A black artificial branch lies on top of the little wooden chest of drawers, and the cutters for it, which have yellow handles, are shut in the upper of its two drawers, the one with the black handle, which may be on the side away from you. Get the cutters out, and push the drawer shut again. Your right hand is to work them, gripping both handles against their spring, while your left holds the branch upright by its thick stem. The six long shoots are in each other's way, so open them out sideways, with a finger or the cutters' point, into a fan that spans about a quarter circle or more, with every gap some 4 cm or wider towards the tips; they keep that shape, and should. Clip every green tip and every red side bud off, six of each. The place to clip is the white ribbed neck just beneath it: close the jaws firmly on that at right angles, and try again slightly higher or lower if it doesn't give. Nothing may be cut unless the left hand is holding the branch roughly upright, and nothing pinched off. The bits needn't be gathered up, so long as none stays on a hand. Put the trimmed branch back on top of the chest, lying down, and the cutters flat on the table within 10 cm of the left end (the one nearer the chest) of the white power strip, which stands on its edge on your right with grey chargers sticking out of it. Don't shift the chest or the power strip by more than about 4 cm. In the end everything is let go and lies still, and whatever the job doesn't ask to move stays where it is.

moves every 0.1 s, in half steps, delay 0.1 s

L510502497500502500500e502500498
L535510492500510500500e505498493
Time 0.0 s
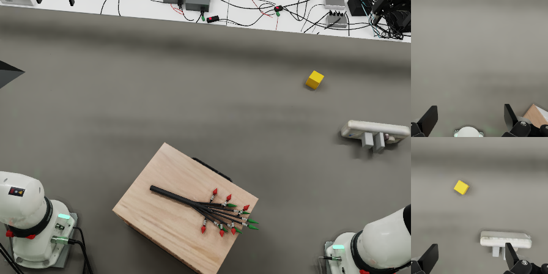C563 R641677431499600501600501494089e629622313 L394663434496599491600503494089e371615327

L574520480500524500500e509498487
L619532465502540498500e514496478
L661546442504554498500e517494468
L692556415504566496500e517492456
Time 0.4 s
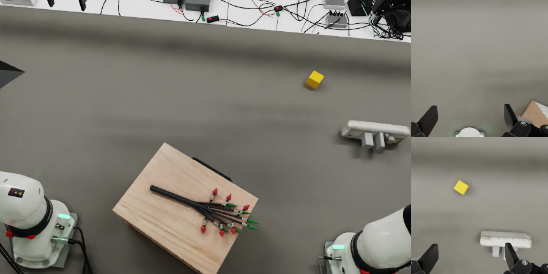C563 R641677431499600501600501494089e629622313 L406666431496599491599503483089e373615326

L708564381504578496500e512490444
L717570346504586496500e505488433
L713574314503592494500e494486426
L637550356503566494500e485488439
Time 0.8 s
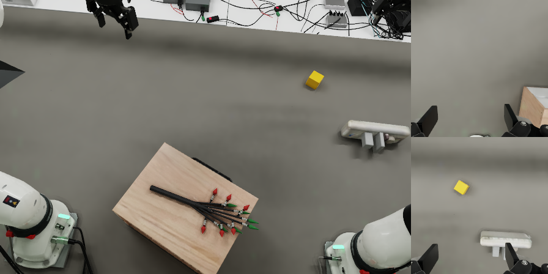C563 R641677431499600501600501494089e629622313 L440677415494600493585502447089e377614322

L623554340503570494500e475488440
L613558321503578492500e467490441
L623570278503592490500e461490440
L585554322501568492500e465492452
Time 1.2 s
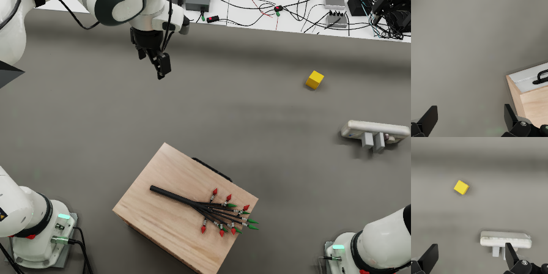C563 R641677431499600501600501494089e629622313 L465686390493600497558501419089e377613315

L573558303501570492500e459492456
L554558297499576492500e454494463
L548564272499586490500e448494465
L534568255499586490500e444496470
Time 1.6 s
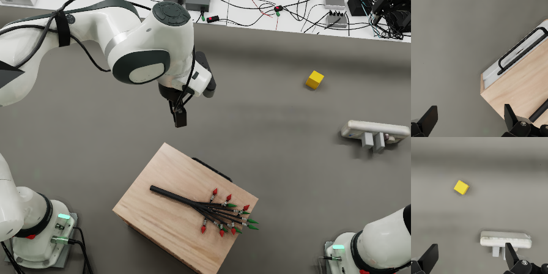C563 R641677431499600501600501494089e629622313 L481698354495600500518501402089e374613309

L513564265497580490500e441496478
L490554298497572492500e442498486
L476542338497560492500e445498494
L473530382495548492500e451498497
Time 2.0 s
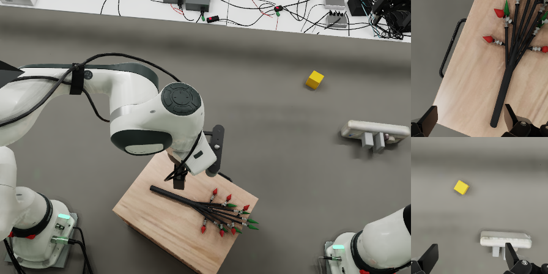C563 R641677431499600501600501494089e629622313 L485708322496600501483501401089e371612306

L476516426495534492500e458500501
L482502466495520494500e466500502
L487494489495510494500
L490490497495504494500
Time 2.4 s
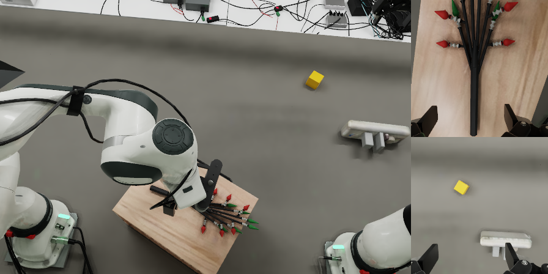C563 R641677431499600501600501494089e629622313 L483712310497600501467501406089e368612305

L492490497495504494500
L491490495495504494500
L491490493495504494500
L491492493
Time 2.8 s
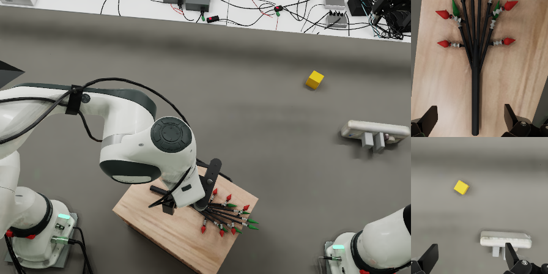C563 R641677431499600501600501494089e629622313 L483711311498600501466501406089e367612305

L493494493
L495498494
hold
hold
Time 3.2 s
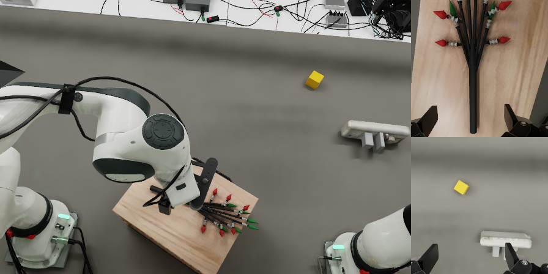C563 R641677431499600501600501494089e629622313 L481710310500600499465500406089e364612306

L504502500
L504502502
L504502502
L504502502
L504502502
L504502502
L504502502
L504502502
L504502502
L504502500
L504500500
L504500500
L504498500
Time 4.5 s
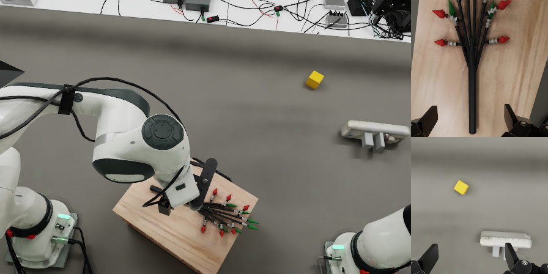C563 R641677431499600501600501494089e629622313 L481711310500600499465499406089e364612306

L504496500
L504496500
hold
hold
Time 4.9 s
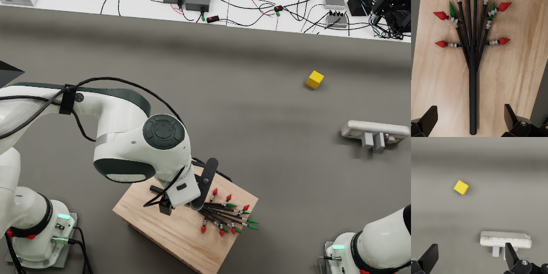C563 R641677431499600501600501494089e629622313 L482711310501600499465500406089e365612306

hold
hold
hold
L498524500502500502460
L498548502502500502460
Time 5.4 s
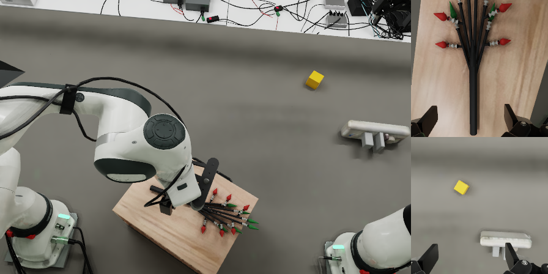C563 R641677431499600501600501494089e629622313 L482711310501600499465499406089e365612306

L498548502502500502460
L500558502502502500468
L498556502502502498484
L498554502502502498492
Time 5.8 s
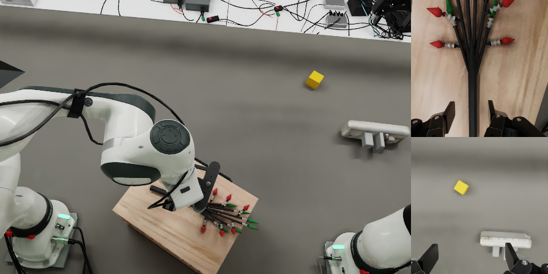C563 R641677431499600501600501494089e629622313 L483717310499600499465499406045e369612306

L494540503
L494534503
L494528503
L494520503
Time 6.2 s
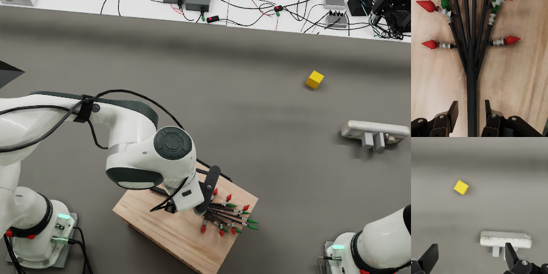C563 R641677431499600501600501494089e629622313 L483723310498600499465499406040e371612306

L494520503
L494522503
L494520503
L494524503
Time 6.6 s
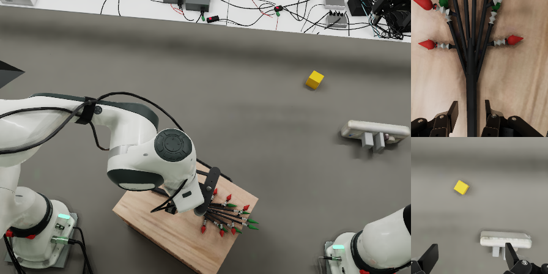C563 R641677431499600501600501494089e629622313 L483725310499600499465499406040e372612306

L494524503
L494522503
L494518503
L494512503
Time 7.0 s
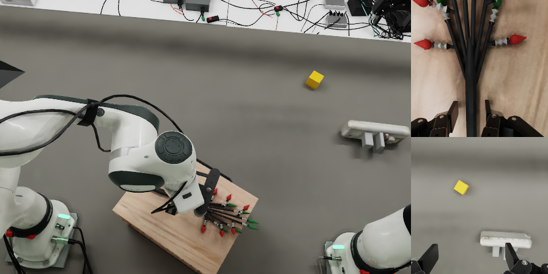C563 R641677431499600501600501494089e629622313 L483727310499600499465499406040e373612306

L494508503
L492506503
L492506503
L492504503
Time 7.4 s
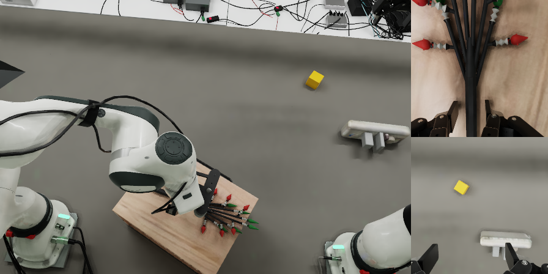C563 R641677431499600501600501494089e629622313 L483728310499600499465499406040e374612306

L492502503
L494498503
L494498503
L494498503
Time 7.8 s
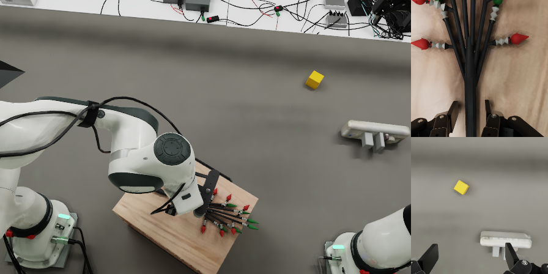C563 R641677431499600501600501494089e629622313 L483729310500600499465499406040e373612306

L494498503
L494498503
L496498504
L498498504
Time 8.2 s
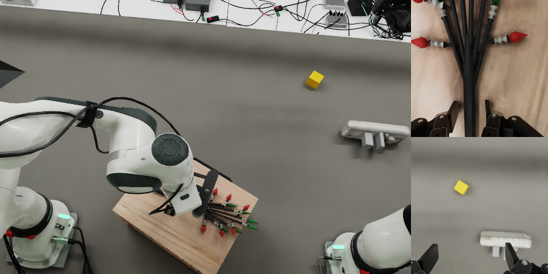C563 R641677431499600501600501494089e629622313 L482729310500600499464499407040e373612306

L500498504
L500498504
L500498504
L500498504
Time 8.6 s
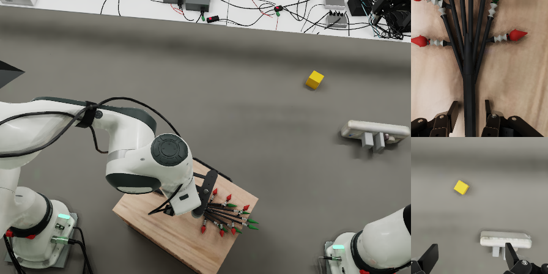C563 R641677431499600501600501494089e629622313 L482729310500600500464500407040e372612306

hold
hold
hold
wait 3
R500500500500500500460 L502498498500500500460
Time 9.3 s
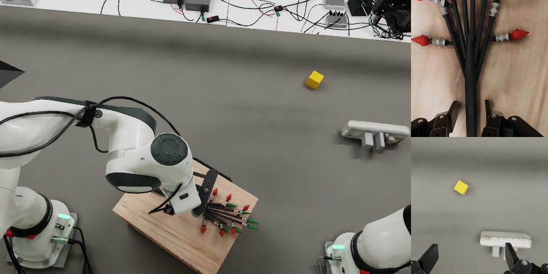C563 R641677431499600501600501494089e629622313 L482729310500600500464500407040e372612306

R500500500500500500460 L502498498500500500460
R500500500500500500460 L502498498500500500461
R500500500500500500472 L500500500500500500477
R500500500500500500487 L500502500500500502485
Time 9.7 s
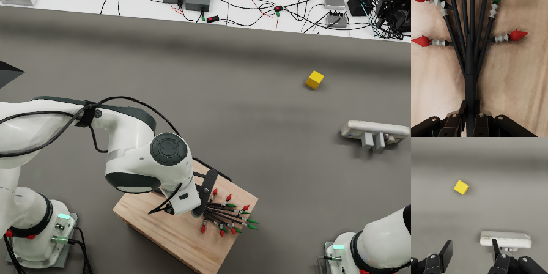C563 R641677431499600501600501494052e629622313 L482728310500600500464500407015e372612306

L500502500500500502485
L500502500500498502485
hold
hold
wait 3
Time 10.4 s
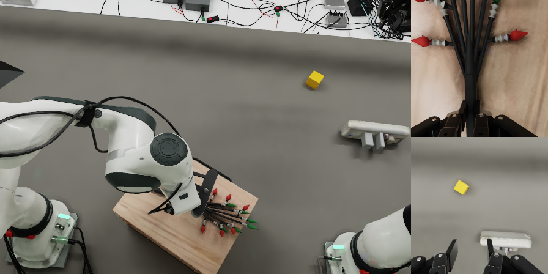C563 R641677431499600501600501494044e629622313 L482728310500600500464500407015e372612306

hold
hold
hold
hold
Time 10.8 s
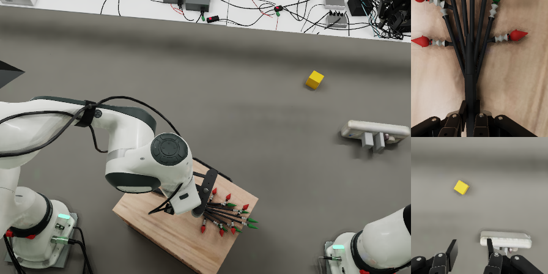C563 R641677431499600501600501494044e629622313 L482728310500600500465500406015e372612306

hold
R474508485498494504500 L504488500
R449514471495488511500 L504474500
R425520456494482515500 L504462500
R435514459495484513500 L504466500
R430510447494484515500 L502460504
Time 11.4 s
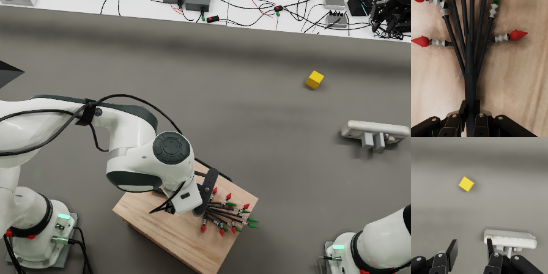C563 R635680430496600498600504498044e628622312 L482726310498600500465499406015e372612306

R425508442494482517500 L499458506500502496490
R414510433494478521500 L497450508
R433504443496484517500 L495458509
R431506441496484517500 L493448529495504490490
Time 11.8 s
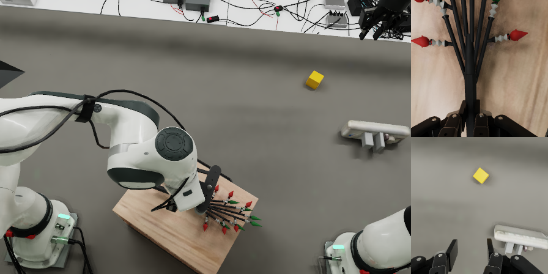C563 R626683425491599494599510506044e628621310 L483722311498600500465500406015e371612306

R427508439494482519500 L491442549490506485490
R414512435494478521500 L489432566488508481490
R434508445496484517500 L487444550488506483490
R433508443496482515500 L487444548484508482490
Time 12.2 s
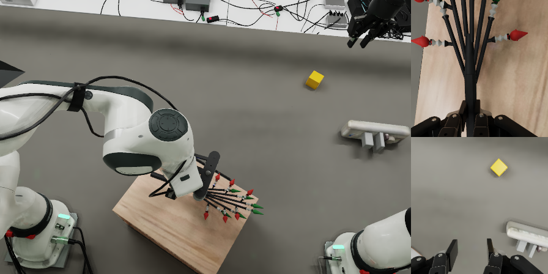C563 R616685419485598490598517513044e627619307 L484716319502600500465501407015e368612307

R427508439496482517500 L489446543482510480490
R416510435494480521500 L489446551477510476490
R436506447496484517500 L490456535480508480490
R434506445496484517500 L494456539479508476490
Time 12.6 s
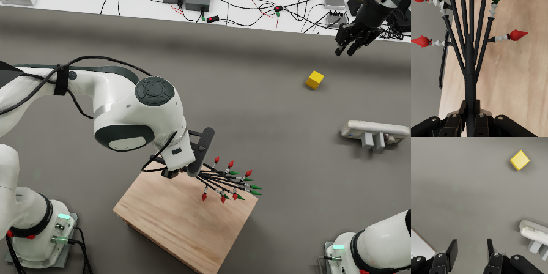C563 R606688413480597485595523520044e626618304 L483710329509600495462499407015e363612308

R429506443496482517500 L498454540479510472490
R419510436494480521500 L502450552476512468490
R436504447496484517500 L502458538481510474490
R436506445496484517500 L505458546479510470490
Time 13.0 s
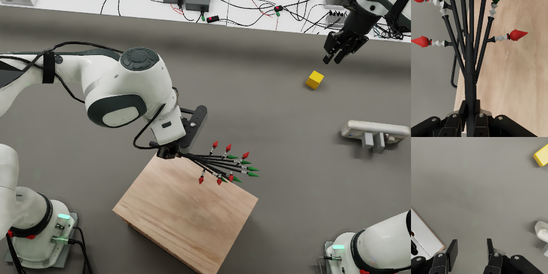C563 R595692407474594479591531527044e625618303 L482704340517598487459495409015e359612310

R431506441496482517500 L511456547478510468490
R419508436494480521500 L514454559476512464490
R438504446496484517500 L515462545481508470490
R436504445496484517500 L515464547480508468490
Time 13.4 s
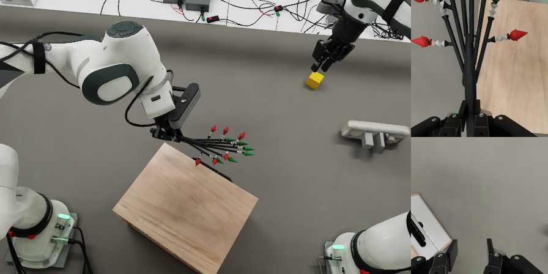C563 R587694402471592475587537532044e625618302 L481701348525595480455493411015e357613312

R431504443496484517500 L519466546478510466490
R421508438494480521500 L522464556476510464490
R438502448496484517500 L521472544483508472490
R438504446496484517500 L525476548483508472490
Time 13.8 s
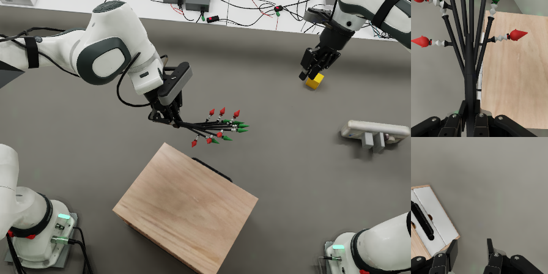C563 R577697396467589469582543538044e623618301 L481697358536589471451491413015e357613314

R434506447496484517500 L531476547481510470490
R421508440494482521500 L532476557478512466490
R439506452496486517500 L529482547483510474490
R437508453496484517500 L530484555485508473490
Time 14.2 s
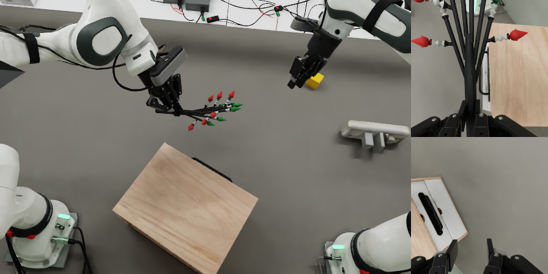C563 R568699389464586463576549542044e622618301 L482695365544582462447490416015e361613317

R431510453496484519500 L534484557483508470490
R420512448494482521500 L535482567480510466490
R437510461496486517500 L530486555487506473490
R434514463496486515500 L531492563489506473490
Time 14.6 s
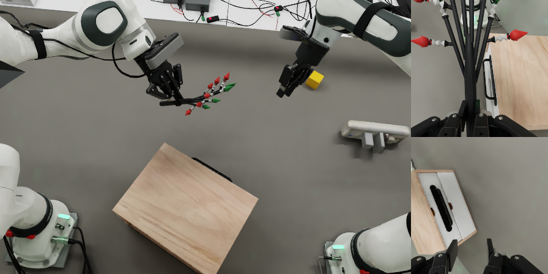C563 R559701382462582458569556546044e621618301 L483694373550573453442488419015e369613320

R428516464494484517500 L537490562487506469490
R415520459494482521500 L536490573482508464490
R432518469496486517500 L527494565489504471490
R432520469494486517500 L526502576491504473490
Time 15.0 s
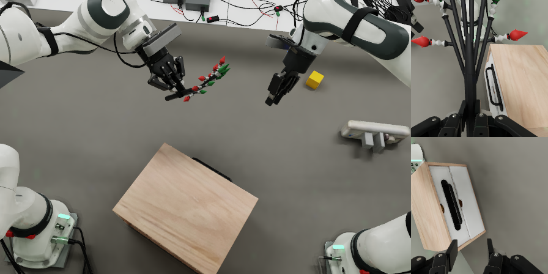C563 R548703375461578451561562550044e619618302 L485694381556561444438487423015e383616324

R428520468494484519500 L530500577489504469490
R417520461494482521500 L533496583486504465490
R411526455492480521500 L531506597486506463490
R406530454492478521500 L532512605486506461490
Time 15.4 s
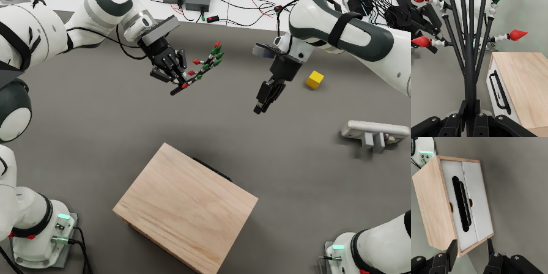C563 R540706370460574446553567552044e617619305 L486695388560551439434488426015e395622330

R415530461492480521500 L533514599486506463490
R418534463494482521500 L535518601486506461490
R420538464494484521500 L535518605486506459490
R431532473496488517500 L532510591488506463490
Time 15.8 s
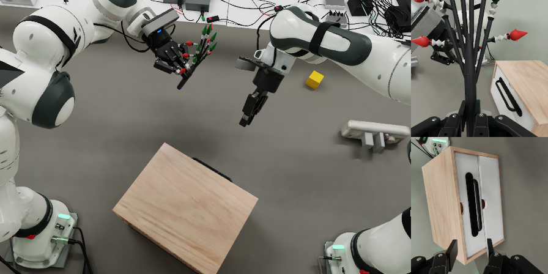C563 R529711363460568438542573554044e613621309 L489699400564535431430489429015e406634344

R434540471497492512500 L530514595488506461490
R438548468499496510500 L531514599488506459490
R445544472501500508500 L530510589490506461490
R454552469501500506500 L521504566495502472490
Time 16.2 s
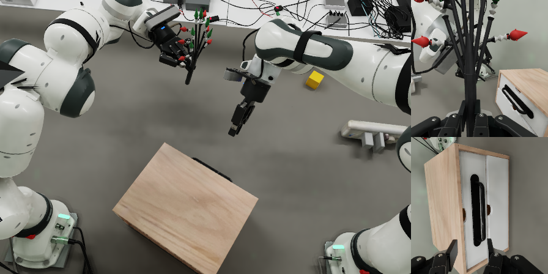C563 R521718358461565435537576554044e610624312 L492703411565518426426493433015e409649359

R462556468501500506500 L517496544500500482490
R469554471501502506500 L517480526503498488490
R476538479501502506500 L518466518503496490490
R478532482501502506500 L518464518503494490490
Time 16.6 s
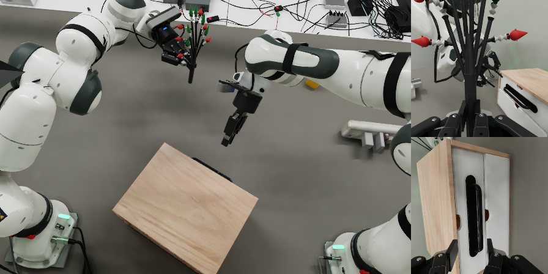C563 R517726353461565435537576554044e607625313 L492707416563513424423496436015e409660367

R480526486501502506500 L514468519501492490490
R478526486501502508500 L510478517501492492490
R478524486501502506500 L503488514501494494490
R480522486501502506500 L501494510
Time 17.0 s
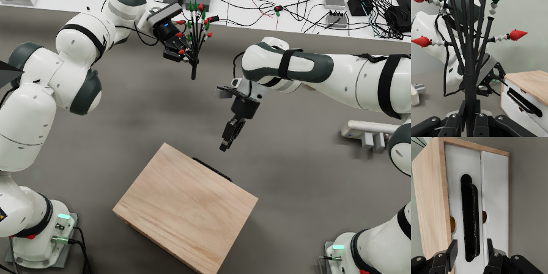C563 R516730351461565435537576554044e606625313 L494703417565511424424499435015e408660367

R481520488501502506500 L501498506
R481518488501500506500
R481518490501500506500
R481516490501502506500 L502502500
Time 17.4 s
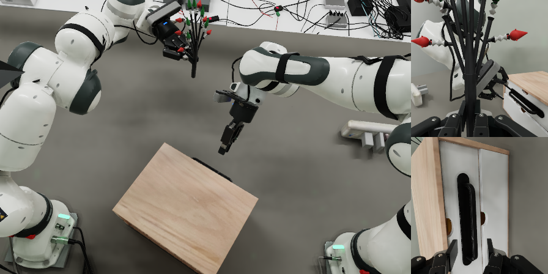C563 R515733350461565435536576554044e605626314 L494703418566510425425500434015e408660367

R483512494501502506500
R485508496501502506500
R485502496503502506500
R486500498503502506500
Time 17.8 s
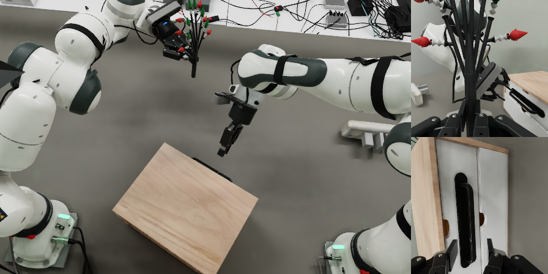C563 R515735349461565435536576554044e605626314 L494703418566510425425500434015e408660367

R485500496503502506500
R489500495
R496500496
hold
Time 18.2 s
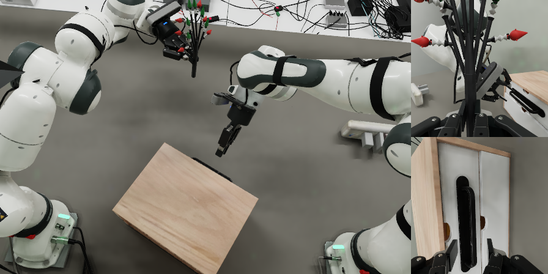C563 R513735349459565435535576554044e605626314 L494703418566510425425500434015e408660367

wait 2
R502496500
R502496500
R502496500
R502496500
R502496500
R502496500
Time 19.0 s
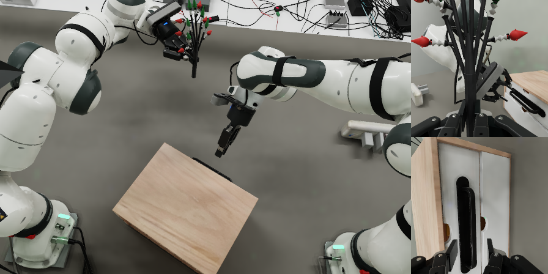C563 R512735349459564436535576554044e605626314 L494703418566510426425500434015e408660367

hold
hold
hold
hold
hold
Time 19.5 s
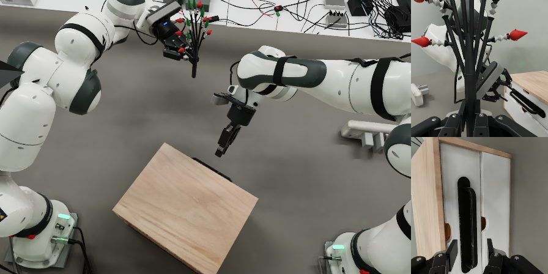C563 R513735349459565436535576554044e605626314 L494703418566510426425500434015e408660367

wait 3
R495510490
R488520479
R481530470
R476534462
R474534461
R474532467
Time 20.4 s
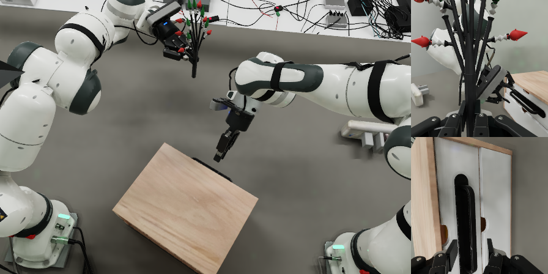C563 R511738345458565436536576554044e604626313 L494703418566510426425500434015e408660367

R477528472
R482520484
R485518488
R483518490
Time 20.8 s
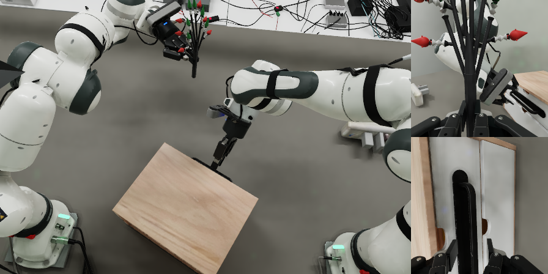C563 R509741341459565436536576554044e603626312 L494703418566510426425500434015e408660367

R483520488
R480522486
R478522484
R480520486
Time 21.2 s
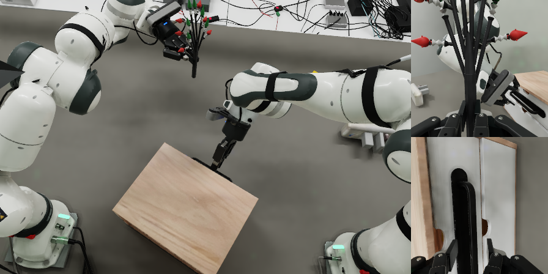C563 R509743339459565437536576554044e603626312 L494703418566510426425500434015e408660367

R483518492
R483516496
R486514500
R486512500
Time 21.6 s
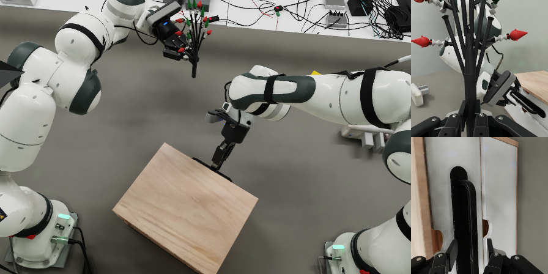C563 R508743338459565437536576554044e602626312 L494703418566510426425500434015e408660367

R486512500
R486512500
R488510501
R488506503
R491500507
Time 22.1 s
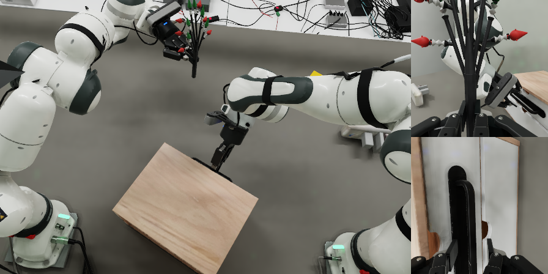C563 R507745337459565436535576554044e602627313 L494703418566510426425500434015e408660367

R493496507
R496496504
R500496500
R504496498
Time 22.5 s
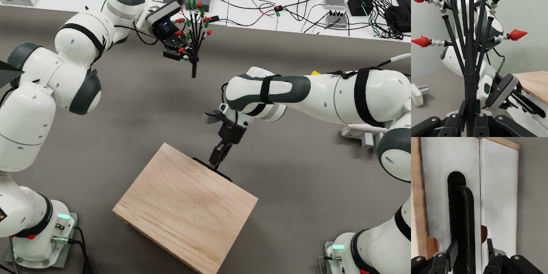C563 R506745338458565436535576554044e601628314 L494703418566510426425500434015e408660367

R504498496
R504498496
R504498496
R504498496
R504498496
R504498498
R504498498
R504498498
R504498500
R504498500
R504498500
hold
R504498500500500500460
R504498500500500500460
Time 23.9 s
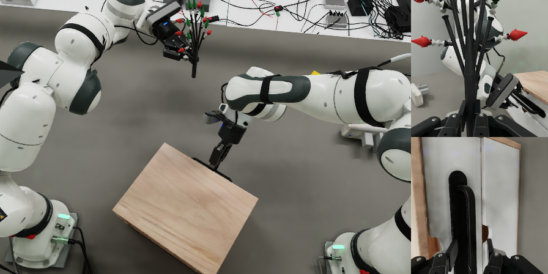C563 R506745338459564436535577554043e601628314 L494703418566510426425500434015e408660367

R504498500500500500460
R504500500500500500475
R502498500500500500489
R502498500500500500489
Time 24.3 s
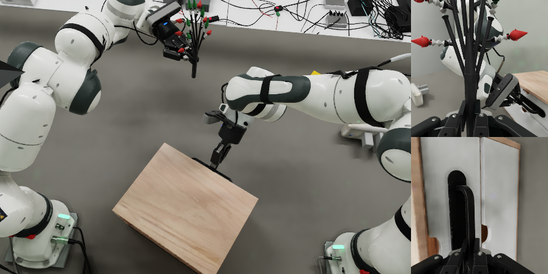C563 R506745338459564436535576554012e601628314 L494703418566510426425500434015e408660367

R502498500500500500489
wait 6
R519498524
R536498550
R536498550
R545498566
R548498573
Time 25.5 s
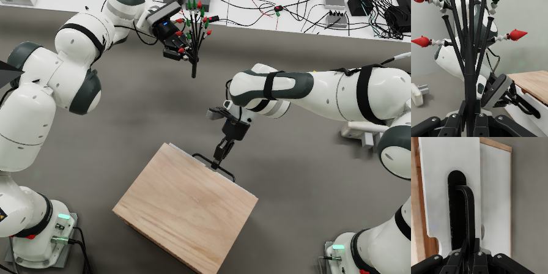C563 R509745343457564437536576553012e602628315 L494703418566510426425500434015e408660367

R536498556500494500490
R535498565498494502490
R536498573498492502490
R525498560498492502490
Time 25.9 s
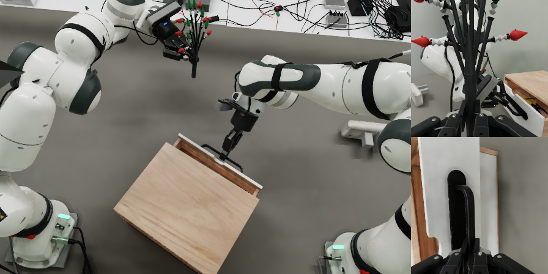C563 R516745351457565437537576553012e604628317 L494703418566510426425500434015e408660367

R530498571498492502490
R534498577498494502490
R525500564500494502490
R527500567500494502490
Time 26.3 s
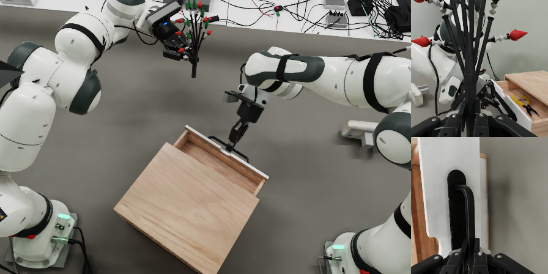C563 R522745359458565437537576553012e605630321 L494703418566510426425500434015e408660367

R525500568500494502490
R523500568500494502490
R516500555500494502490
R512500551500494504490
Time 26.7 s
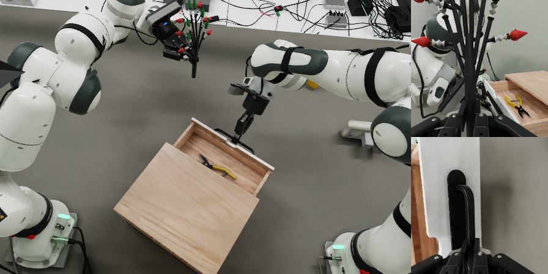C563 R527745366458565437537576553012e606632324 L494703418566510426425500434015e408660367

R509500545500494504490
R507500544500494504490
R505500544500494504490
R505500542500494504490
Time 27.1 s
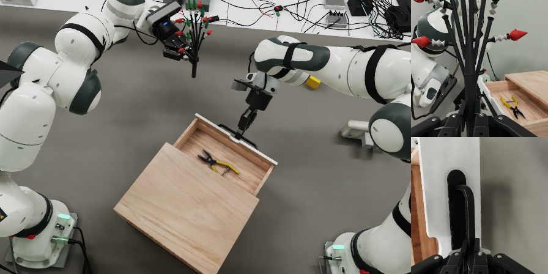C563 R530745370458565437537576553012e606633326 L494703418566510426425500434015e408660367

R502500540500494504490
R502500538
R502500538
R500500534
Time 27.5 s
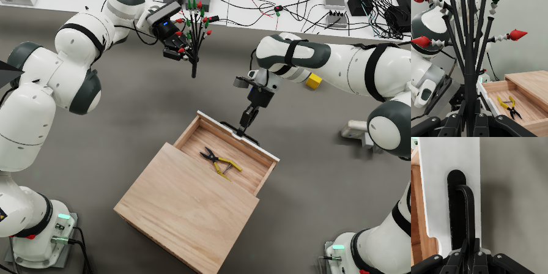C563 R531745373458565436537576553012e607634327 L494703418566510426425500434015e408660367

R497500530
R495500527
R492500523
R492500521
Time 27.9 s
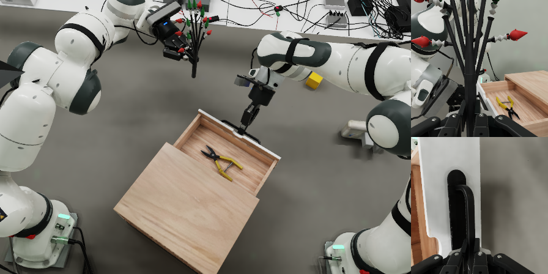C563 R532745374458565436537576553012e607635328 L494703418566510426425500434015e408660367

R492500521
R494500517
R495500513
R497500506
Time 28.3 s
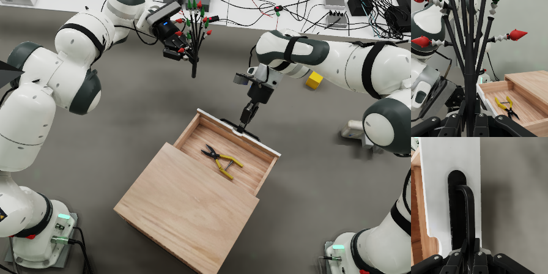C563 R532745376459564435534577554012e606637330 L494703418566510426425500434015e408660367

hold
hold
hold
hold
R498500498500502498532
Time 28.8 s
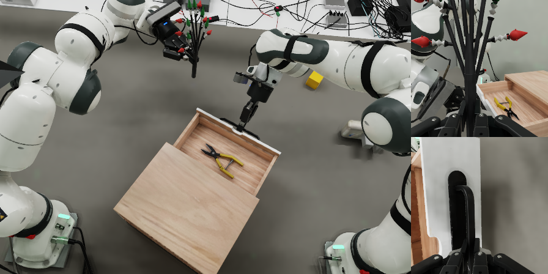C563 R531745377458564435534577554012e606637331 L494703418566510426425500434015e408660367

R498500498500502498532
R498500498500502498532
R500504496500502498520
R503506492500502496508
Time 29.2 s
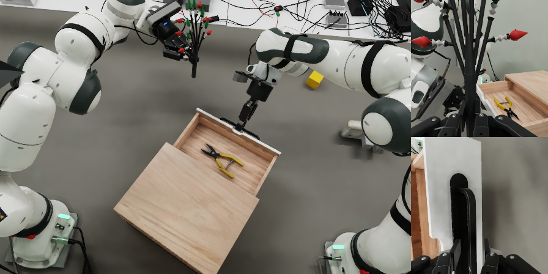C563 R531744378458564436533577555040e606637331 L494703418566510426425500434015e408660367

R503506492
R503506494
R505506493
R505506493
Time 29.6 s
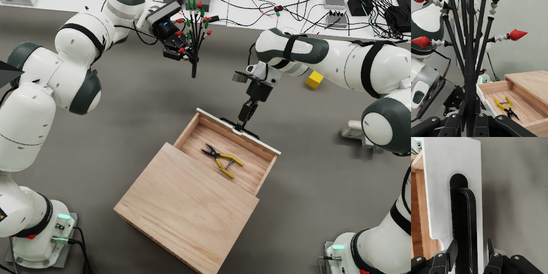C563 R531744377458564435535577554044e606637331 L494703418566510426425500434015e408660367

R504504496
R502502500
hold
R512484515
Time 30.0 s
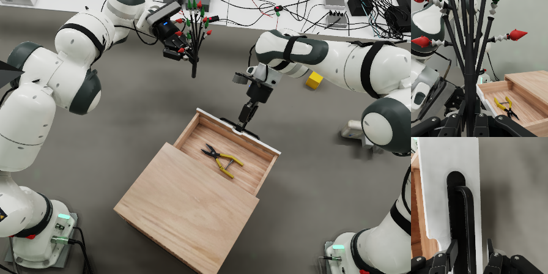C563 R531745377458564435535577553044e606637331 L494703418566510426425500434015e408660367

R521468530
R526456533504500498500
R526446531506498495500
R515440508517498488500
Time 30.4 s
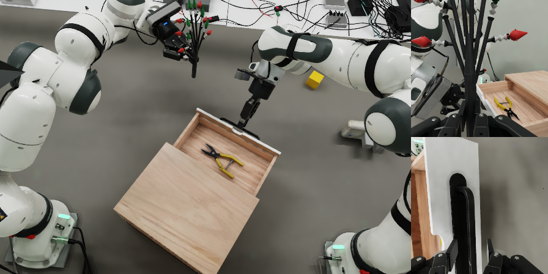C563 R533742380458566438536575555044e607636329 L494703418566510426425500434015e408660367

R502440486528496481500
R492440465537496474500
R484444447543496471500
R485446437545498471500
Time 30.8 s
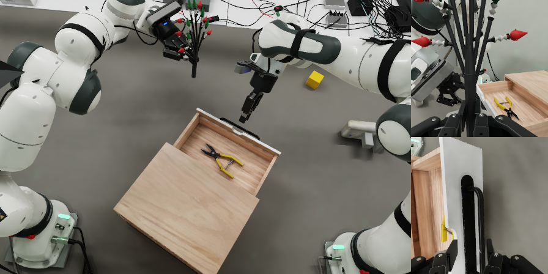C563 R533734380465577447542563565044e609629321 L494703418566510426425500434015e408660367

R489448437545498473500
R494454440543498473500
R494458444543500473500
R492468445544502479500
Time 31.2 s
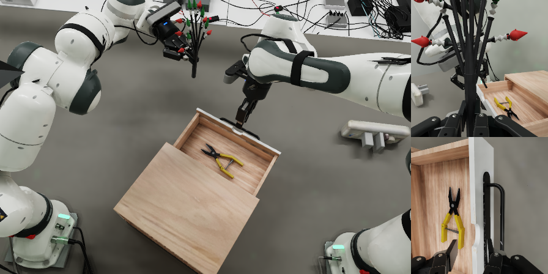C563 R530726371479592467549539578044e611620304 L494703418566510426425500434015e408660367

R488474445543504485500
R485484439542506499500
R485490435543510509500
R487498431544510517500
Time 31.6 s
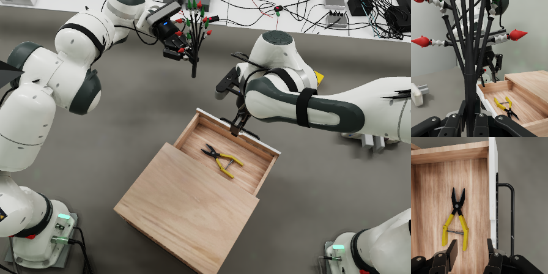C563 R526722363484598489552518583044e616616289 L494703418566510426425500434015e408660367

R490504427545512521500
R494512430543512522500
R495520438540510520500
R499530454526508513500
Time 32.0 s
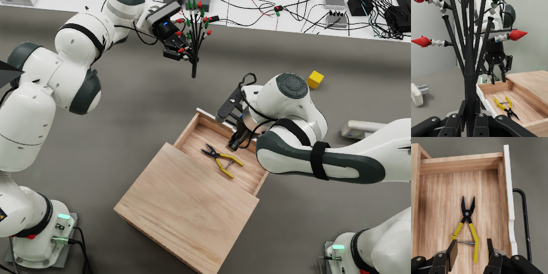C563 R522723354473596513556504583044e623614276 L494703418566510426425500434015e408660367

R499538468513504509500
R498542484
R494540499
R488538501
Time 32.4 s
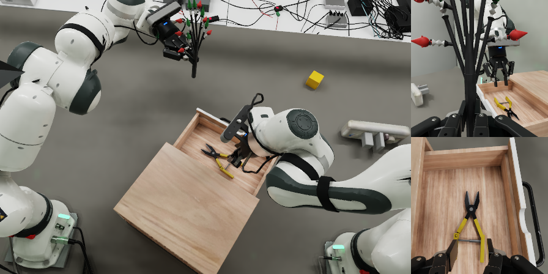C563 R524729348469592523558499582044e625614270 L494703418566510426425500434015e408660367

R482530502
R478530502
R476530503
R478530504
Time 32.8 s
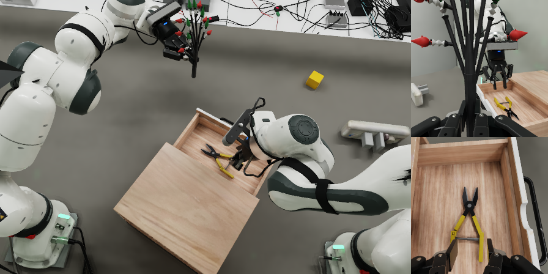C563 R524733348469592523558499582044e624614271 L494703418566510426425500434015e408660367

R478532504
R480532504
R480530504
R481526506
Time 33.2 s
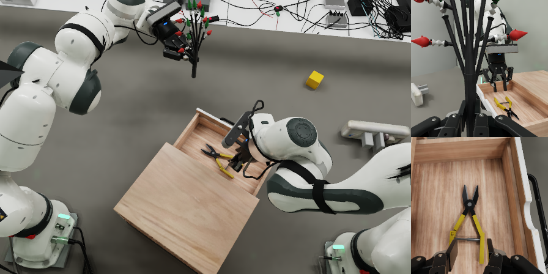C563 R524736348469592523558499582044e623614273 L494703418566510426425500434015e408660367

R481520506
R481516506
R481512506
R481510506
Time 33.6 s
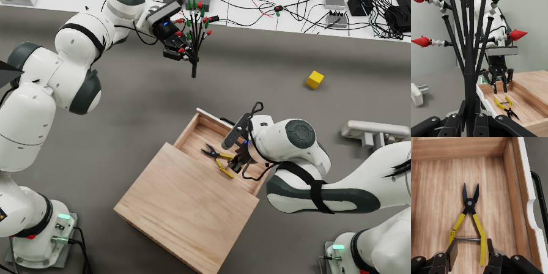C563 R524738347469592523558499582044e621614275 L494703418566510426425500434015e408660367

R481510508
R481510508
R481508508
R483506508
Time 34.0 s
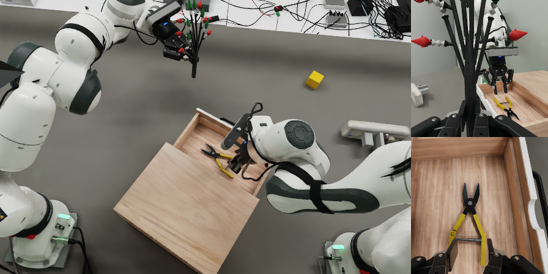C563 R524738347469592523558499582044e621614276 L494703418566510426425500434015e408660367

R487502507
R493500507
R498498504
R504498502
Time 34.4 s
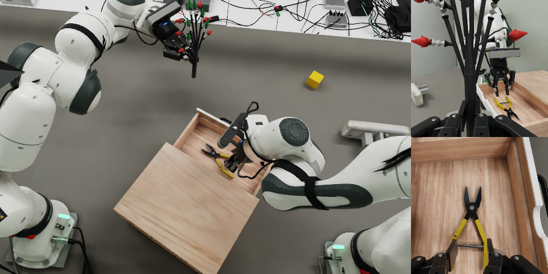C563 R521739348469593521558501582044e619614278 L494703418566510426425500434015e408660367

R506496499
R506498497
R506498497
R506498497
R506498497
R506498497
R506498497
R506498497
R506498497
R506498497
R506498497
R506496497
R504496500
R504496500
R504496500
R502496500
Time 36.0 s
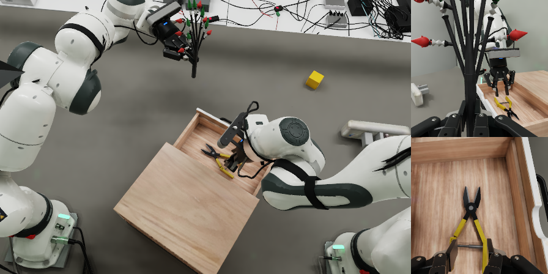C563 R521739348469593522558500582044e619614278 L494703418566510426425500434015e408660367

R502498498
hold
hold
hold
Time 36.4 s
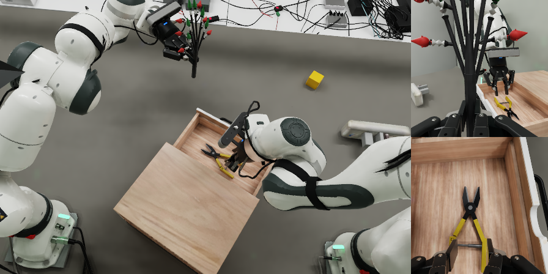C563 R522739348469592522558500581044e619614278 L494703418566510426425500434015e408660367

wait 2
R498500498500500500538
R498500500500500500538
R498500500500500500537
R498500500500500500524
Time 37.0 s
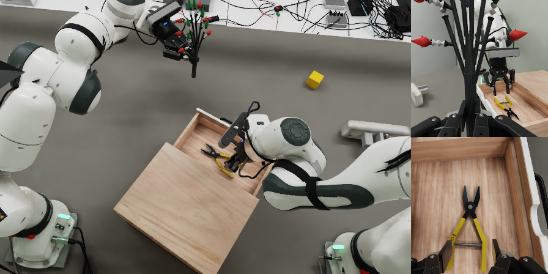C563 R522739348469593522558500581064e619614277 L494703418566510426425500434015e408660367

R498500500500500500511
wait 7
R498508496
R497516494
R497524494
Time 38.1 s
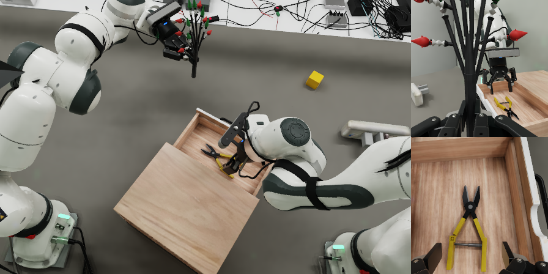C563 R522739348469593522558500582082e619614277 L494703418566510426425500434015e408660367

R495532492
R493536493
R492540497
R488540499
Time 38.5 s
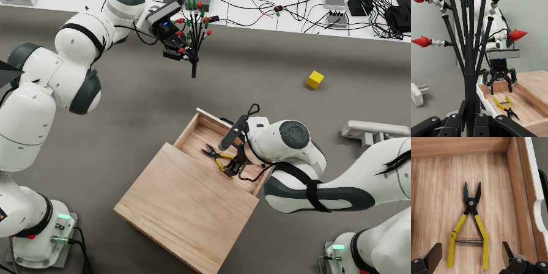C563 R523741347470593522558499581082e619614278 L494703418566510426425500434015e408660367

R488540501
R488540503
R488540503
R488540505
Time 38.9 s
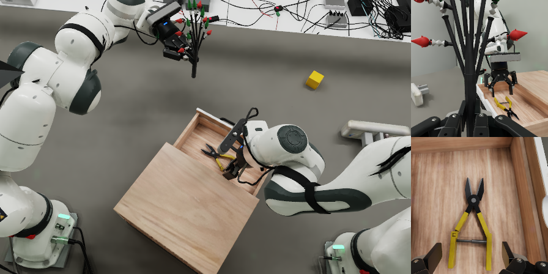C563 R522744346470593522558499582082e617615280 L494703418566510426425500434015e408660367

R488538505
R490534505
R490534505
R490534505
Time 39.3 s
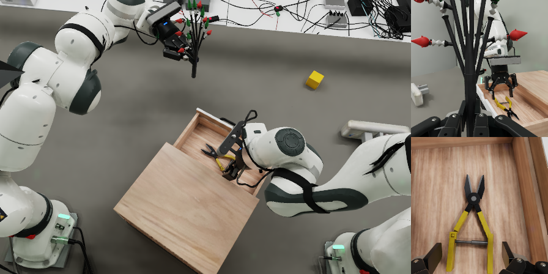C563 R522747346471593522558499582082e616615282 L494703418566510426425500434015e408660367

R490532505
R490528505
R490522503
R490518503
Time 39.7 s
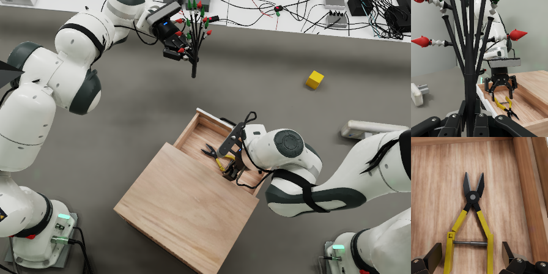C563 R522749346471593522558499581082e614615284 L494703418566510426425500434015e408660367

R490516503
R492516503
R494514503
R496508502
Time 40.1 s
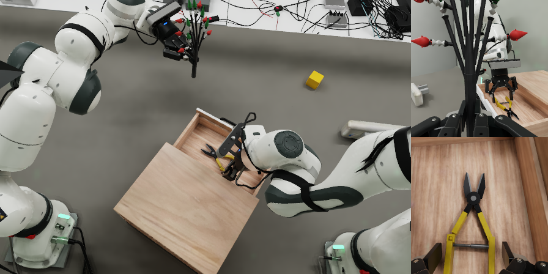C563 R521750346469593522558500581082e613616285 L494703418566510426425500434015e408660367

hold
R498496502
R498492502
R498492502
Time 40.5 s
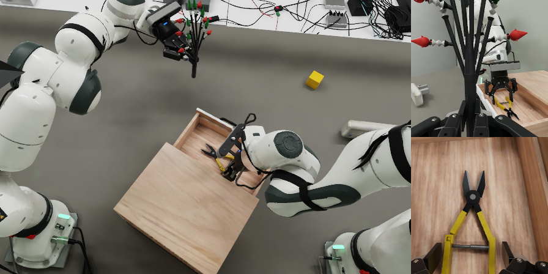C563 R521752346469593522558501581082e612616287 L494703418566510426425500434015e408660367

R498494500
R500494500
hold
hold
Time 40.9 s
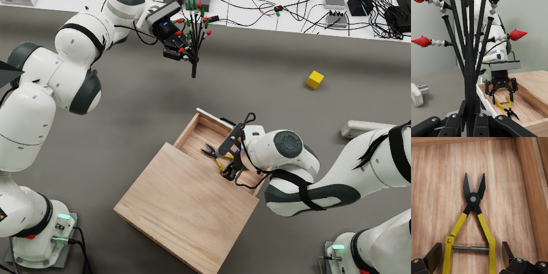C563 R521751346469592522558501581082e612616287 L494703418566510426425500434015e408660367

hold
hold
hold
hold
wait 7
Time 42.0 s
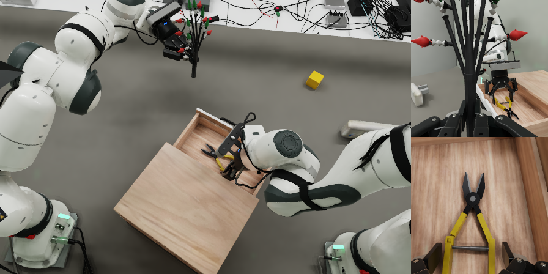C563 R521751347469593522558500581082e612616287 L494703418566510426425500434015e408660367

hold
hold
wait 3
R502506500500500500476
R502510500500500500476
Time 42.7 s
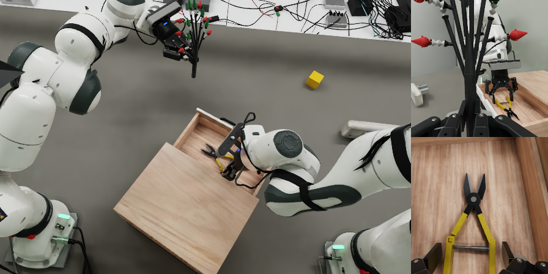C563 R521750346469593522558500582081e613616286 L494703418566510426425500434015e408660367

R502510500500500500478
R502510500500500500493
R502512498
R502512500
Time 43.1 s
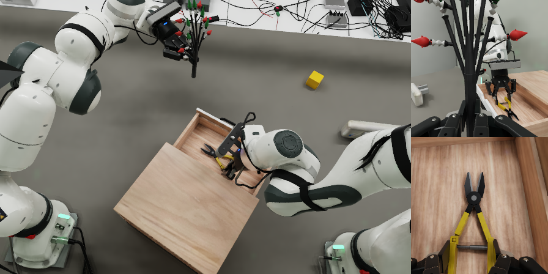C563 R521750346469592522558500582058e613616286 L494703418566510425425500434015e408660367

R504496502
R504480504
R507448507
R507414509
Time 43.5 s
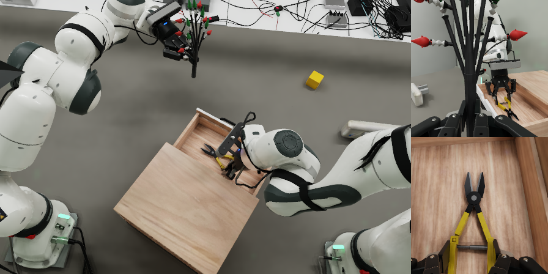C563 R521750347469593522558500582058e614616285 L494703418566510425425500434015e408660367

R505382512
R501364510
R506370517
R511384527
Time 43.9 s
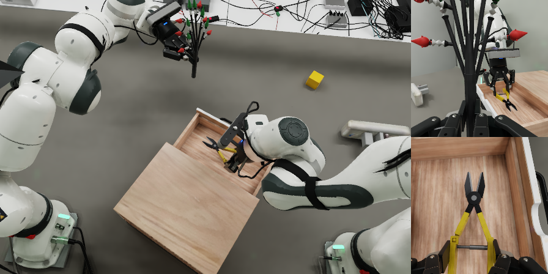C563 R522737348470593521558500581058e620614277 L494703418566510425425500434015e408660367

R518418550496498502500
R522446572492498503500
R518470576490498503500
R517484585488498505500
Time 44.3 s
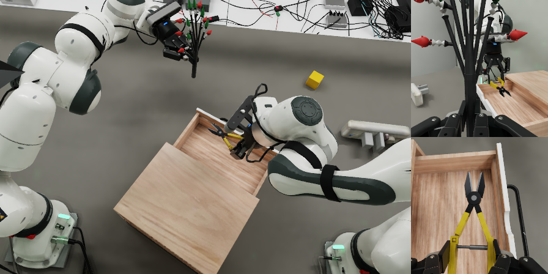C563 R527725355470593521558500582058e627614271 L494703418566510425425500434015e408660367

R514494589488498505500
R510500595487496505500
R509506604486496503500
R508508610486496503500
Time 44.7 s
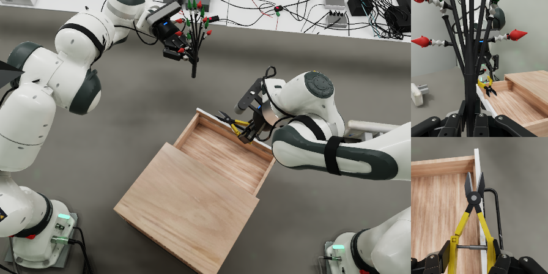C563 R533722365469593517557505582058e627614275 L494703418566510425425500434015e408660367

R508508612488498503500
R510512614488498503500
R514516615486498503500
R511518603488498503500
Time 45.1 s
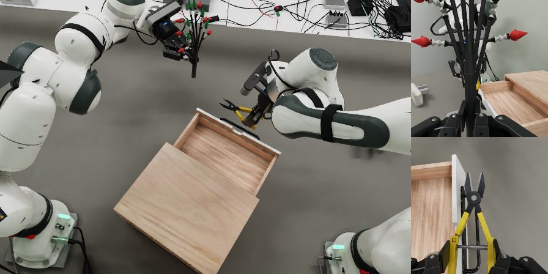C563 R537723378468594511556509582058e623614283 L494703418566510425425500434015e408660367

R509534598486498503500
R506550592484496504500
R502572576482496504500
R499588566480496504500
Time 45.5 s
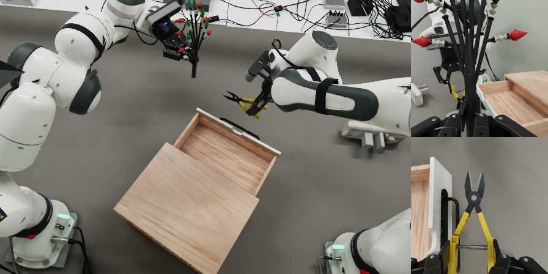C563 R541726388467594505555515582058e619616292 L494703418566510425425500434015e408660367

R493598551482496504500
R490596539484498504500
R490586533487498505500
R489558529490498505500
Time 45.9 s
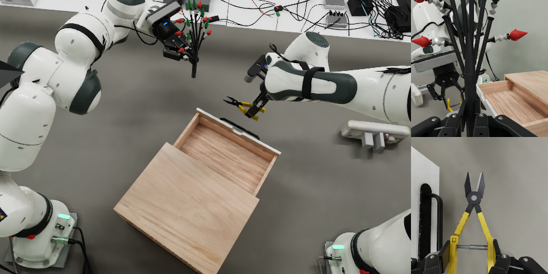C563 R542739392466594496553523582058e613619302 L494703418566510425425500434015e408660367

R491546529492500505500
R491538527494500505500
R490536523492500505500
R492536523494500505500
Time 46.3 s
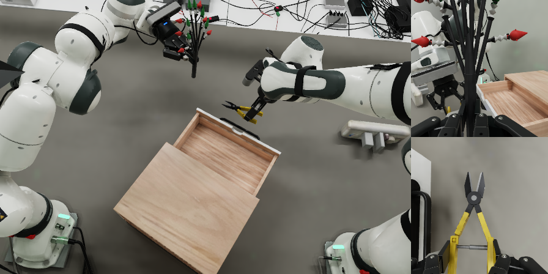C563 R541746393466594492552526581058e610622307 L494703418566510425425500434015e408660367

R492534523494500505500
R492532523494500505500
R490530523494500505500
R490530523494500505500
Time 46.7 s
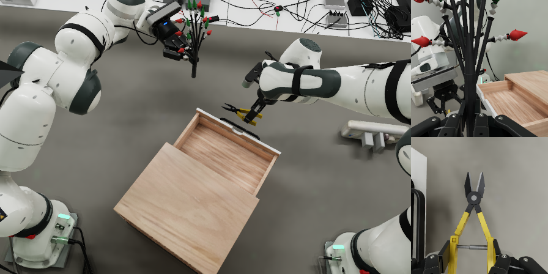C563 R541749393465593490552528581058e609623310 L494703418566510425425500434015e408660367

R490530523494500505500
R490524523496500504500
R490518523
R490514521
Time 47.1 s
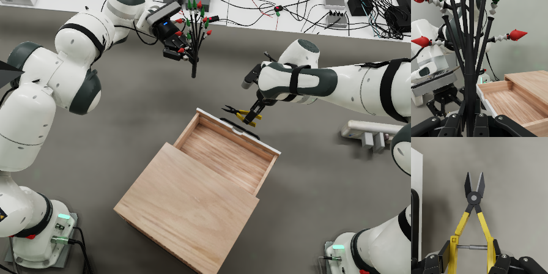C563 R541752393466593488552529580058e608624312 L494703418566510425425500434015e408660367

R490510521
R492510521
R494512519
R496510515
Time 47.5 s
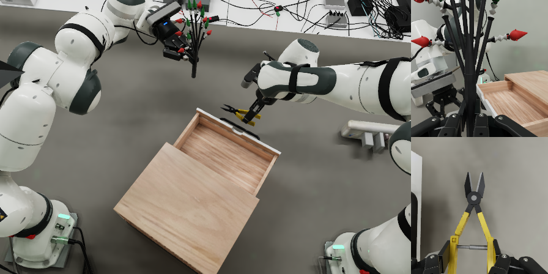C563 R541752394464593488552530580058e608625313 L494703418566510425425500434015e408660367

R497508508
hold
R498498498
R500494496
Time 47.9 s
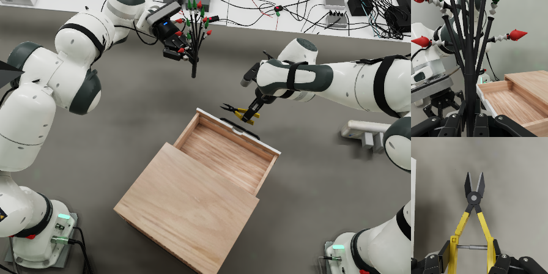C563 R540754396464592488551531580058e607626315 L494703418566510425425500434015e408660367

R502494496
R504494496
R504496496
R504496496
R504496496
R504496496
R504496496
R504496496
R504496496
R504496496
R504496496
R504498496
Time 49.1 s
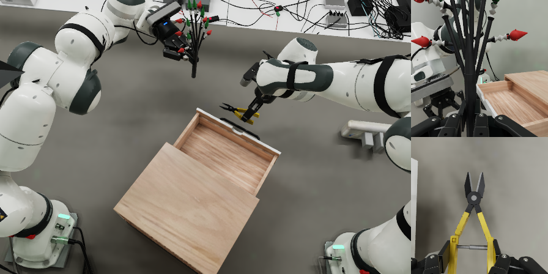C563 R540754396463592488551531580058e607626315 L494703418566510425425500434015e408660367

R504500496
R504502498
hold
hold
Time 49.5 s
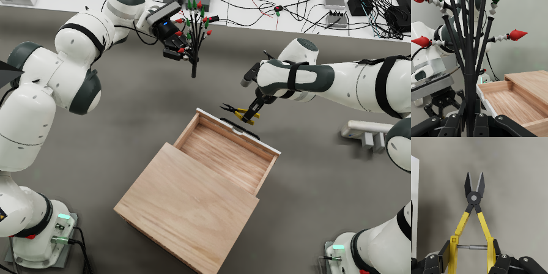C563 R540753395464592488551531580058e607625314 L494703418566510425425500434015e408660367

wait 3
R481500476
R467500451
R462500446
R455498434
R450498429
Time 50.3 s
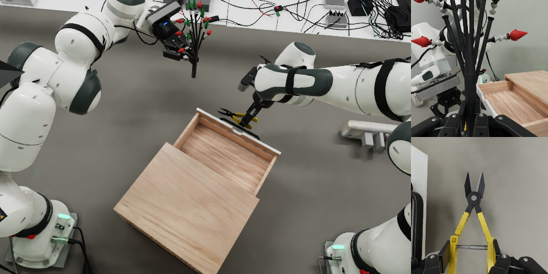C563 R537754390464592486550532581058e607625312 L494703418566510425425500434015e408660367

R460498442
R457498436
R452498429
R457498436
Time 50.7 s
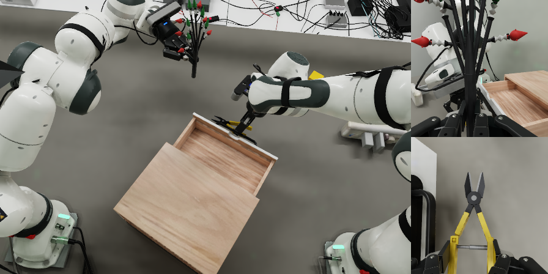C563 R531754381464592487550531581058e606623308 L494703418566510425425500434015e408660367

R452498429
R450496425
R457496436
R452496431
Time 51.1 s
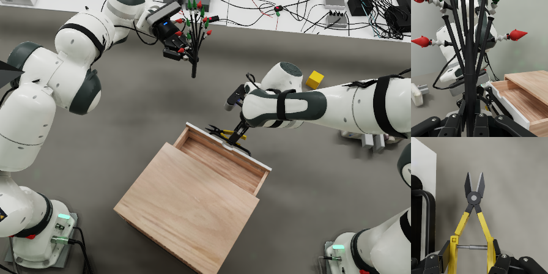C563 R525754372464592487550531581058e606622305 L494703418566510425425500434015e408660367

R448496425
R455496436
R455496438
R457496440
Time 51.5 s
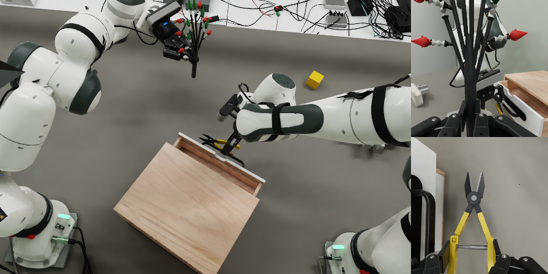C563 R519754362464592487550531581058e605621302 L494703418566510425425500434015e408660367

R460496446
R460494448
R462494450
R463494452
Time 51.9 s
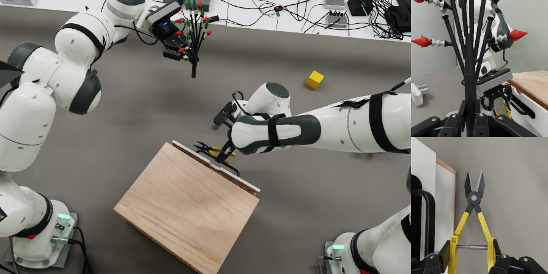C563 R515754355464592487550531581058e605620299 L494703418566510425425500434015e408660367

R463494452
R463494452
R470494463
R477494476
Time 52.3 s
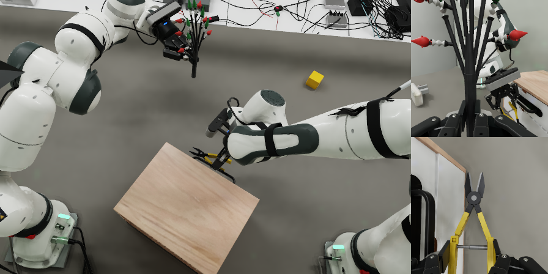C563 R511754349465593487550531581058e604620298 L494703418566510425425500434015e408660367

R499482510
R516470535
R516470538
R524450552502504502500
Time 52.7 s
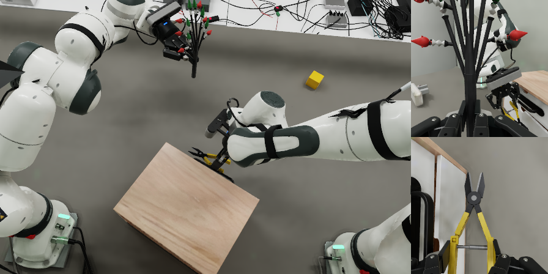C563 R511753350464592488551530580058e605620297 L494703418566510425425500434015e408660367

R527434559506502499500
R521406564516504498500
R515384565524510495500
R506366560529514493500
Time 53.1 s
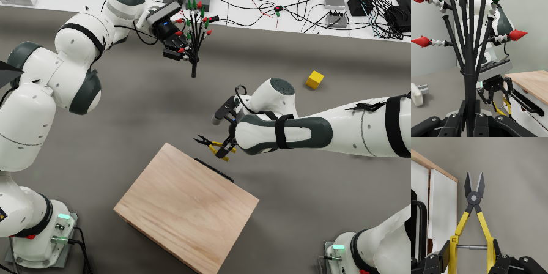C563 R515745359463593493553527580058e609618294 L494703418566510425425500434015e408660367

R502356552531516493500
R502354552532518495500
R502354554532518495500
R502358556531518493500
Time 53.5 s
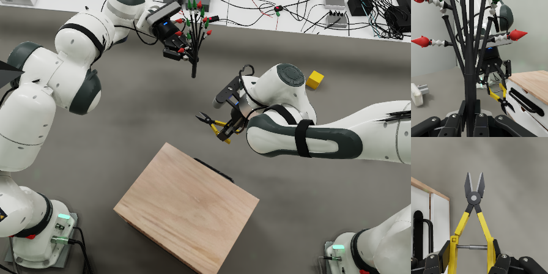C563 R516724367465593511560513579058e617615286 L494703418566510425425500434015e408660367

R502358560533520492500
R499362563533520492500
R495366563533520492500
R489382562529516493500
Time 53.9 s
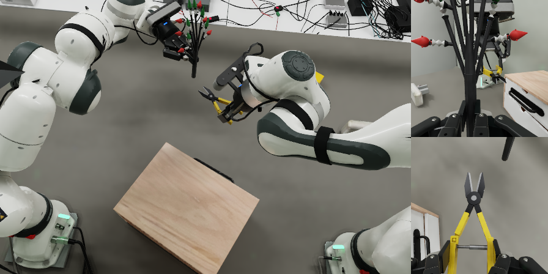C563 R517704374469591529567499574058e623614279 L494703418566510425425500434015e408660367

R481396562523514493500
R471416564517512494500
R463430566513510495500
R453444569512508497500
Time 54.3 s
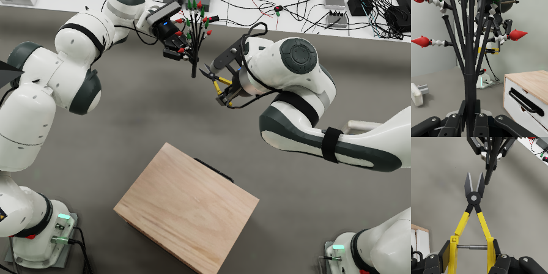C563 R516688380473587541571490569058e623614277 L494703418566510425425500434015e408660367

R442454575510508497500
R449474564508506497500
R457490551504504498500
R468500538
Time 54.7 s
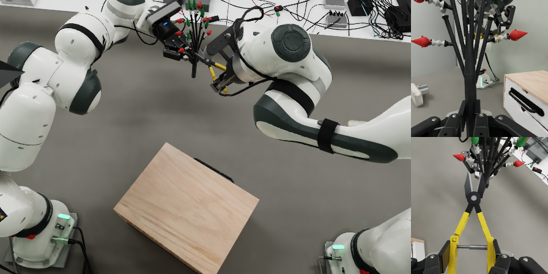C563 R512681386474586545573487567058e621614279 L494703418566510426425500434015e408660367

R477500531
R481498526504504498500
R482498524504504498500
R482498522
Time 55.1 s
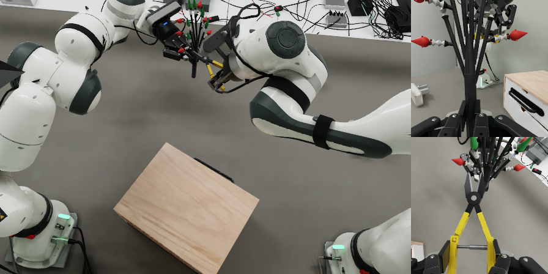C563 R511681388475586545573486567058e619614282 L494703418566510426425500434015e408660367

R486500518
R491500511
R496500504
hold
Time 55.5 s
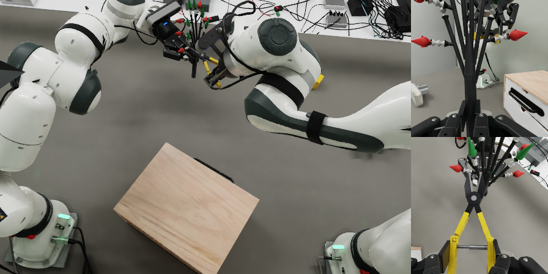C563 R509681391476585546574485566058e617615284 L494703418566510426425500434015e408660367

R504498496
R503498494
R506498495
R506498495
R506498495
R506498495
R506498495
R506498495
R506498495
R506498495
R506500495
R504500498
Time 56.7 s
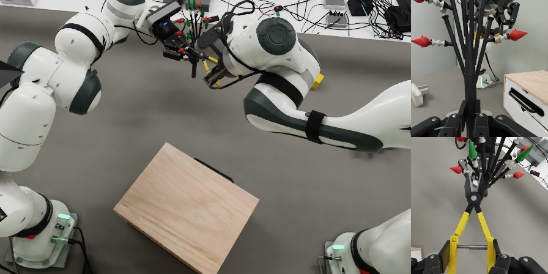C563 R508681391476585546574485566058e617615285 L494703418566510426425500434015e408660367

R504502498
R502504498
hold
hold
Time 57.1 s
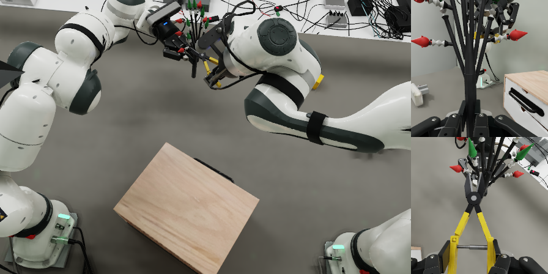C563 R509681390476585546574485566058e617615284 L494703418566510426425500434015e408660367

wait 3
R500498498
R499496494500498500500
R496496498
R492496501
R490498505
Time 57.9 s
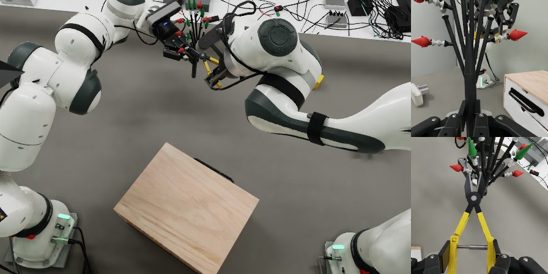C563 R509681390476585547574485566058e617615284 L494703418566510426425500434015e408660367

R487498509
R483498512
R479498514
R476496519
R470498521
R463498528
R456502535
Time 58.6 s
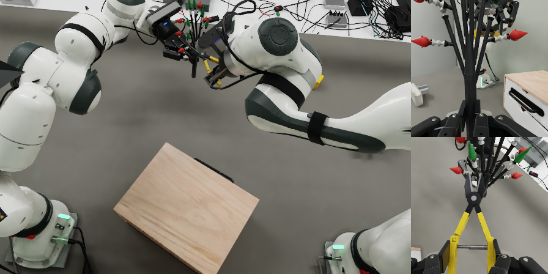C563 R509680390476585547574484566058e617615284 L494703418566510426425500434015e408660367

R457504533
R461508526
R460514516507500489500
R458518507516502478500
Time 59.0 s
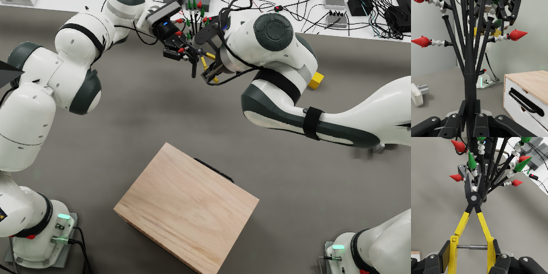C563 R507679393476585548574483566058e615615287 L494703418566510426425500434015e408660367

R451522497521504474500
R447526494521504472500
R447526496519502474500
R447528498517502474500
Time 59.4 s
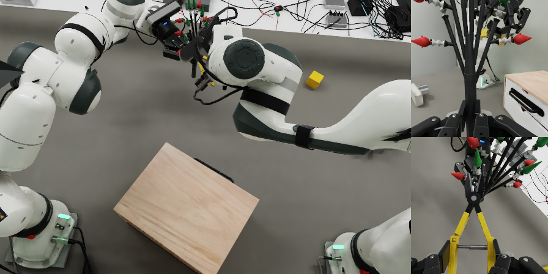C563 R504681391489580559572465560058e612616288 L494703418566510426425500434015e408660367

R450532501517502474500
R452534501517502474500
R452538501517504474500
R452542501517504474500
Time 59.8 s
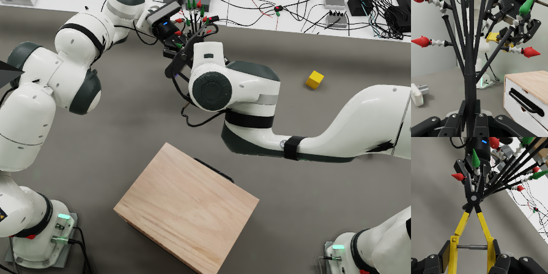C563 R501684389501573568566448554058e607618291 L494703418566510426425500434015e408660367

R458534505510502483500
R463528508503502490500
R471518513
R477510515
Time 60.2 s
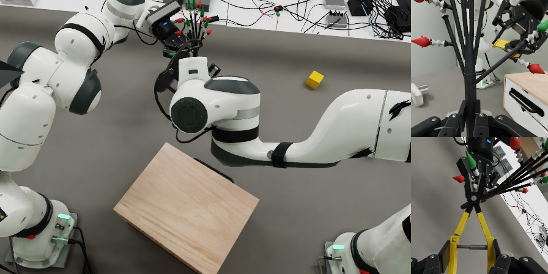C563 R498687388508568573562440549058e603620294 L494703418566510426425501434015e408660367

R492512497
R506516479
R518518464
R533520450
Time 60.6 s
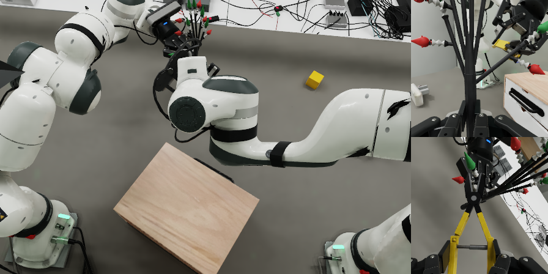C563 R498688388508568573562439549058e602620294 L494703418566510426425501434015e408660367

R533514456
R528508465
R539482488487498511500
R549462507477496525500
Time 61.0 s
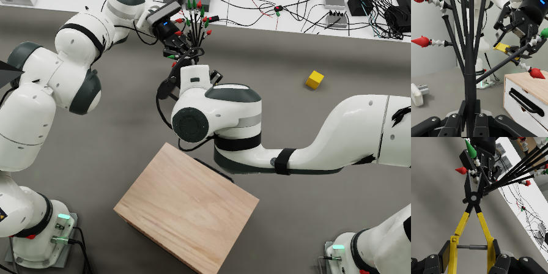C563 R501689384509568573562439549058e605618291 L494703418566510426425501434015e408660367

R559444524467494534500
R568432537466490538500
R553438541473492531500
R532452537480492524500
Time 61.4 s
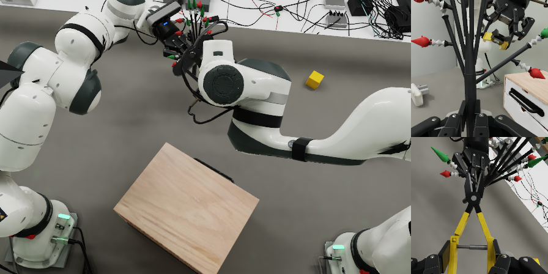C563 R507681388497578563570457557058e612616287 L494703418566510425425500434015e408660367

R510480519488494515500
R494500505491492509500
R490506497492492505500
R489506495494492503500
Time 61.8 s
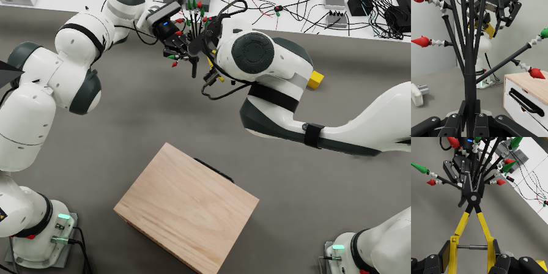C563 R511676392491580559573465559058e616615285 L494703418566510425425500434015e408660367

R491506495494494503500
R492506497494494503500
R494506499496494502500
R496504500
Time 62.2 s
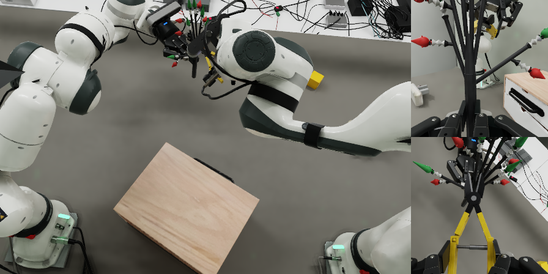C563 R510677391489581558572466561058e616615285 L494703418566510425425500434015e408660367

R500504502
hold
hold
hold
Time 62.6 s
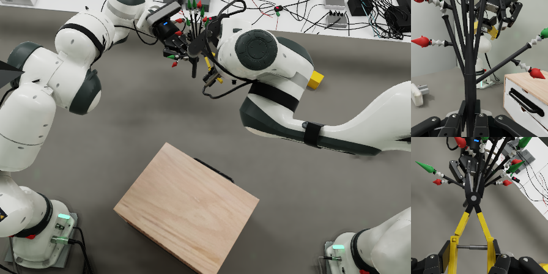C563 R510677392488581557571467562058e616615285 L494703418566510425425500434015e408660367

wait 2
R496498504
R495498509
R491496511
R488496515502500502500
R486496518
R482496522
R480498524
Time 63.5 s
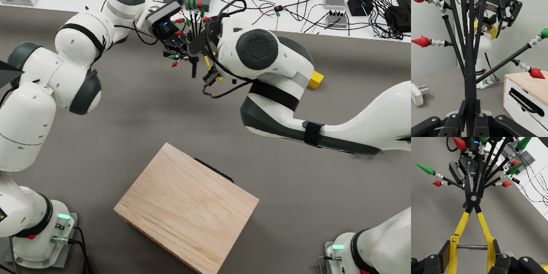C563 R510677392487581557571467562058e616615285 L494703418566510426425500434015e408660367

R477498527
R469496533
R464494540
R468494538
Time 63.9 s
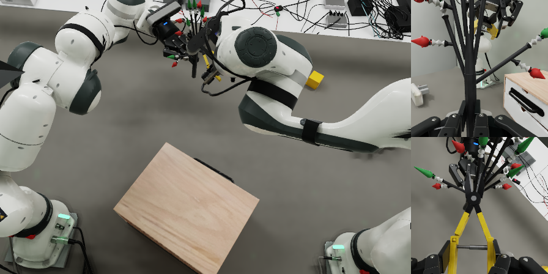C563 R508677394487581557571468562058e615615287 L494703418566510426425500434015e408660367

R475496531
R476500519
R471502509
R468504499
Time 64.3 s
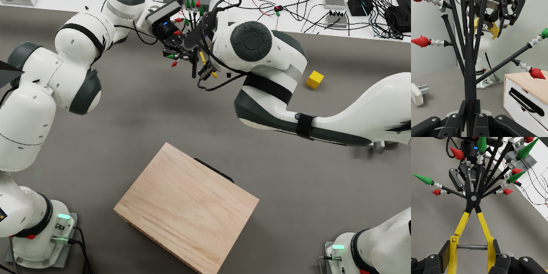C563 R506677396486581557572469562058e613616289 L494703418566510426425500434015e408660367

R463508494
R461510490
R461514490
R468510497
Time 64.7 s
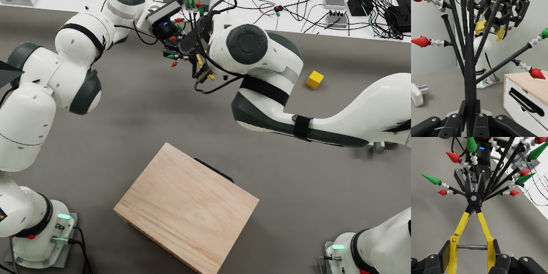C563 R503678394485582556570469564058e612616290 L494703418566510426425500434015e408660367

R474506503504504498500
R479502506504504498500
R483498508504506498500
R494500497504506498500
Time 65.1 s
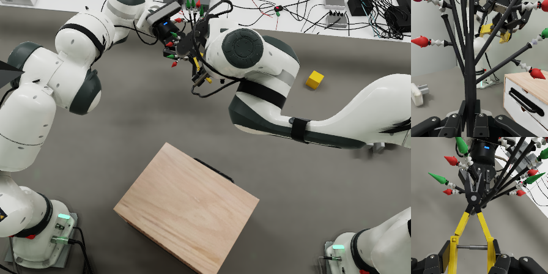C563 R502679393485582556570469564058e611617290 L494703418566510426425500434015e408660367

R504502483504506498500
R517504472504504498500
R528504461
R541504453504504498500
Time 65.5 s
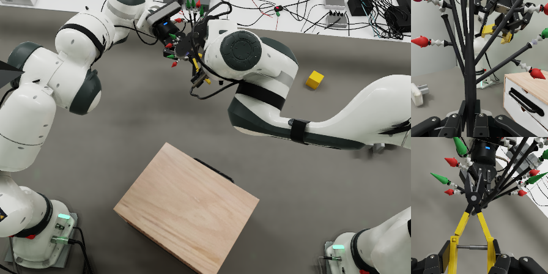C563 R501680392486582556570468564058e611616290 L494703418566510425425500434015e408660367

R549502446504504500500
R543498455504504500500
R535496466
R535496486493504513500
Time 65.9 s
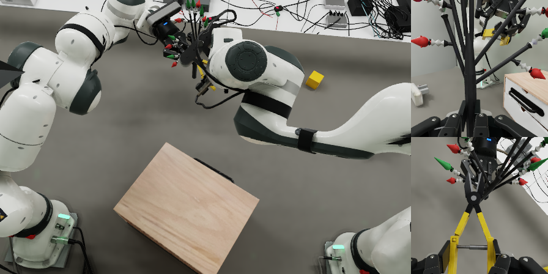C563 R505681388487582556569467564058e614615286 L494703418566510426425500434015e408660367

R537498504484502524500
R546500517475500531500
R557498528473496533500
R559496528473496533500
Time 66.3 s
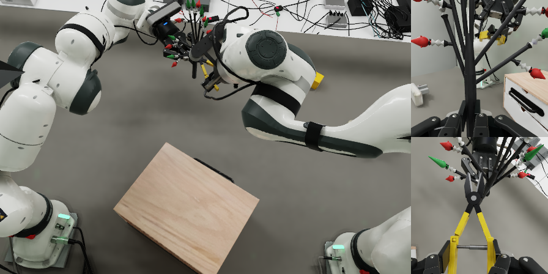C563 R508681389478585549573481566058e617615284 L494703418566510425425500434015e408660367

R557496522473496533500
R541496508482498524500
R532496503484498522500
R524498497482496524500
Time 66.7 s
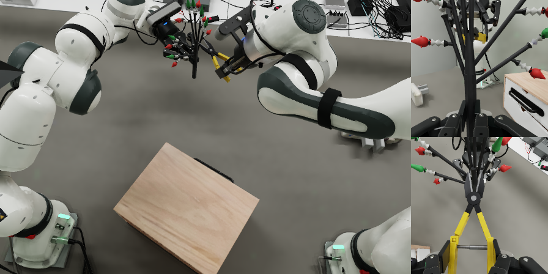C563 R515681395464586537573501568058e620614284 L494703418566510425425500434015e408660367

R520498496482496522500
R520496500486496520500
R514496500490496515500
R508498495489496513500
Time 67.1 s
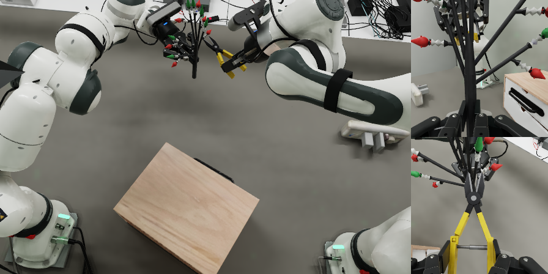C563 R518681398455584530572514568058e622614285 L494703418566510425425500434015e408660367

R506500495489496511500
R504500498489496511500
R504502498489496509500
R500502496491496507500
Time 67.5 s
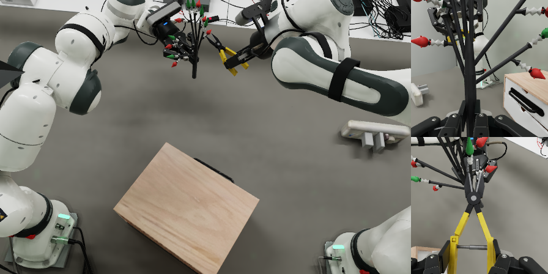C563 R520681400450582527571522567058e622614286 L494703418566510425425500434015e408660367

R495502492492496503500
R491502489494496503500
R489500489496496502500
R489500489496496502500
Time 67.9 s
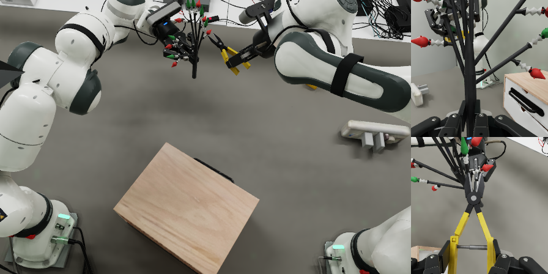C563 R521681400449582526570523567058e623614286 L494703418566510425425500434015e408660367

R489500491
R493500493
R496500496
hold
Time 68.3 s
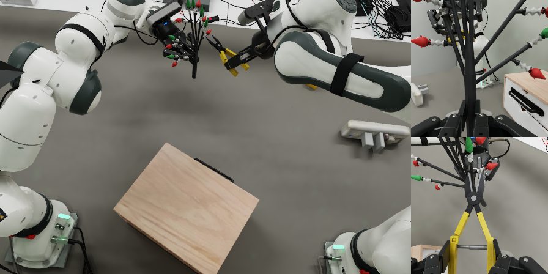C563 R520681399448582524569524568058e623614286 L494703418566510425425500434015e408660367

hold
hold
hold
hold
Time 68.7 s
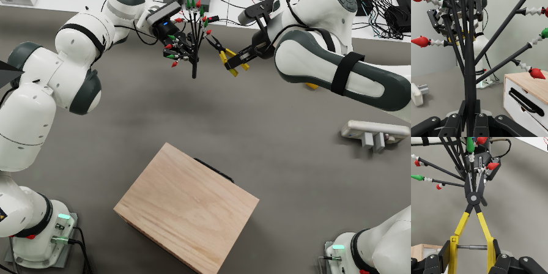C563 R520681399448582523569525568058e623614286 L494703418566510426425500434015e408660367

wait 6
R498498504498500498500
R497496506
R493496511
R491498513
R492500515
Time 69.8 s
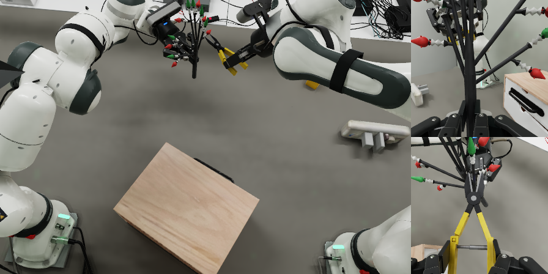C563 R519680399448582522569525568058e621615287 L494703418566510426425500434015e408660367

R492502515
R494500515
R494500515
R494500517
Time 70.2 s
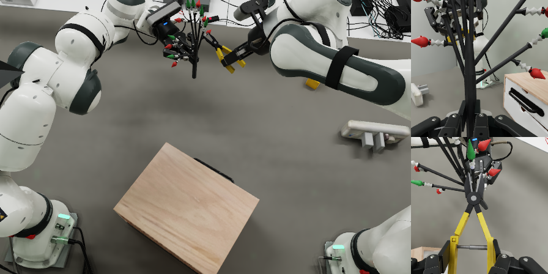C563 R517681401448582522569525568058e620615289 L494703418566510426425500434015e408660367

R492500517
R488500523
R485498528
R490498523
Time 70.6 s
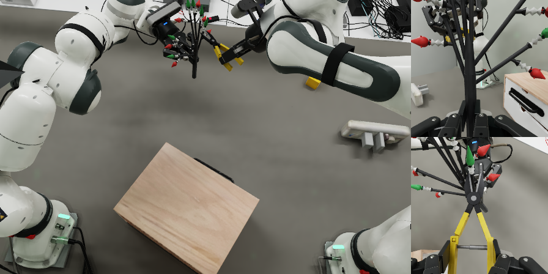C563 R516680403448582522568525568058e619615291 L494703418566510426425500434015e408660367

R494500519
R506506517491500507500
R516510520484500516500
R525514525478498522500
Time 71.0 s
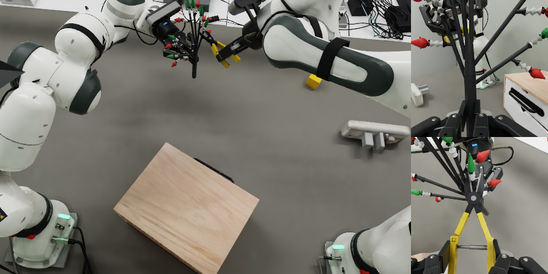C563 R514680405446582520568528568058e617616293 L494703418566510426425500434015e408660367

R530520531478498522500
R530524533478500522500
R525526529478500522500
R523528528480500520500
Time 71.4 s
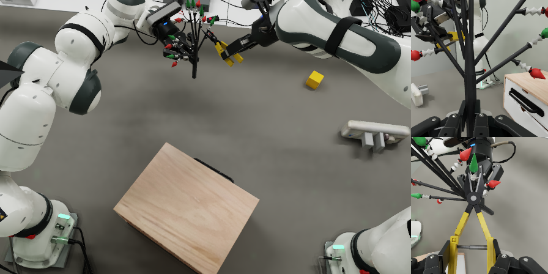C563 R517683408435575510561545565058e616617297 L494703418566510425425500434015e408660367

R521530526482500518500
R519532524482500518500
R518532522482500516500
R516524516487500511500
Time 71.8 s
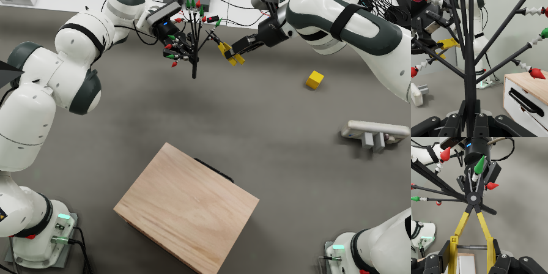C563 R519687411427568502555557561058e615618301 L494703418566510425425500434015e408660367

R513516513492500505500
R509508509
R507502505
R515502492
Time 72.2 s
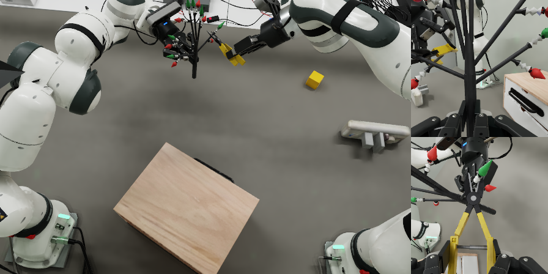C563 R520689412425566499552561559058e614619304 L494703418566510425425500434015e408660367

R526506481
R535508470
R544508459
R549506448
R554504440
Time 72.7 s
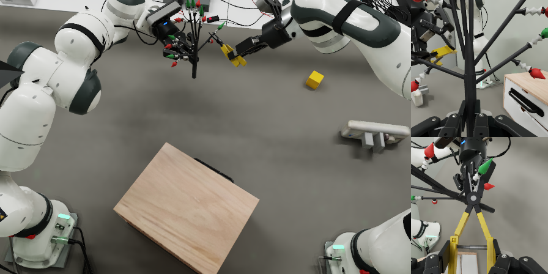C563 R522690412425566499552561559058e615619303 L494703418566510425425500434015e408660367

R545500447
R535498456
R517472456507504491500
R503448451514504482500
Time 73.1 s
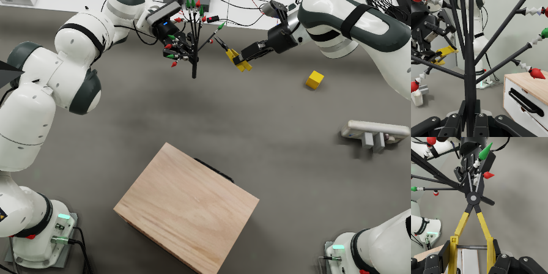C563 R525690407425566498552561559058e618617299 L494703418566510425425500434015e408660367

R494428444521506474500
R485416439525510469500
R482416444525510471500
R485424453523510473500
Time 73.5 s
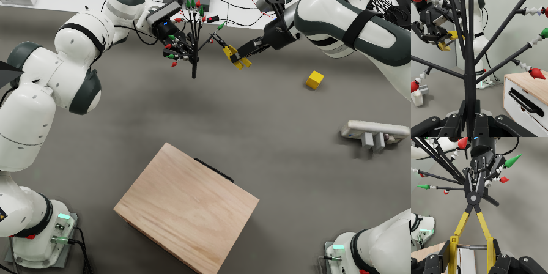C563 R522680402432573505558550565058e620616293 L494703418566510425425500434015e408660367

R487444475520510478500
R487458495516510480500
R494476505511510487500
R501488508507508491500
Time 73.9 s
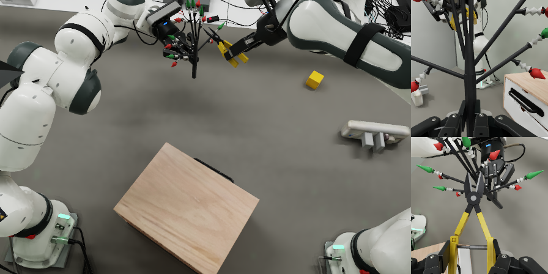C563 R518671398439578512563539568058e622615288 L494703418566510425425500434015e408660367

R505498508505508493500
R507502507503508494500
R507504507503508494500
R507502507504508496500
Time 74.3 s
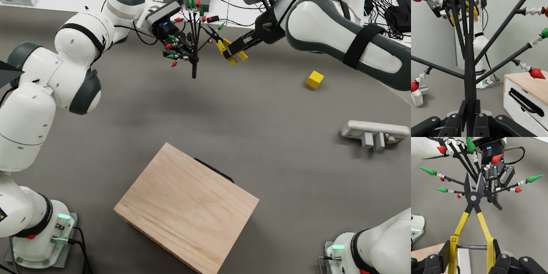C563 R517670398440579513563537568058e622615288 L494703418566510425425500434015e408660367

R503502506504506496500
hold
hold
hold
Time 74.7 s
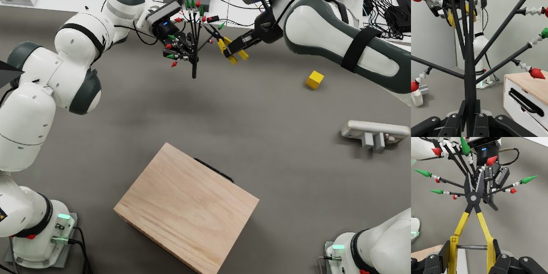C563 R518670399442580516566535567058e621615287 L494703418566510425425500434015e408660367

R504502498
R504502498
R504502498
R504502498
R504502498
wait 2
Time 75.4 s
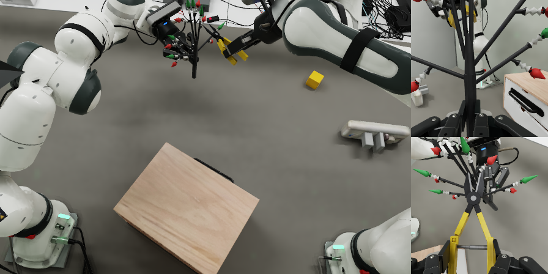C563 R518670399442580516566534567058e621615287 L494703418566510425425500434015e408660367

hold
R502498498
R502498498
R502498498
R502498498
R502498498
R502498498
R502498498
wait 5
R498500504
R495498507
R491498511
R488498515
R486496518
R482496522
R479496524
R477496527
R473498531
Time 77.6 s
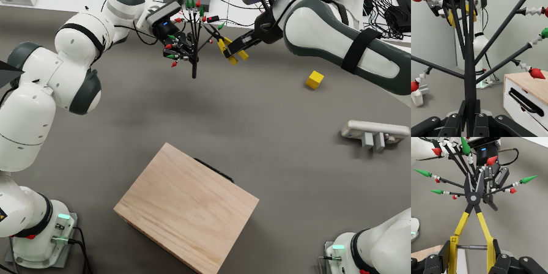C563 R518669399442580516566534567058e621615287 L494703418566510425425500434015e408660367

R470500535
R462500542
R457500547
R460502543
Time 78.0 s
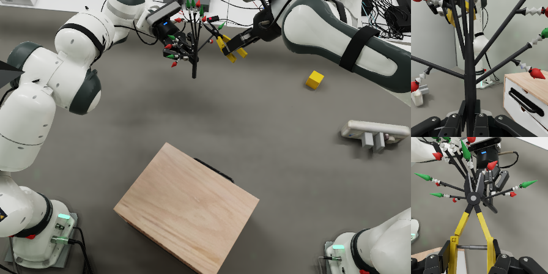C563 R517669401442580517566534567058e621615288 L494703418566510426425500434015e408660367

R465504534
R480506534
R492508535
R502512540
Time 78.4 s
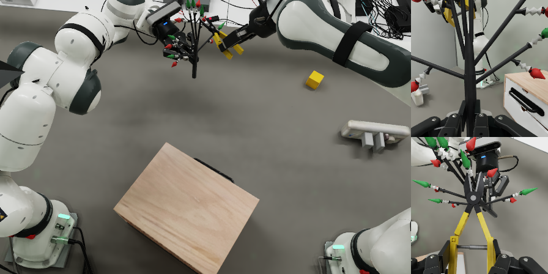C563 R515669403442580517566534567058e619616291 L494703418566511426425500434015e408660367

R509516545
R513522549
R513524549
R511526547
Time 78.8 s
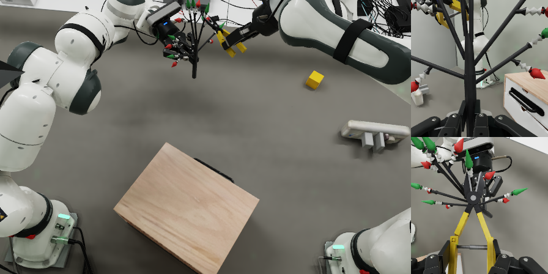C563 R518670406443580518567534566058e619616292 L494703418566511426425500434015e408660367

R509528545
R500522536496496502500
R491514527496496504500
R484508522496496504500
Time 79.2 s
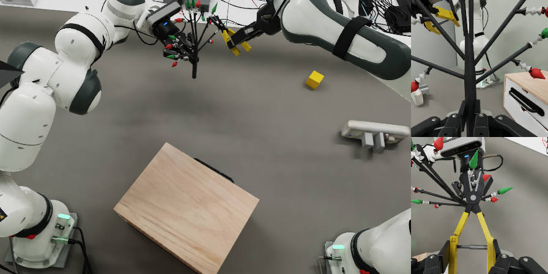C563 R522673410444581519569532565058e618616294 L494703418566511426425500434015e408660367

R482504518496494504500
R492504505496494504500
R505506491496494504500
R518506478496496504500
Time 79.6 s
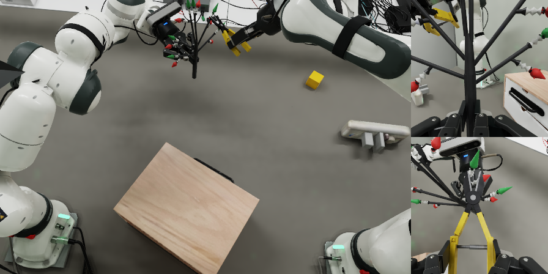C563 R521674410444581518568533566058e618616294 L494703418566511426425500434015e408660367

R528508465496496504500
R539506452
R546504443
R535498452
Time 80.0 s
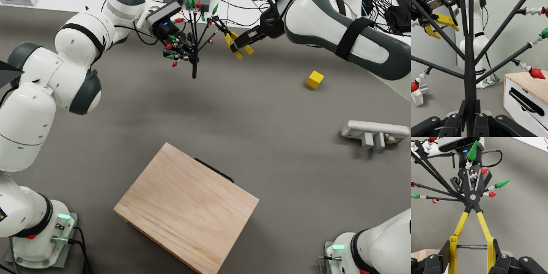C563 R524675408443581517567533566058e620616292 L494703418566511426425500434015e408660367

R524496463
R496482460508498495500
R475474456513500489500
R469474457515500486500
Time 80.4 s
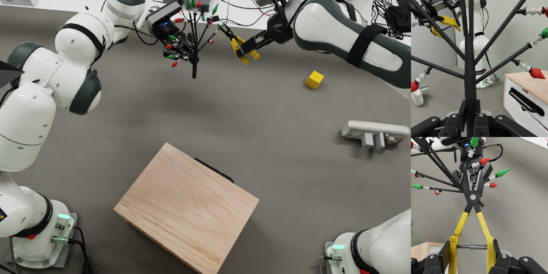C563 R527675404444581517567532567058e623615287 L494703418566511426425500434015e408660367

R465472457515504486500
R472476465515504486500
R479480472513504487500
R481482476511504489500
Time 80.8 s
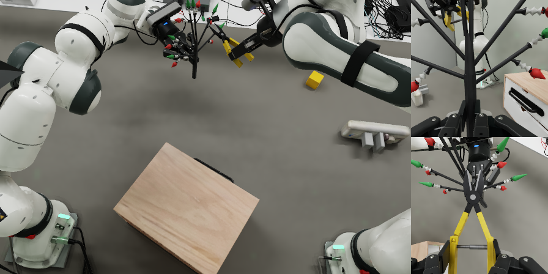C563 R521671398450584523569522569058e623614284 L494703418566510425425500434015e408660367

R488486483507504493500
R489488493506504495500
R488488499506504495500
R484488504506504495500
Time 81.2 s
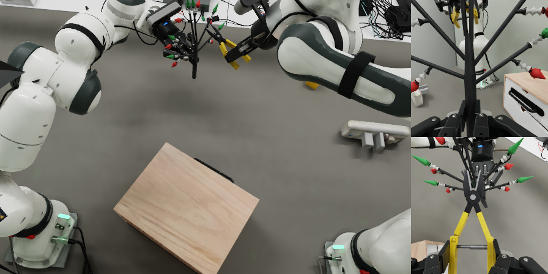C563 R519669396454585526570517570058e623614283 L494703418566510425425500434015e408660367

R480486504504504498500
R475484507504504498500
R479488508
R483492510
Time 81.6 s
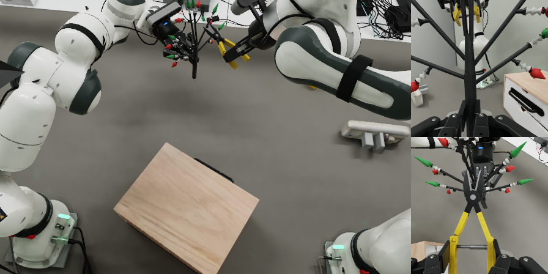C563 R518668395455585528570514570058e622614283 L494703418566510425425500434015e408660367

R485496510
R487498511
R487498511
R487498509
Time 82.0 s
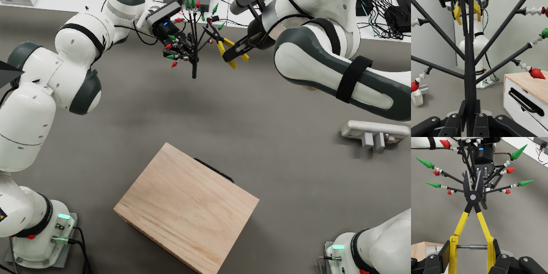C563 R518668395455585528570514570058e622614283 L494703418566510425425500434015e408660367

R487498509
R487500507
R491500507
R496500504
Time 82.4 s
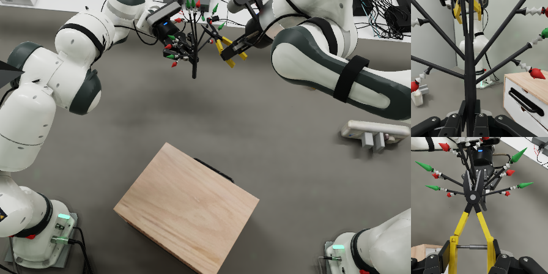C563 R516667396456585529571513569058e621614284 L494703418566510425425500434015e408660367

hold
hold
R504498498
R504500498
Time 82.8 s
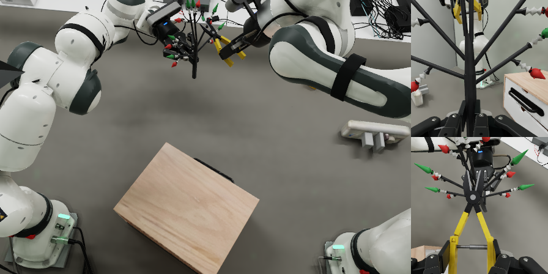C563 R516667397456585529571514569058e621614285 L494703418566510425425500434015e408660367

R504500498
R504500498
R504500498
R504500498
R504500498
R504500498
R504500498
R504500498
R504500498
R504500498
R504500498
R504500498
R500500500
R498498504498500498500
R495498509496500496500
R491498511493500495500
R488498515493500495500
R482498520491498495500
R479502524491498495500
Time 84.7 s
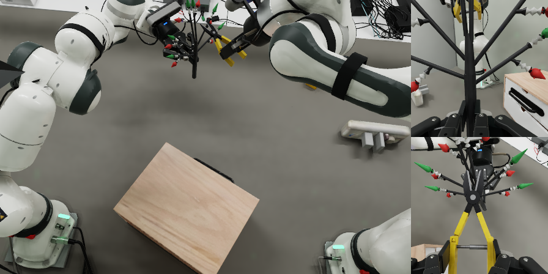C563 R516667397457586528572513569058e620615285 L494703418566510426425500434015e408660367

R475504529491498495500
R475504531491500495500
R475504531494500497500
R475502531494500497500
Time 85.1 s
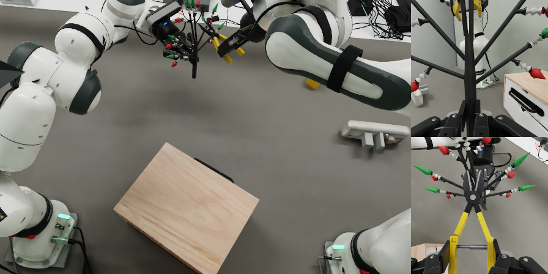C563 R514666398459587526571513569058e618615288 L494703418566510426425500434015e408660367

R477502529
R471502533
R466502538
R469502533
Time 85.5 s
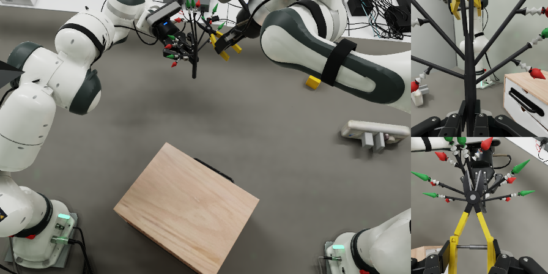C563 R513666401459588525572513568058e616616291 L494703418566510426425500434015e408660367

R475504525
R484506524
R495506525
R501508528
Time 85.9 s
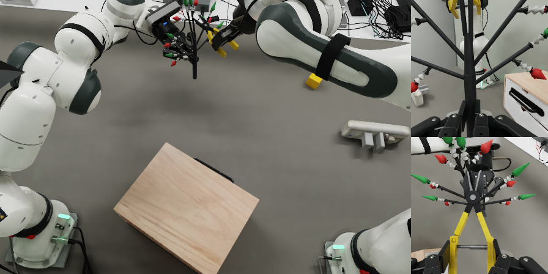C563 R511666403459588525572514569058e614617294 L494703418566510426425501434015e408660367

R508510533
R505510530
R501510526
R496508521
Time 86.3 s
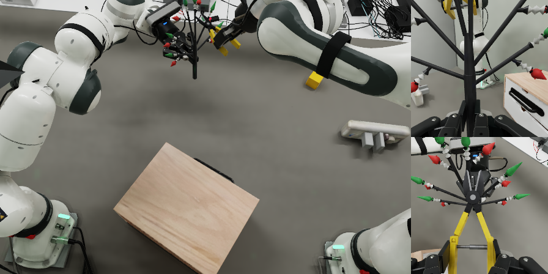C563 R512666405460588525572514568058e614617295 L494703418566510426425501434015e408660367

R492506517
R504508504
R519508488
R531508470
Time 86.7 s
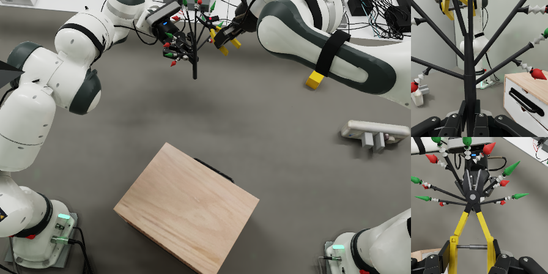C563 R513667406460588525573514567058e614617295 L494703418566510426425501434015e408660367

R541508455
R552508438
R559506427
R547502437
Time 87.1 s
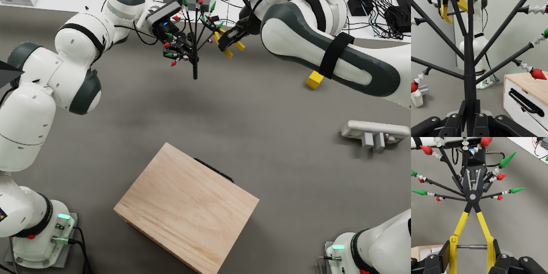C563 R516668404462589524573513568058e616616293 L494703418566510425425501434015e408660367

R535500450
R511502455508498497500
R491506457517498488500
R488506463517498488500
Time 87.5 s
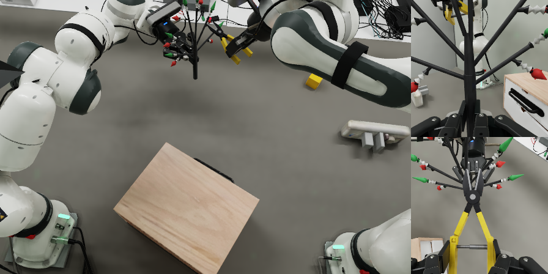C563 R521668399464590525573510568058e619615287 L494703418566510425425501434015e408660367

R480506464518502484500
R482504468520504484500
R487502473518504484500
R485500477515502490500
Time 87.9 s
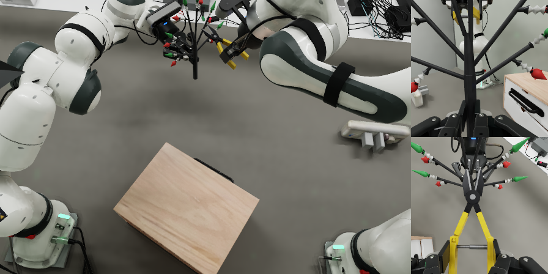C563 R518669396472590533573497569058e618615286 L494703418566510425425501434015e408660367

R484502486510502495500
R485502494508502497500
R483502496506502497500
R478502498506502497500
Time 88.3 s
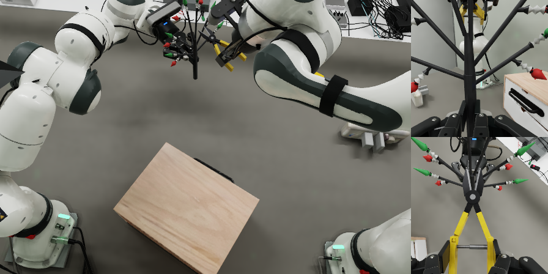C563 R516669394477590537573490568058e618615286 L494703418566510425425501434015e408660367

R478502498
R478502498
R482502498
R484502498
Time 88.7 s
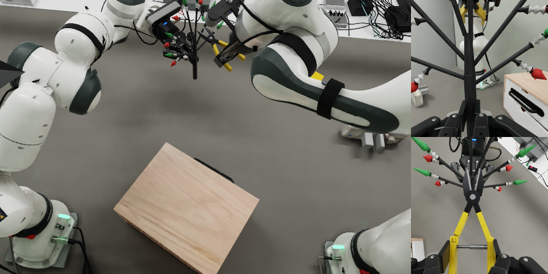C563 R515669395478589539573488568058e617615286 L494703418566510425425501434015e408660367

R486500498
R490500497
R494500501
hold
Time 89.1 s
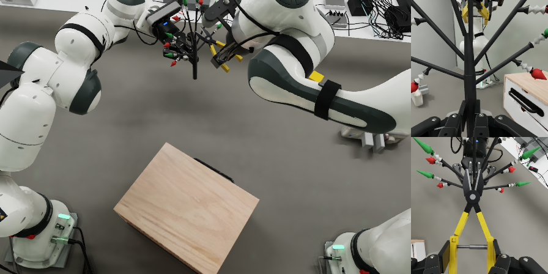C563 R513669394478589539573488567058e617615287 L494703418566510425425500434015e408660367

hold
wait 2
R500496502498500498500
R498494504495502494500
R497492506491502493500
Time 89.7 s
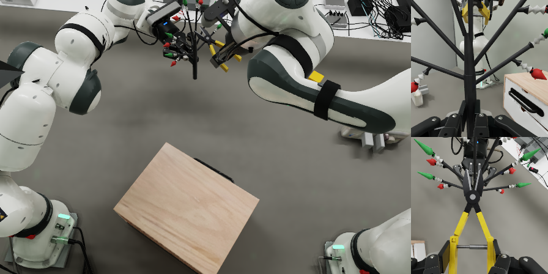C563 R513669394478589540573488567058e616615287 L494703418566510425425500434015e408660367

R495490507489502489500
R491492509489502491500
R489492509491500491500
R487496509493500495500
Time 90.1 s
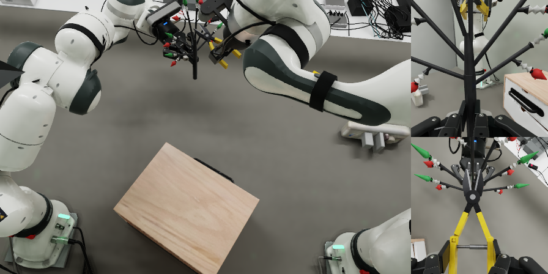C563 R512667396481591537573488567058e614616290 L494703418566510425425500434015e408660367

R489498507493500495500
R488500505496500496500
R490500505
R490498505
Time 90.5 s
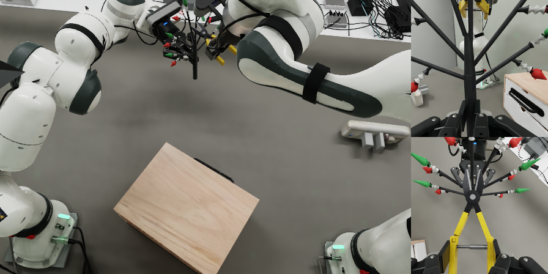C563 R510667399481592536573489567058e611617294 L494703418566510426425500434015e408660367

R492498503
R492498503
R492498503
R490498505
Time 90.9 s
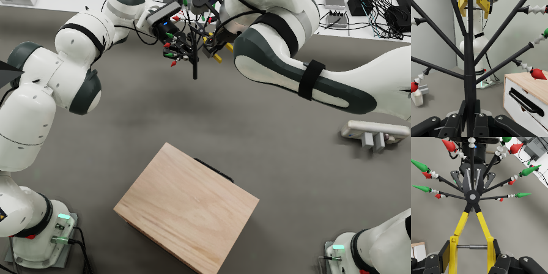C563 R508667400481592536573489567058e610618296 L494703418566510426425500434015e408660367

R491498507
R485498512
R480498518
R483498512
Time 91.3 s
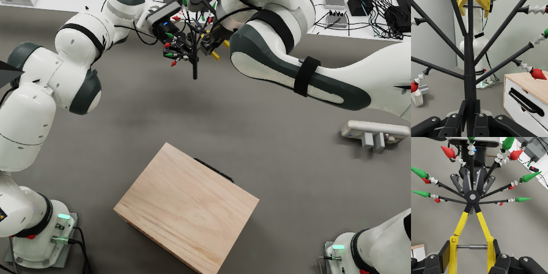C563 R507667402482591536573488567058e608619298 L494703418566510426425500434015e408660367

R488500505
R487500493
R486500483
R483500476
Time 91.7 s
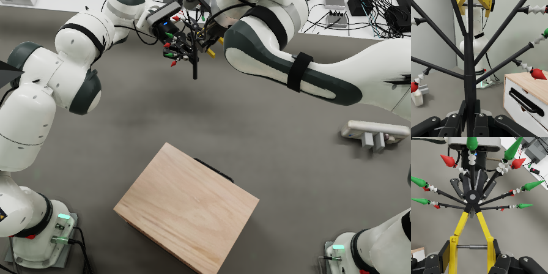C563 R504667405482592536573489567058e606620301 L494703418566510426425500434015e408660367

R481500470
R485500475
R492500481
R498500486
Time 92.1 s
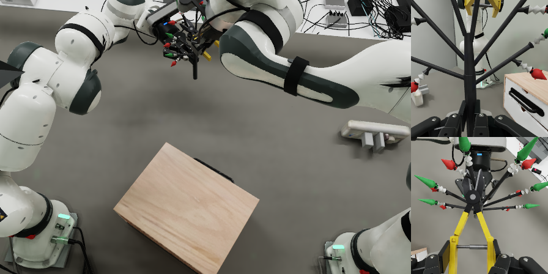C563 R501668402482592536574489567058e605621301 L494703418566510426425500434015e408660367

R501498490
R516498476
R528500461
R541500447
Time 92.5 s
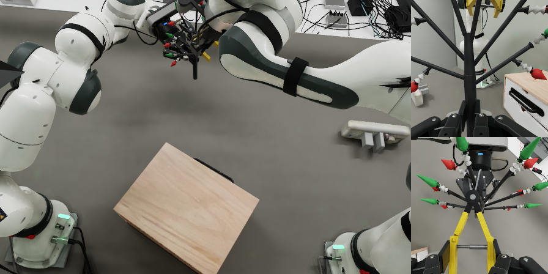C563 R501668402482592536573488567058e605621301 L494703418566510426425500434015e408660367

R553500434
R564500423
R570500420
R557500433
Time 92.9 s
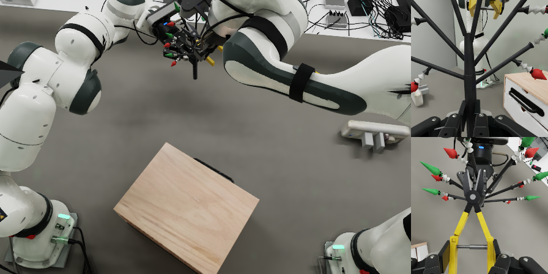C563 R504668397484592536573487567058e608619297 L494703418566510426425500434015e408660367

R543502449
R526474463503500494500
R513444470508502485500
R502438482510502483500
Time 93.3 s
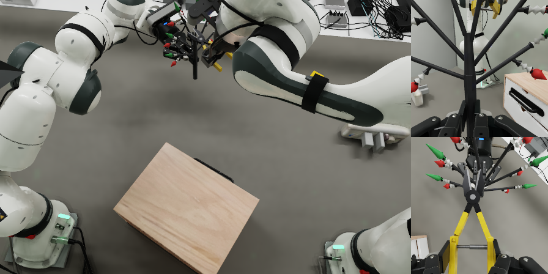C563 R509666392486592537573484567058e611617292 L494703418566510426425500434015e408660367

R489436491508502483500
R483458506505500489500
R480482516501500494500
R482498522
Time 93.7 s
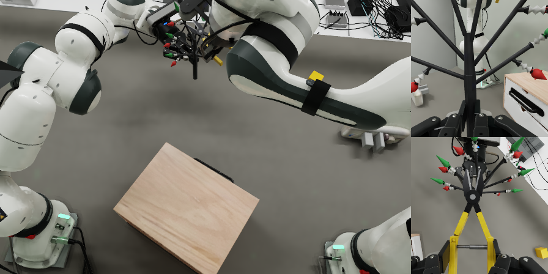C563 R508656390492590542572475565058e609617293 L494703418566510426425500434015e408660367

R486502520
R487498513498500496500
R491496507
R494494501
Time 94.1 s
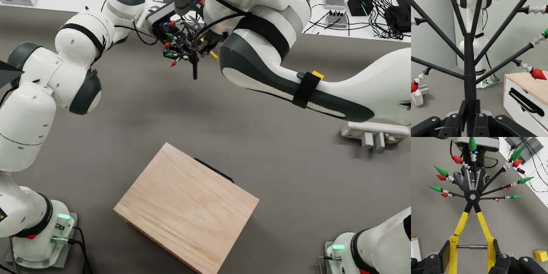C563 R505657394493590543572475565058e606619296 L494703418566510426425500434015e408660367

R498496496
R502498496
R503498494
R503498494
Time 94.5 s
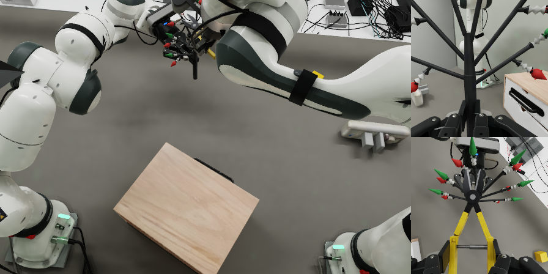C563 R504656394493590542572475565058e605620297 L494703418566510426425500434015e408660367

R502498496
hold
hold
hold
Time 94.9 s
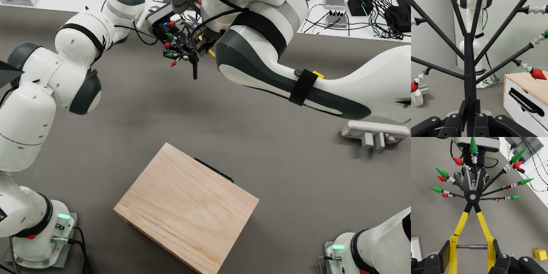C563 R505656394494591542572475565058e605620298 L494703418566510426425500434015e408660367

hold
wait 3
R495500507
R488500515
R488500515
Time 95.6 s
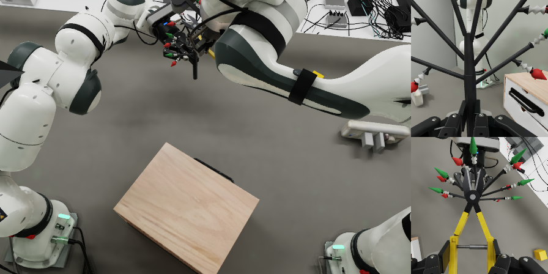C563 R504656394494591542572475565058e604620298 L494703418566510426425500434015e408660367

R484502518
R484502518
R484500518
R484498518
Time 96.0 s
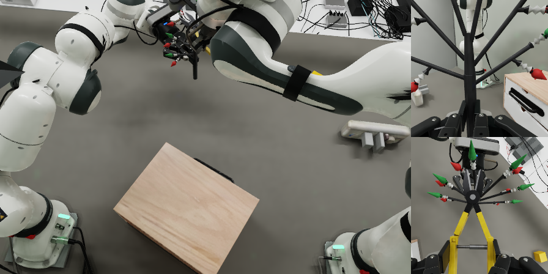C563 R503656396494591542572475565058e602621300 L494703418566510426425500434015e408660367

R484498518
R486498518
R488498515
R491498511
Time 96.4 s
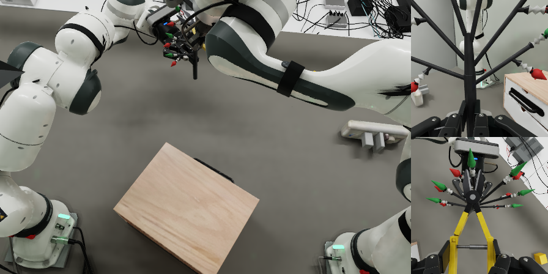C563 R501656399494591542572475565058e600623303 L494703418566510426425500434015e408660367

R493498507
R496498502
hold
hold
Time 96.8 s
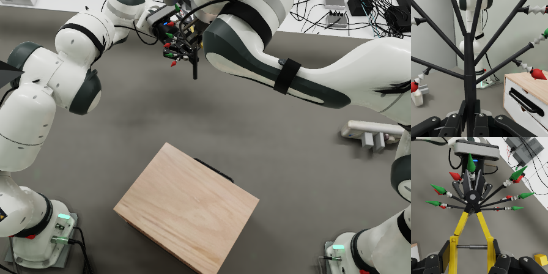C563 R500656400494591542572475565058e599624304 L494703418566510426425500434015e408660367

hold
R500498500500498498460
R500498500500500500460
R500500500500500500460
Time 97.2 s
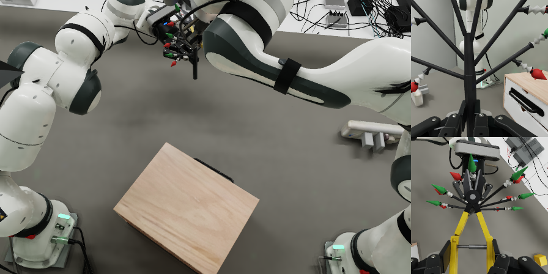C563 R500656400494591542571475566048e599624304 L494703418566510426425500434015e408660367

R500500502500500500461
R500500502500500500463
R500500502500500500463
R500500502500500500463
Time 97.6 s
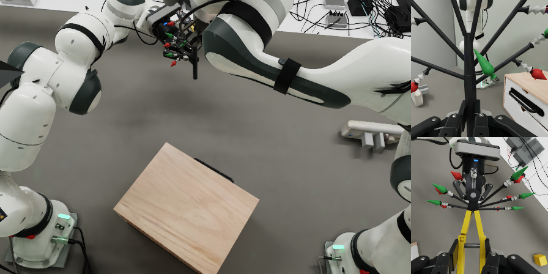C563 R500656400494591542571475566037e599624304 L494703418566510426425500434015e408660367

hold
hold
hold
hold
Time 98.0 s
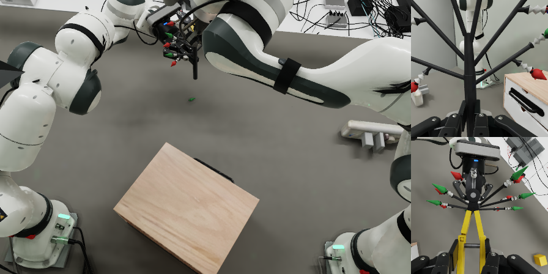C563 R500656400494591542571475566037e599624304 L494703418566510426425500434015e408660367

hold
hold
hold
hold
R500500500500500500520
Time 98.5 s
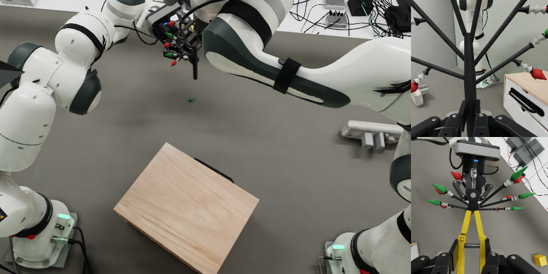C563 R500656400494591542571475566037e599624304 L494703418566510426425500434015e408660367

R500500500500500500520
R500500500500500500520
R500500500500500500512
hold
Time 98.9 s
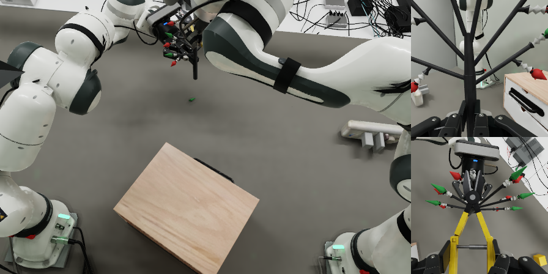C563 R500656400494591542571474566057e599624304 L494703418566510426425500434015e408660367

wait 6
R512500485
R525500471
R537500456
R550500442
R547500447
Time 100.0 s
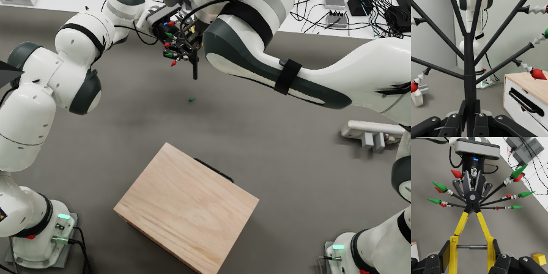C563 R501656399495591542571474566058e600623303 L494703418566510426425500434015e408660367

R538502458
R523520455507504491500
R511538449514506478500
R498552444523508467500
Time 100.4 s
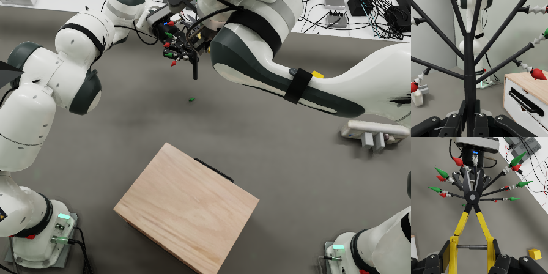C563 R505655394498590544569470566058e602621299 L494703418566510426425500434015e408660367

R487558439526510461500
R472560449526510459500
R468556465524510461500
R470544483517508472500
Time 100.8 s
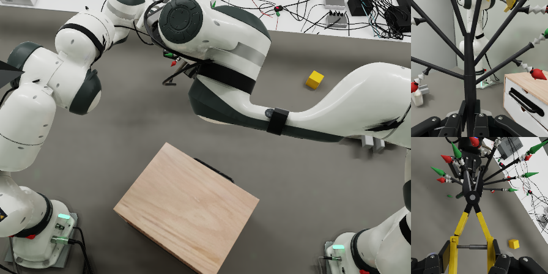C563 R503662386518582555562447559058e598622297 L494703418566510426425500434015e408660367

R477526496511506487500
R490510505506506497500
R503496506502506502500
R506490503502506502500
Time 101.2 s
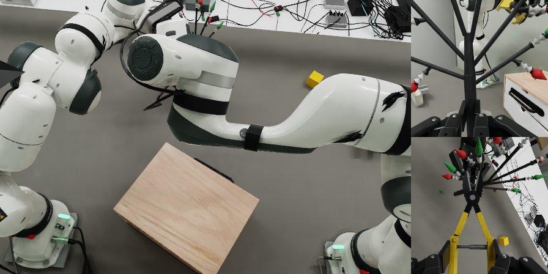C563 R499668384526576559556438555058e591626299 L494703418566510426425500434015e408660367

R501494508
R492500517
R490504515
R486508518
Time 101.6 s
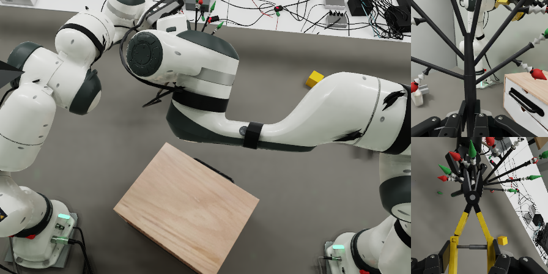C563 R499666386527576559557438554058e590627300 L494703418566510426425500434015e408660367

R484508518
R484504518
R484502516
R486502516
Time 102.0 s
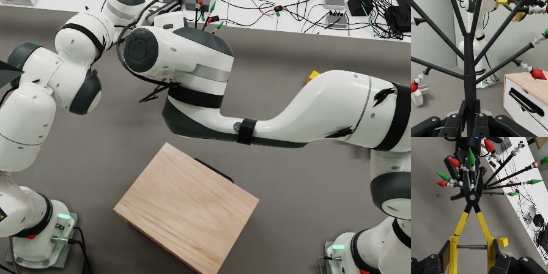C563 R497667388527576559558438553058e587629302 L494703418566510426425500434015e408660367

R483502514
R485502512
R489500507
R492500505
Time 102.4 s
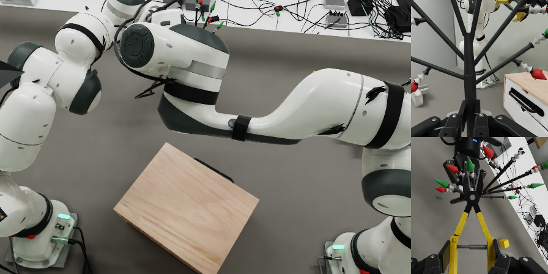C563 R495667391527576559559439552058e585631303 L494703418566510426425500434015e408660367

R496498500
hold
hold
hold
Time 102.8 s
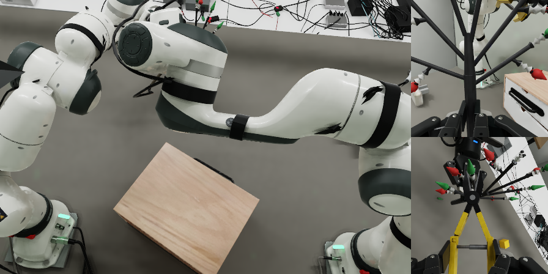C563 R495667391527576559559439553058e584632304 L494703418566510426425500434015e408660367

hold
hold
hold
hold
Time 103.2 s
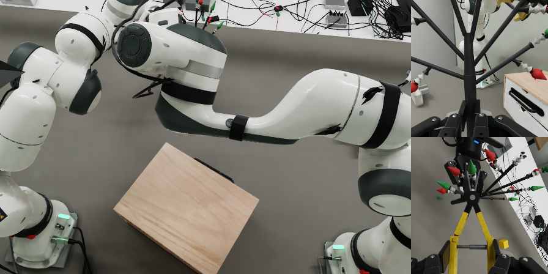C563 R495667391527576559558438553058e584632304 L494703418566510426425500434015e408660367

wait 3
R500500500500500500460
R500500500500500500460
R500500500500500500460
R500500500500500500461
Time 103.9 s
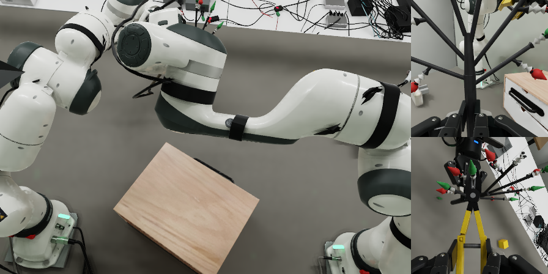C563 R495667391527576559558438553039e584632304 L494703418566510426425500434015e408660367

R500500502500500500463
R500500502500500500463
R500500502500500500463
hold
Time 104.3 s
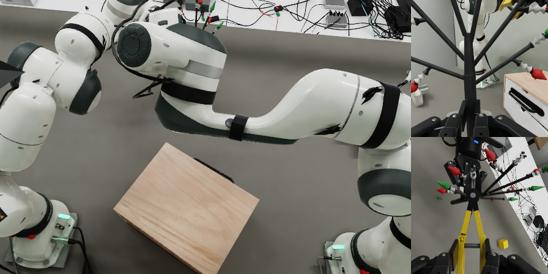C563 R495667391527576559558438553037e584632304 L494703418566510426425500434015e408660367

hold
hold
hold
hold
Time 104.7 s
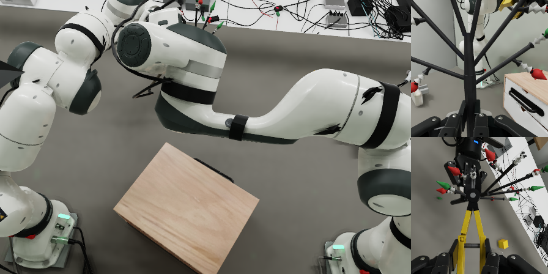C563 R495667391527576559558438553037e584632304 L494703418566510426425500434015e408660367

hold
hold
hold
hold
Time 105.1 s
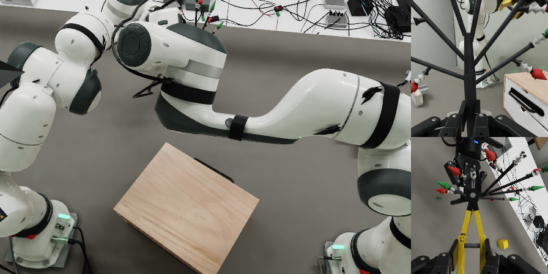C563 R495667391527576559558438553037e584632304 L494703418566510426425500434015e408660367

R500500500500500500520
R500500500500500500520
R500500500500500500520
R500500498500500500512
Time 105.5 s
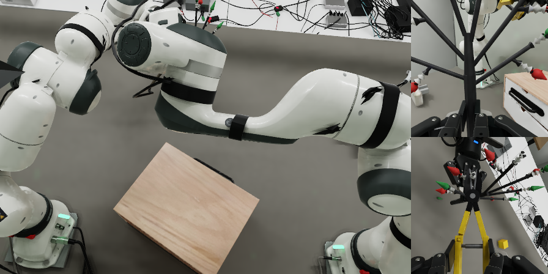C563 R495667391527576559558438553051e584632304 L494703418566510426425500434015e408660367

hold
hold
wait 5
R512500485
R525498469
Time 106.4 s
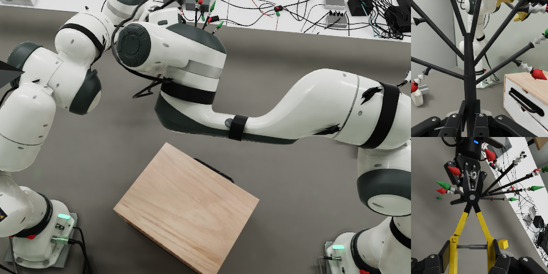C563 R495667391527576559558438553058e584631303 L494703418566510426425500434015e408660367

R535496456
R548494442
R547496449
R540500457
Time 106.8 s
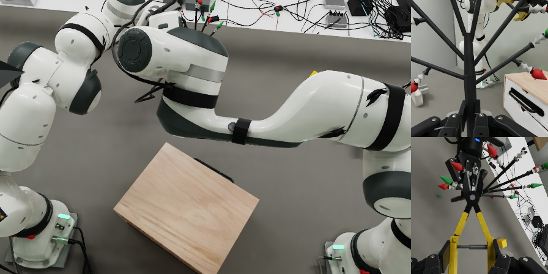C563 R496666388528575560556437554058e586630302 L494703418566510426425500434015e408660367

R536526464506500499500
R531552469515498494500
R525572473523496487500
R522578478531494485500
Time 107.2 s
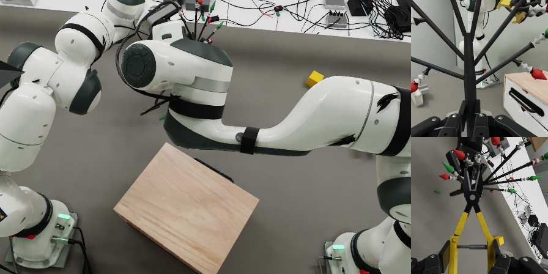C563 R499669384530572562553433552058e589627299 L494703418566510426425500434015e408660367

R516576484532494482500
R511568493531494485500
R510548497523494491500
R508532501514496498500
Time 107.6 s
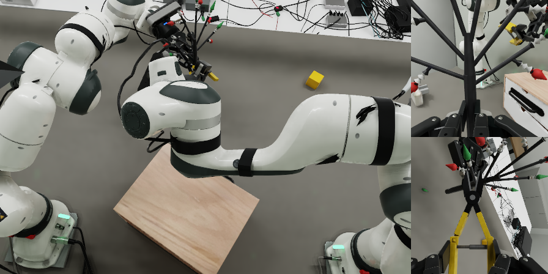C563 R499679382535559573544421543058e589627297 L494703418566510426425500434015e408660367

R508516503508498503500
R509508505504500504500
R508506503505500506500
R501506510503500506500
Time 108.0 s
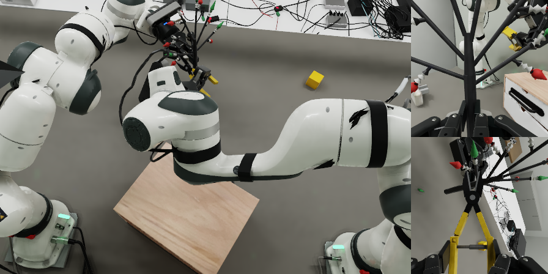C563 R499681382535556575541419541058e588627297 L494703418566510426425500434015e408660367

R494506519503500506500
R488506523
R484506524
R480508522
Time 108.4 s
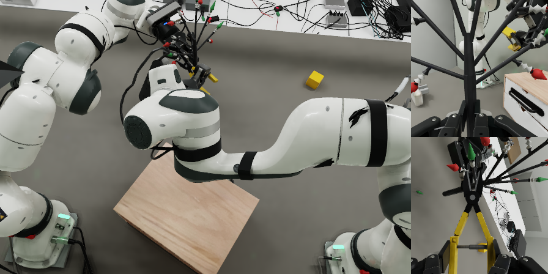C563 R499681384535555576542419540058e588627297 L494703418566510426425500434015e408660367

R478508522
R476508523
R478506522
R480506520
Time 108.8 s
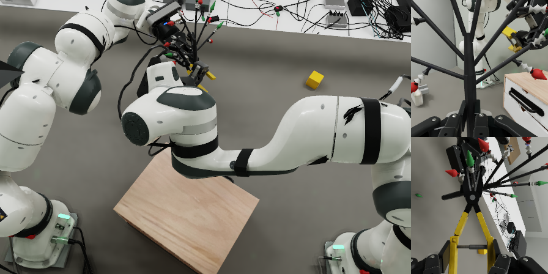C563 R497681386535555576543419539058e587628299 L494703418566510426425500434015e408660367

R483504514
R487504509
R489502507
R490502505
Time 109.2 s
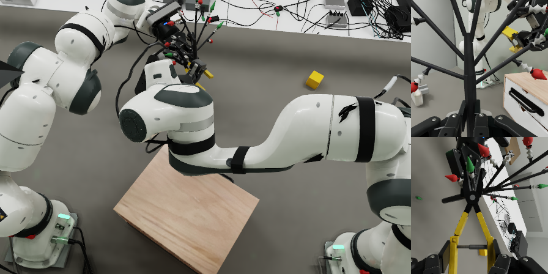C563 R496682388535555576544419539058e585629300 L494703418566510426425500434015e408660367

R492502505
R494502505
R494502505
R496502502
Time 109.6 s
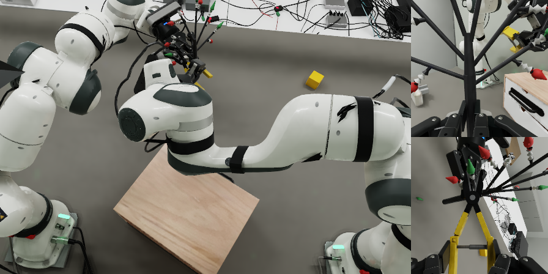C563 R495682388534555576544419539058e585630300 L494703418566510426425500434015e408660367

hold
hold
hold
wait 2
R502500500500500500460
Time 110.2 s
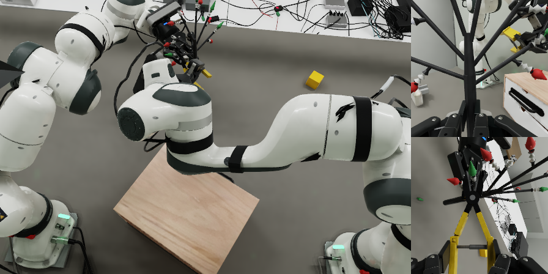C563 R495682389534556576543419540058e584630300 L494703418566510426425500434015e408660367

R502500500500500500460
R502500500500500500460
R502500500500500500461
R502500500500500500463
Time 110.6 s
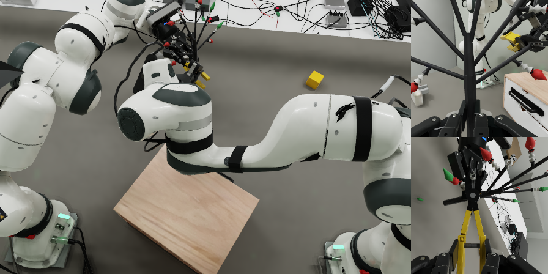C563 R495682389534556576543419540038e584630300 L494703418566510426425500434015e408660367

R502500500500500500463
R502500500500500500463
hold
hold
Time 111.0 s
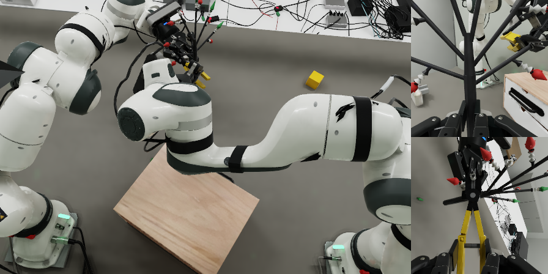C563 R495682389534556576543419540038e584630300 L494703418566510426425500434015e408660367

hold
hold
hold
hold
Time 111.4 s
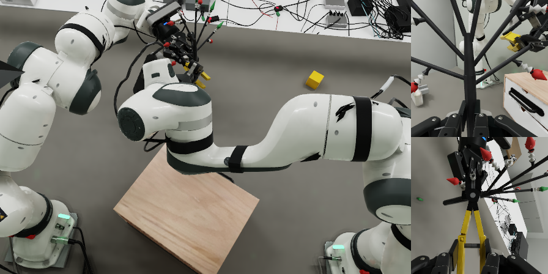C563 R495682389534556576543419540038e584630300 L494703418566510426425500434015e408660367

hold
hold
hold
hold
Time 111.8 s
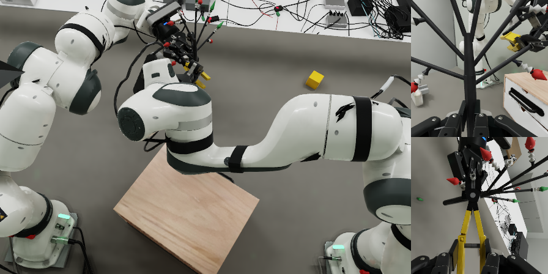C563 R495682389534556576543419540037e584630300 L494703418566510426425500434015e408660367

hold
hold
hold
hold
hold
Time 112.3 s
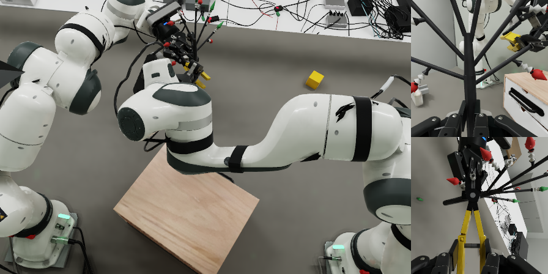C563 R495682389534556576543419540037e584630300 L494703418566510426425500434015e408660367

R502500500500500500520
R502500500500500500520
R502500500500500500520
R502500500500500500512
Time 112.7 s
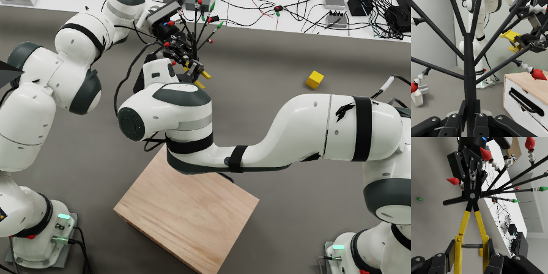C563 R495682389534555576543419540051e584630300 L494703418566510426425500434015e408660367

hold
hold
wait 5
R516498480
R532498462
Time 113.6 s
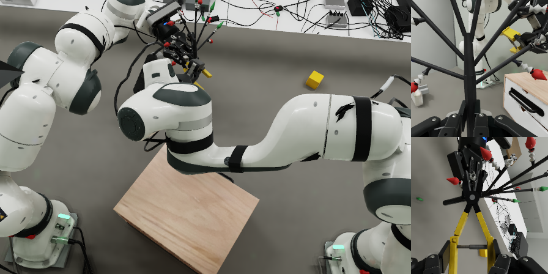C563 R495682389534555576543419540058e585630300 L494703418566510425425500434015e408660367

R546498445
R555498432
R544500443
R532504458
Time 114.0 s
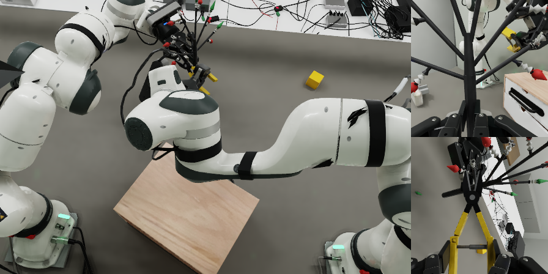C563 R500681383534554577541418540058e589626297 L494703418566510425425500434015e408660367

R536496498508496499500
R545488527517488494500
R544488535519488494500
R554478549525484491500
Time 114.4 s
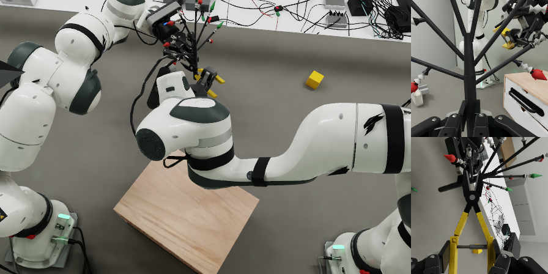C563 R504680383533550580537415538058e594623293 L494703418566510425425500434015e408660367

R558468554529480489500
R549470545525482491500
R552468549525480489500
R550462555529480489500
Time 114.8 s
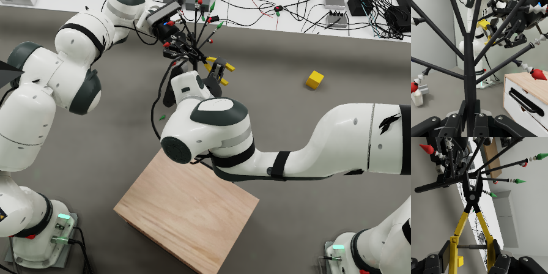C563 R512677391528538588528409530058e601620291 L494703418566510425425500434015e408660367

R541464546525482491500
R542464552525482491500
R540460558527480491500
R531462549523482493500
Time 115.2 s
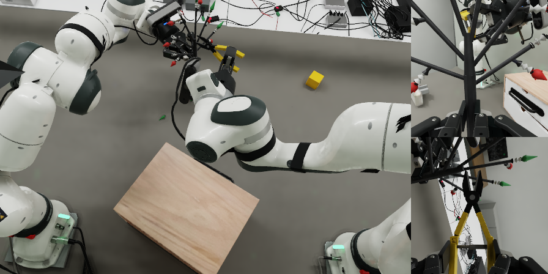C563 R518673400521524595517404521058e607617289 L494703418566510425425500434015e408660367

R532462557523482493500
R530458557525480493500
R524458552524482495500
R521462548522484496500
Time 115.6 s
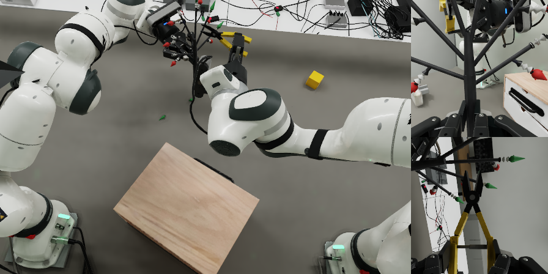C563 R523668409512512599509401511058e611616288 L494703418566510425425500434015e408660367

R516462540518486496500
R510464535516488498500
R507466531514490500500
R505468528514492502500
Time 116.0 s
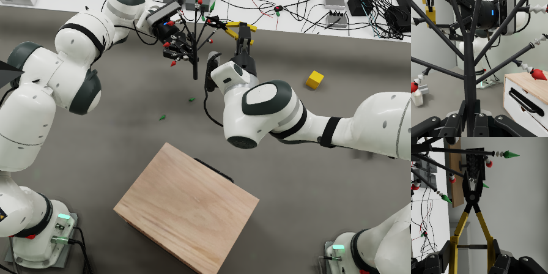C563 R526665416505504600503400503058e614616288 L494703418566510425425500434015e408660367

R502470522512492503500
R500474514509494505500
R493476513507496505500
R489476511507496505500
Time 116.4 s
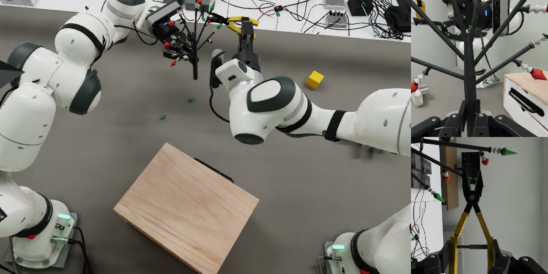C563 R528664419503500600501400500058e614616289 L494703418566510425425500434015e408660367

R483474514507496505500
R482474518507496505500
R482476518507496505500
R484478518507496507500
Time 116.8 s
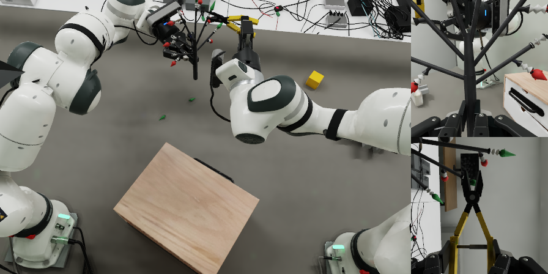C563 R527663420501498600500400498058e614616289 L494703418566510426425500434015e408660367

R484478516505498508500
R484480516505498508500
R483482514505498508500
R483482514505498508500
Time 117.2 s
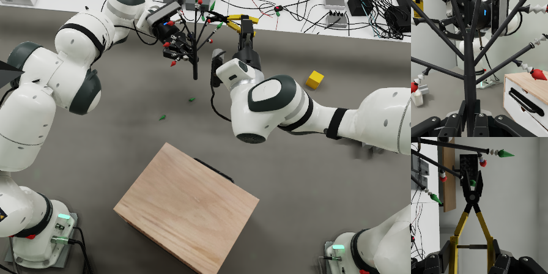C563 R527662420501497600500400497058e614616289 L494703418566510426425500434015e408660367

R485484514503500506500
R487492511
R489500509
R491506507
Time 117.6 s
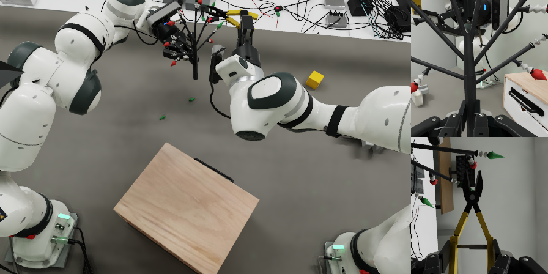C563 R526659421500496600502400496058e614616289 L494703418566510426425500434015e408660367

R494508505
R498506502
hold
R502498496
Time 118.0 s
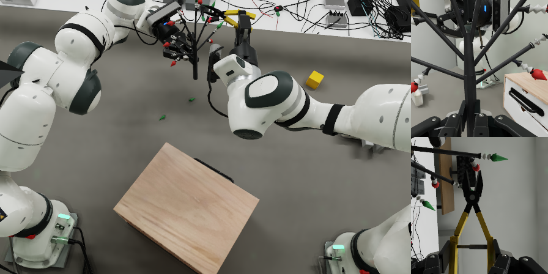C563 R525661422500496600502400496058e613616290 L494703418566510426425500434015e408660367

R502496496
R504496496
R504496498
R506498497
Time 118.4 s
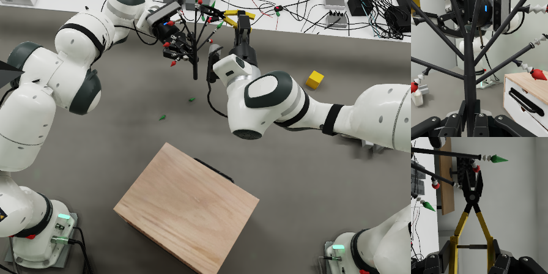C563 R525660422500496600502400496058e613616290 L494703418566510426425500434015e408660367

R506498497
R504498498
R504498496
R504498496
R504498496
R504498498
R506498497
R504498498
R504498498
R504498498
R500496500
R496496502
R492496505
R487496507
R481496508
R477498511
R475502513
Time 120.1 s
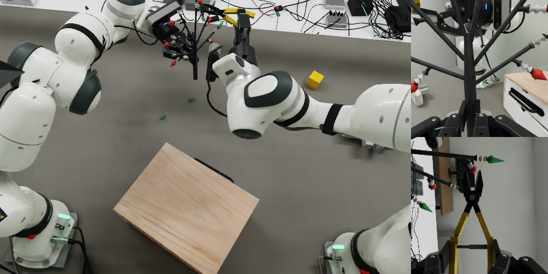C563 R524659422500495600503400495058e613616290 L494703418566510426425500434015e408660367

R472506517
R470510519
R468512522
R472514521496502496500
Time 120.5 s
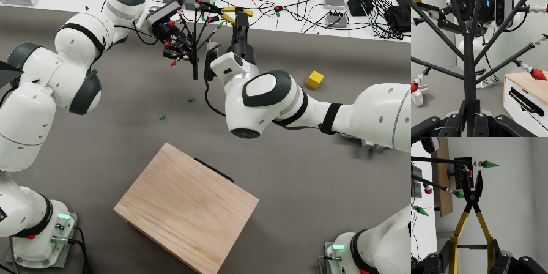C563 R522658422500495600504400495058e612616291 L494703418566510426425500434015e408660367

R476514519495502494500
R480514516495502494500
R484514516495502494500
R483516514496502496500
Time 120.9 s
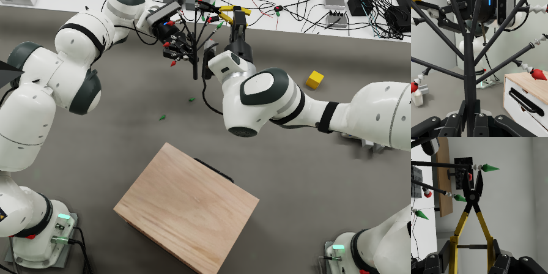C563 R521657423500495600504400495058e611617292 L494703418566510426425500434015e408660367

R483516514
R483516514
R485516510
R490514505
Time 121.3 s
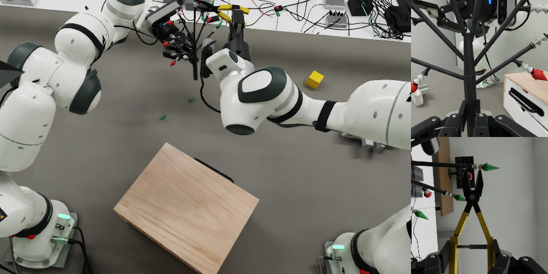C563 R520658424501496600503400496058e610617293 L494703418566510426425500434015e408660367

R494512501
R500508496
R501504494
R504500496
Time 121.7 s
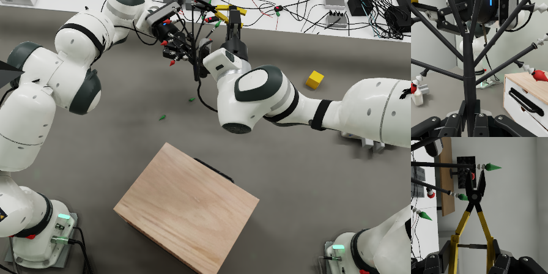C563 R519659425501497600502400497058e609618294 L494703418566510426425500434015e408660367

R504500496
R506500495
R506500497
R506500497
R506500497
R506500497
R506500497
R506500495
R504498496
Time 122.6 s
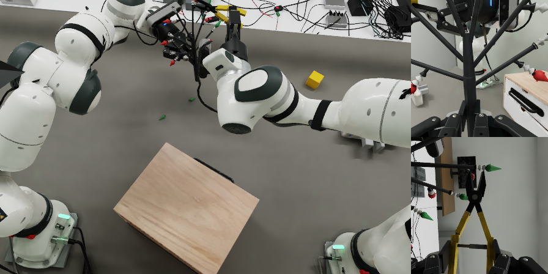C563 R519660425501497600502400497058e609618294 L494703418566510425425500434015e408660367

R504498496
R504496496
R504494496
R502494498
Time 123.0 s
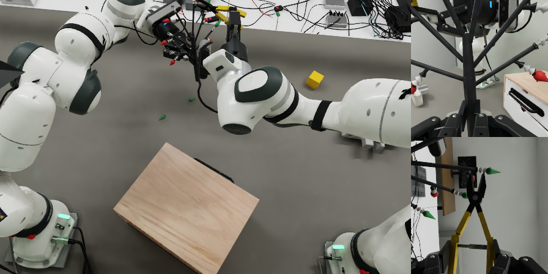C563 R519660425501497600502400497058e609618294 L494703418566510425425501434015e408660367

R502494498
R502494498
R502494500
R500494500 L500504500
R500494500 L500504500
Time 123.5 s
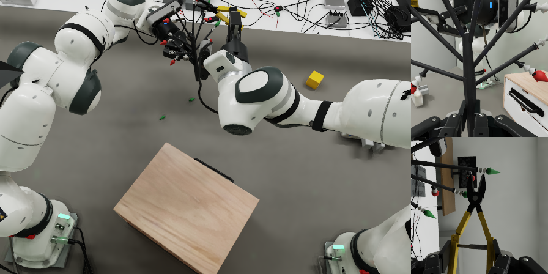C563 R519660424501497600502400497058e609618294 L494703418566510425425501434015e408660367

R500494502 L500504500
R508496497 L500504500
R513498495 L500504500
R519498494 L500504500
R515498494 L500504500
R515498494 L500504500
R515500494 L500504500
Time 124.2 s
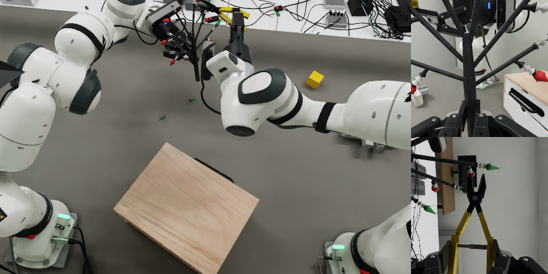C563 R521660423501497600501400497058e610617293 L494703418566510425425501434015e408660367

R517502494 L500504500
R517502494 L500504500
R512500497 L500504500
R506498499
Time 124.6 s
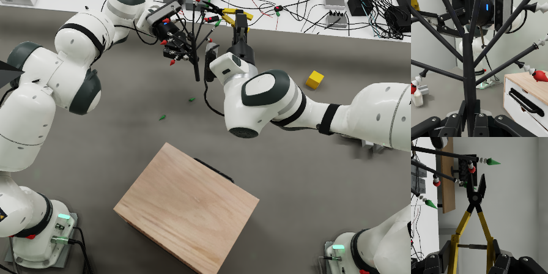C563 R524660422501497600501400497058e612617291 L494703418566510425425501434015e408660367

hold
hold
hold
hold
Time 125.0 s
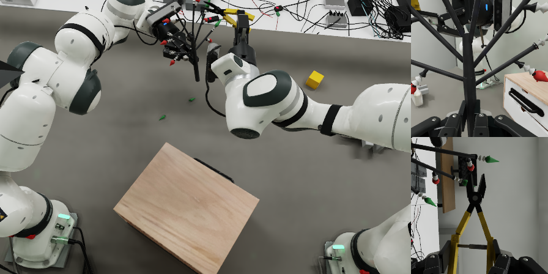C563 R524660422502497600501400497058e612616291 L494703418566510426425500434015e408660367

hold
hold
hold
R500496502
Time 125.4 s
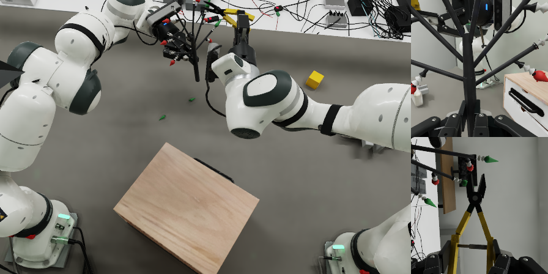C563 R524660422501498600503400498058e612616291 L494703418566510426425500434015e408660367

R500496502
hold
hold
hold
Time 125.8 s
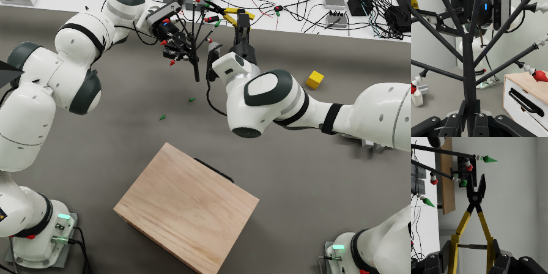C563 R524660422501497600502400497058e613616291 L494703418566510426425500434015e408660367

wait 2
R496500504495498494500
R495500511491498491500
R496496519486496485500
R499492524482496482500
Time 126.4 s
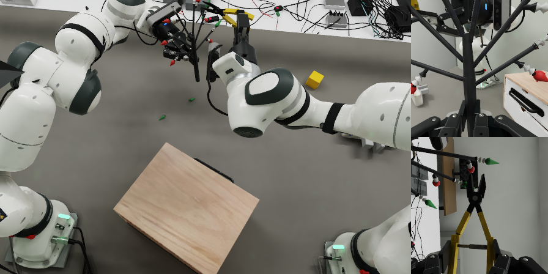C563 R524661423499499600501400499058e613616291 L494703418566510426425500434015e408660367

R497490526480498482500
R497492526480500484500
R488496523487502489500
R482500520491502493500
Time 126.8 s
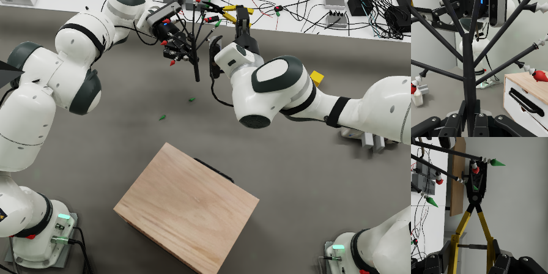C563 R524659425496506600494400506058e614616290 L494703418566510426425500434015e408660367

R478506518493502495500
R474510521493504495500
R470512523493504495500
R467514526494504497500
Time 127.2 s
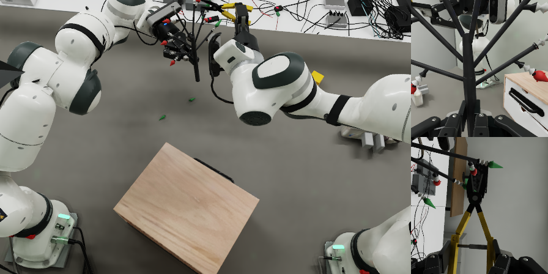C563 R523658426495507600492400506058e614616291 L494703418566510426425500434015e408660367

R466516524494504497500
R464516524494504497500
R462516522494504497500
R466516522494504497500
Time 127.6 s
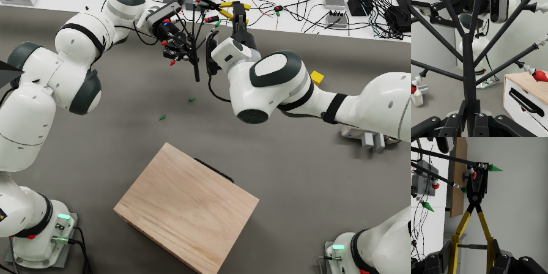C563 R521658427495507600493400506058e613616292 L494703418566510426425500434015e408660367

R470516519494504497500
R476516517493506495500
R477514515493504495500
R477514515493504495500
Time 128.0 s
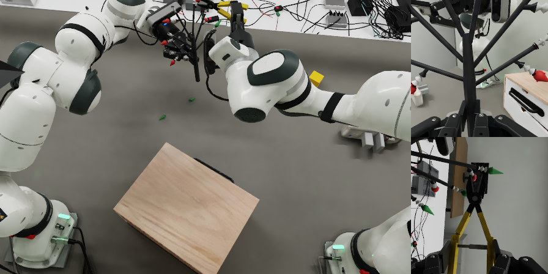C563 R520658427495507600492401507058e612617293 L494703418566510426425500434015e408660367

R479510514496504496500
R485508512
R495504509
R502498504
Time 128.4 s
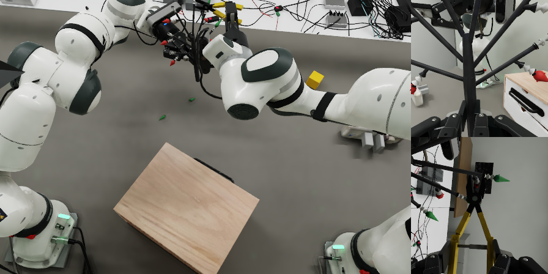C563 R516660429496510599491401510058e609618295 L494703418566510426425500434015e408660367

R508494499
R510494497
R510496497
R508496495
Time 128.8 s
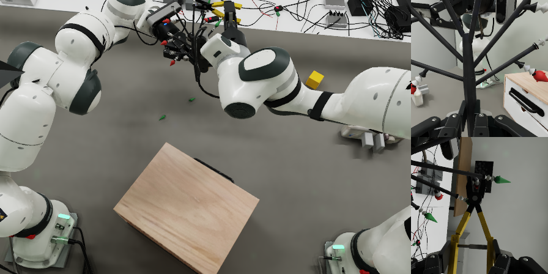C563 R516660430497510599491401510058e609618296 L494703418566510426425500434015e408660367

R508498495
R508498495
R506498495
R505498493
R503498494
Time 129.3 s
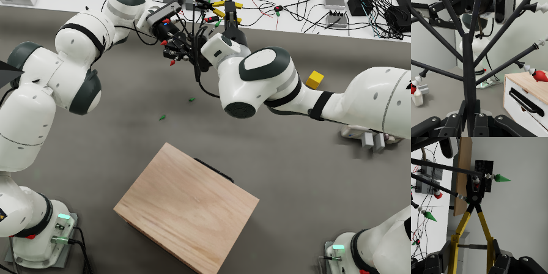C563 R517660430497510599491401510058e609618296 L494703418566510426425500434015e408660367

R503498494
R503498494
R506500495
R504502496
R502502498
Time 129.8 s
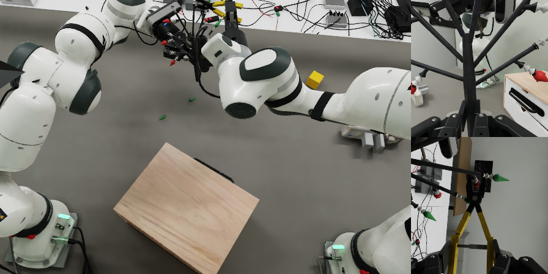C563 R517660429497510599491401509058e609618296 L494703418566510426425500434015e408660367

hold
hold
hold
hold
R500500500500500502460
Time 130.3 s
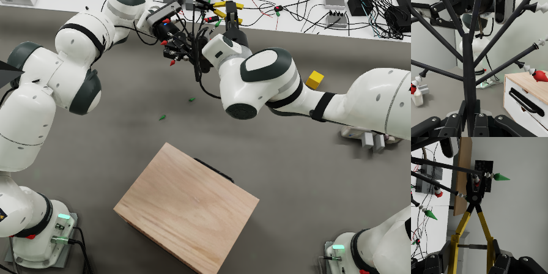C563 R517660429497510599491401509058e609618295 L494703418566510426425500434015e408660367

R500500500500500502460
R500500500500500502460
R498500502500500502461
R498500502500500502463
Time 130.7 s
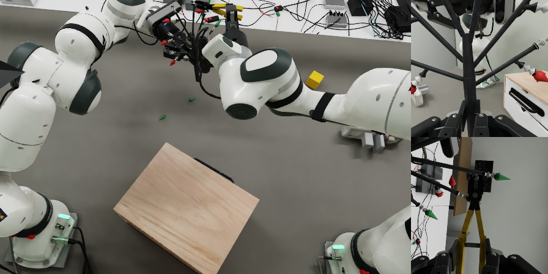C563 R517660429497510599490401510038e609618295 L494703418566510426425500434015e408660367

R498500502500500502463
R498500502500500502463
hold
hold
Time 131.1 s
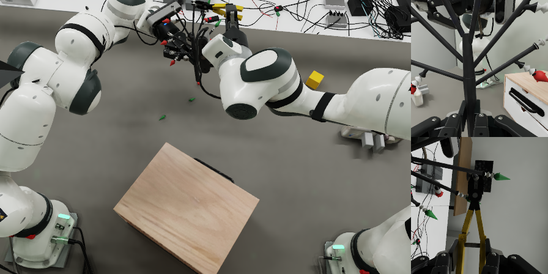C563 R517660429497510599491401510038e609618295 L494703418566510426425500434015e408660367

hold
hold
hold
hold
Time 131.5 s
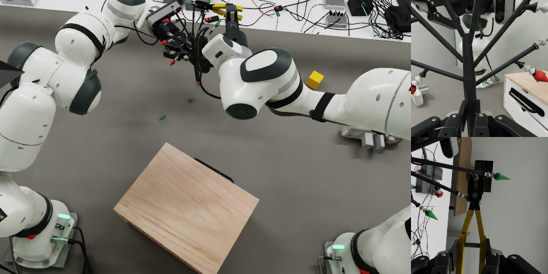C563 R517660429497510599491401510038e609618295 L494703418566510426425501434015e408660367

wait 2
R498498502500500500520
R498498502500500500520
R498498502500500500520
R498500502500500498512
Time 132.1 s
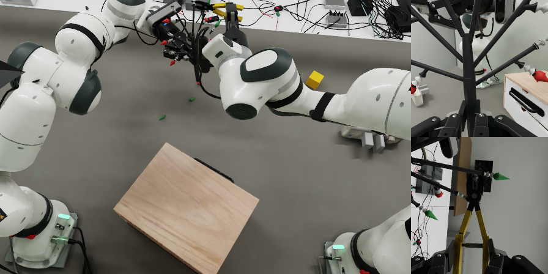C563 R517660429497510599492401510052e609618295 L494703418566510426425500434015e408660367

R498500502
hold
L498496500
L498496500
L498496500
L498496500
L498496500
R515500494
R533500488
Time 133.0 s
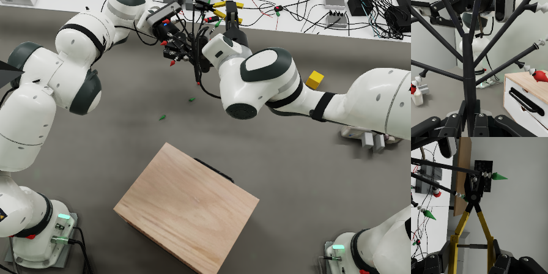C563 R517660429497510599491401509058e610618295 L494703418566510426425500434015e408660367

R548498481
R563498473
R571496466
R574494460
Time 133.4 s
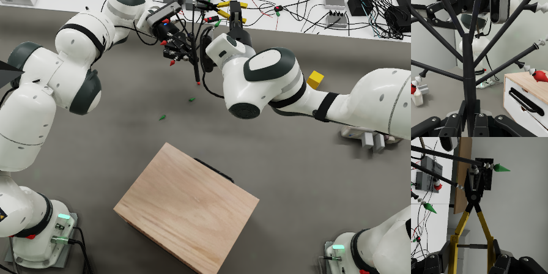C563 R521660429499510600491401510058e611617294 L494703418566510425425501434015e408660367

R558496464
R541498469
R531524467492498515500
R526552463483502528500
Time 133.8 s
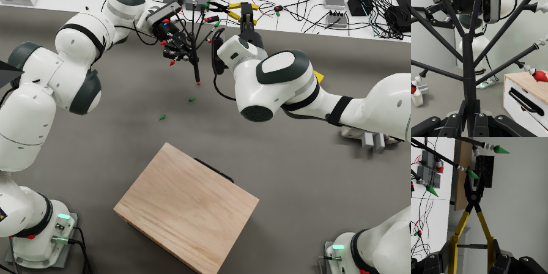C563 R528659426499511599491401510058e615616290 L494703418566510425425501434015e408660367

R526576461474506539500
R526584461471508543500
R520584464471510545500
R517576470472510543500
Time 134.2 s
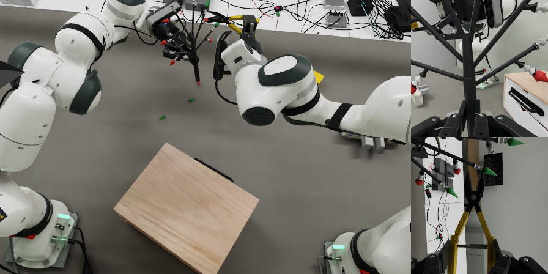C563 R529669423500522598507403522058e616616289 L494703418566510425425501434015e408660367

R513560474478508535500
R506550481481506530500
R502544486483506526500
R501542490484504524500
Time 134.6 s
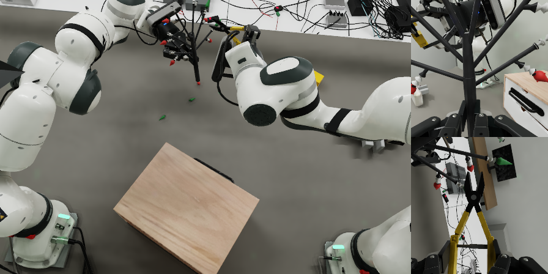C563 R529677421500532595523408531058e616616289 L494703418566510425425501434015e408660367

R499542492486504522500
R500536496488504517500
R496530498491502513500
R492520503495502509500
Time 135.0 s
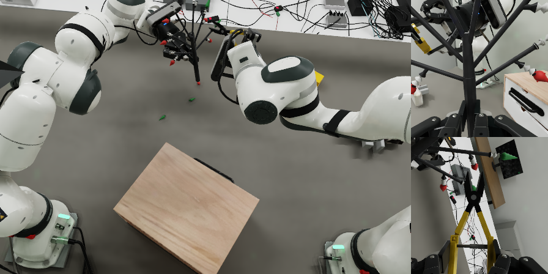C563 R529680420499537593530412536058e616616290 L494703418566510425425501434015e408660367

R487514505497500508500
R483510510497500506500
R483510510497500506500
R485510508497500506500
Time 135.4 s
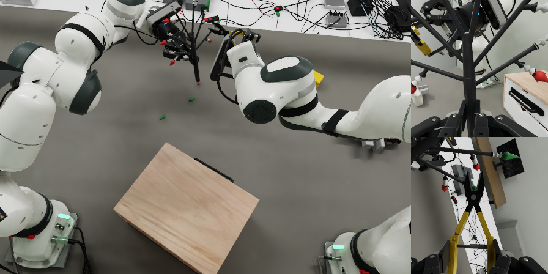C563 R528681420499538593531412536058e615616290 L494703418566510425425501434015e408660367

R487512505497500506500
R490512501497500506500
R490510501497500506500
R492510501497500506500
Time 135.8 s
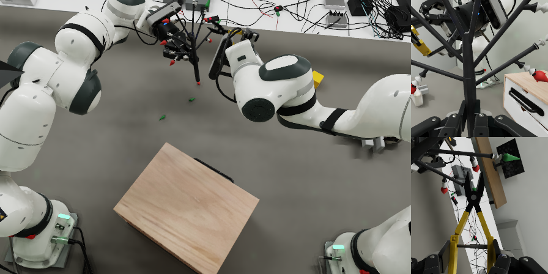C563 R528681421499538592531412536058e615616291 L494703418566510425425501434015e408660367

R492508501
R496506502
R498504502
hold
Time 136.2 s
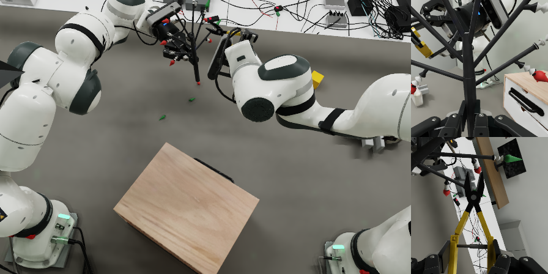C563 R526682421498539592533413537058e614616292 L494703418566510425425500434015e408660367

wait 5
R496498500
R492498503
R487498505500502500500
R483498508
R481498510
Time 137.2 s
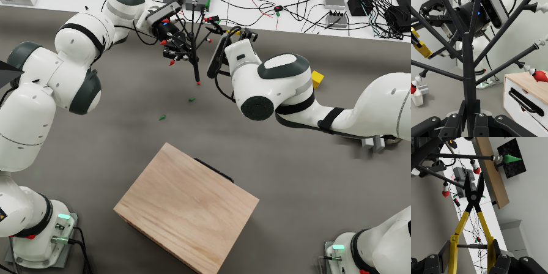C563 R526682422498539592535414538058e614616292 L494703418566510426425501434015e408660367

R481498512502504498500
R483498512
R485498512
R485498510502504498500
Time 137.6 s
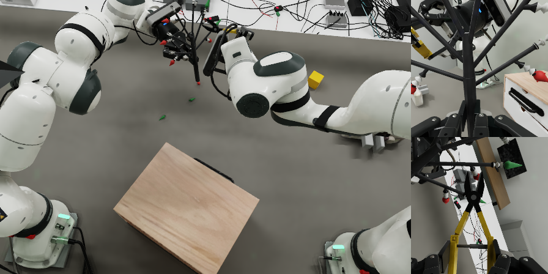C563 R523682423497540592536415538058e612617294 L494703418566510426425501434015e408660367

R487496509502506498500
R491496507504506498500
R494496505504504496500
R498496502
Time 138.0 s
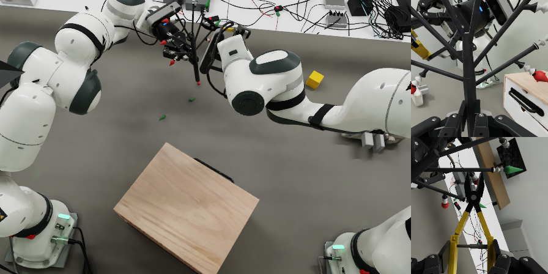C563 R521682425498539592537415537058e610618296 L494703418566510426425501434015e408660367

hold
R502496500
R502496500
R500496498
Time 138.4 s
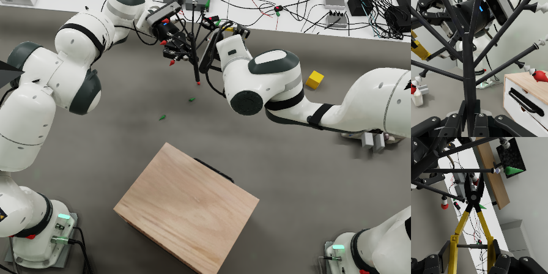C563 R521682425499539592537415537058e610618296 L494703418566510425425501434015e408660367

R498496498
hold
hold
hold
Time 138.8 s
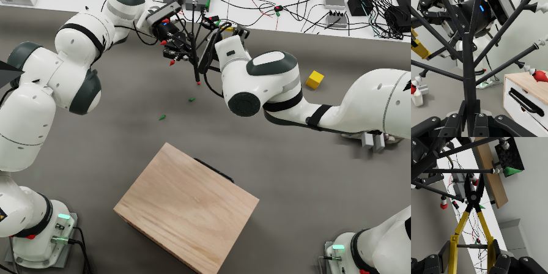C563 R521682424500538592536414536058e610618296 L494703418566510425425501434015e408660367

hold
hold
hold
R502500502500500500460
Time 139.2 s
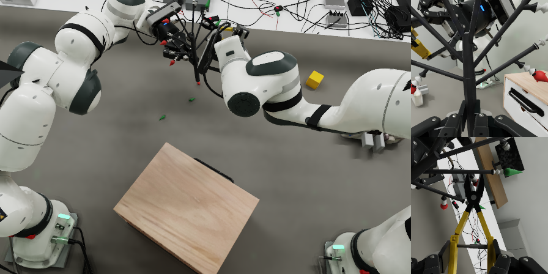C563 R521682424500538592536414536058e610618296 L494703418566510425425500434015e408660367

R502500502500500500460
R502500502500500500460
R502500500500500500460
R502500500500500502463
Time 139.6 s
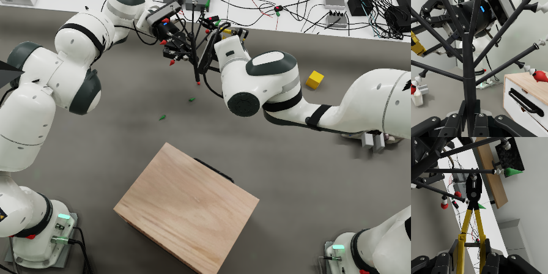C563 R521682425500538592535414536038e610618296 L494703418566510426425500434015e408660367

R502500500500500502463
R502500500500500502463
hold
hold
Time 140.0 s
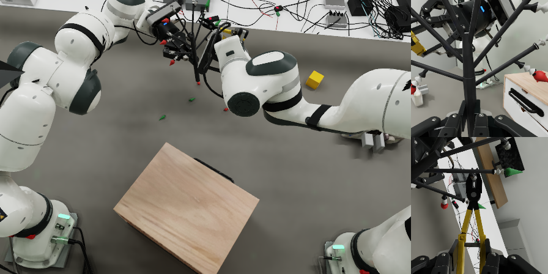C563 R521682425500538592535414536038e610618296 L494703418566510426425500434015e408660367

hold
hold
hold
hold
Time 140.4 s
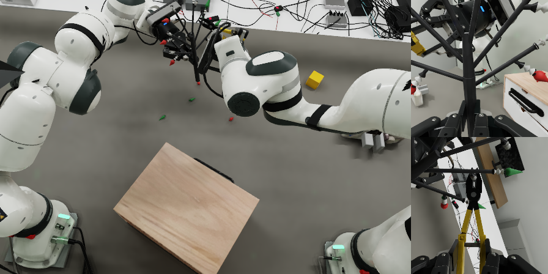C563 R521682425500538592535414536038e610618296 L494703418566510426425500434015e408660367

hold
hold
hold
R500498500500500500520
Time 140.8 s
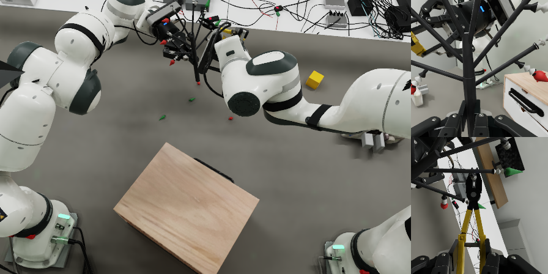C563 R521682425500539592535414536038e610618296 L494703418566510426425500434015e408660367

R500498500500500500520
R500498500500500500520
R500498498500500500512
R498498496
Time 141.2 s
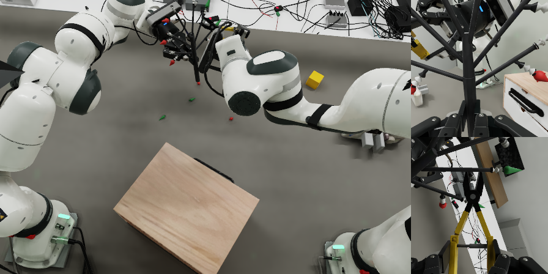C563 R521682425500539592536414536058e610618296 L494703418566510426425500434015e408660367

R496498496
R496498496
R496498496
R496498496
R496498496
hold
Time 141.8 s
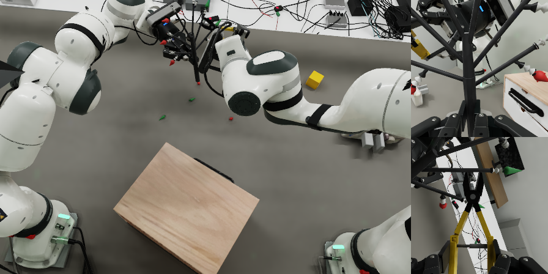C563 R521682425500539592536414536058e610618296 L494703418566510426425500434015e408660367

R519502488
R538508478
R557512468
R572514460
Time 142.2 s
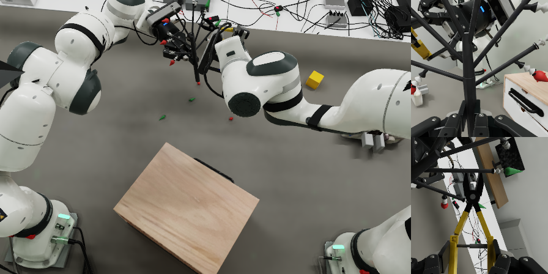C563 R522682424500539592536414536058e610618296 L494703418566510426425500434015e408660367

R565510467
R550506475
R535514468486506503500
R524524461472512505500
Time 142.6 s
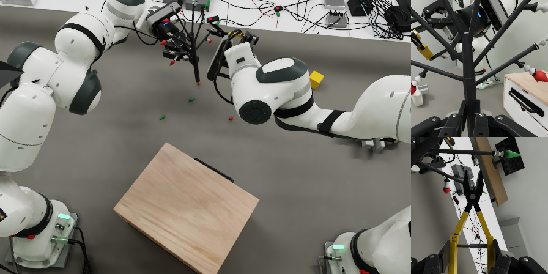C563 R528683420500539592536414536058e614616292 L494703418566510426425500434015e408660367

R517534454460516506500
R511532453458516505500
R506520463468512503500
R503516474472512501500
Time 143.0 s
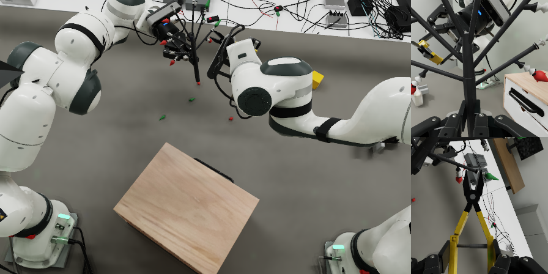C563 R529688415504554584543423548058e615616290 L494703418566510426425500434015e408660367

R502518478472514499500
R500520482472514499500
R497518486476510499500
R489520493478508498500
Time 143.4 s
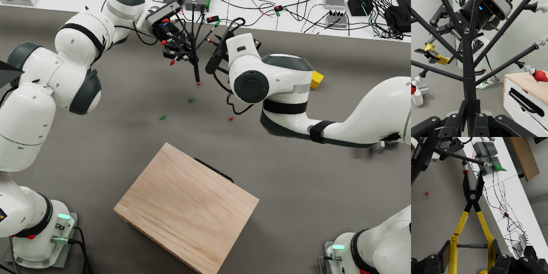C563 R529689411507564576547431554058e615616290 L494703418566510426425500434015e408660367

R486524500480508498500
R482528504477508496500
R483526506481508496500
R485522506485504496500
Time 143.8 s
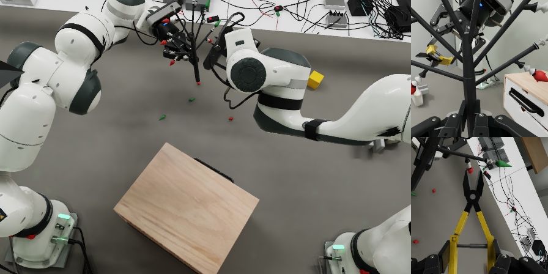C563 R528690410509570571550436558058e614616291 L494703418566510426425500434015e408660367

R488520503490502497500
R492518501492502497500
R496516498492502497500
R496514498492502497500
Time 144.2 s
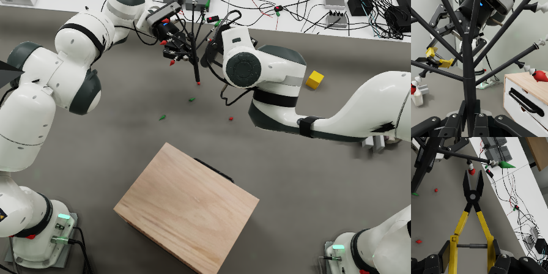C563 R527691411510572569551437558058e612617293 L494703418566510426425500434015e408660367

R496512500494500497500
R496508502
R498506502
hold
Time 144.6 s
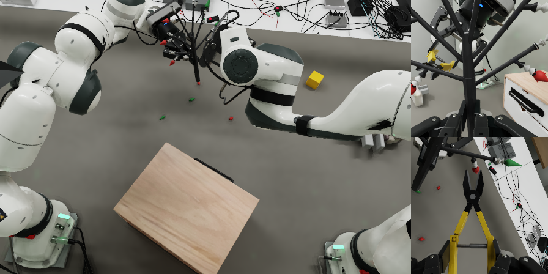C563 R527693411511574567550438560058e611617294 L494703418566510426425501434015e408660367

hold
hold
R502496498
hold
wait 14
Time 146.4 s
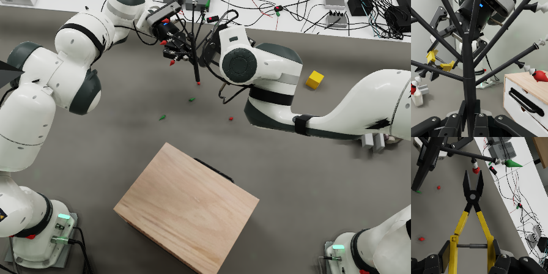C563 R526692411511574567550438560058e611617294 L494703418566510426425500434015e408660367

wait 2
R502504498
R496504502
R493504507500502500500
R489504511
R484504516
R478502520
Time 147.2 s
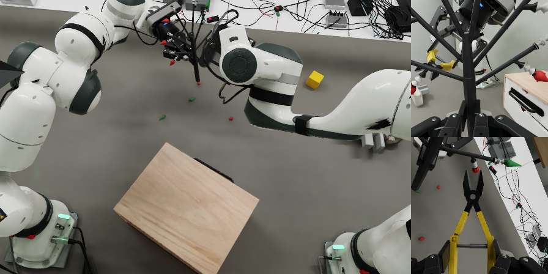C563 R527692411511574567550438560058e611617294 L494703418566510426425500434015e408660367

R475502525500504500500
R475506525
R471510529
R467512532
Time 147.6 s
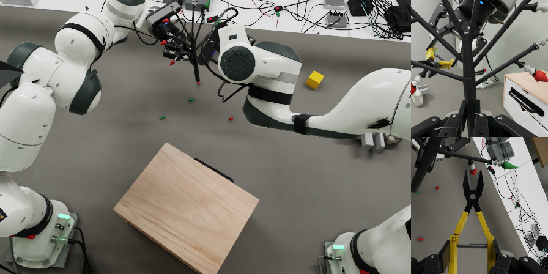C563 R526691412512573567551438560058e610618295 L494703418566510426425500434015e408660367

R471512529
R475512527
R478510522
R480510518
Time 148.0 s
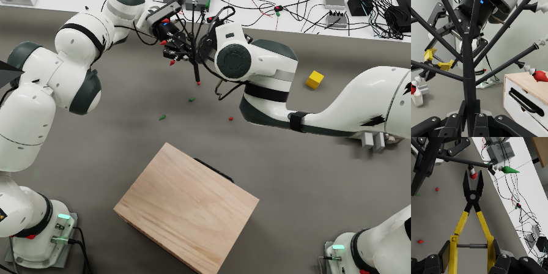C563 R525691413512573567551438559058e609618296 L494703418566510426425500434015e408660367

R482508518
R484510516
R487508513
R493504507
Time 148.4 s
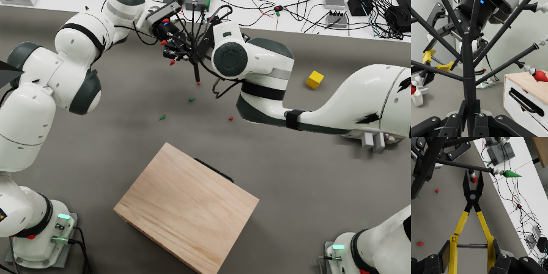C563 R523692415512574567551438559058e607619298 L494703418566510426425500434015e408660367

hold
R502496498
R504496496
R504496496
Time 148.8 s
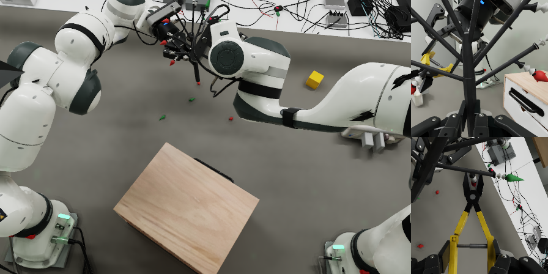C563 R522693416512574566551438559058e606620299 L494703418566510426425500434015e408660367

R506498495
R506498497
R506498497
R506498497
R506498497
R506498497
R506498497
R506498497
R506498497
R504500498
R504500498
R504502498
hold
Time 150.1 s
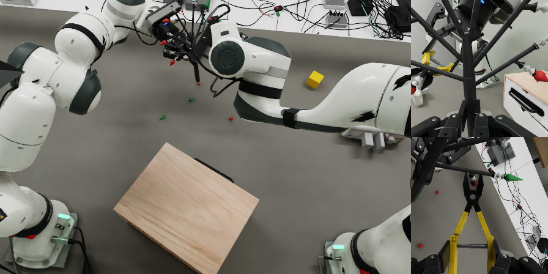C563 R522693416512574566551438559058e606620299 L494703418566510426425500434015e408660367

hold
hold
hold
hold
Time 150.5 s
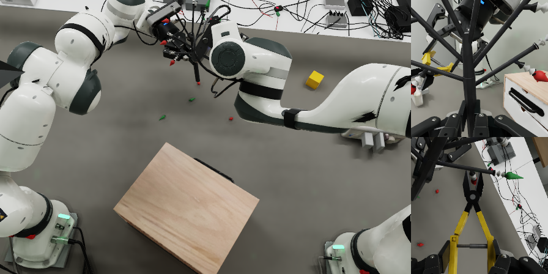C563 R522693415513574566551438559058e606620299 L494703418566510426425500434015e408660367

R498500502500500502460
R498500502500500502460
R498500502500500500460
R498500502500500500460
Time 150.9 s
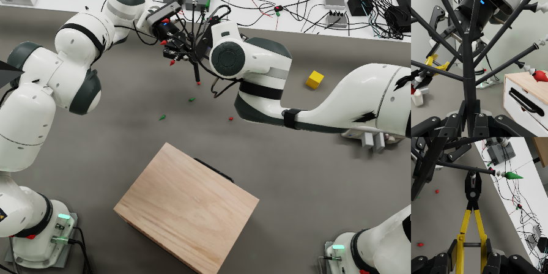C563 R522693415513574566551438559039e606620299 L494703418566510426425501434015e408660367

R498500502500500500463
R498500502500500500463
R498500502500500500463
hold
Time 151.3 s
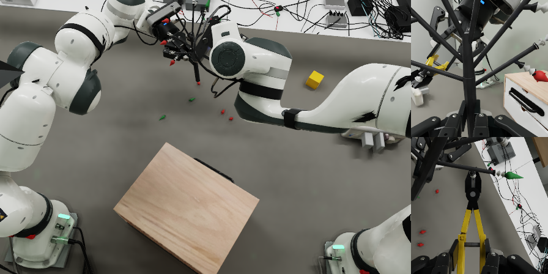C563 R522693415513574566551438559037e606620299 L494703418566510426425501434015e408660367

hold
hold
hold
hold
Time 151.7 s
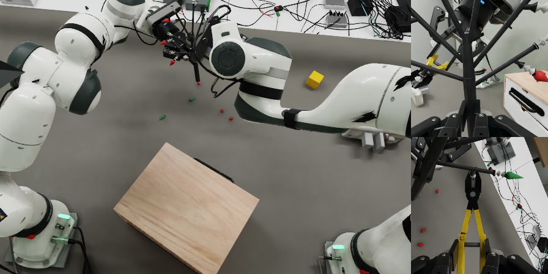C563 R522693415513574566551438559037e606620299 L494703418566510426425501434015e408660367

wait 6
R498500502500500500520
R498500502500500500520
R498500502500500500520
R498500502500500500512
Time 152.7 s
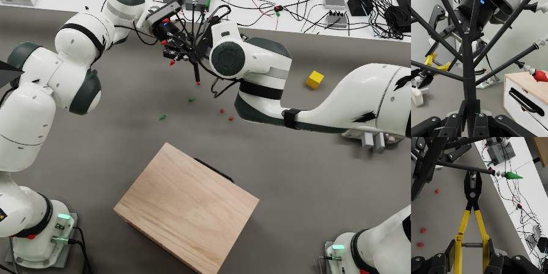C563 R522693415513574566551438559051e606620299 L494703418566510426425501434015e408660367

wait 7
R513502489
R525502475
R540502461
R553500450
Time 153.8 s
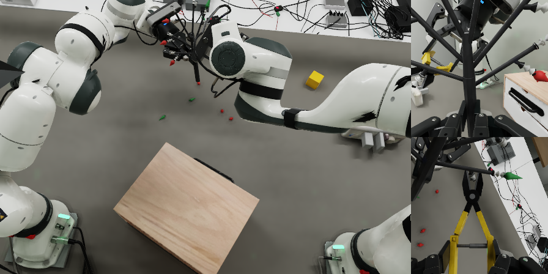C563 R523693415513574566551438559058e607619298 L494703418566510425425500434015e408660367

R549496452
R540492459
R527474469489500513500
R514458476476500523500
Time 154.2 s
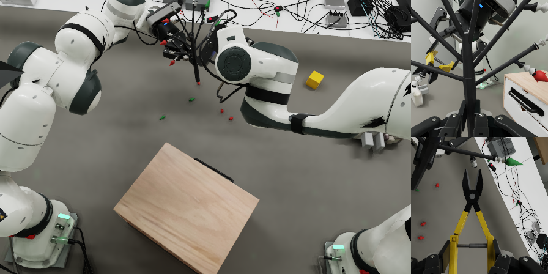C563 R527693411513574566551438560058e610618295 L494703418566510425425500434015e408660367

R508442481467498530500
R503428490465494530500
R497422494463494530500
R493426495463494530500
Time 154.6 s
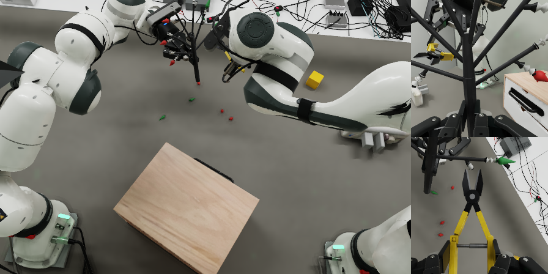C563 R527686409502585552560457568058e613617294 L494703418566510425425500434015e408660367

R491432495461496528500
R489434495461496528500
R484438500459494529500
R477442507459494529500
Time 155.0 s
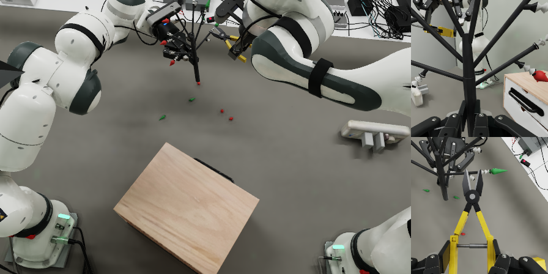C563 R526676409487593534565482574058e614617295 L494703418566510425425500434015e408660367

R471444515459494529500
R466446520459494531500
R462446524459494531500
R463444526459494531500
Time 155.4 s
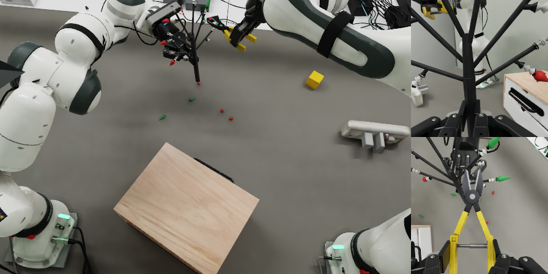C563 R524667409471595514566509575058e612619302 L494703418566510425425500434015e408660367

R463442526459494531500
R463440528459492533500
R470458523472492523500
R478476520485494514500
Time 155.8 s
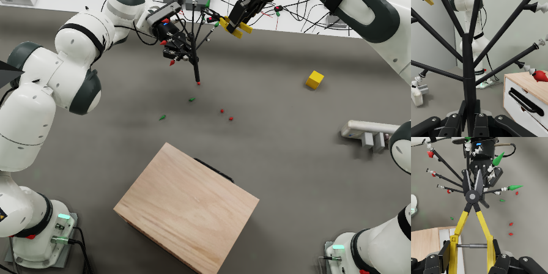C563 R520659412457590495562534571058e608625314 L494703418566510425425500434015e408660367

R483488510493494507500
R483492496496494504500
R489490489496494504500
R491490489496496502500
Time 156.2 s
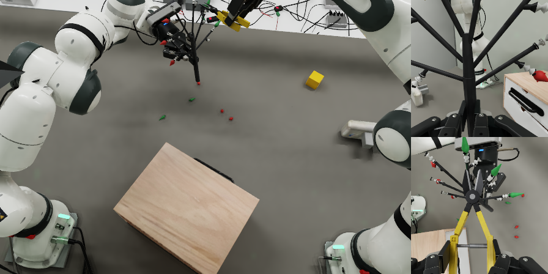C563 R518658415454588491560539570058e606630320 L494703418566510425425500434015e408660367

R495492492
R498496498
hold
R498504504
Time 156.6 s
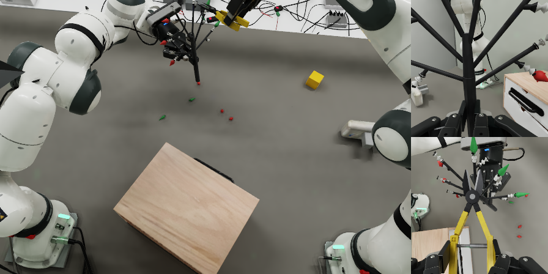C563 R517656413453588489559540571058e605630321 L494703418566510425425500434015e408660367

R500504502
hold
hold
R502498498
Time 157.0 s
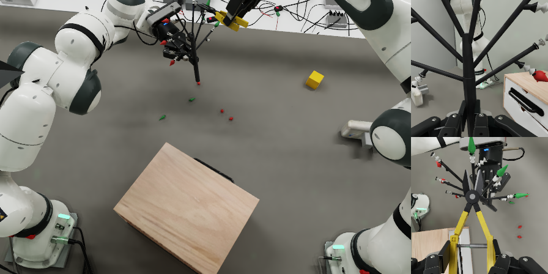C563 R517657414453588489559540570058e605631322 L494703418566510425425500434015e408660367

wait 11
R492500505
R485500512
R478500517
R474502523
R471506527
R477510527
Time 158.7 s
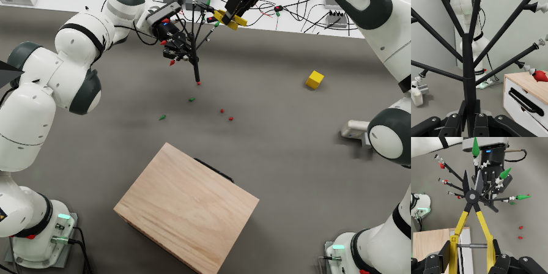C563 R516656414453587488558540571058e604632323 L494703418566510425425500434015e408660367

R477510527
R477508525
R475506525500502496500e464564554
R474506523e462572556
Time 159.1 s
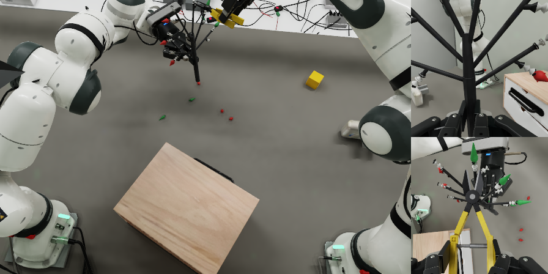C563 R514656416453587488558541571058e602636327 L494703418566510425425500434015e408660367

R479508524
R485512526
R488512521
R492508515
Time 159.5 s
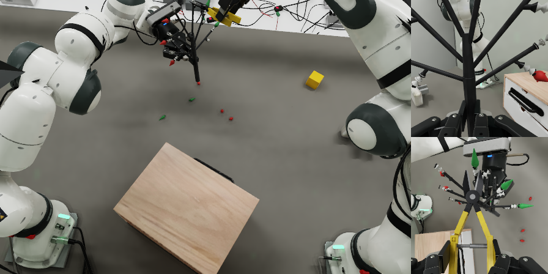C563 R512656417453587486557542571058e599641332 L494703418566510425425500434015e408660367

R493506511
R493508511
R495508511
R495510509
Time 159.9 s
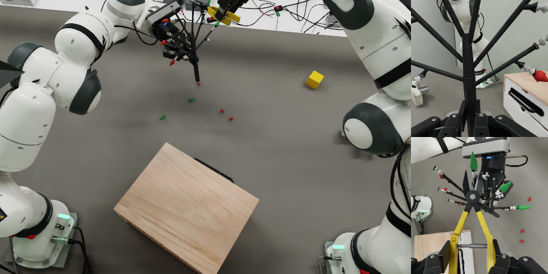C563 R512656418453587487558541570058e598643333 L494703418566510425425500434015e408660367

R494506505
hold
hold
hold
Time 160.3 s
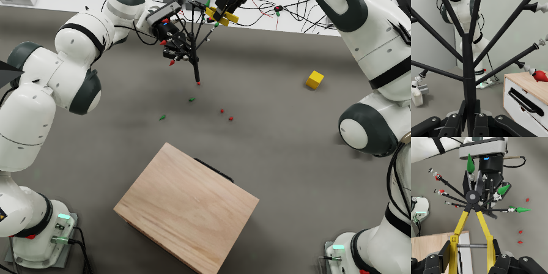C563 R511657419454588488559540570058e597645334 L494703418566510425425500434015e408660367

R504498500
R504500500
R504500500
R504500500
R504500500
R504500500
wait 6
R502500498500500500460
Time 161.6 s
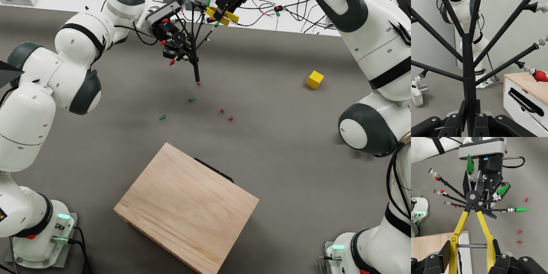C563 R511657419454588489559540570058e597645334 L494703418566510425425500434015e408660367

R502500498500500500460
R502500498500500500460
R500500498500500500461
R500500498500500500463
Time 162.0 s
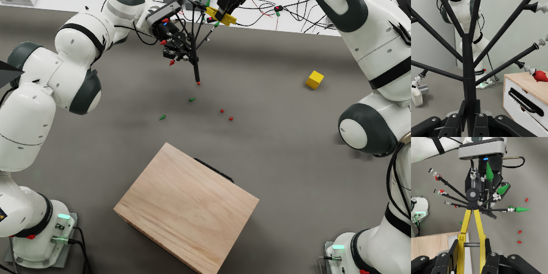C563 R511657419454588489559540570038e597645334 L494703418566510425425500434015e408660367

R500500498500500500463
R500500498500500502463
hold
Re502496498
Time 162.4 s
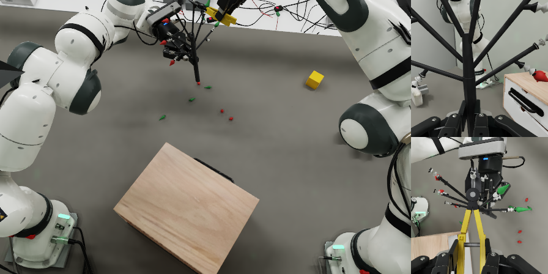C563 R511657419454588489559540570038e597644333 L494703418566510425425500434015e408660367

Re500502502
Re499508506
R494498501e495512511
R494498501e495514511
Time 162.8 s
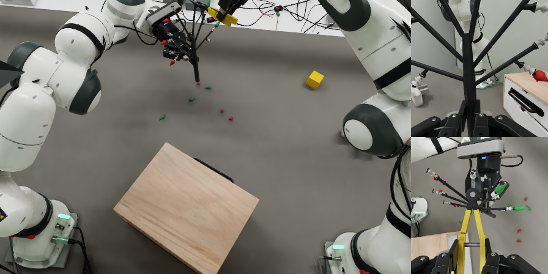C563 R512657419455588489560539570038e598642332 L494703418566510425425500434015e408660367

R492498499e495516513
R492498499e493516511
R492498499e493516511
R494498499e495516513
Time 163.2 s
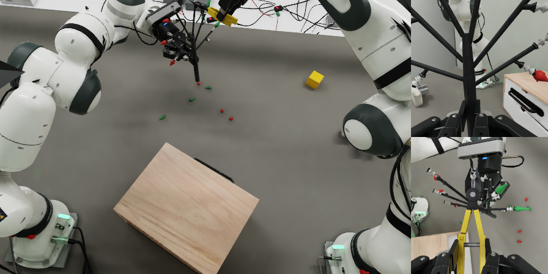C563 R512657419454588489559540570038e598642332 L494703418566510425425500434015e408660367

R496498500e495516513
Re495516513
Re495516513
Re495516513
Re495516513
Re495516513
Re497516512
R500500502500500500520e493516511
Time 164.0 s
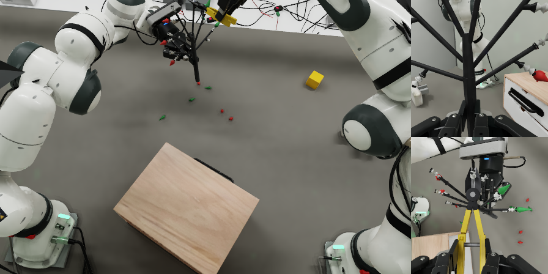C563 R511657418454588488559540570038e598642332 L494703418566510425425500434015e408660367

R500500504500500500520e493516513
R500500504500500498520e493516513
R502502502500500498513
R504506504e497514512
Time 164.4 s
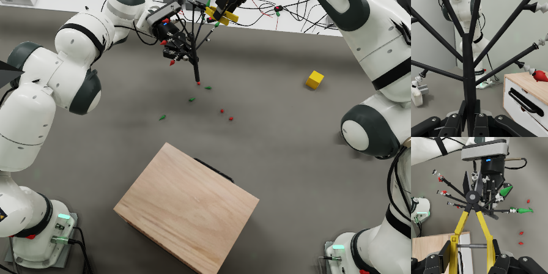C563 R510656418453588489558540571057e598643332 L494703418566510425425500434015e408660367

R509508507
R509506505
R508504503
R506502501
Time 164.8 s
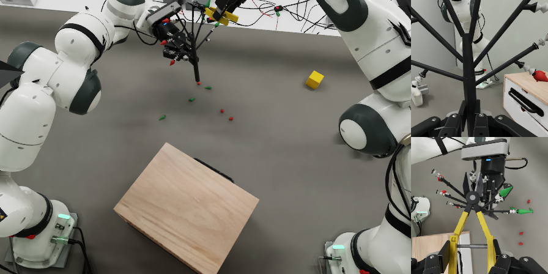C563 R511657418453588488558541571058e597644333 L494703418566510425425500434015e408660367

hold
hold
R516498484
R529496473
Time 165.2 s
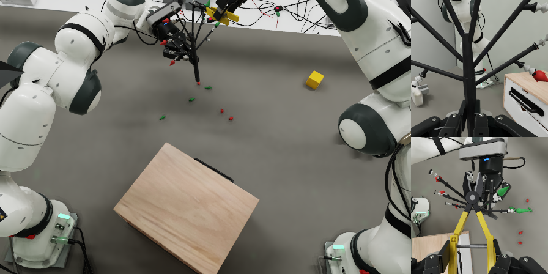C563 R511657419454588488559540570058e598644333 L494703418566510426425500434015e408660367

R544494461
R557492452
R550494456
R541500465
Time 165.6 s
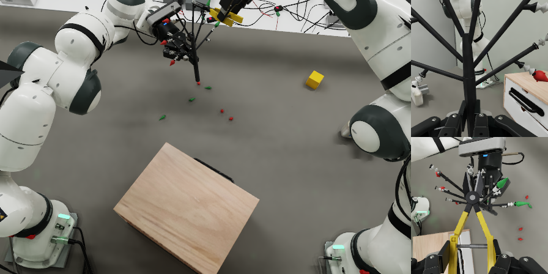C563 R514656416454588488560541569058e600638328 L494703418566510426425500434015e408660367

R533518470493504507500
R531532474483512514500
R528542477476518521500
R526540477471524527500
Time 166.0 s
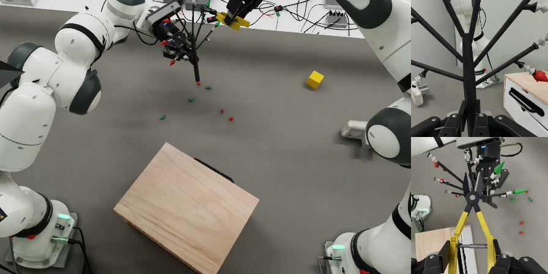C563 R519658413452586485562545564058e605631322 L494703418566510426425500434015e408660367

R522536480467526530500
R516534480467528530500
R510520481476522523500
R506510483486516516500
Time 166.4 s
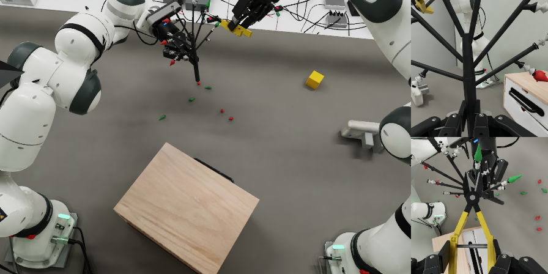C563 R521664413442579479562559551058e609628320 L494703418566510426425500434015e408660367

R502496482493510511500
R498488482497508508500
R491488493499506508500
R484492502499506508500
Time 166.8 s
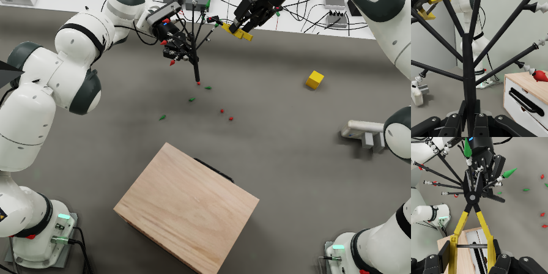C563 R521665413440577478563562547058e610627319 L494703418566510426425500434015e408660367

R481502506497504506500
R479510510496504504500
R475512515
R472512519
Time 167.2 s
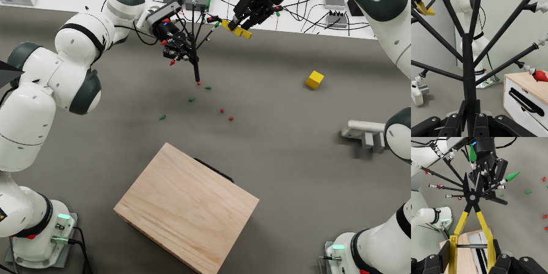C563 R521664413438576479562563546058e610627319 L494703418566510426425500434015e408660367

R470514523
R471514525
R471514525
R476512521
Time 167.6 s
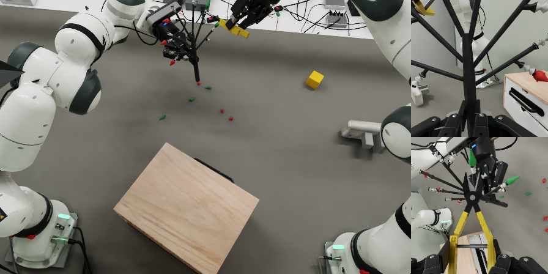C563 R519664414438576480563563545058e609628320 L494703418566510426425500434015e408660367

R479510514
R483508510
R485506508
R485508506
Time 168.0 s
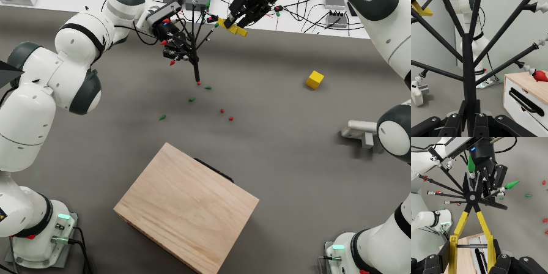C563 R518665416438576480563563546058e609630322 L494703418566510426425500434015e408660367

R485508506
R487510505
R491508507
R494504505
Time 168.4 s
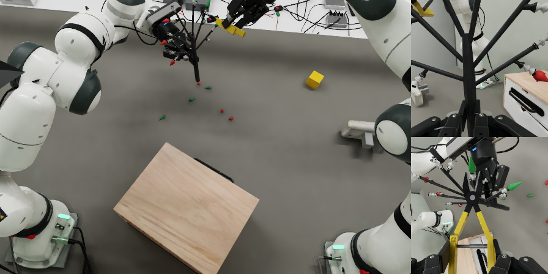C563 R516665416437575479562565545058e608630323 L494703418566510426425500434015e408660367

hold
R502496502
R504496500
R504498500
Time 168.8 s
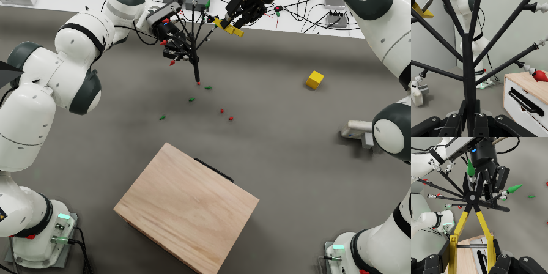C563 R516666417437575479562565544058e608631324 L494703418566510425425500434015e408660367

hold
hold
hold
R502500496
R502500496
R502500496
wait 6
R502500496500500500460
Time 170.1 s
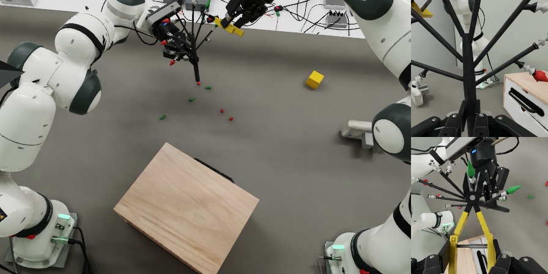C563 R516666417437575479562565545058e607631323 L494703418566510425425500434015e408660367

R502500496500500500460
R502500496500500500460
R502500498500500500460
R502500498500500500463
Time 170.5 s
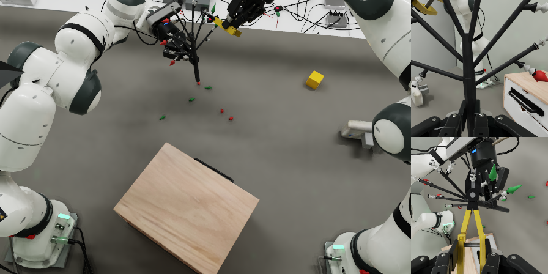C563 R516665417437575479562565544038e608631323 L494703418566510425425500434015e408660367

R502500498500498500463
R502500498500498500463
hold
hold
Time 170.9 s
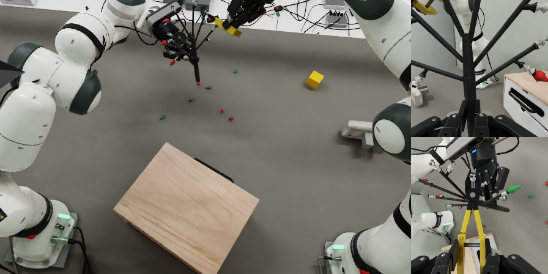C563 R516665417437575479562565544038e608631323 L494703418566510425425500434015e408660367

hold
hold
hold
hold
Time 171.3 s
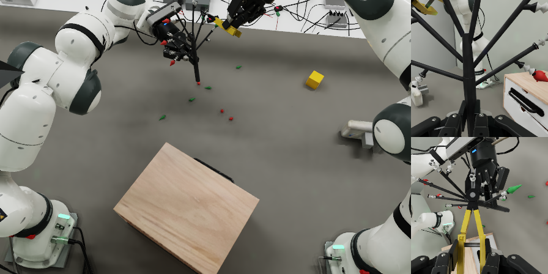C563 R516665417437575479562565544038e608631323 L494703418566510425425500434015e408660367

hold
hold
R500500500500498500520
R500500500500500500520
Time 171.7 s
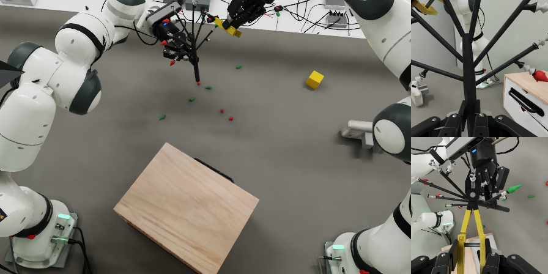C563 R516665417437575479562565544038e608631323 L494703418566510425425501434015e408660367

R500500500500500500520
R500500502500500500512
hold
R500500504
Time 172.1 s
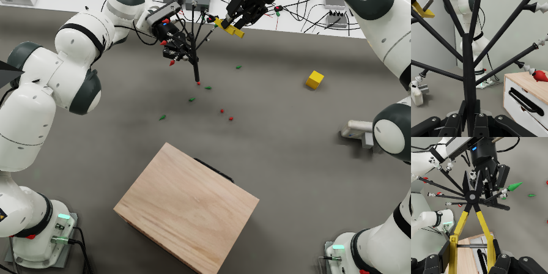C563 R516666416437575478562565544058e608631323 L494703418566510426425500434015e408660367

R500500504
R500500504
R500500504
R500500504
R500500504
R511496491
R523494475
R536492462
R545490449
R536492458
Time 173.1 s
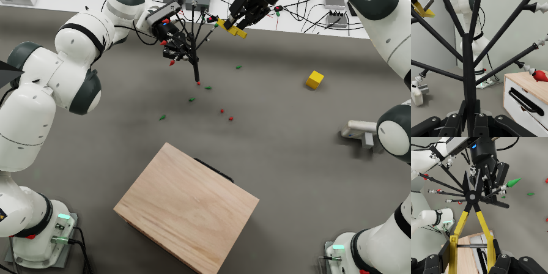C563 R519665414437575478562565545058e609629321 L494703418566510426425500434015e408660367

R523496469
R520518478493504513500
R520538484484504522500
R527556489477506531500
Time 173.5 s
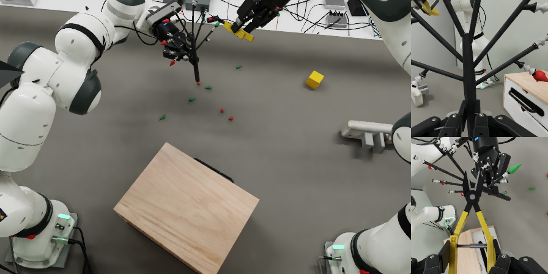C563 R522663409435573477560567544058e612625316 L494703418566510426425500434015e408660367

R531564493471508533500
R526564495471508533500
R520560496471508533500
R510558497469506533500
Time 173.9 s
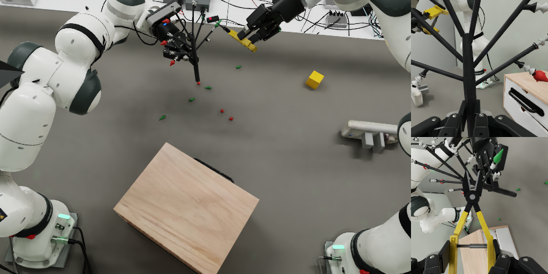C563 R527672410423557471548582532058e615625316 L494703418566510425425500434015e408660367

R502556502469504531500
R498544504478502522500
R494528505485500514500
R492512503493498507500
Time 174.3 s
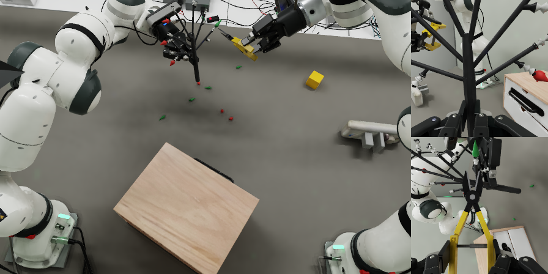C563 R529680410415541467537591519058e617626319 L494703418566510425425500434015e408660367

R490500499496496504500
R490496497
R485498506
R478502517
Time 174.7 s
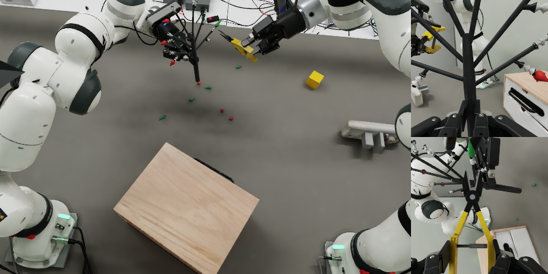C563 R528680410414539466535592518058e617627320 L494703418566510425425500434015e408660367

R480504518
R479508524
R479508526
R477508527
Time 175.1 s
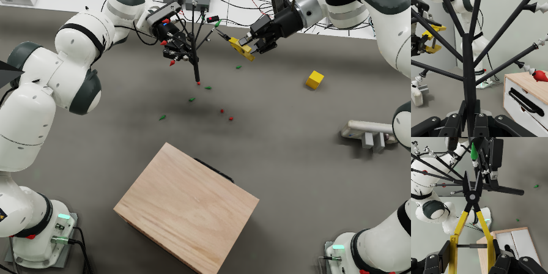C563 R527680411414538466534592518058e616628322 L494703418566510426425501434015e408660367

R477508527
R477506525
R477506525
R479506524
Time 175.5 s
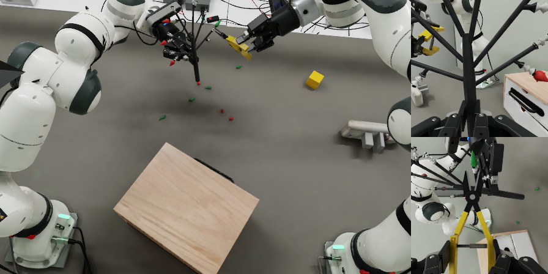C563 R525681413414538466533592519058e615630324 L494703418566510426425501434015e408660367

R482504520
R484504516496502496500
R487504511494502497500
R487502509494502497500
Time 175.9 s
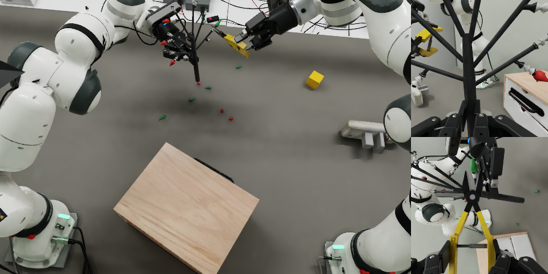C563 R524681415414538466533592520058e615631326 L494703418566510426425501434015e408660367

R489504509494502497500
R489504509494502497500
R489504509
R491504507
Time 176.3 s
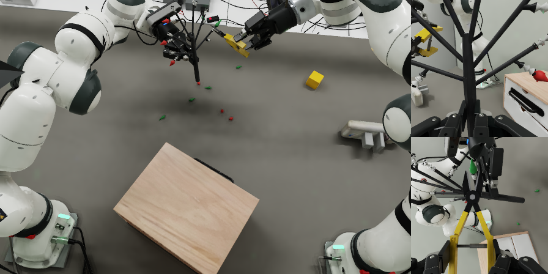C563 R523681415414538466534592518058e615631326 L494703418566510426425501434015e408660367

R494504505
hold
hold
R504498498
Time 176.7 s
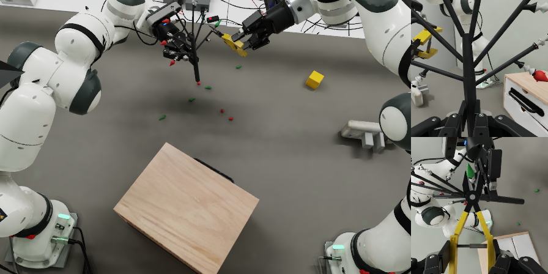C563 R522682416414538465534592517058e614632328 L494703418566510426425501434015e408660367

R504498498
R504498498
R504498498
R504498498
R504498498
R504498498
R504498498
R504498498
R504498498
R504498498
R504498498
R502498496
R502500496
R502500496
R502502496
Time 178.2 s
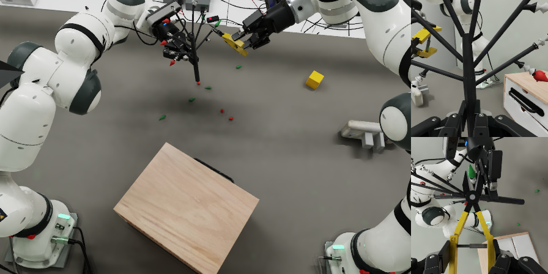C563 R522681416414538465534592517058e614632327 L494703418566510426425501434015e408660367

R502502496
R502504496
R502504496
R500504496
R500502496
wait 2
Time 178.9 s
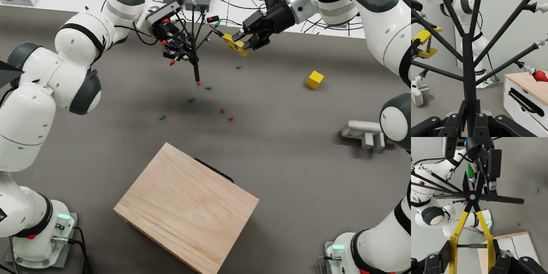C563 R522682416414538465534592517058e614632327 L494703418566510426425500434015e408660367

hold
hold
hold
hold
R498502500502500500460
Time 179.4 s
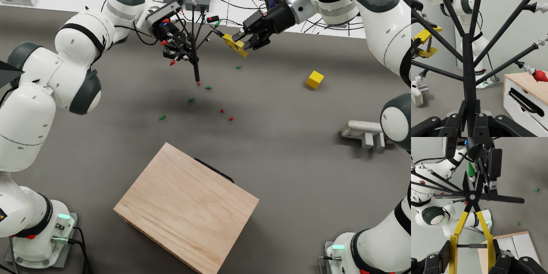C563 R522681416414538465534592517058e614632327 L494703418566510426425500434015e408660367

R498502500502500500460
R498502500502500500460
R498502500502500500460
R498502500502500500463
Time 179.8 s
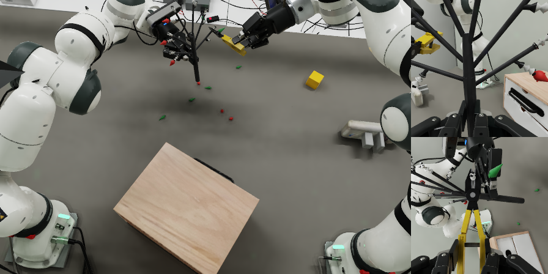C563 R522681416414538465534592517037e614632327 L494703418566510426425500434015e408660367

R498502500502500500463
R498502500502500500463
hold
hold
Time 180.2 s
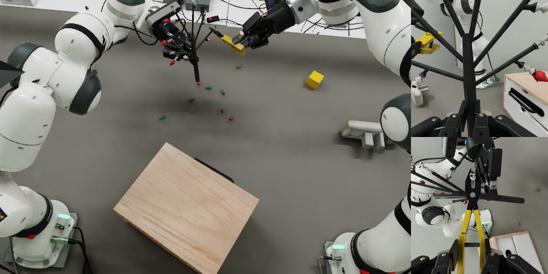C563 R522681416414538465534592517037e614632327 L494703418566510426425500434015e408660367

hold
hold
hold
hold
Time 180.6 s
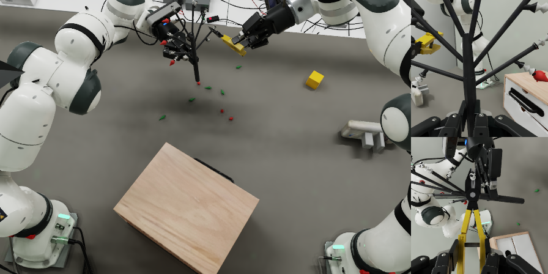C563 R522681416414538466534592517037e614632327 L494703418566510426425500434015e408660367

hold
hold
R500500500500500500520
R500500500500500500520
R500500502500500500520
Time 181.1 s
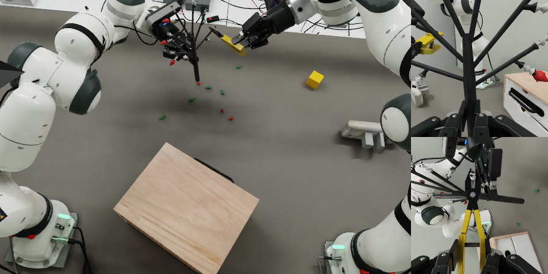C563 R522682416414538466534592517041e614632327 L494703418566510426425500434015e408660367

R502500502500500500512
R502500504
R504500504
R504500504
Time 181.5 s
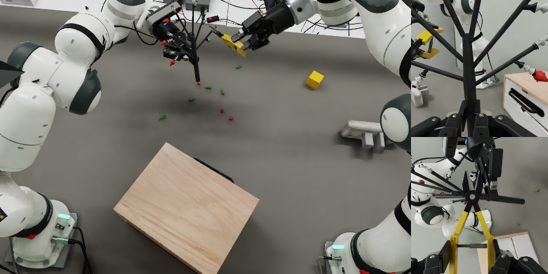C563 R522682415414538466534592518058e614632327 L494703418566510425425501434015e408660367

R504500502
R504500502
R504500502
R504500502
R517498488
R527496473
R538492458
R545488447
R535488454
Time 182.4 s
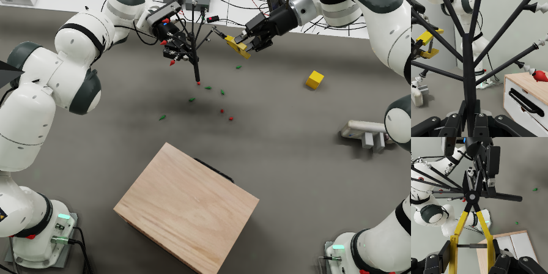C563 R525682414414539466535592518058e615630325 L494703418566510425425501434015e408660367

R522490465
R491498455502500500500
R465508441504502498500
R458510442506502495500
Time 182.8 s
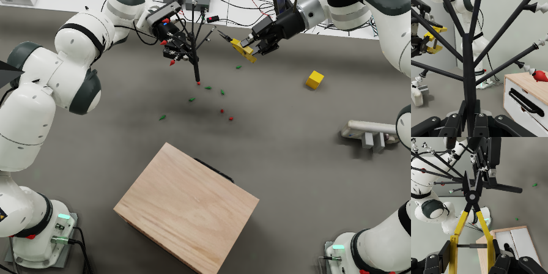C563 R528681409414539467535592518058e617626319 L494703418566510426425501434015e408660367

R445510434508504495500
R438510428510504495500
R449508439508504495500
R445508438508506495500
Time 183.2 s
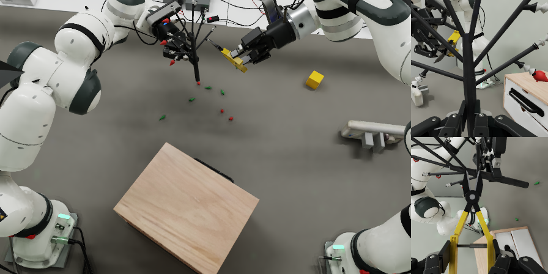C563 R519683399415543470538590521058e616622311 L494703418566510426425500434015e408660367

R441508440510506495500
R448506451508506497500
R440506450508506497500
R441506454508506497500
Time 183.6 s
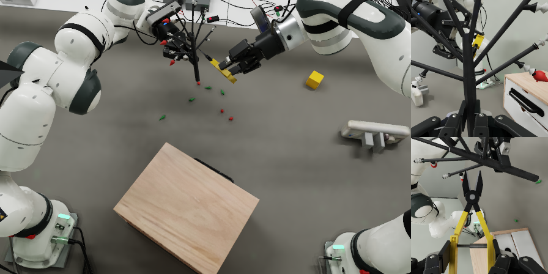C563 R512685393416547473541588525058e616620305 L494703418566510426425500434015e408660367

R441504460506506499500
R455498471
R459496476502506502500
R464494482500506502500
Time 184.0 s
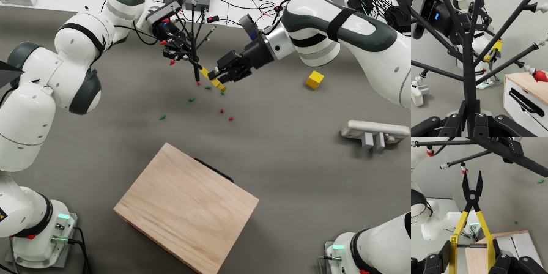C563 R504688387417551476544585529058e615619301 L494703418566510426425500434015e408660367

R464492484500506502500
R464490484498506502500
R466490486498506504500
R468488485496506504500
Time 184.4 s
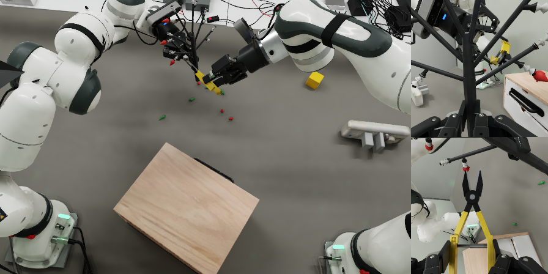C563 R501689385418553478546584530058e614618300 L494703418566510426425500434015e408660367

R470488487496506504500
R468486487496506504500
R470486487496506504500
R475484489494506505500
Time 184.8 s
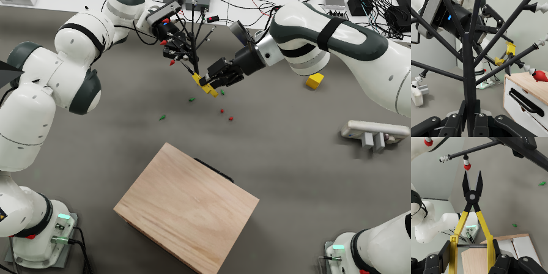C563 R499690384418554479546583532058e614618300 L494703418566510426425500434015e408660367

R479484492494506505500
R483482496492506505500
R485482496492506505500
R485482496492506505500
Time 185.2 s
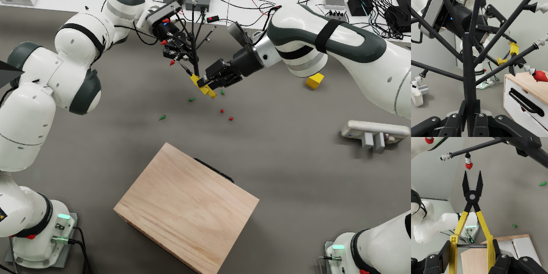C563 R498690383418554480547582532058e614618300 L494703418566510426425500434015e408660367

R485482496492506505500
R487486495494506505500
R492490497496504502500
R496496498
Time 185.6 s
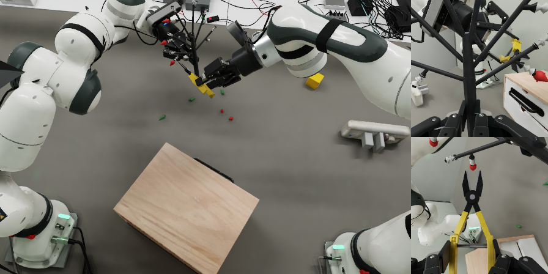C563 R496688382417552480546584529058e614618299 L494703418566510426425500434015e408660367

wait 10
R496500504
R493500511
R490502515
R486502520
R482502524
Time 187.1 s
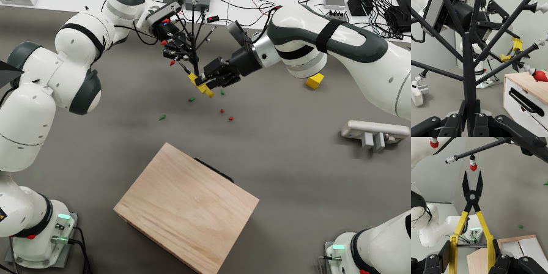C563 R496687382417552481546584528058e614618299 L494703418566510426425500434015e408660367

R479502528
R477506531
R474508535498498500500
R472512537
R472512537
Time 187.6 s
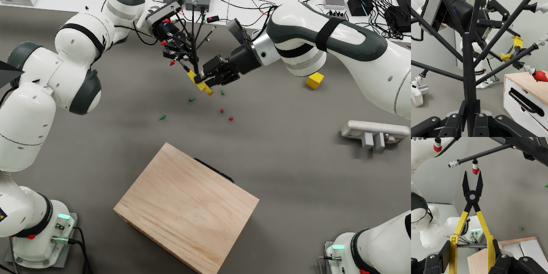C563 R495687384416551481545584529058e613618300 L494703418566510426425500434015e408660367

R475512533
R479510526
R482508522
R486508518
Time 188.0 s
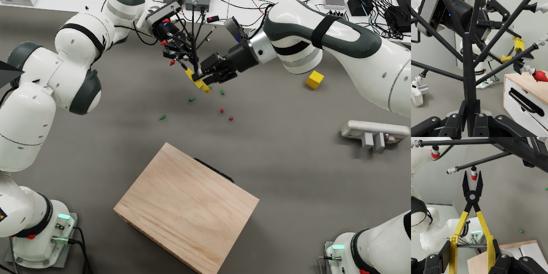C563 R494687386416551481545585528058e612619302 L494703418566510426425500434015e408660367

R486506518
R488508515
R493508511
R496506504
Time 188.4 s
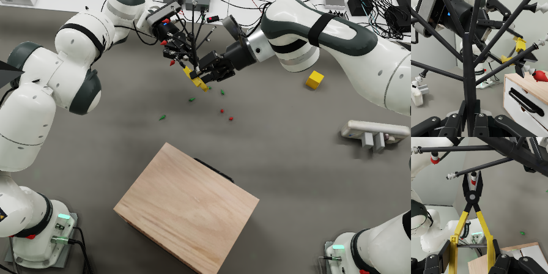C563 R492688388416551481545585528058e611620304 L494703418566510426425500434015e408660367

R502504498
R506498495
R506496495
R506496495
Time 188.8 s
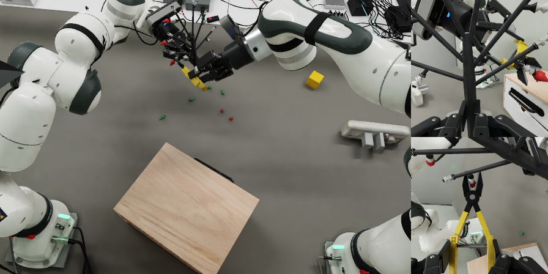C563 R491689389417551480545585528058e610621306 L494703418566510426425500434015e408660367

R506498495
R506498495
R506498495
R506498495
R506498495
R506498495
R506498495
R506498495
R506500495
R506500495
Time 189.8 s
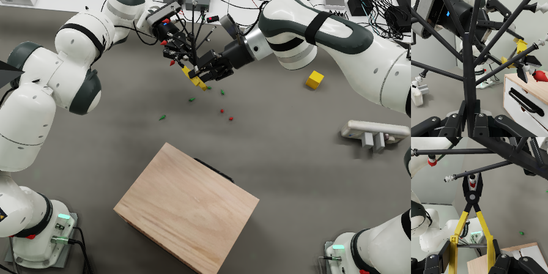C563 R491688389417551480545585528058e610621306 L494703418566510426425500434015e408660367

R504502496
hold
hold
hold
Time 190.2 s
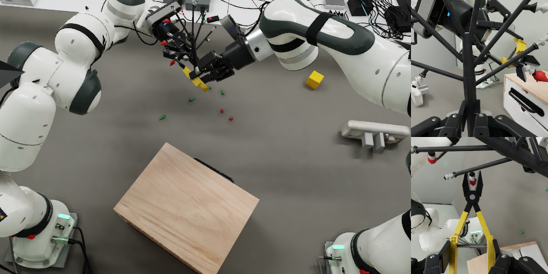C563 R492688388417551480545585528058e610621305 L494703418566510426425500434015e408660367

hold
hold
R498500502502500500460
R498500502502500500460
R498500502502500500460
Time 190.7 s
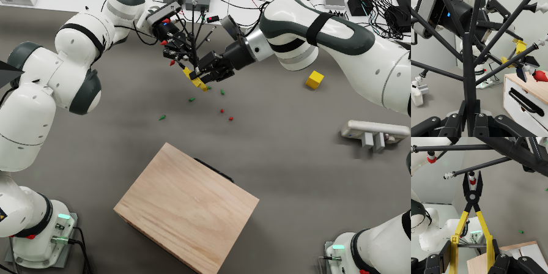C563 R492688388417552479545585528048e610621305 L494703418566510426425500434015e408660367

R498500502502500500461
R498500502502500500464
R498500502502500500464
R498500502500500500464
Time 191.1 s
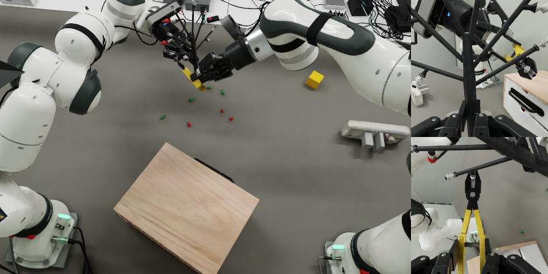C563 R492688388417552479546584528037e610621305 L494703418566510426425500434015e408660367

hold
hold
hold
hold
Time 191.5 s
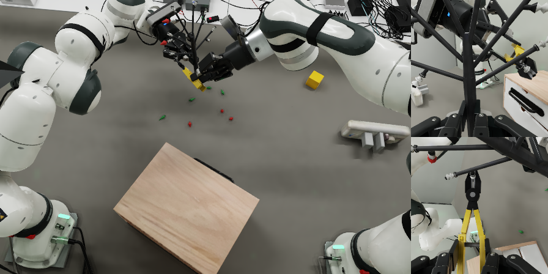C563 R492688388417552480546584528037e610621305 L494703418566510426425500434015e408660367

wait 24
R498502502500500500521
R500502502500500500521
R500502502500500500521
R500502500500500500513
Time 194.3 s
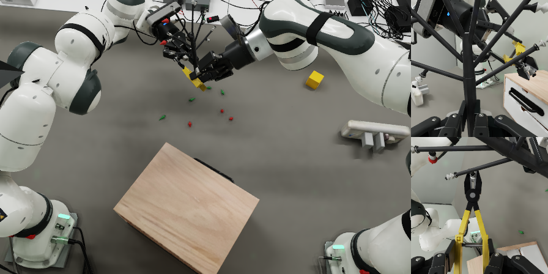C563 R492688388417552480545584528051e610621305 L494703418566510426425501434015e408660367

hold
R504502498
R504502498
R504500498
R504500498
R504500498
R504500498
R504500498
R514500480
R524498465
R537496450
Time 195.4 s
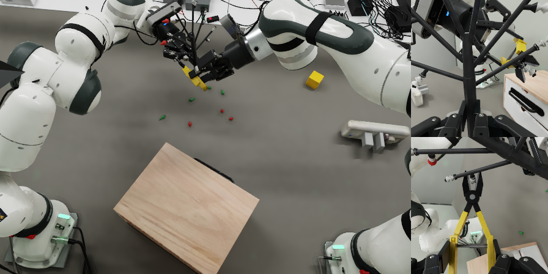C563 R492688389417552480546585528058e610621305 L494703418566510425425501434015e408660367

R545492437
R553486430
R554482426
R544484441
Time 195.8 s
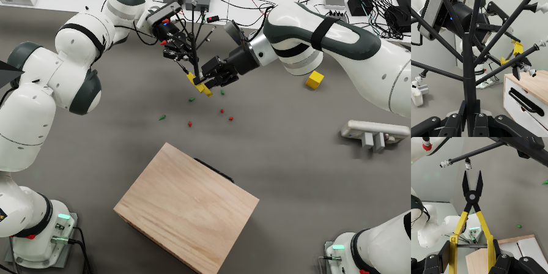C563 R496689383418553479547584527058e613619301 L494703418566510425425501434015e408660367

R531486456505498506500
R507472469504508518500
R483460476505518532500
R460450486507528542500
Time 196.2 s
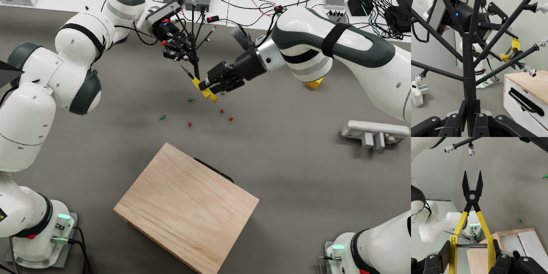C563 R498687378416551480545585526058e616617295 L494703418566510425425501434015e408660367

R449448491509532543500
R455458497508526533500
R468468499507518523500
R478474504506512515500
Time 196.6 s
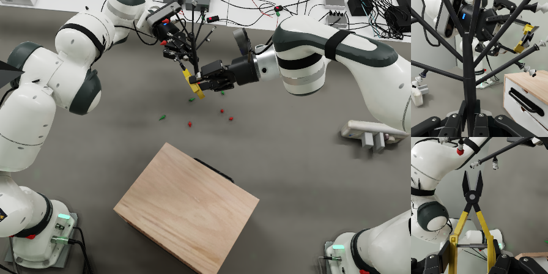C563 R490681379406534493532592523058e616616293 L494703418566510425425501434015e408660367

R485478510505510512500
R491482507505506510500
R489484509505504508500
R487486513505504508500
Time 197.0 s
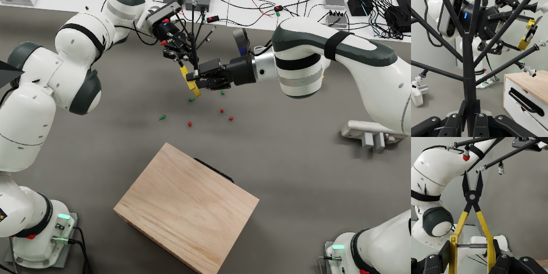C563 R488680380405531497529593522058e616616292 L494703418566510425425501434015e408660367

R484486518505504508500
R482486522505504506500
R482490522505502506500
R484492518505502506500
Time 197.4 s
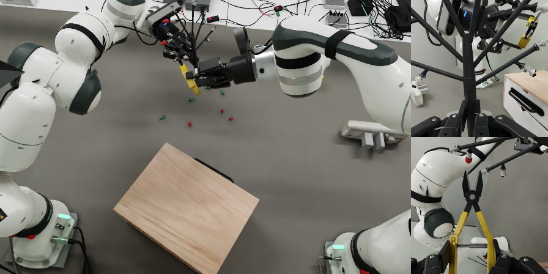C563 R488678381405530497529593522058e615616293 L494703418566510426425501434015e408660367

R486496516503502506500
R487496511503502506500
R489494511503502506500
R489492511505502506500
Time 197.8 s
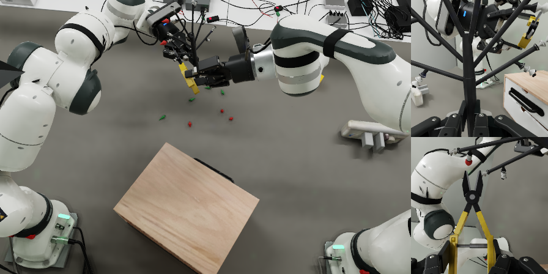C563 R487679382405530498528593522058e615616293 L494703418566510426425501434015e408660367

R491494509
R493496507
R494500503
hold
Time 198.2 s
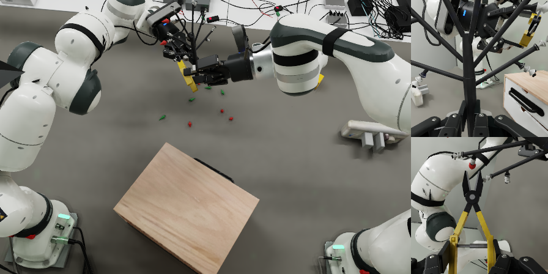C563 R486678383404528499527593523058e614617294 L494703418566510426425501434015e408660367

hold
hold
hold
hold
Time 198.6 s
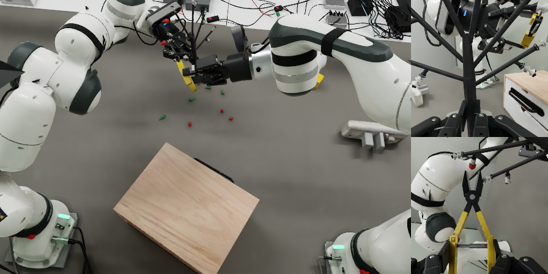C563 R486678383404528499527593524058e614617294 L494703418566510426425501434015e408660367

R500498504
R497498510
R494498515
R492500519
R490502519498498498500
R490502521
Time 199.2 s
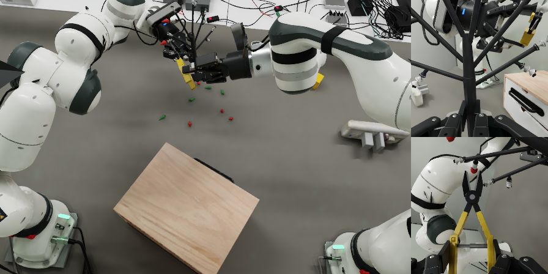C563 R485677385404527499526593524058e614617295 L494703418566510426425501434015e408660367

R492504515
R493504513
R493504513497498494500
R497504508497498494500
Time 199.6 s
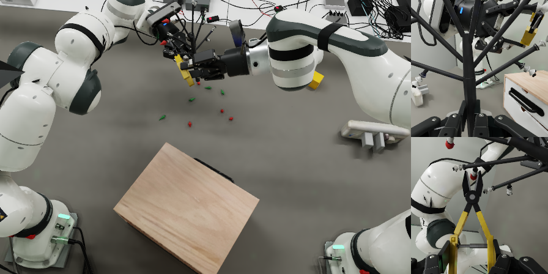C563 R484677388404526500526594524058e612618298 L494703418566510426425501434015e408660367

R495504511497498494500
R495506513497496494500
R497506508497496494500
R498506504497496494500
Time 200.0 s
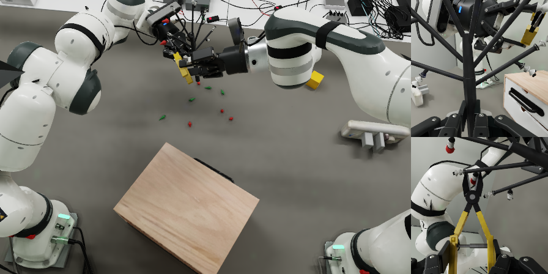C563 R483677390404526500526594524058e611618299 L494703418566510426425501434015e408660367

R500506500497496494500
R502504498497496492500
R502504496497496492500
R502504496495496494500
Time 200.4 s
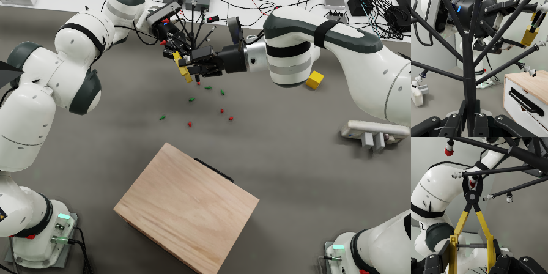C563 R483677390404527500526593525058e611619300 L494703418566510426425501434015e408660367

R502502498496498496500
R502504498
hold
hold
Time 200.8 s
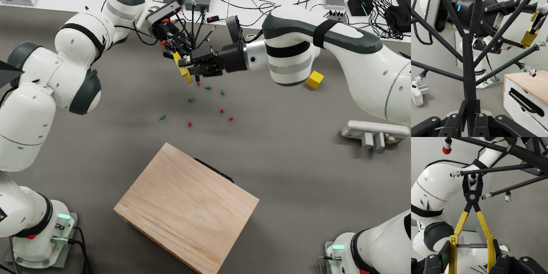C563 R483677390404529499528593524058e611619300 L494703418566510426425500434015e408660367

hold
hold
hold
hold
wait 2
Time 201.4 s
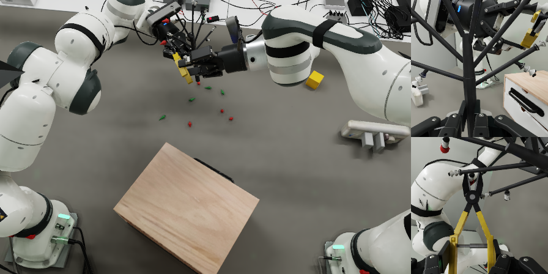C563 R483677390404529498528593523058e611619300 L494703418566510426425500434015e408660367

hold
hold
hold
hold
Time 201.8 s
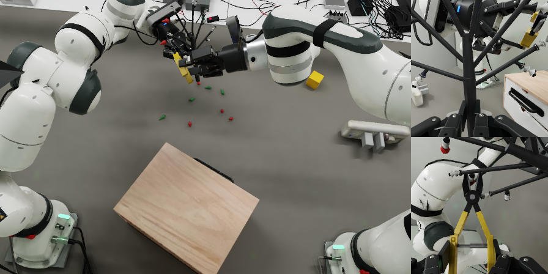C563 R483677390404529498528593523058e611619300 L494703418566510426425500434015e408660367

hold
R500500498500500500460
R500500498500500500460
R500500498500500500460
R500500500500500500460
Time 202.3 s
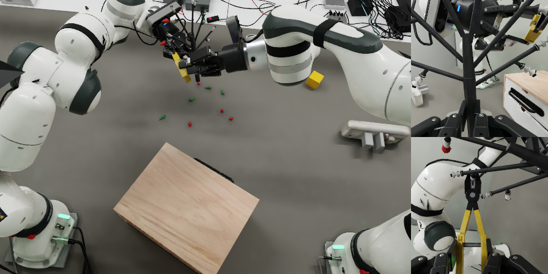C563 R483677390404529498527593523039e611619300 L494703418566510426425500434015e408660367

R500500500500500500463
R500500500500500500463
R500500500500500500463
hold
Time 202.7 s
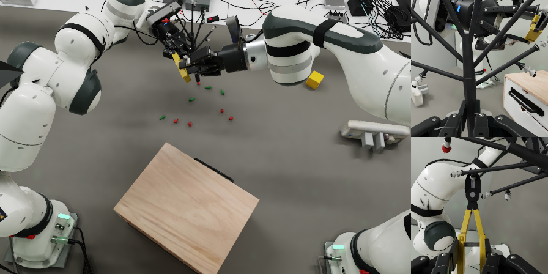C563 R483677390404529498527593523037e611619300 L494703418566510426425500434015e408660367

hold
hold
hold
hold
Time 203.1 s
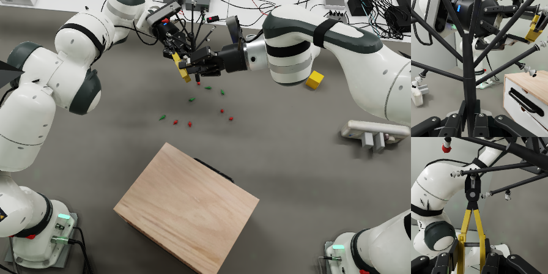C563 R483677390404529498527593523037e611619300 L494703418566510426425500434015e408660367

hold
hold
hold
hold
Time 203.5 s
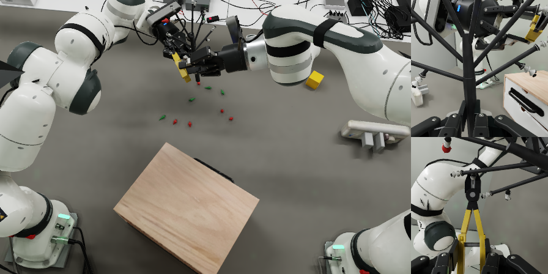C563 R483677390404529498527593523037e611619300 L494703418566510426425500434015e408660367

R500500500500500500520
R500500500500500500520
R500500500500500500520
R500500500500500500512
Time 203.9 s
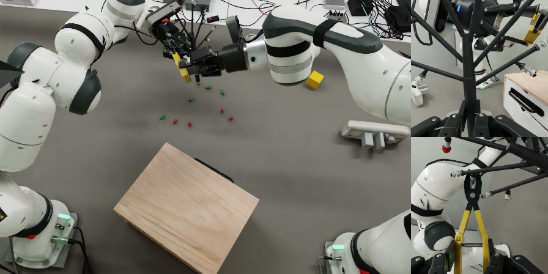C563 R483677390404529498527593523051e611619300 L494703418566510426425500434015e408660367

hold
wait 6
R510502481
R518504462
R526506443
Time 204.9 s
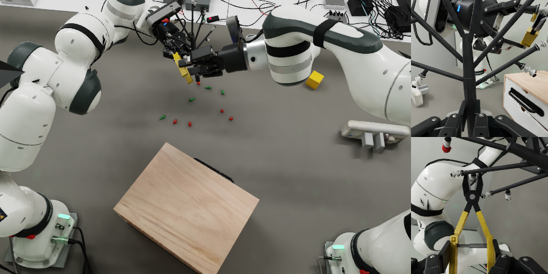C563 R483677390404529498527593523058e611619300 L494703418566510426425500434015e408660367

R536504428
R546498419
R549494414
R543490433504504504500
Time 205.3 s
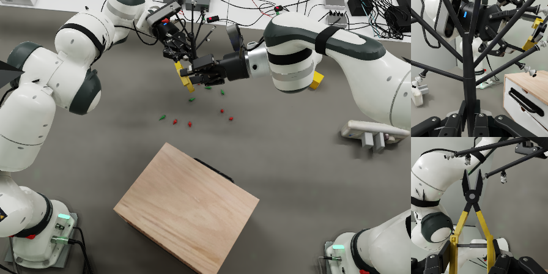C563 R485680383405530496529593522058e613617296 L494703418566510426425500434015e408660367

R533490452504504504500
R524468477500510514500
R514448497493518525500
R505432513487522532500
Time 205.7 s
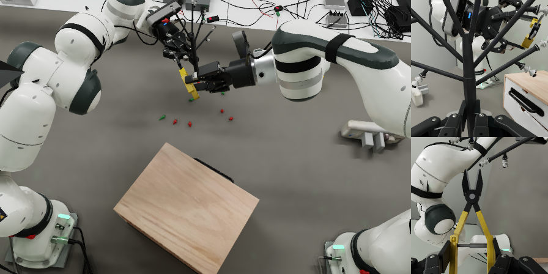C563 R487678378404528497527594520058e616616291 L494703418566510426425500434015e408660367

R500426522484522534500
R495430531485520532500
R490434537489518529500
R492450537494512521500
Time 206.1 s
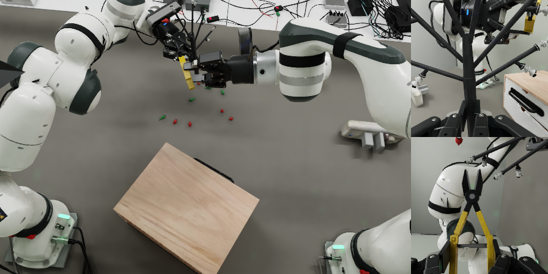C563 R486669381401514505515599509058e616616290 L494703418566510426425500434015e408660367

R494468535500508514500
R494484535501506510500
R494492535501504508500
R492494533501504506500
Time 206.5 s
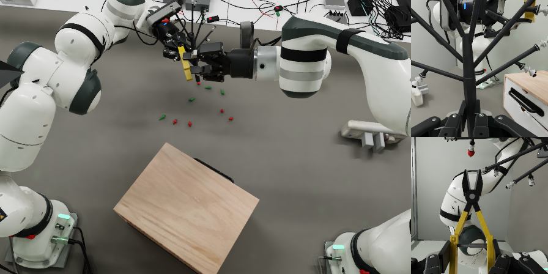C563 R485665385401510508510599506058e616616291 L494703418566510426425500434015e408660367

R492494533501504506500
R493494529501504506500
R494494523501502506500
R498494516
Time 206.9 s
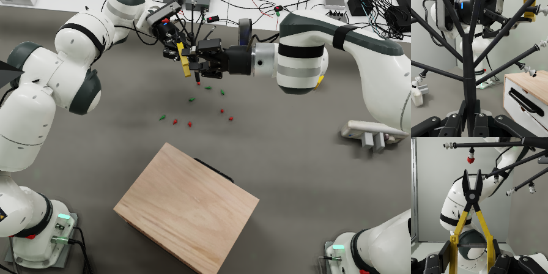C563 R484665388401509508509599506058e615616293 L494703418566510426425500434015e408660367

R499494512
R501494510
R501494510
R501494508
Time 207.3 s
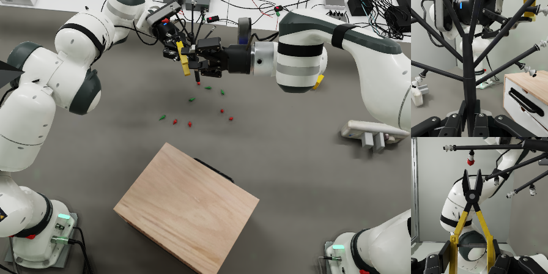C563 R484665389401508508509599506058e614617294 L494703418566510426425500434015e408660367

R499496506
R496498502
R496500498
R496502498
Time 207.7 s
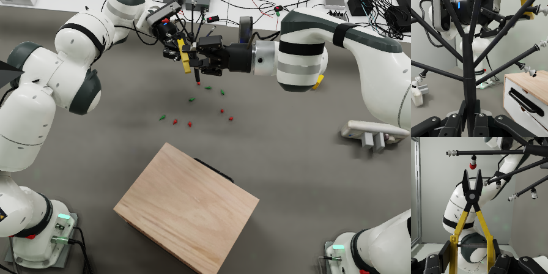C563 R484664390401506509507600506058e614617295 L494703418566510426425500434015e408660367

R498502496
R498500498
hold
hold
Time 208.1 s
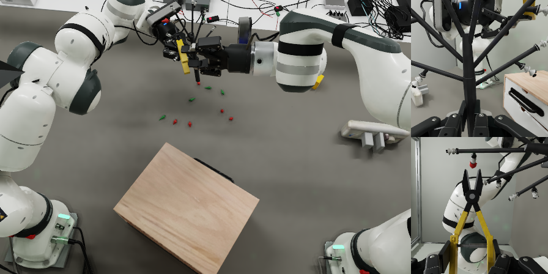C563 R484664390401506509507600506058e614617295 L494703418566510426425500434015e408660367

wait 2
R499500506
R497500512
R496500517
R494502521
R492504523
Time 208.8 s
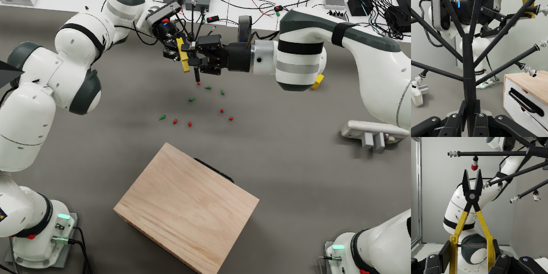C563 R484664391401506509506600507058e614617295 L494703418566510426425500434015e408660367

R492504523500498496500
R494504517
R494504515
R496504515499498494500
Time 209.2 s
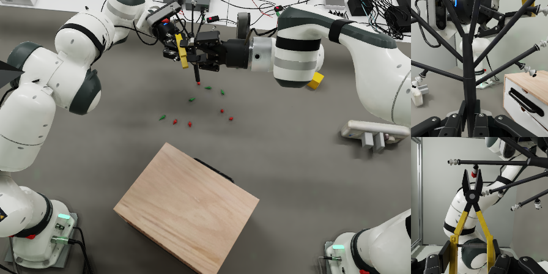C563 R483663394401505510506600507058e613618298 L494703418566510426425500434015e408660367

R497506510499498494500
R497506510497496494500
R495506513497496494500
R497506510497496494500
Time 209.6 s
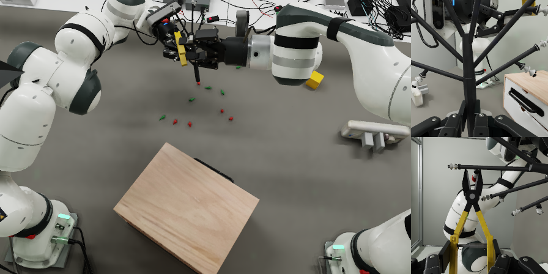C563 R482663396401505510506600507058e612618299 L494703418566510426425500434015e408660367

R499506506497496494500
R500504502497496494500
R500504500497496494500
R502504498497496494500
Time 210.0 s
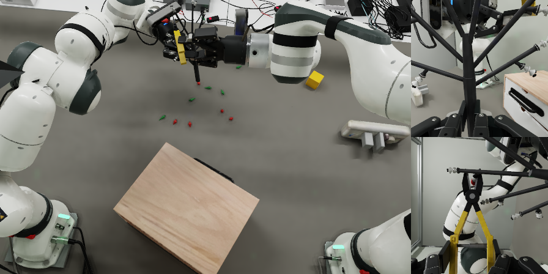C563 R481664397401505510506600508058e611619300 L494703418566510426425500434015e408660367

R502504498497496494500
R502502498495498494500
hold
hold
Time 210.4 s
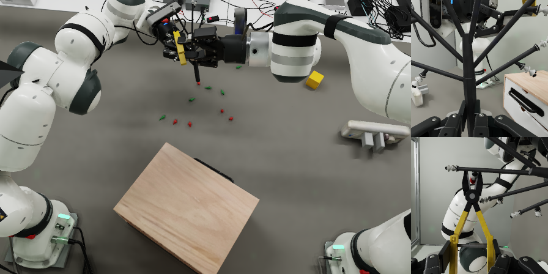C563 R481664397401507508508599507058e611619300 L494703418566510425425500434015e408660367

R502502502
R502502504
R502502502
hold
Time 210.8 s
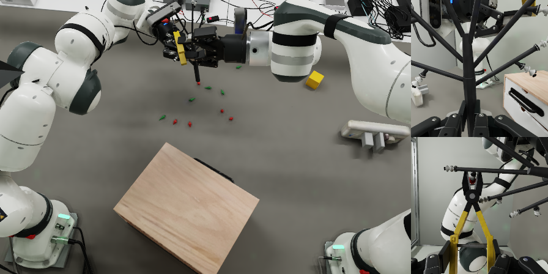C563 R482664397401508508508599506058e611619300 L494703418566510425425500434015e408660367

hold
hold
hold
R500500498500500500460
R500500498500500500460
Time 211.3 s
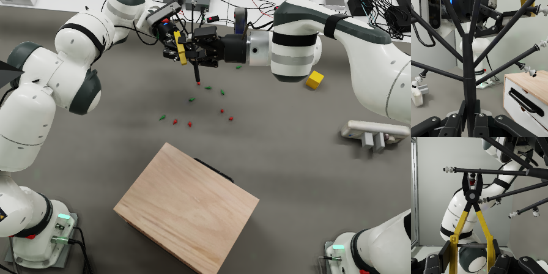C563 R482664397401508508509599506057e611619300 L494703418566510425425500434015e408660367

R502500500500500500460
R500500498500500500460
R500500498500500500460
R500500498500500500460
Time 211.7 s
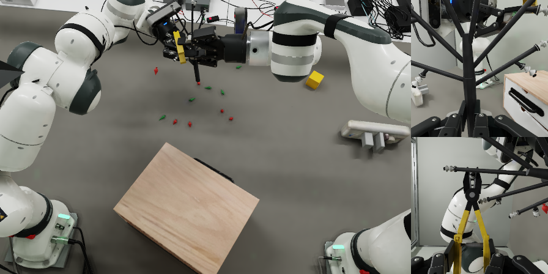C563 R482664397401508509509599506047e611619300 L494703418566510426425500434015e408660367

hold
hold
hold
hold
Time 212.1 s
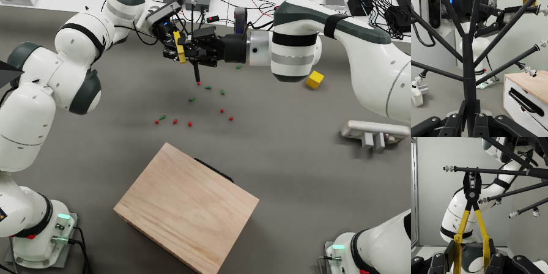C563 R482664397401508509509599506047e611619300 L494703418566510426425500434015e408660367

hold
hold
hold
hold
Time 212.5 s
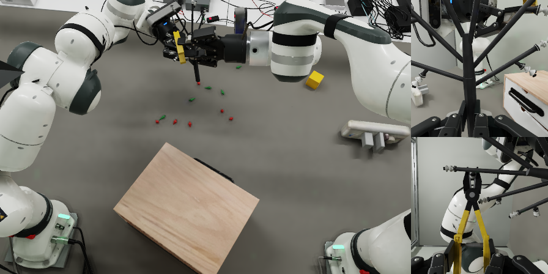C563 R482664397401508509509599506047e611619300 L494703418566510426425500434015e408660367

hold
hold
hold
hold
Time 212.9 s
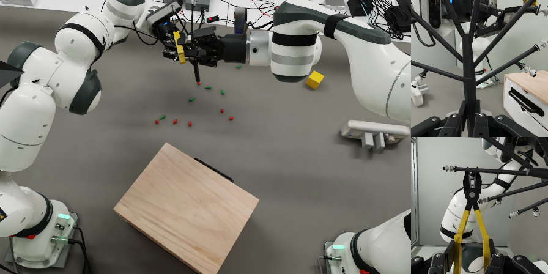C563 R482664397401508508509599506047e611619300 L494703418566510426425500434015e408660367

hold
R502500500500500500514
R502500500500500500511
R502500500500500500511
hold
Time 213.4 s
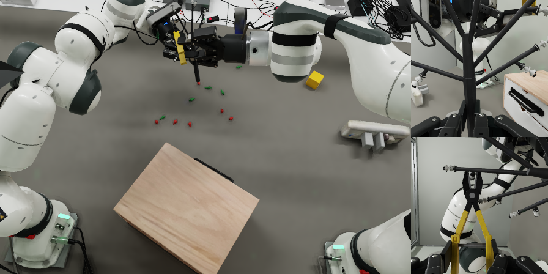C563 R481664397401508508509599506057e611619300 L494703418566510425425500434015e408660367

hold
hold
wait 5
R509500471
R518502442
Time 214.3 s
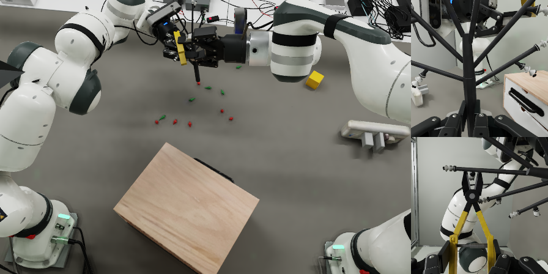C563 R481664397401508508509599506059e611619300 L494703418566510425425500434015e408660367

R518500440
R524496421
R529494412
R551504432499508494500
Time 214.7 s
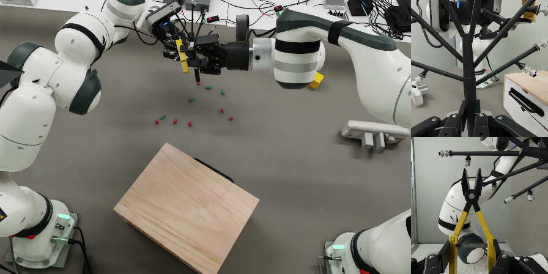C563 R483666390401510507510599505059e614617295 L494703418566510425425500434015e408660367

R572514456498516484500
R587520489495522476500
R593522504491522473500
R581520509491518473500
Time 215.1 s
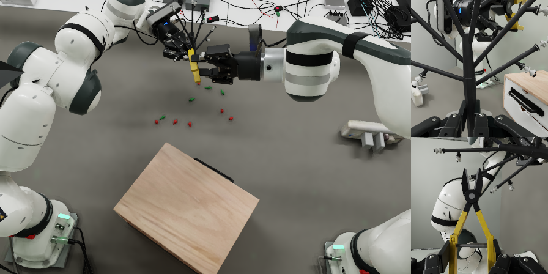C563 R493669386403519514519598502059e619615287 L494703418566510425425500434015e408660367

R582522515491516475500
R583528521491516475500
R585532523491516475500
R587536521491518475500 L492490479507498509490
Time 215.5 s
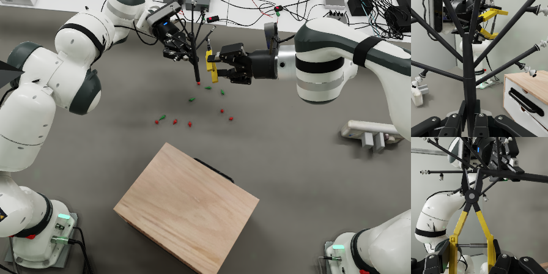C563 R505674390409534522533594495059e623614281 L494703418566510425425500434015e408659366

R589536519491518475500 L481480456514496517490
R588536517489518475500 L471470435519496524490
R588536515489516475500 L467460417523494528490
R588538513491516475500 L462456410523492526490
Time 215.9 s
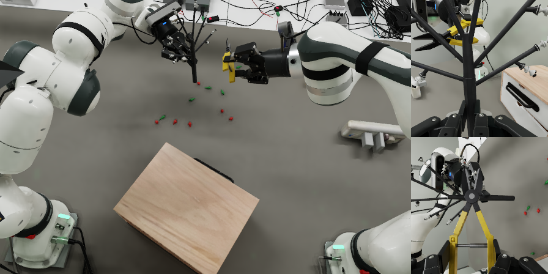C563 R518681395417548529546588486059e624614279 L492702415564521426425498434015e409653361

R590540512491516475500 L459460404523492524490
R565528503494512483500 L467474421516494516490
R563528501494512483500 L467484421516494516490
R566532501494512481500 L467492421516496518490
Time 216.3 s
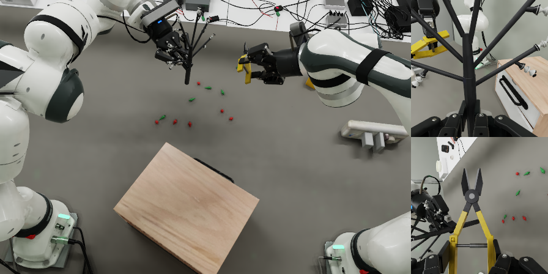C563 R530687398426559533555581478059e626614276 L489695405563537432427497431015e407636347

R577540504491516477500 L465492415519496524490
R558530500494512483500 L472488429514496517490
R560532500494512483500 L474482424514496519490
R564536499494512481500 L469484421516494520490
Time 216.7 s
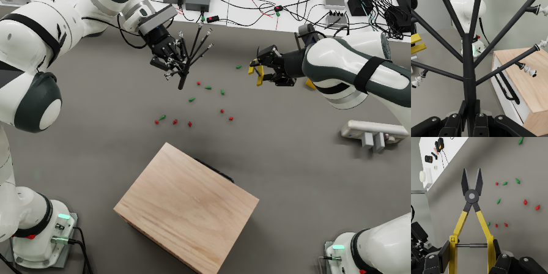C563 R540693400435567535561574471059e626614275 L486694397560549437429497430015e400626336

R577544502493514477500 L467486415519494526490
R560532498494512483500 L474484426514496519490
R560534496494512483500 L475480422514496517490
R564538495494512481500 L472486423516496518490
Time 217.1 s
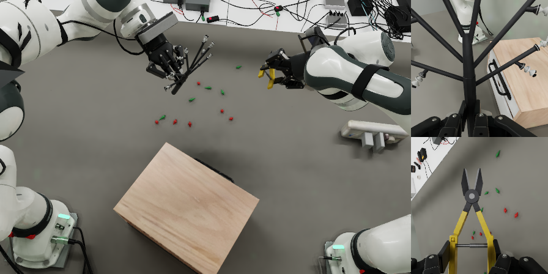C563 R549699402445575536566566464059e625614274 L483693388555561443431495428015e389618327

R574546496493514477500 L471492417519496524490
R558534496496510482500 L478486428514496517490
R560538494496512482500 L482484424516498514490
R564540493494512481500 L480488426520496518490
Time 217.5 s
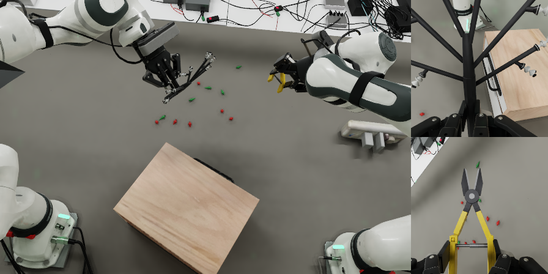C563 R559706403455581537570558458059e624614274 L480693380548571449433493426015e376614322

R574548494493514477500 L477492420522496522490
R556536494494512483500 L485488433518498516490
R558540494494512483500 L487488431520498514490
R560546494494512481500 L483494433522498518490
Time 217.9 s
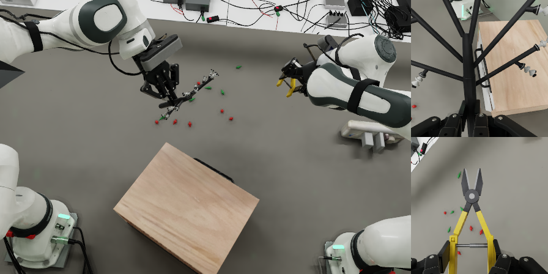C563 R569712403466587536572549451059e623614274 L478693370541580456434492425015e366613319

R570554494493514477500 L482500428526496521490
R554544496496510482500 L488494441522496516490
R554548496496510482500 L488496441522496516490
R558552498494510483500 L484500441524496518490
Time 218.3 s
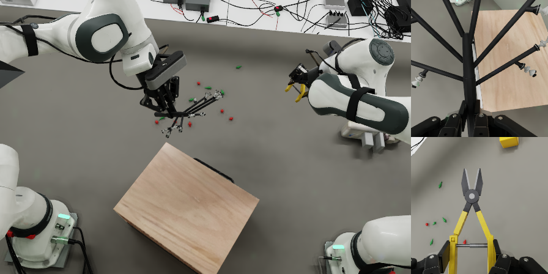C563 R578719402477591535573540445059e622614274 L477694361532587463436492424015e359613316

R566562499492514479500 L483504437526496521490
R550550501494510485500 L487500451524496516490
R548556501494510485500 L489502451524496516490
R550560501494510483500 L487506451526496517490
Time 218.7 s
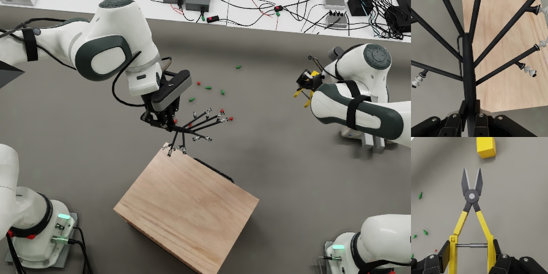C563 R588726401488593534573531439059e621614275 L476696351523593471438491422015e357613313

R560570500492512481500 L486512443528496521490
R544558501495508487500 L489506455524496516490
R546560501493508487500 L491508453524496516490
R550562499492510485500 L489510453526496517490
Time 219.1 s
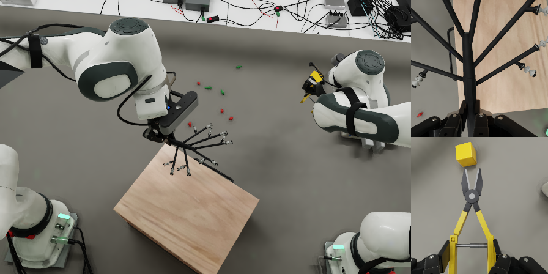C563 R597733400499595531572523434059e620614279 L476699342513597480440492421015e357613311

R560570496492512483500 L490516445528496521490
R542558497495510488500 L491510457524498518490
R542560495493508489500 L495514454524498520490
R546564495493510487500 L497520454526498521490
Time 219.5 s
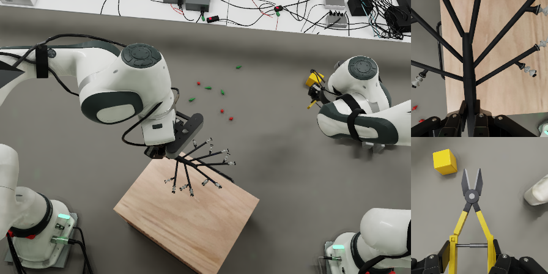C563 R606742398510595528569514429059e620615285 L475702333504599490442495419015e358612309

R555572492492512483500 L502528445529496525490
R542560493493508489500 L505522457524498521490
R538568494491508491500 L511526455525498523490
R540572496491508491500 L515528456527498525490
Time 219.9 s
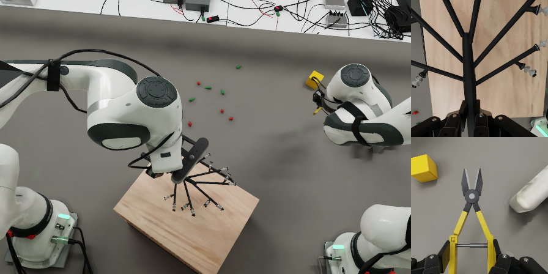C563 R614749397519595526566507426059e622615290 L474707325494600499444496417015e362612307

R540574498493508489500 L519530454529498527490
R534586500493506493500 L522540459524500521490
R527592507494504497500 L523546469520500514490
R519582512494502501500 L521540486515500508490
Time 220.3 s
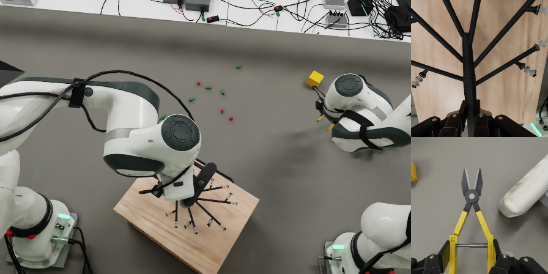C563 R620759394525594524564502423059e626617298 L474714317483598508445497416015e370612306

R514578515494502503500 L516534500513500505490
R510568517 L519528506510502499490
R506560517 L519522508510502497490
R502552516 L517520506510502497490
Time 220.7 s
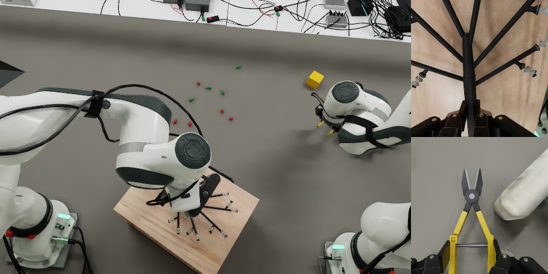C563 R623769394526594522563500423059e631620308 L475720315479597509446496416015e376613306

R498546514 L513520507510502497490
R493538513 L511520507510504497490
R491534513 L509518507508504497490
R491532511 L509518505508504497490
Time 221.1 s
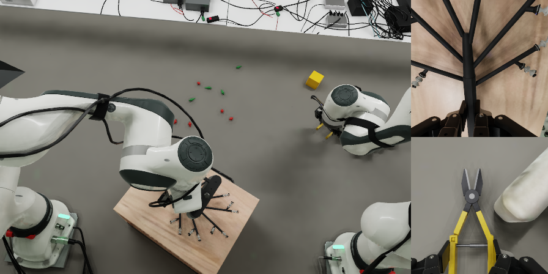C563 R624774395525594521563500422059e634622313 L475724315478597510447496416015e378613306

R493532511 L509516505508504497490
R493532511 L511516505508504495490
R493528511 L511512507508502495490
R493522513 L511506507510502495490
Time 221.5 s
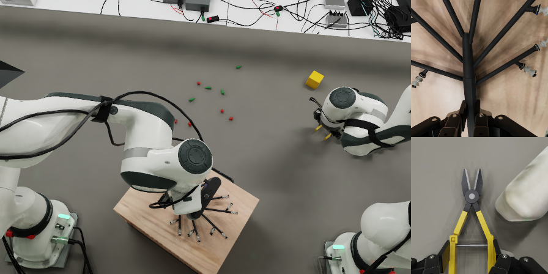C563 R624777395526594521563500422059e635624316 L475726315478597510446496416015e379613306

R493518513 L509502507510502497490
R495514513 L511500507508504497490
R495512511 L511498505508504497490
R495512509 L511498505508504497490
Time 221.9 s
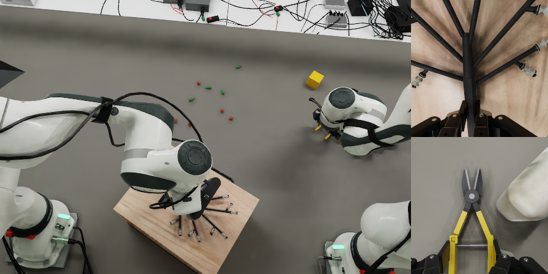C563 R624778395525594521563500422059e635625317 L475727315479597510446497416015e379613306

R495512509 L508498503508502497490
R497510506 L506500501
R498506504
hold
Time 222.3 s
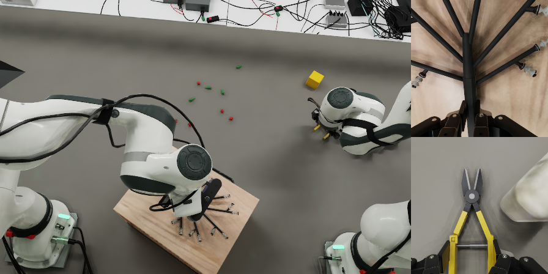C563 R623779396525595521563500423059e635625319 L476727316480597513445500416015e379613306

hold
R502496498
R502496498
R502496498
R502496498
R502496498
R502496498
R502496498
R502496498
R502496498
R502496498
R502496498
R502496498
R502496498
R502496498
R502496498
R502496498
R502496498502500500520 L500498498498500500530
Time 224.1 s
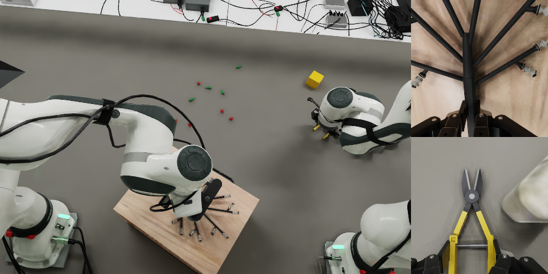C563 R623780396525595521563500423059e636626319 L476727316480597514446501416015e379613306

R502496498500500500520 L500498498498500500530
R500498496500500500519 L500498498498500500530
R500500496500500500506 L500498498500500500520
R499502494 L500498498500502500507
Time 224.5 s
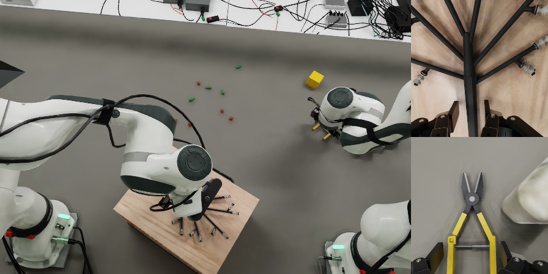C563 R623779397525594521564501423078e635626319 L476727316480597514446501416042e379613306

R500502496
hold
hold
hold
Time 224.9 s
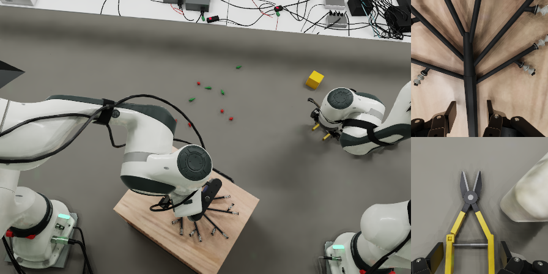C563 R623779396525594521564500423078e635625318 L476727316480597514445501416045e379613306

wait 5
R500482502 L500480500
R500462502 L500460500
R500432500 L498432500
R500410496 L494410501
R499380492 L492380499
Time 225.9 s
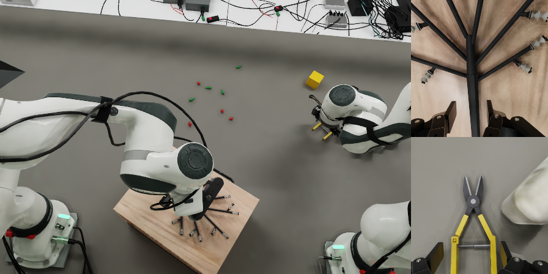C563 R623774397524594522562502422078e634623315 L478722316481597514445501417045e378613306

R505360487 L490362497
R508348483498496496500 L489350495
R512342479497496494500 L491346493
R510388477497496494500 L493394493
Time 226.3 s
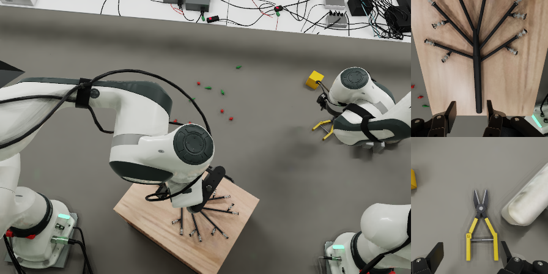C563 R622755399523595522562504422078e627617299 L477702317481597516445503417045e372612305

R503436475495496494500 L495442490
R495482476494496497500 L495486490494498505500
R490508481490498501500 L495506488495498507500
R489516487490498503500 L495510488495498507500
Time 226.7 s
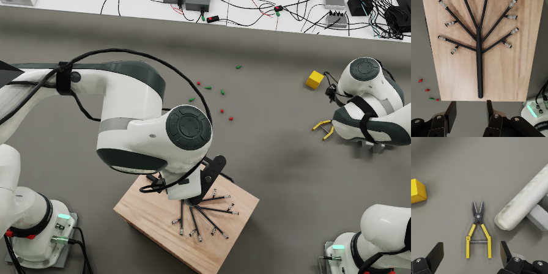C563 R625742397526593525563503422078e621614285 L477691317482597516445504417045e370612305

R489512491490498503500 L497508488494498505500
R487510495492496503500 L501506490494498503500
R490508499494496503500 L503502492
R492506503 L504498496
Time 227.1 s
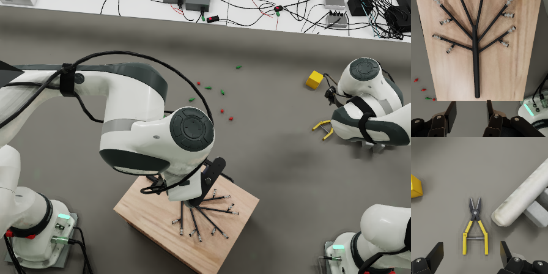C563 R624743396526594522563501423078e620614285 L476692316480597514445501416045e371612305

R494504505 L502496500
R497504506 L502496502
R497502506
R497502506
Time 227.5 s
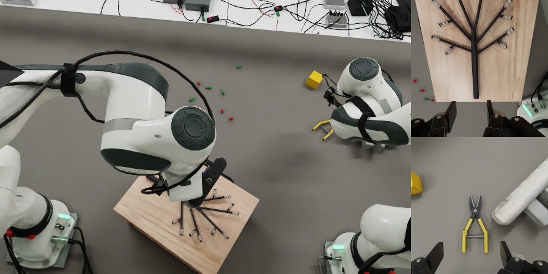C563 R623744395525594522564501423078e621615285 L476692316480597514445500416045e371612305

R499500506
hold
hold
hold
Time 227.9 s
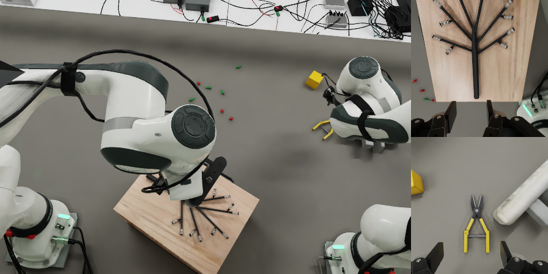C563 R623744396524595521564501423078e621615286 L476692316480597513446500416045e371612305

hold
hold
hold
hold
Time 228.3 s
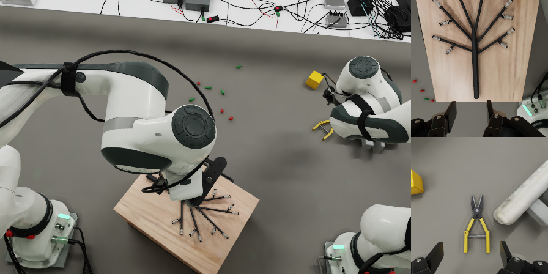C563 R623744396524595521564501423078e621615286 L476692316480597513445500416045e371612305

hold
hold
hold
hold
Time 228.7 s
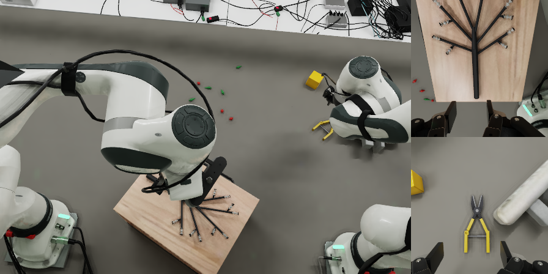C563 R623744396524595521564501423078e621615286 L476692316480597513445500416045e371612305

hold
hold
hold
hold
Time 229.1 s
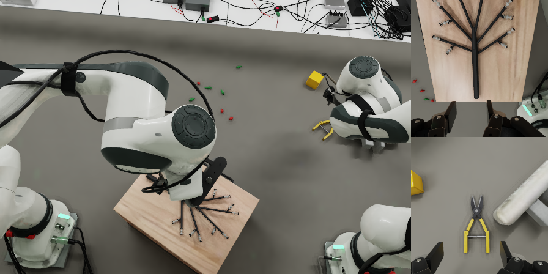C563 R623744396524595521564501423078e621615286 L476692316480597513445500416045e371612305

done
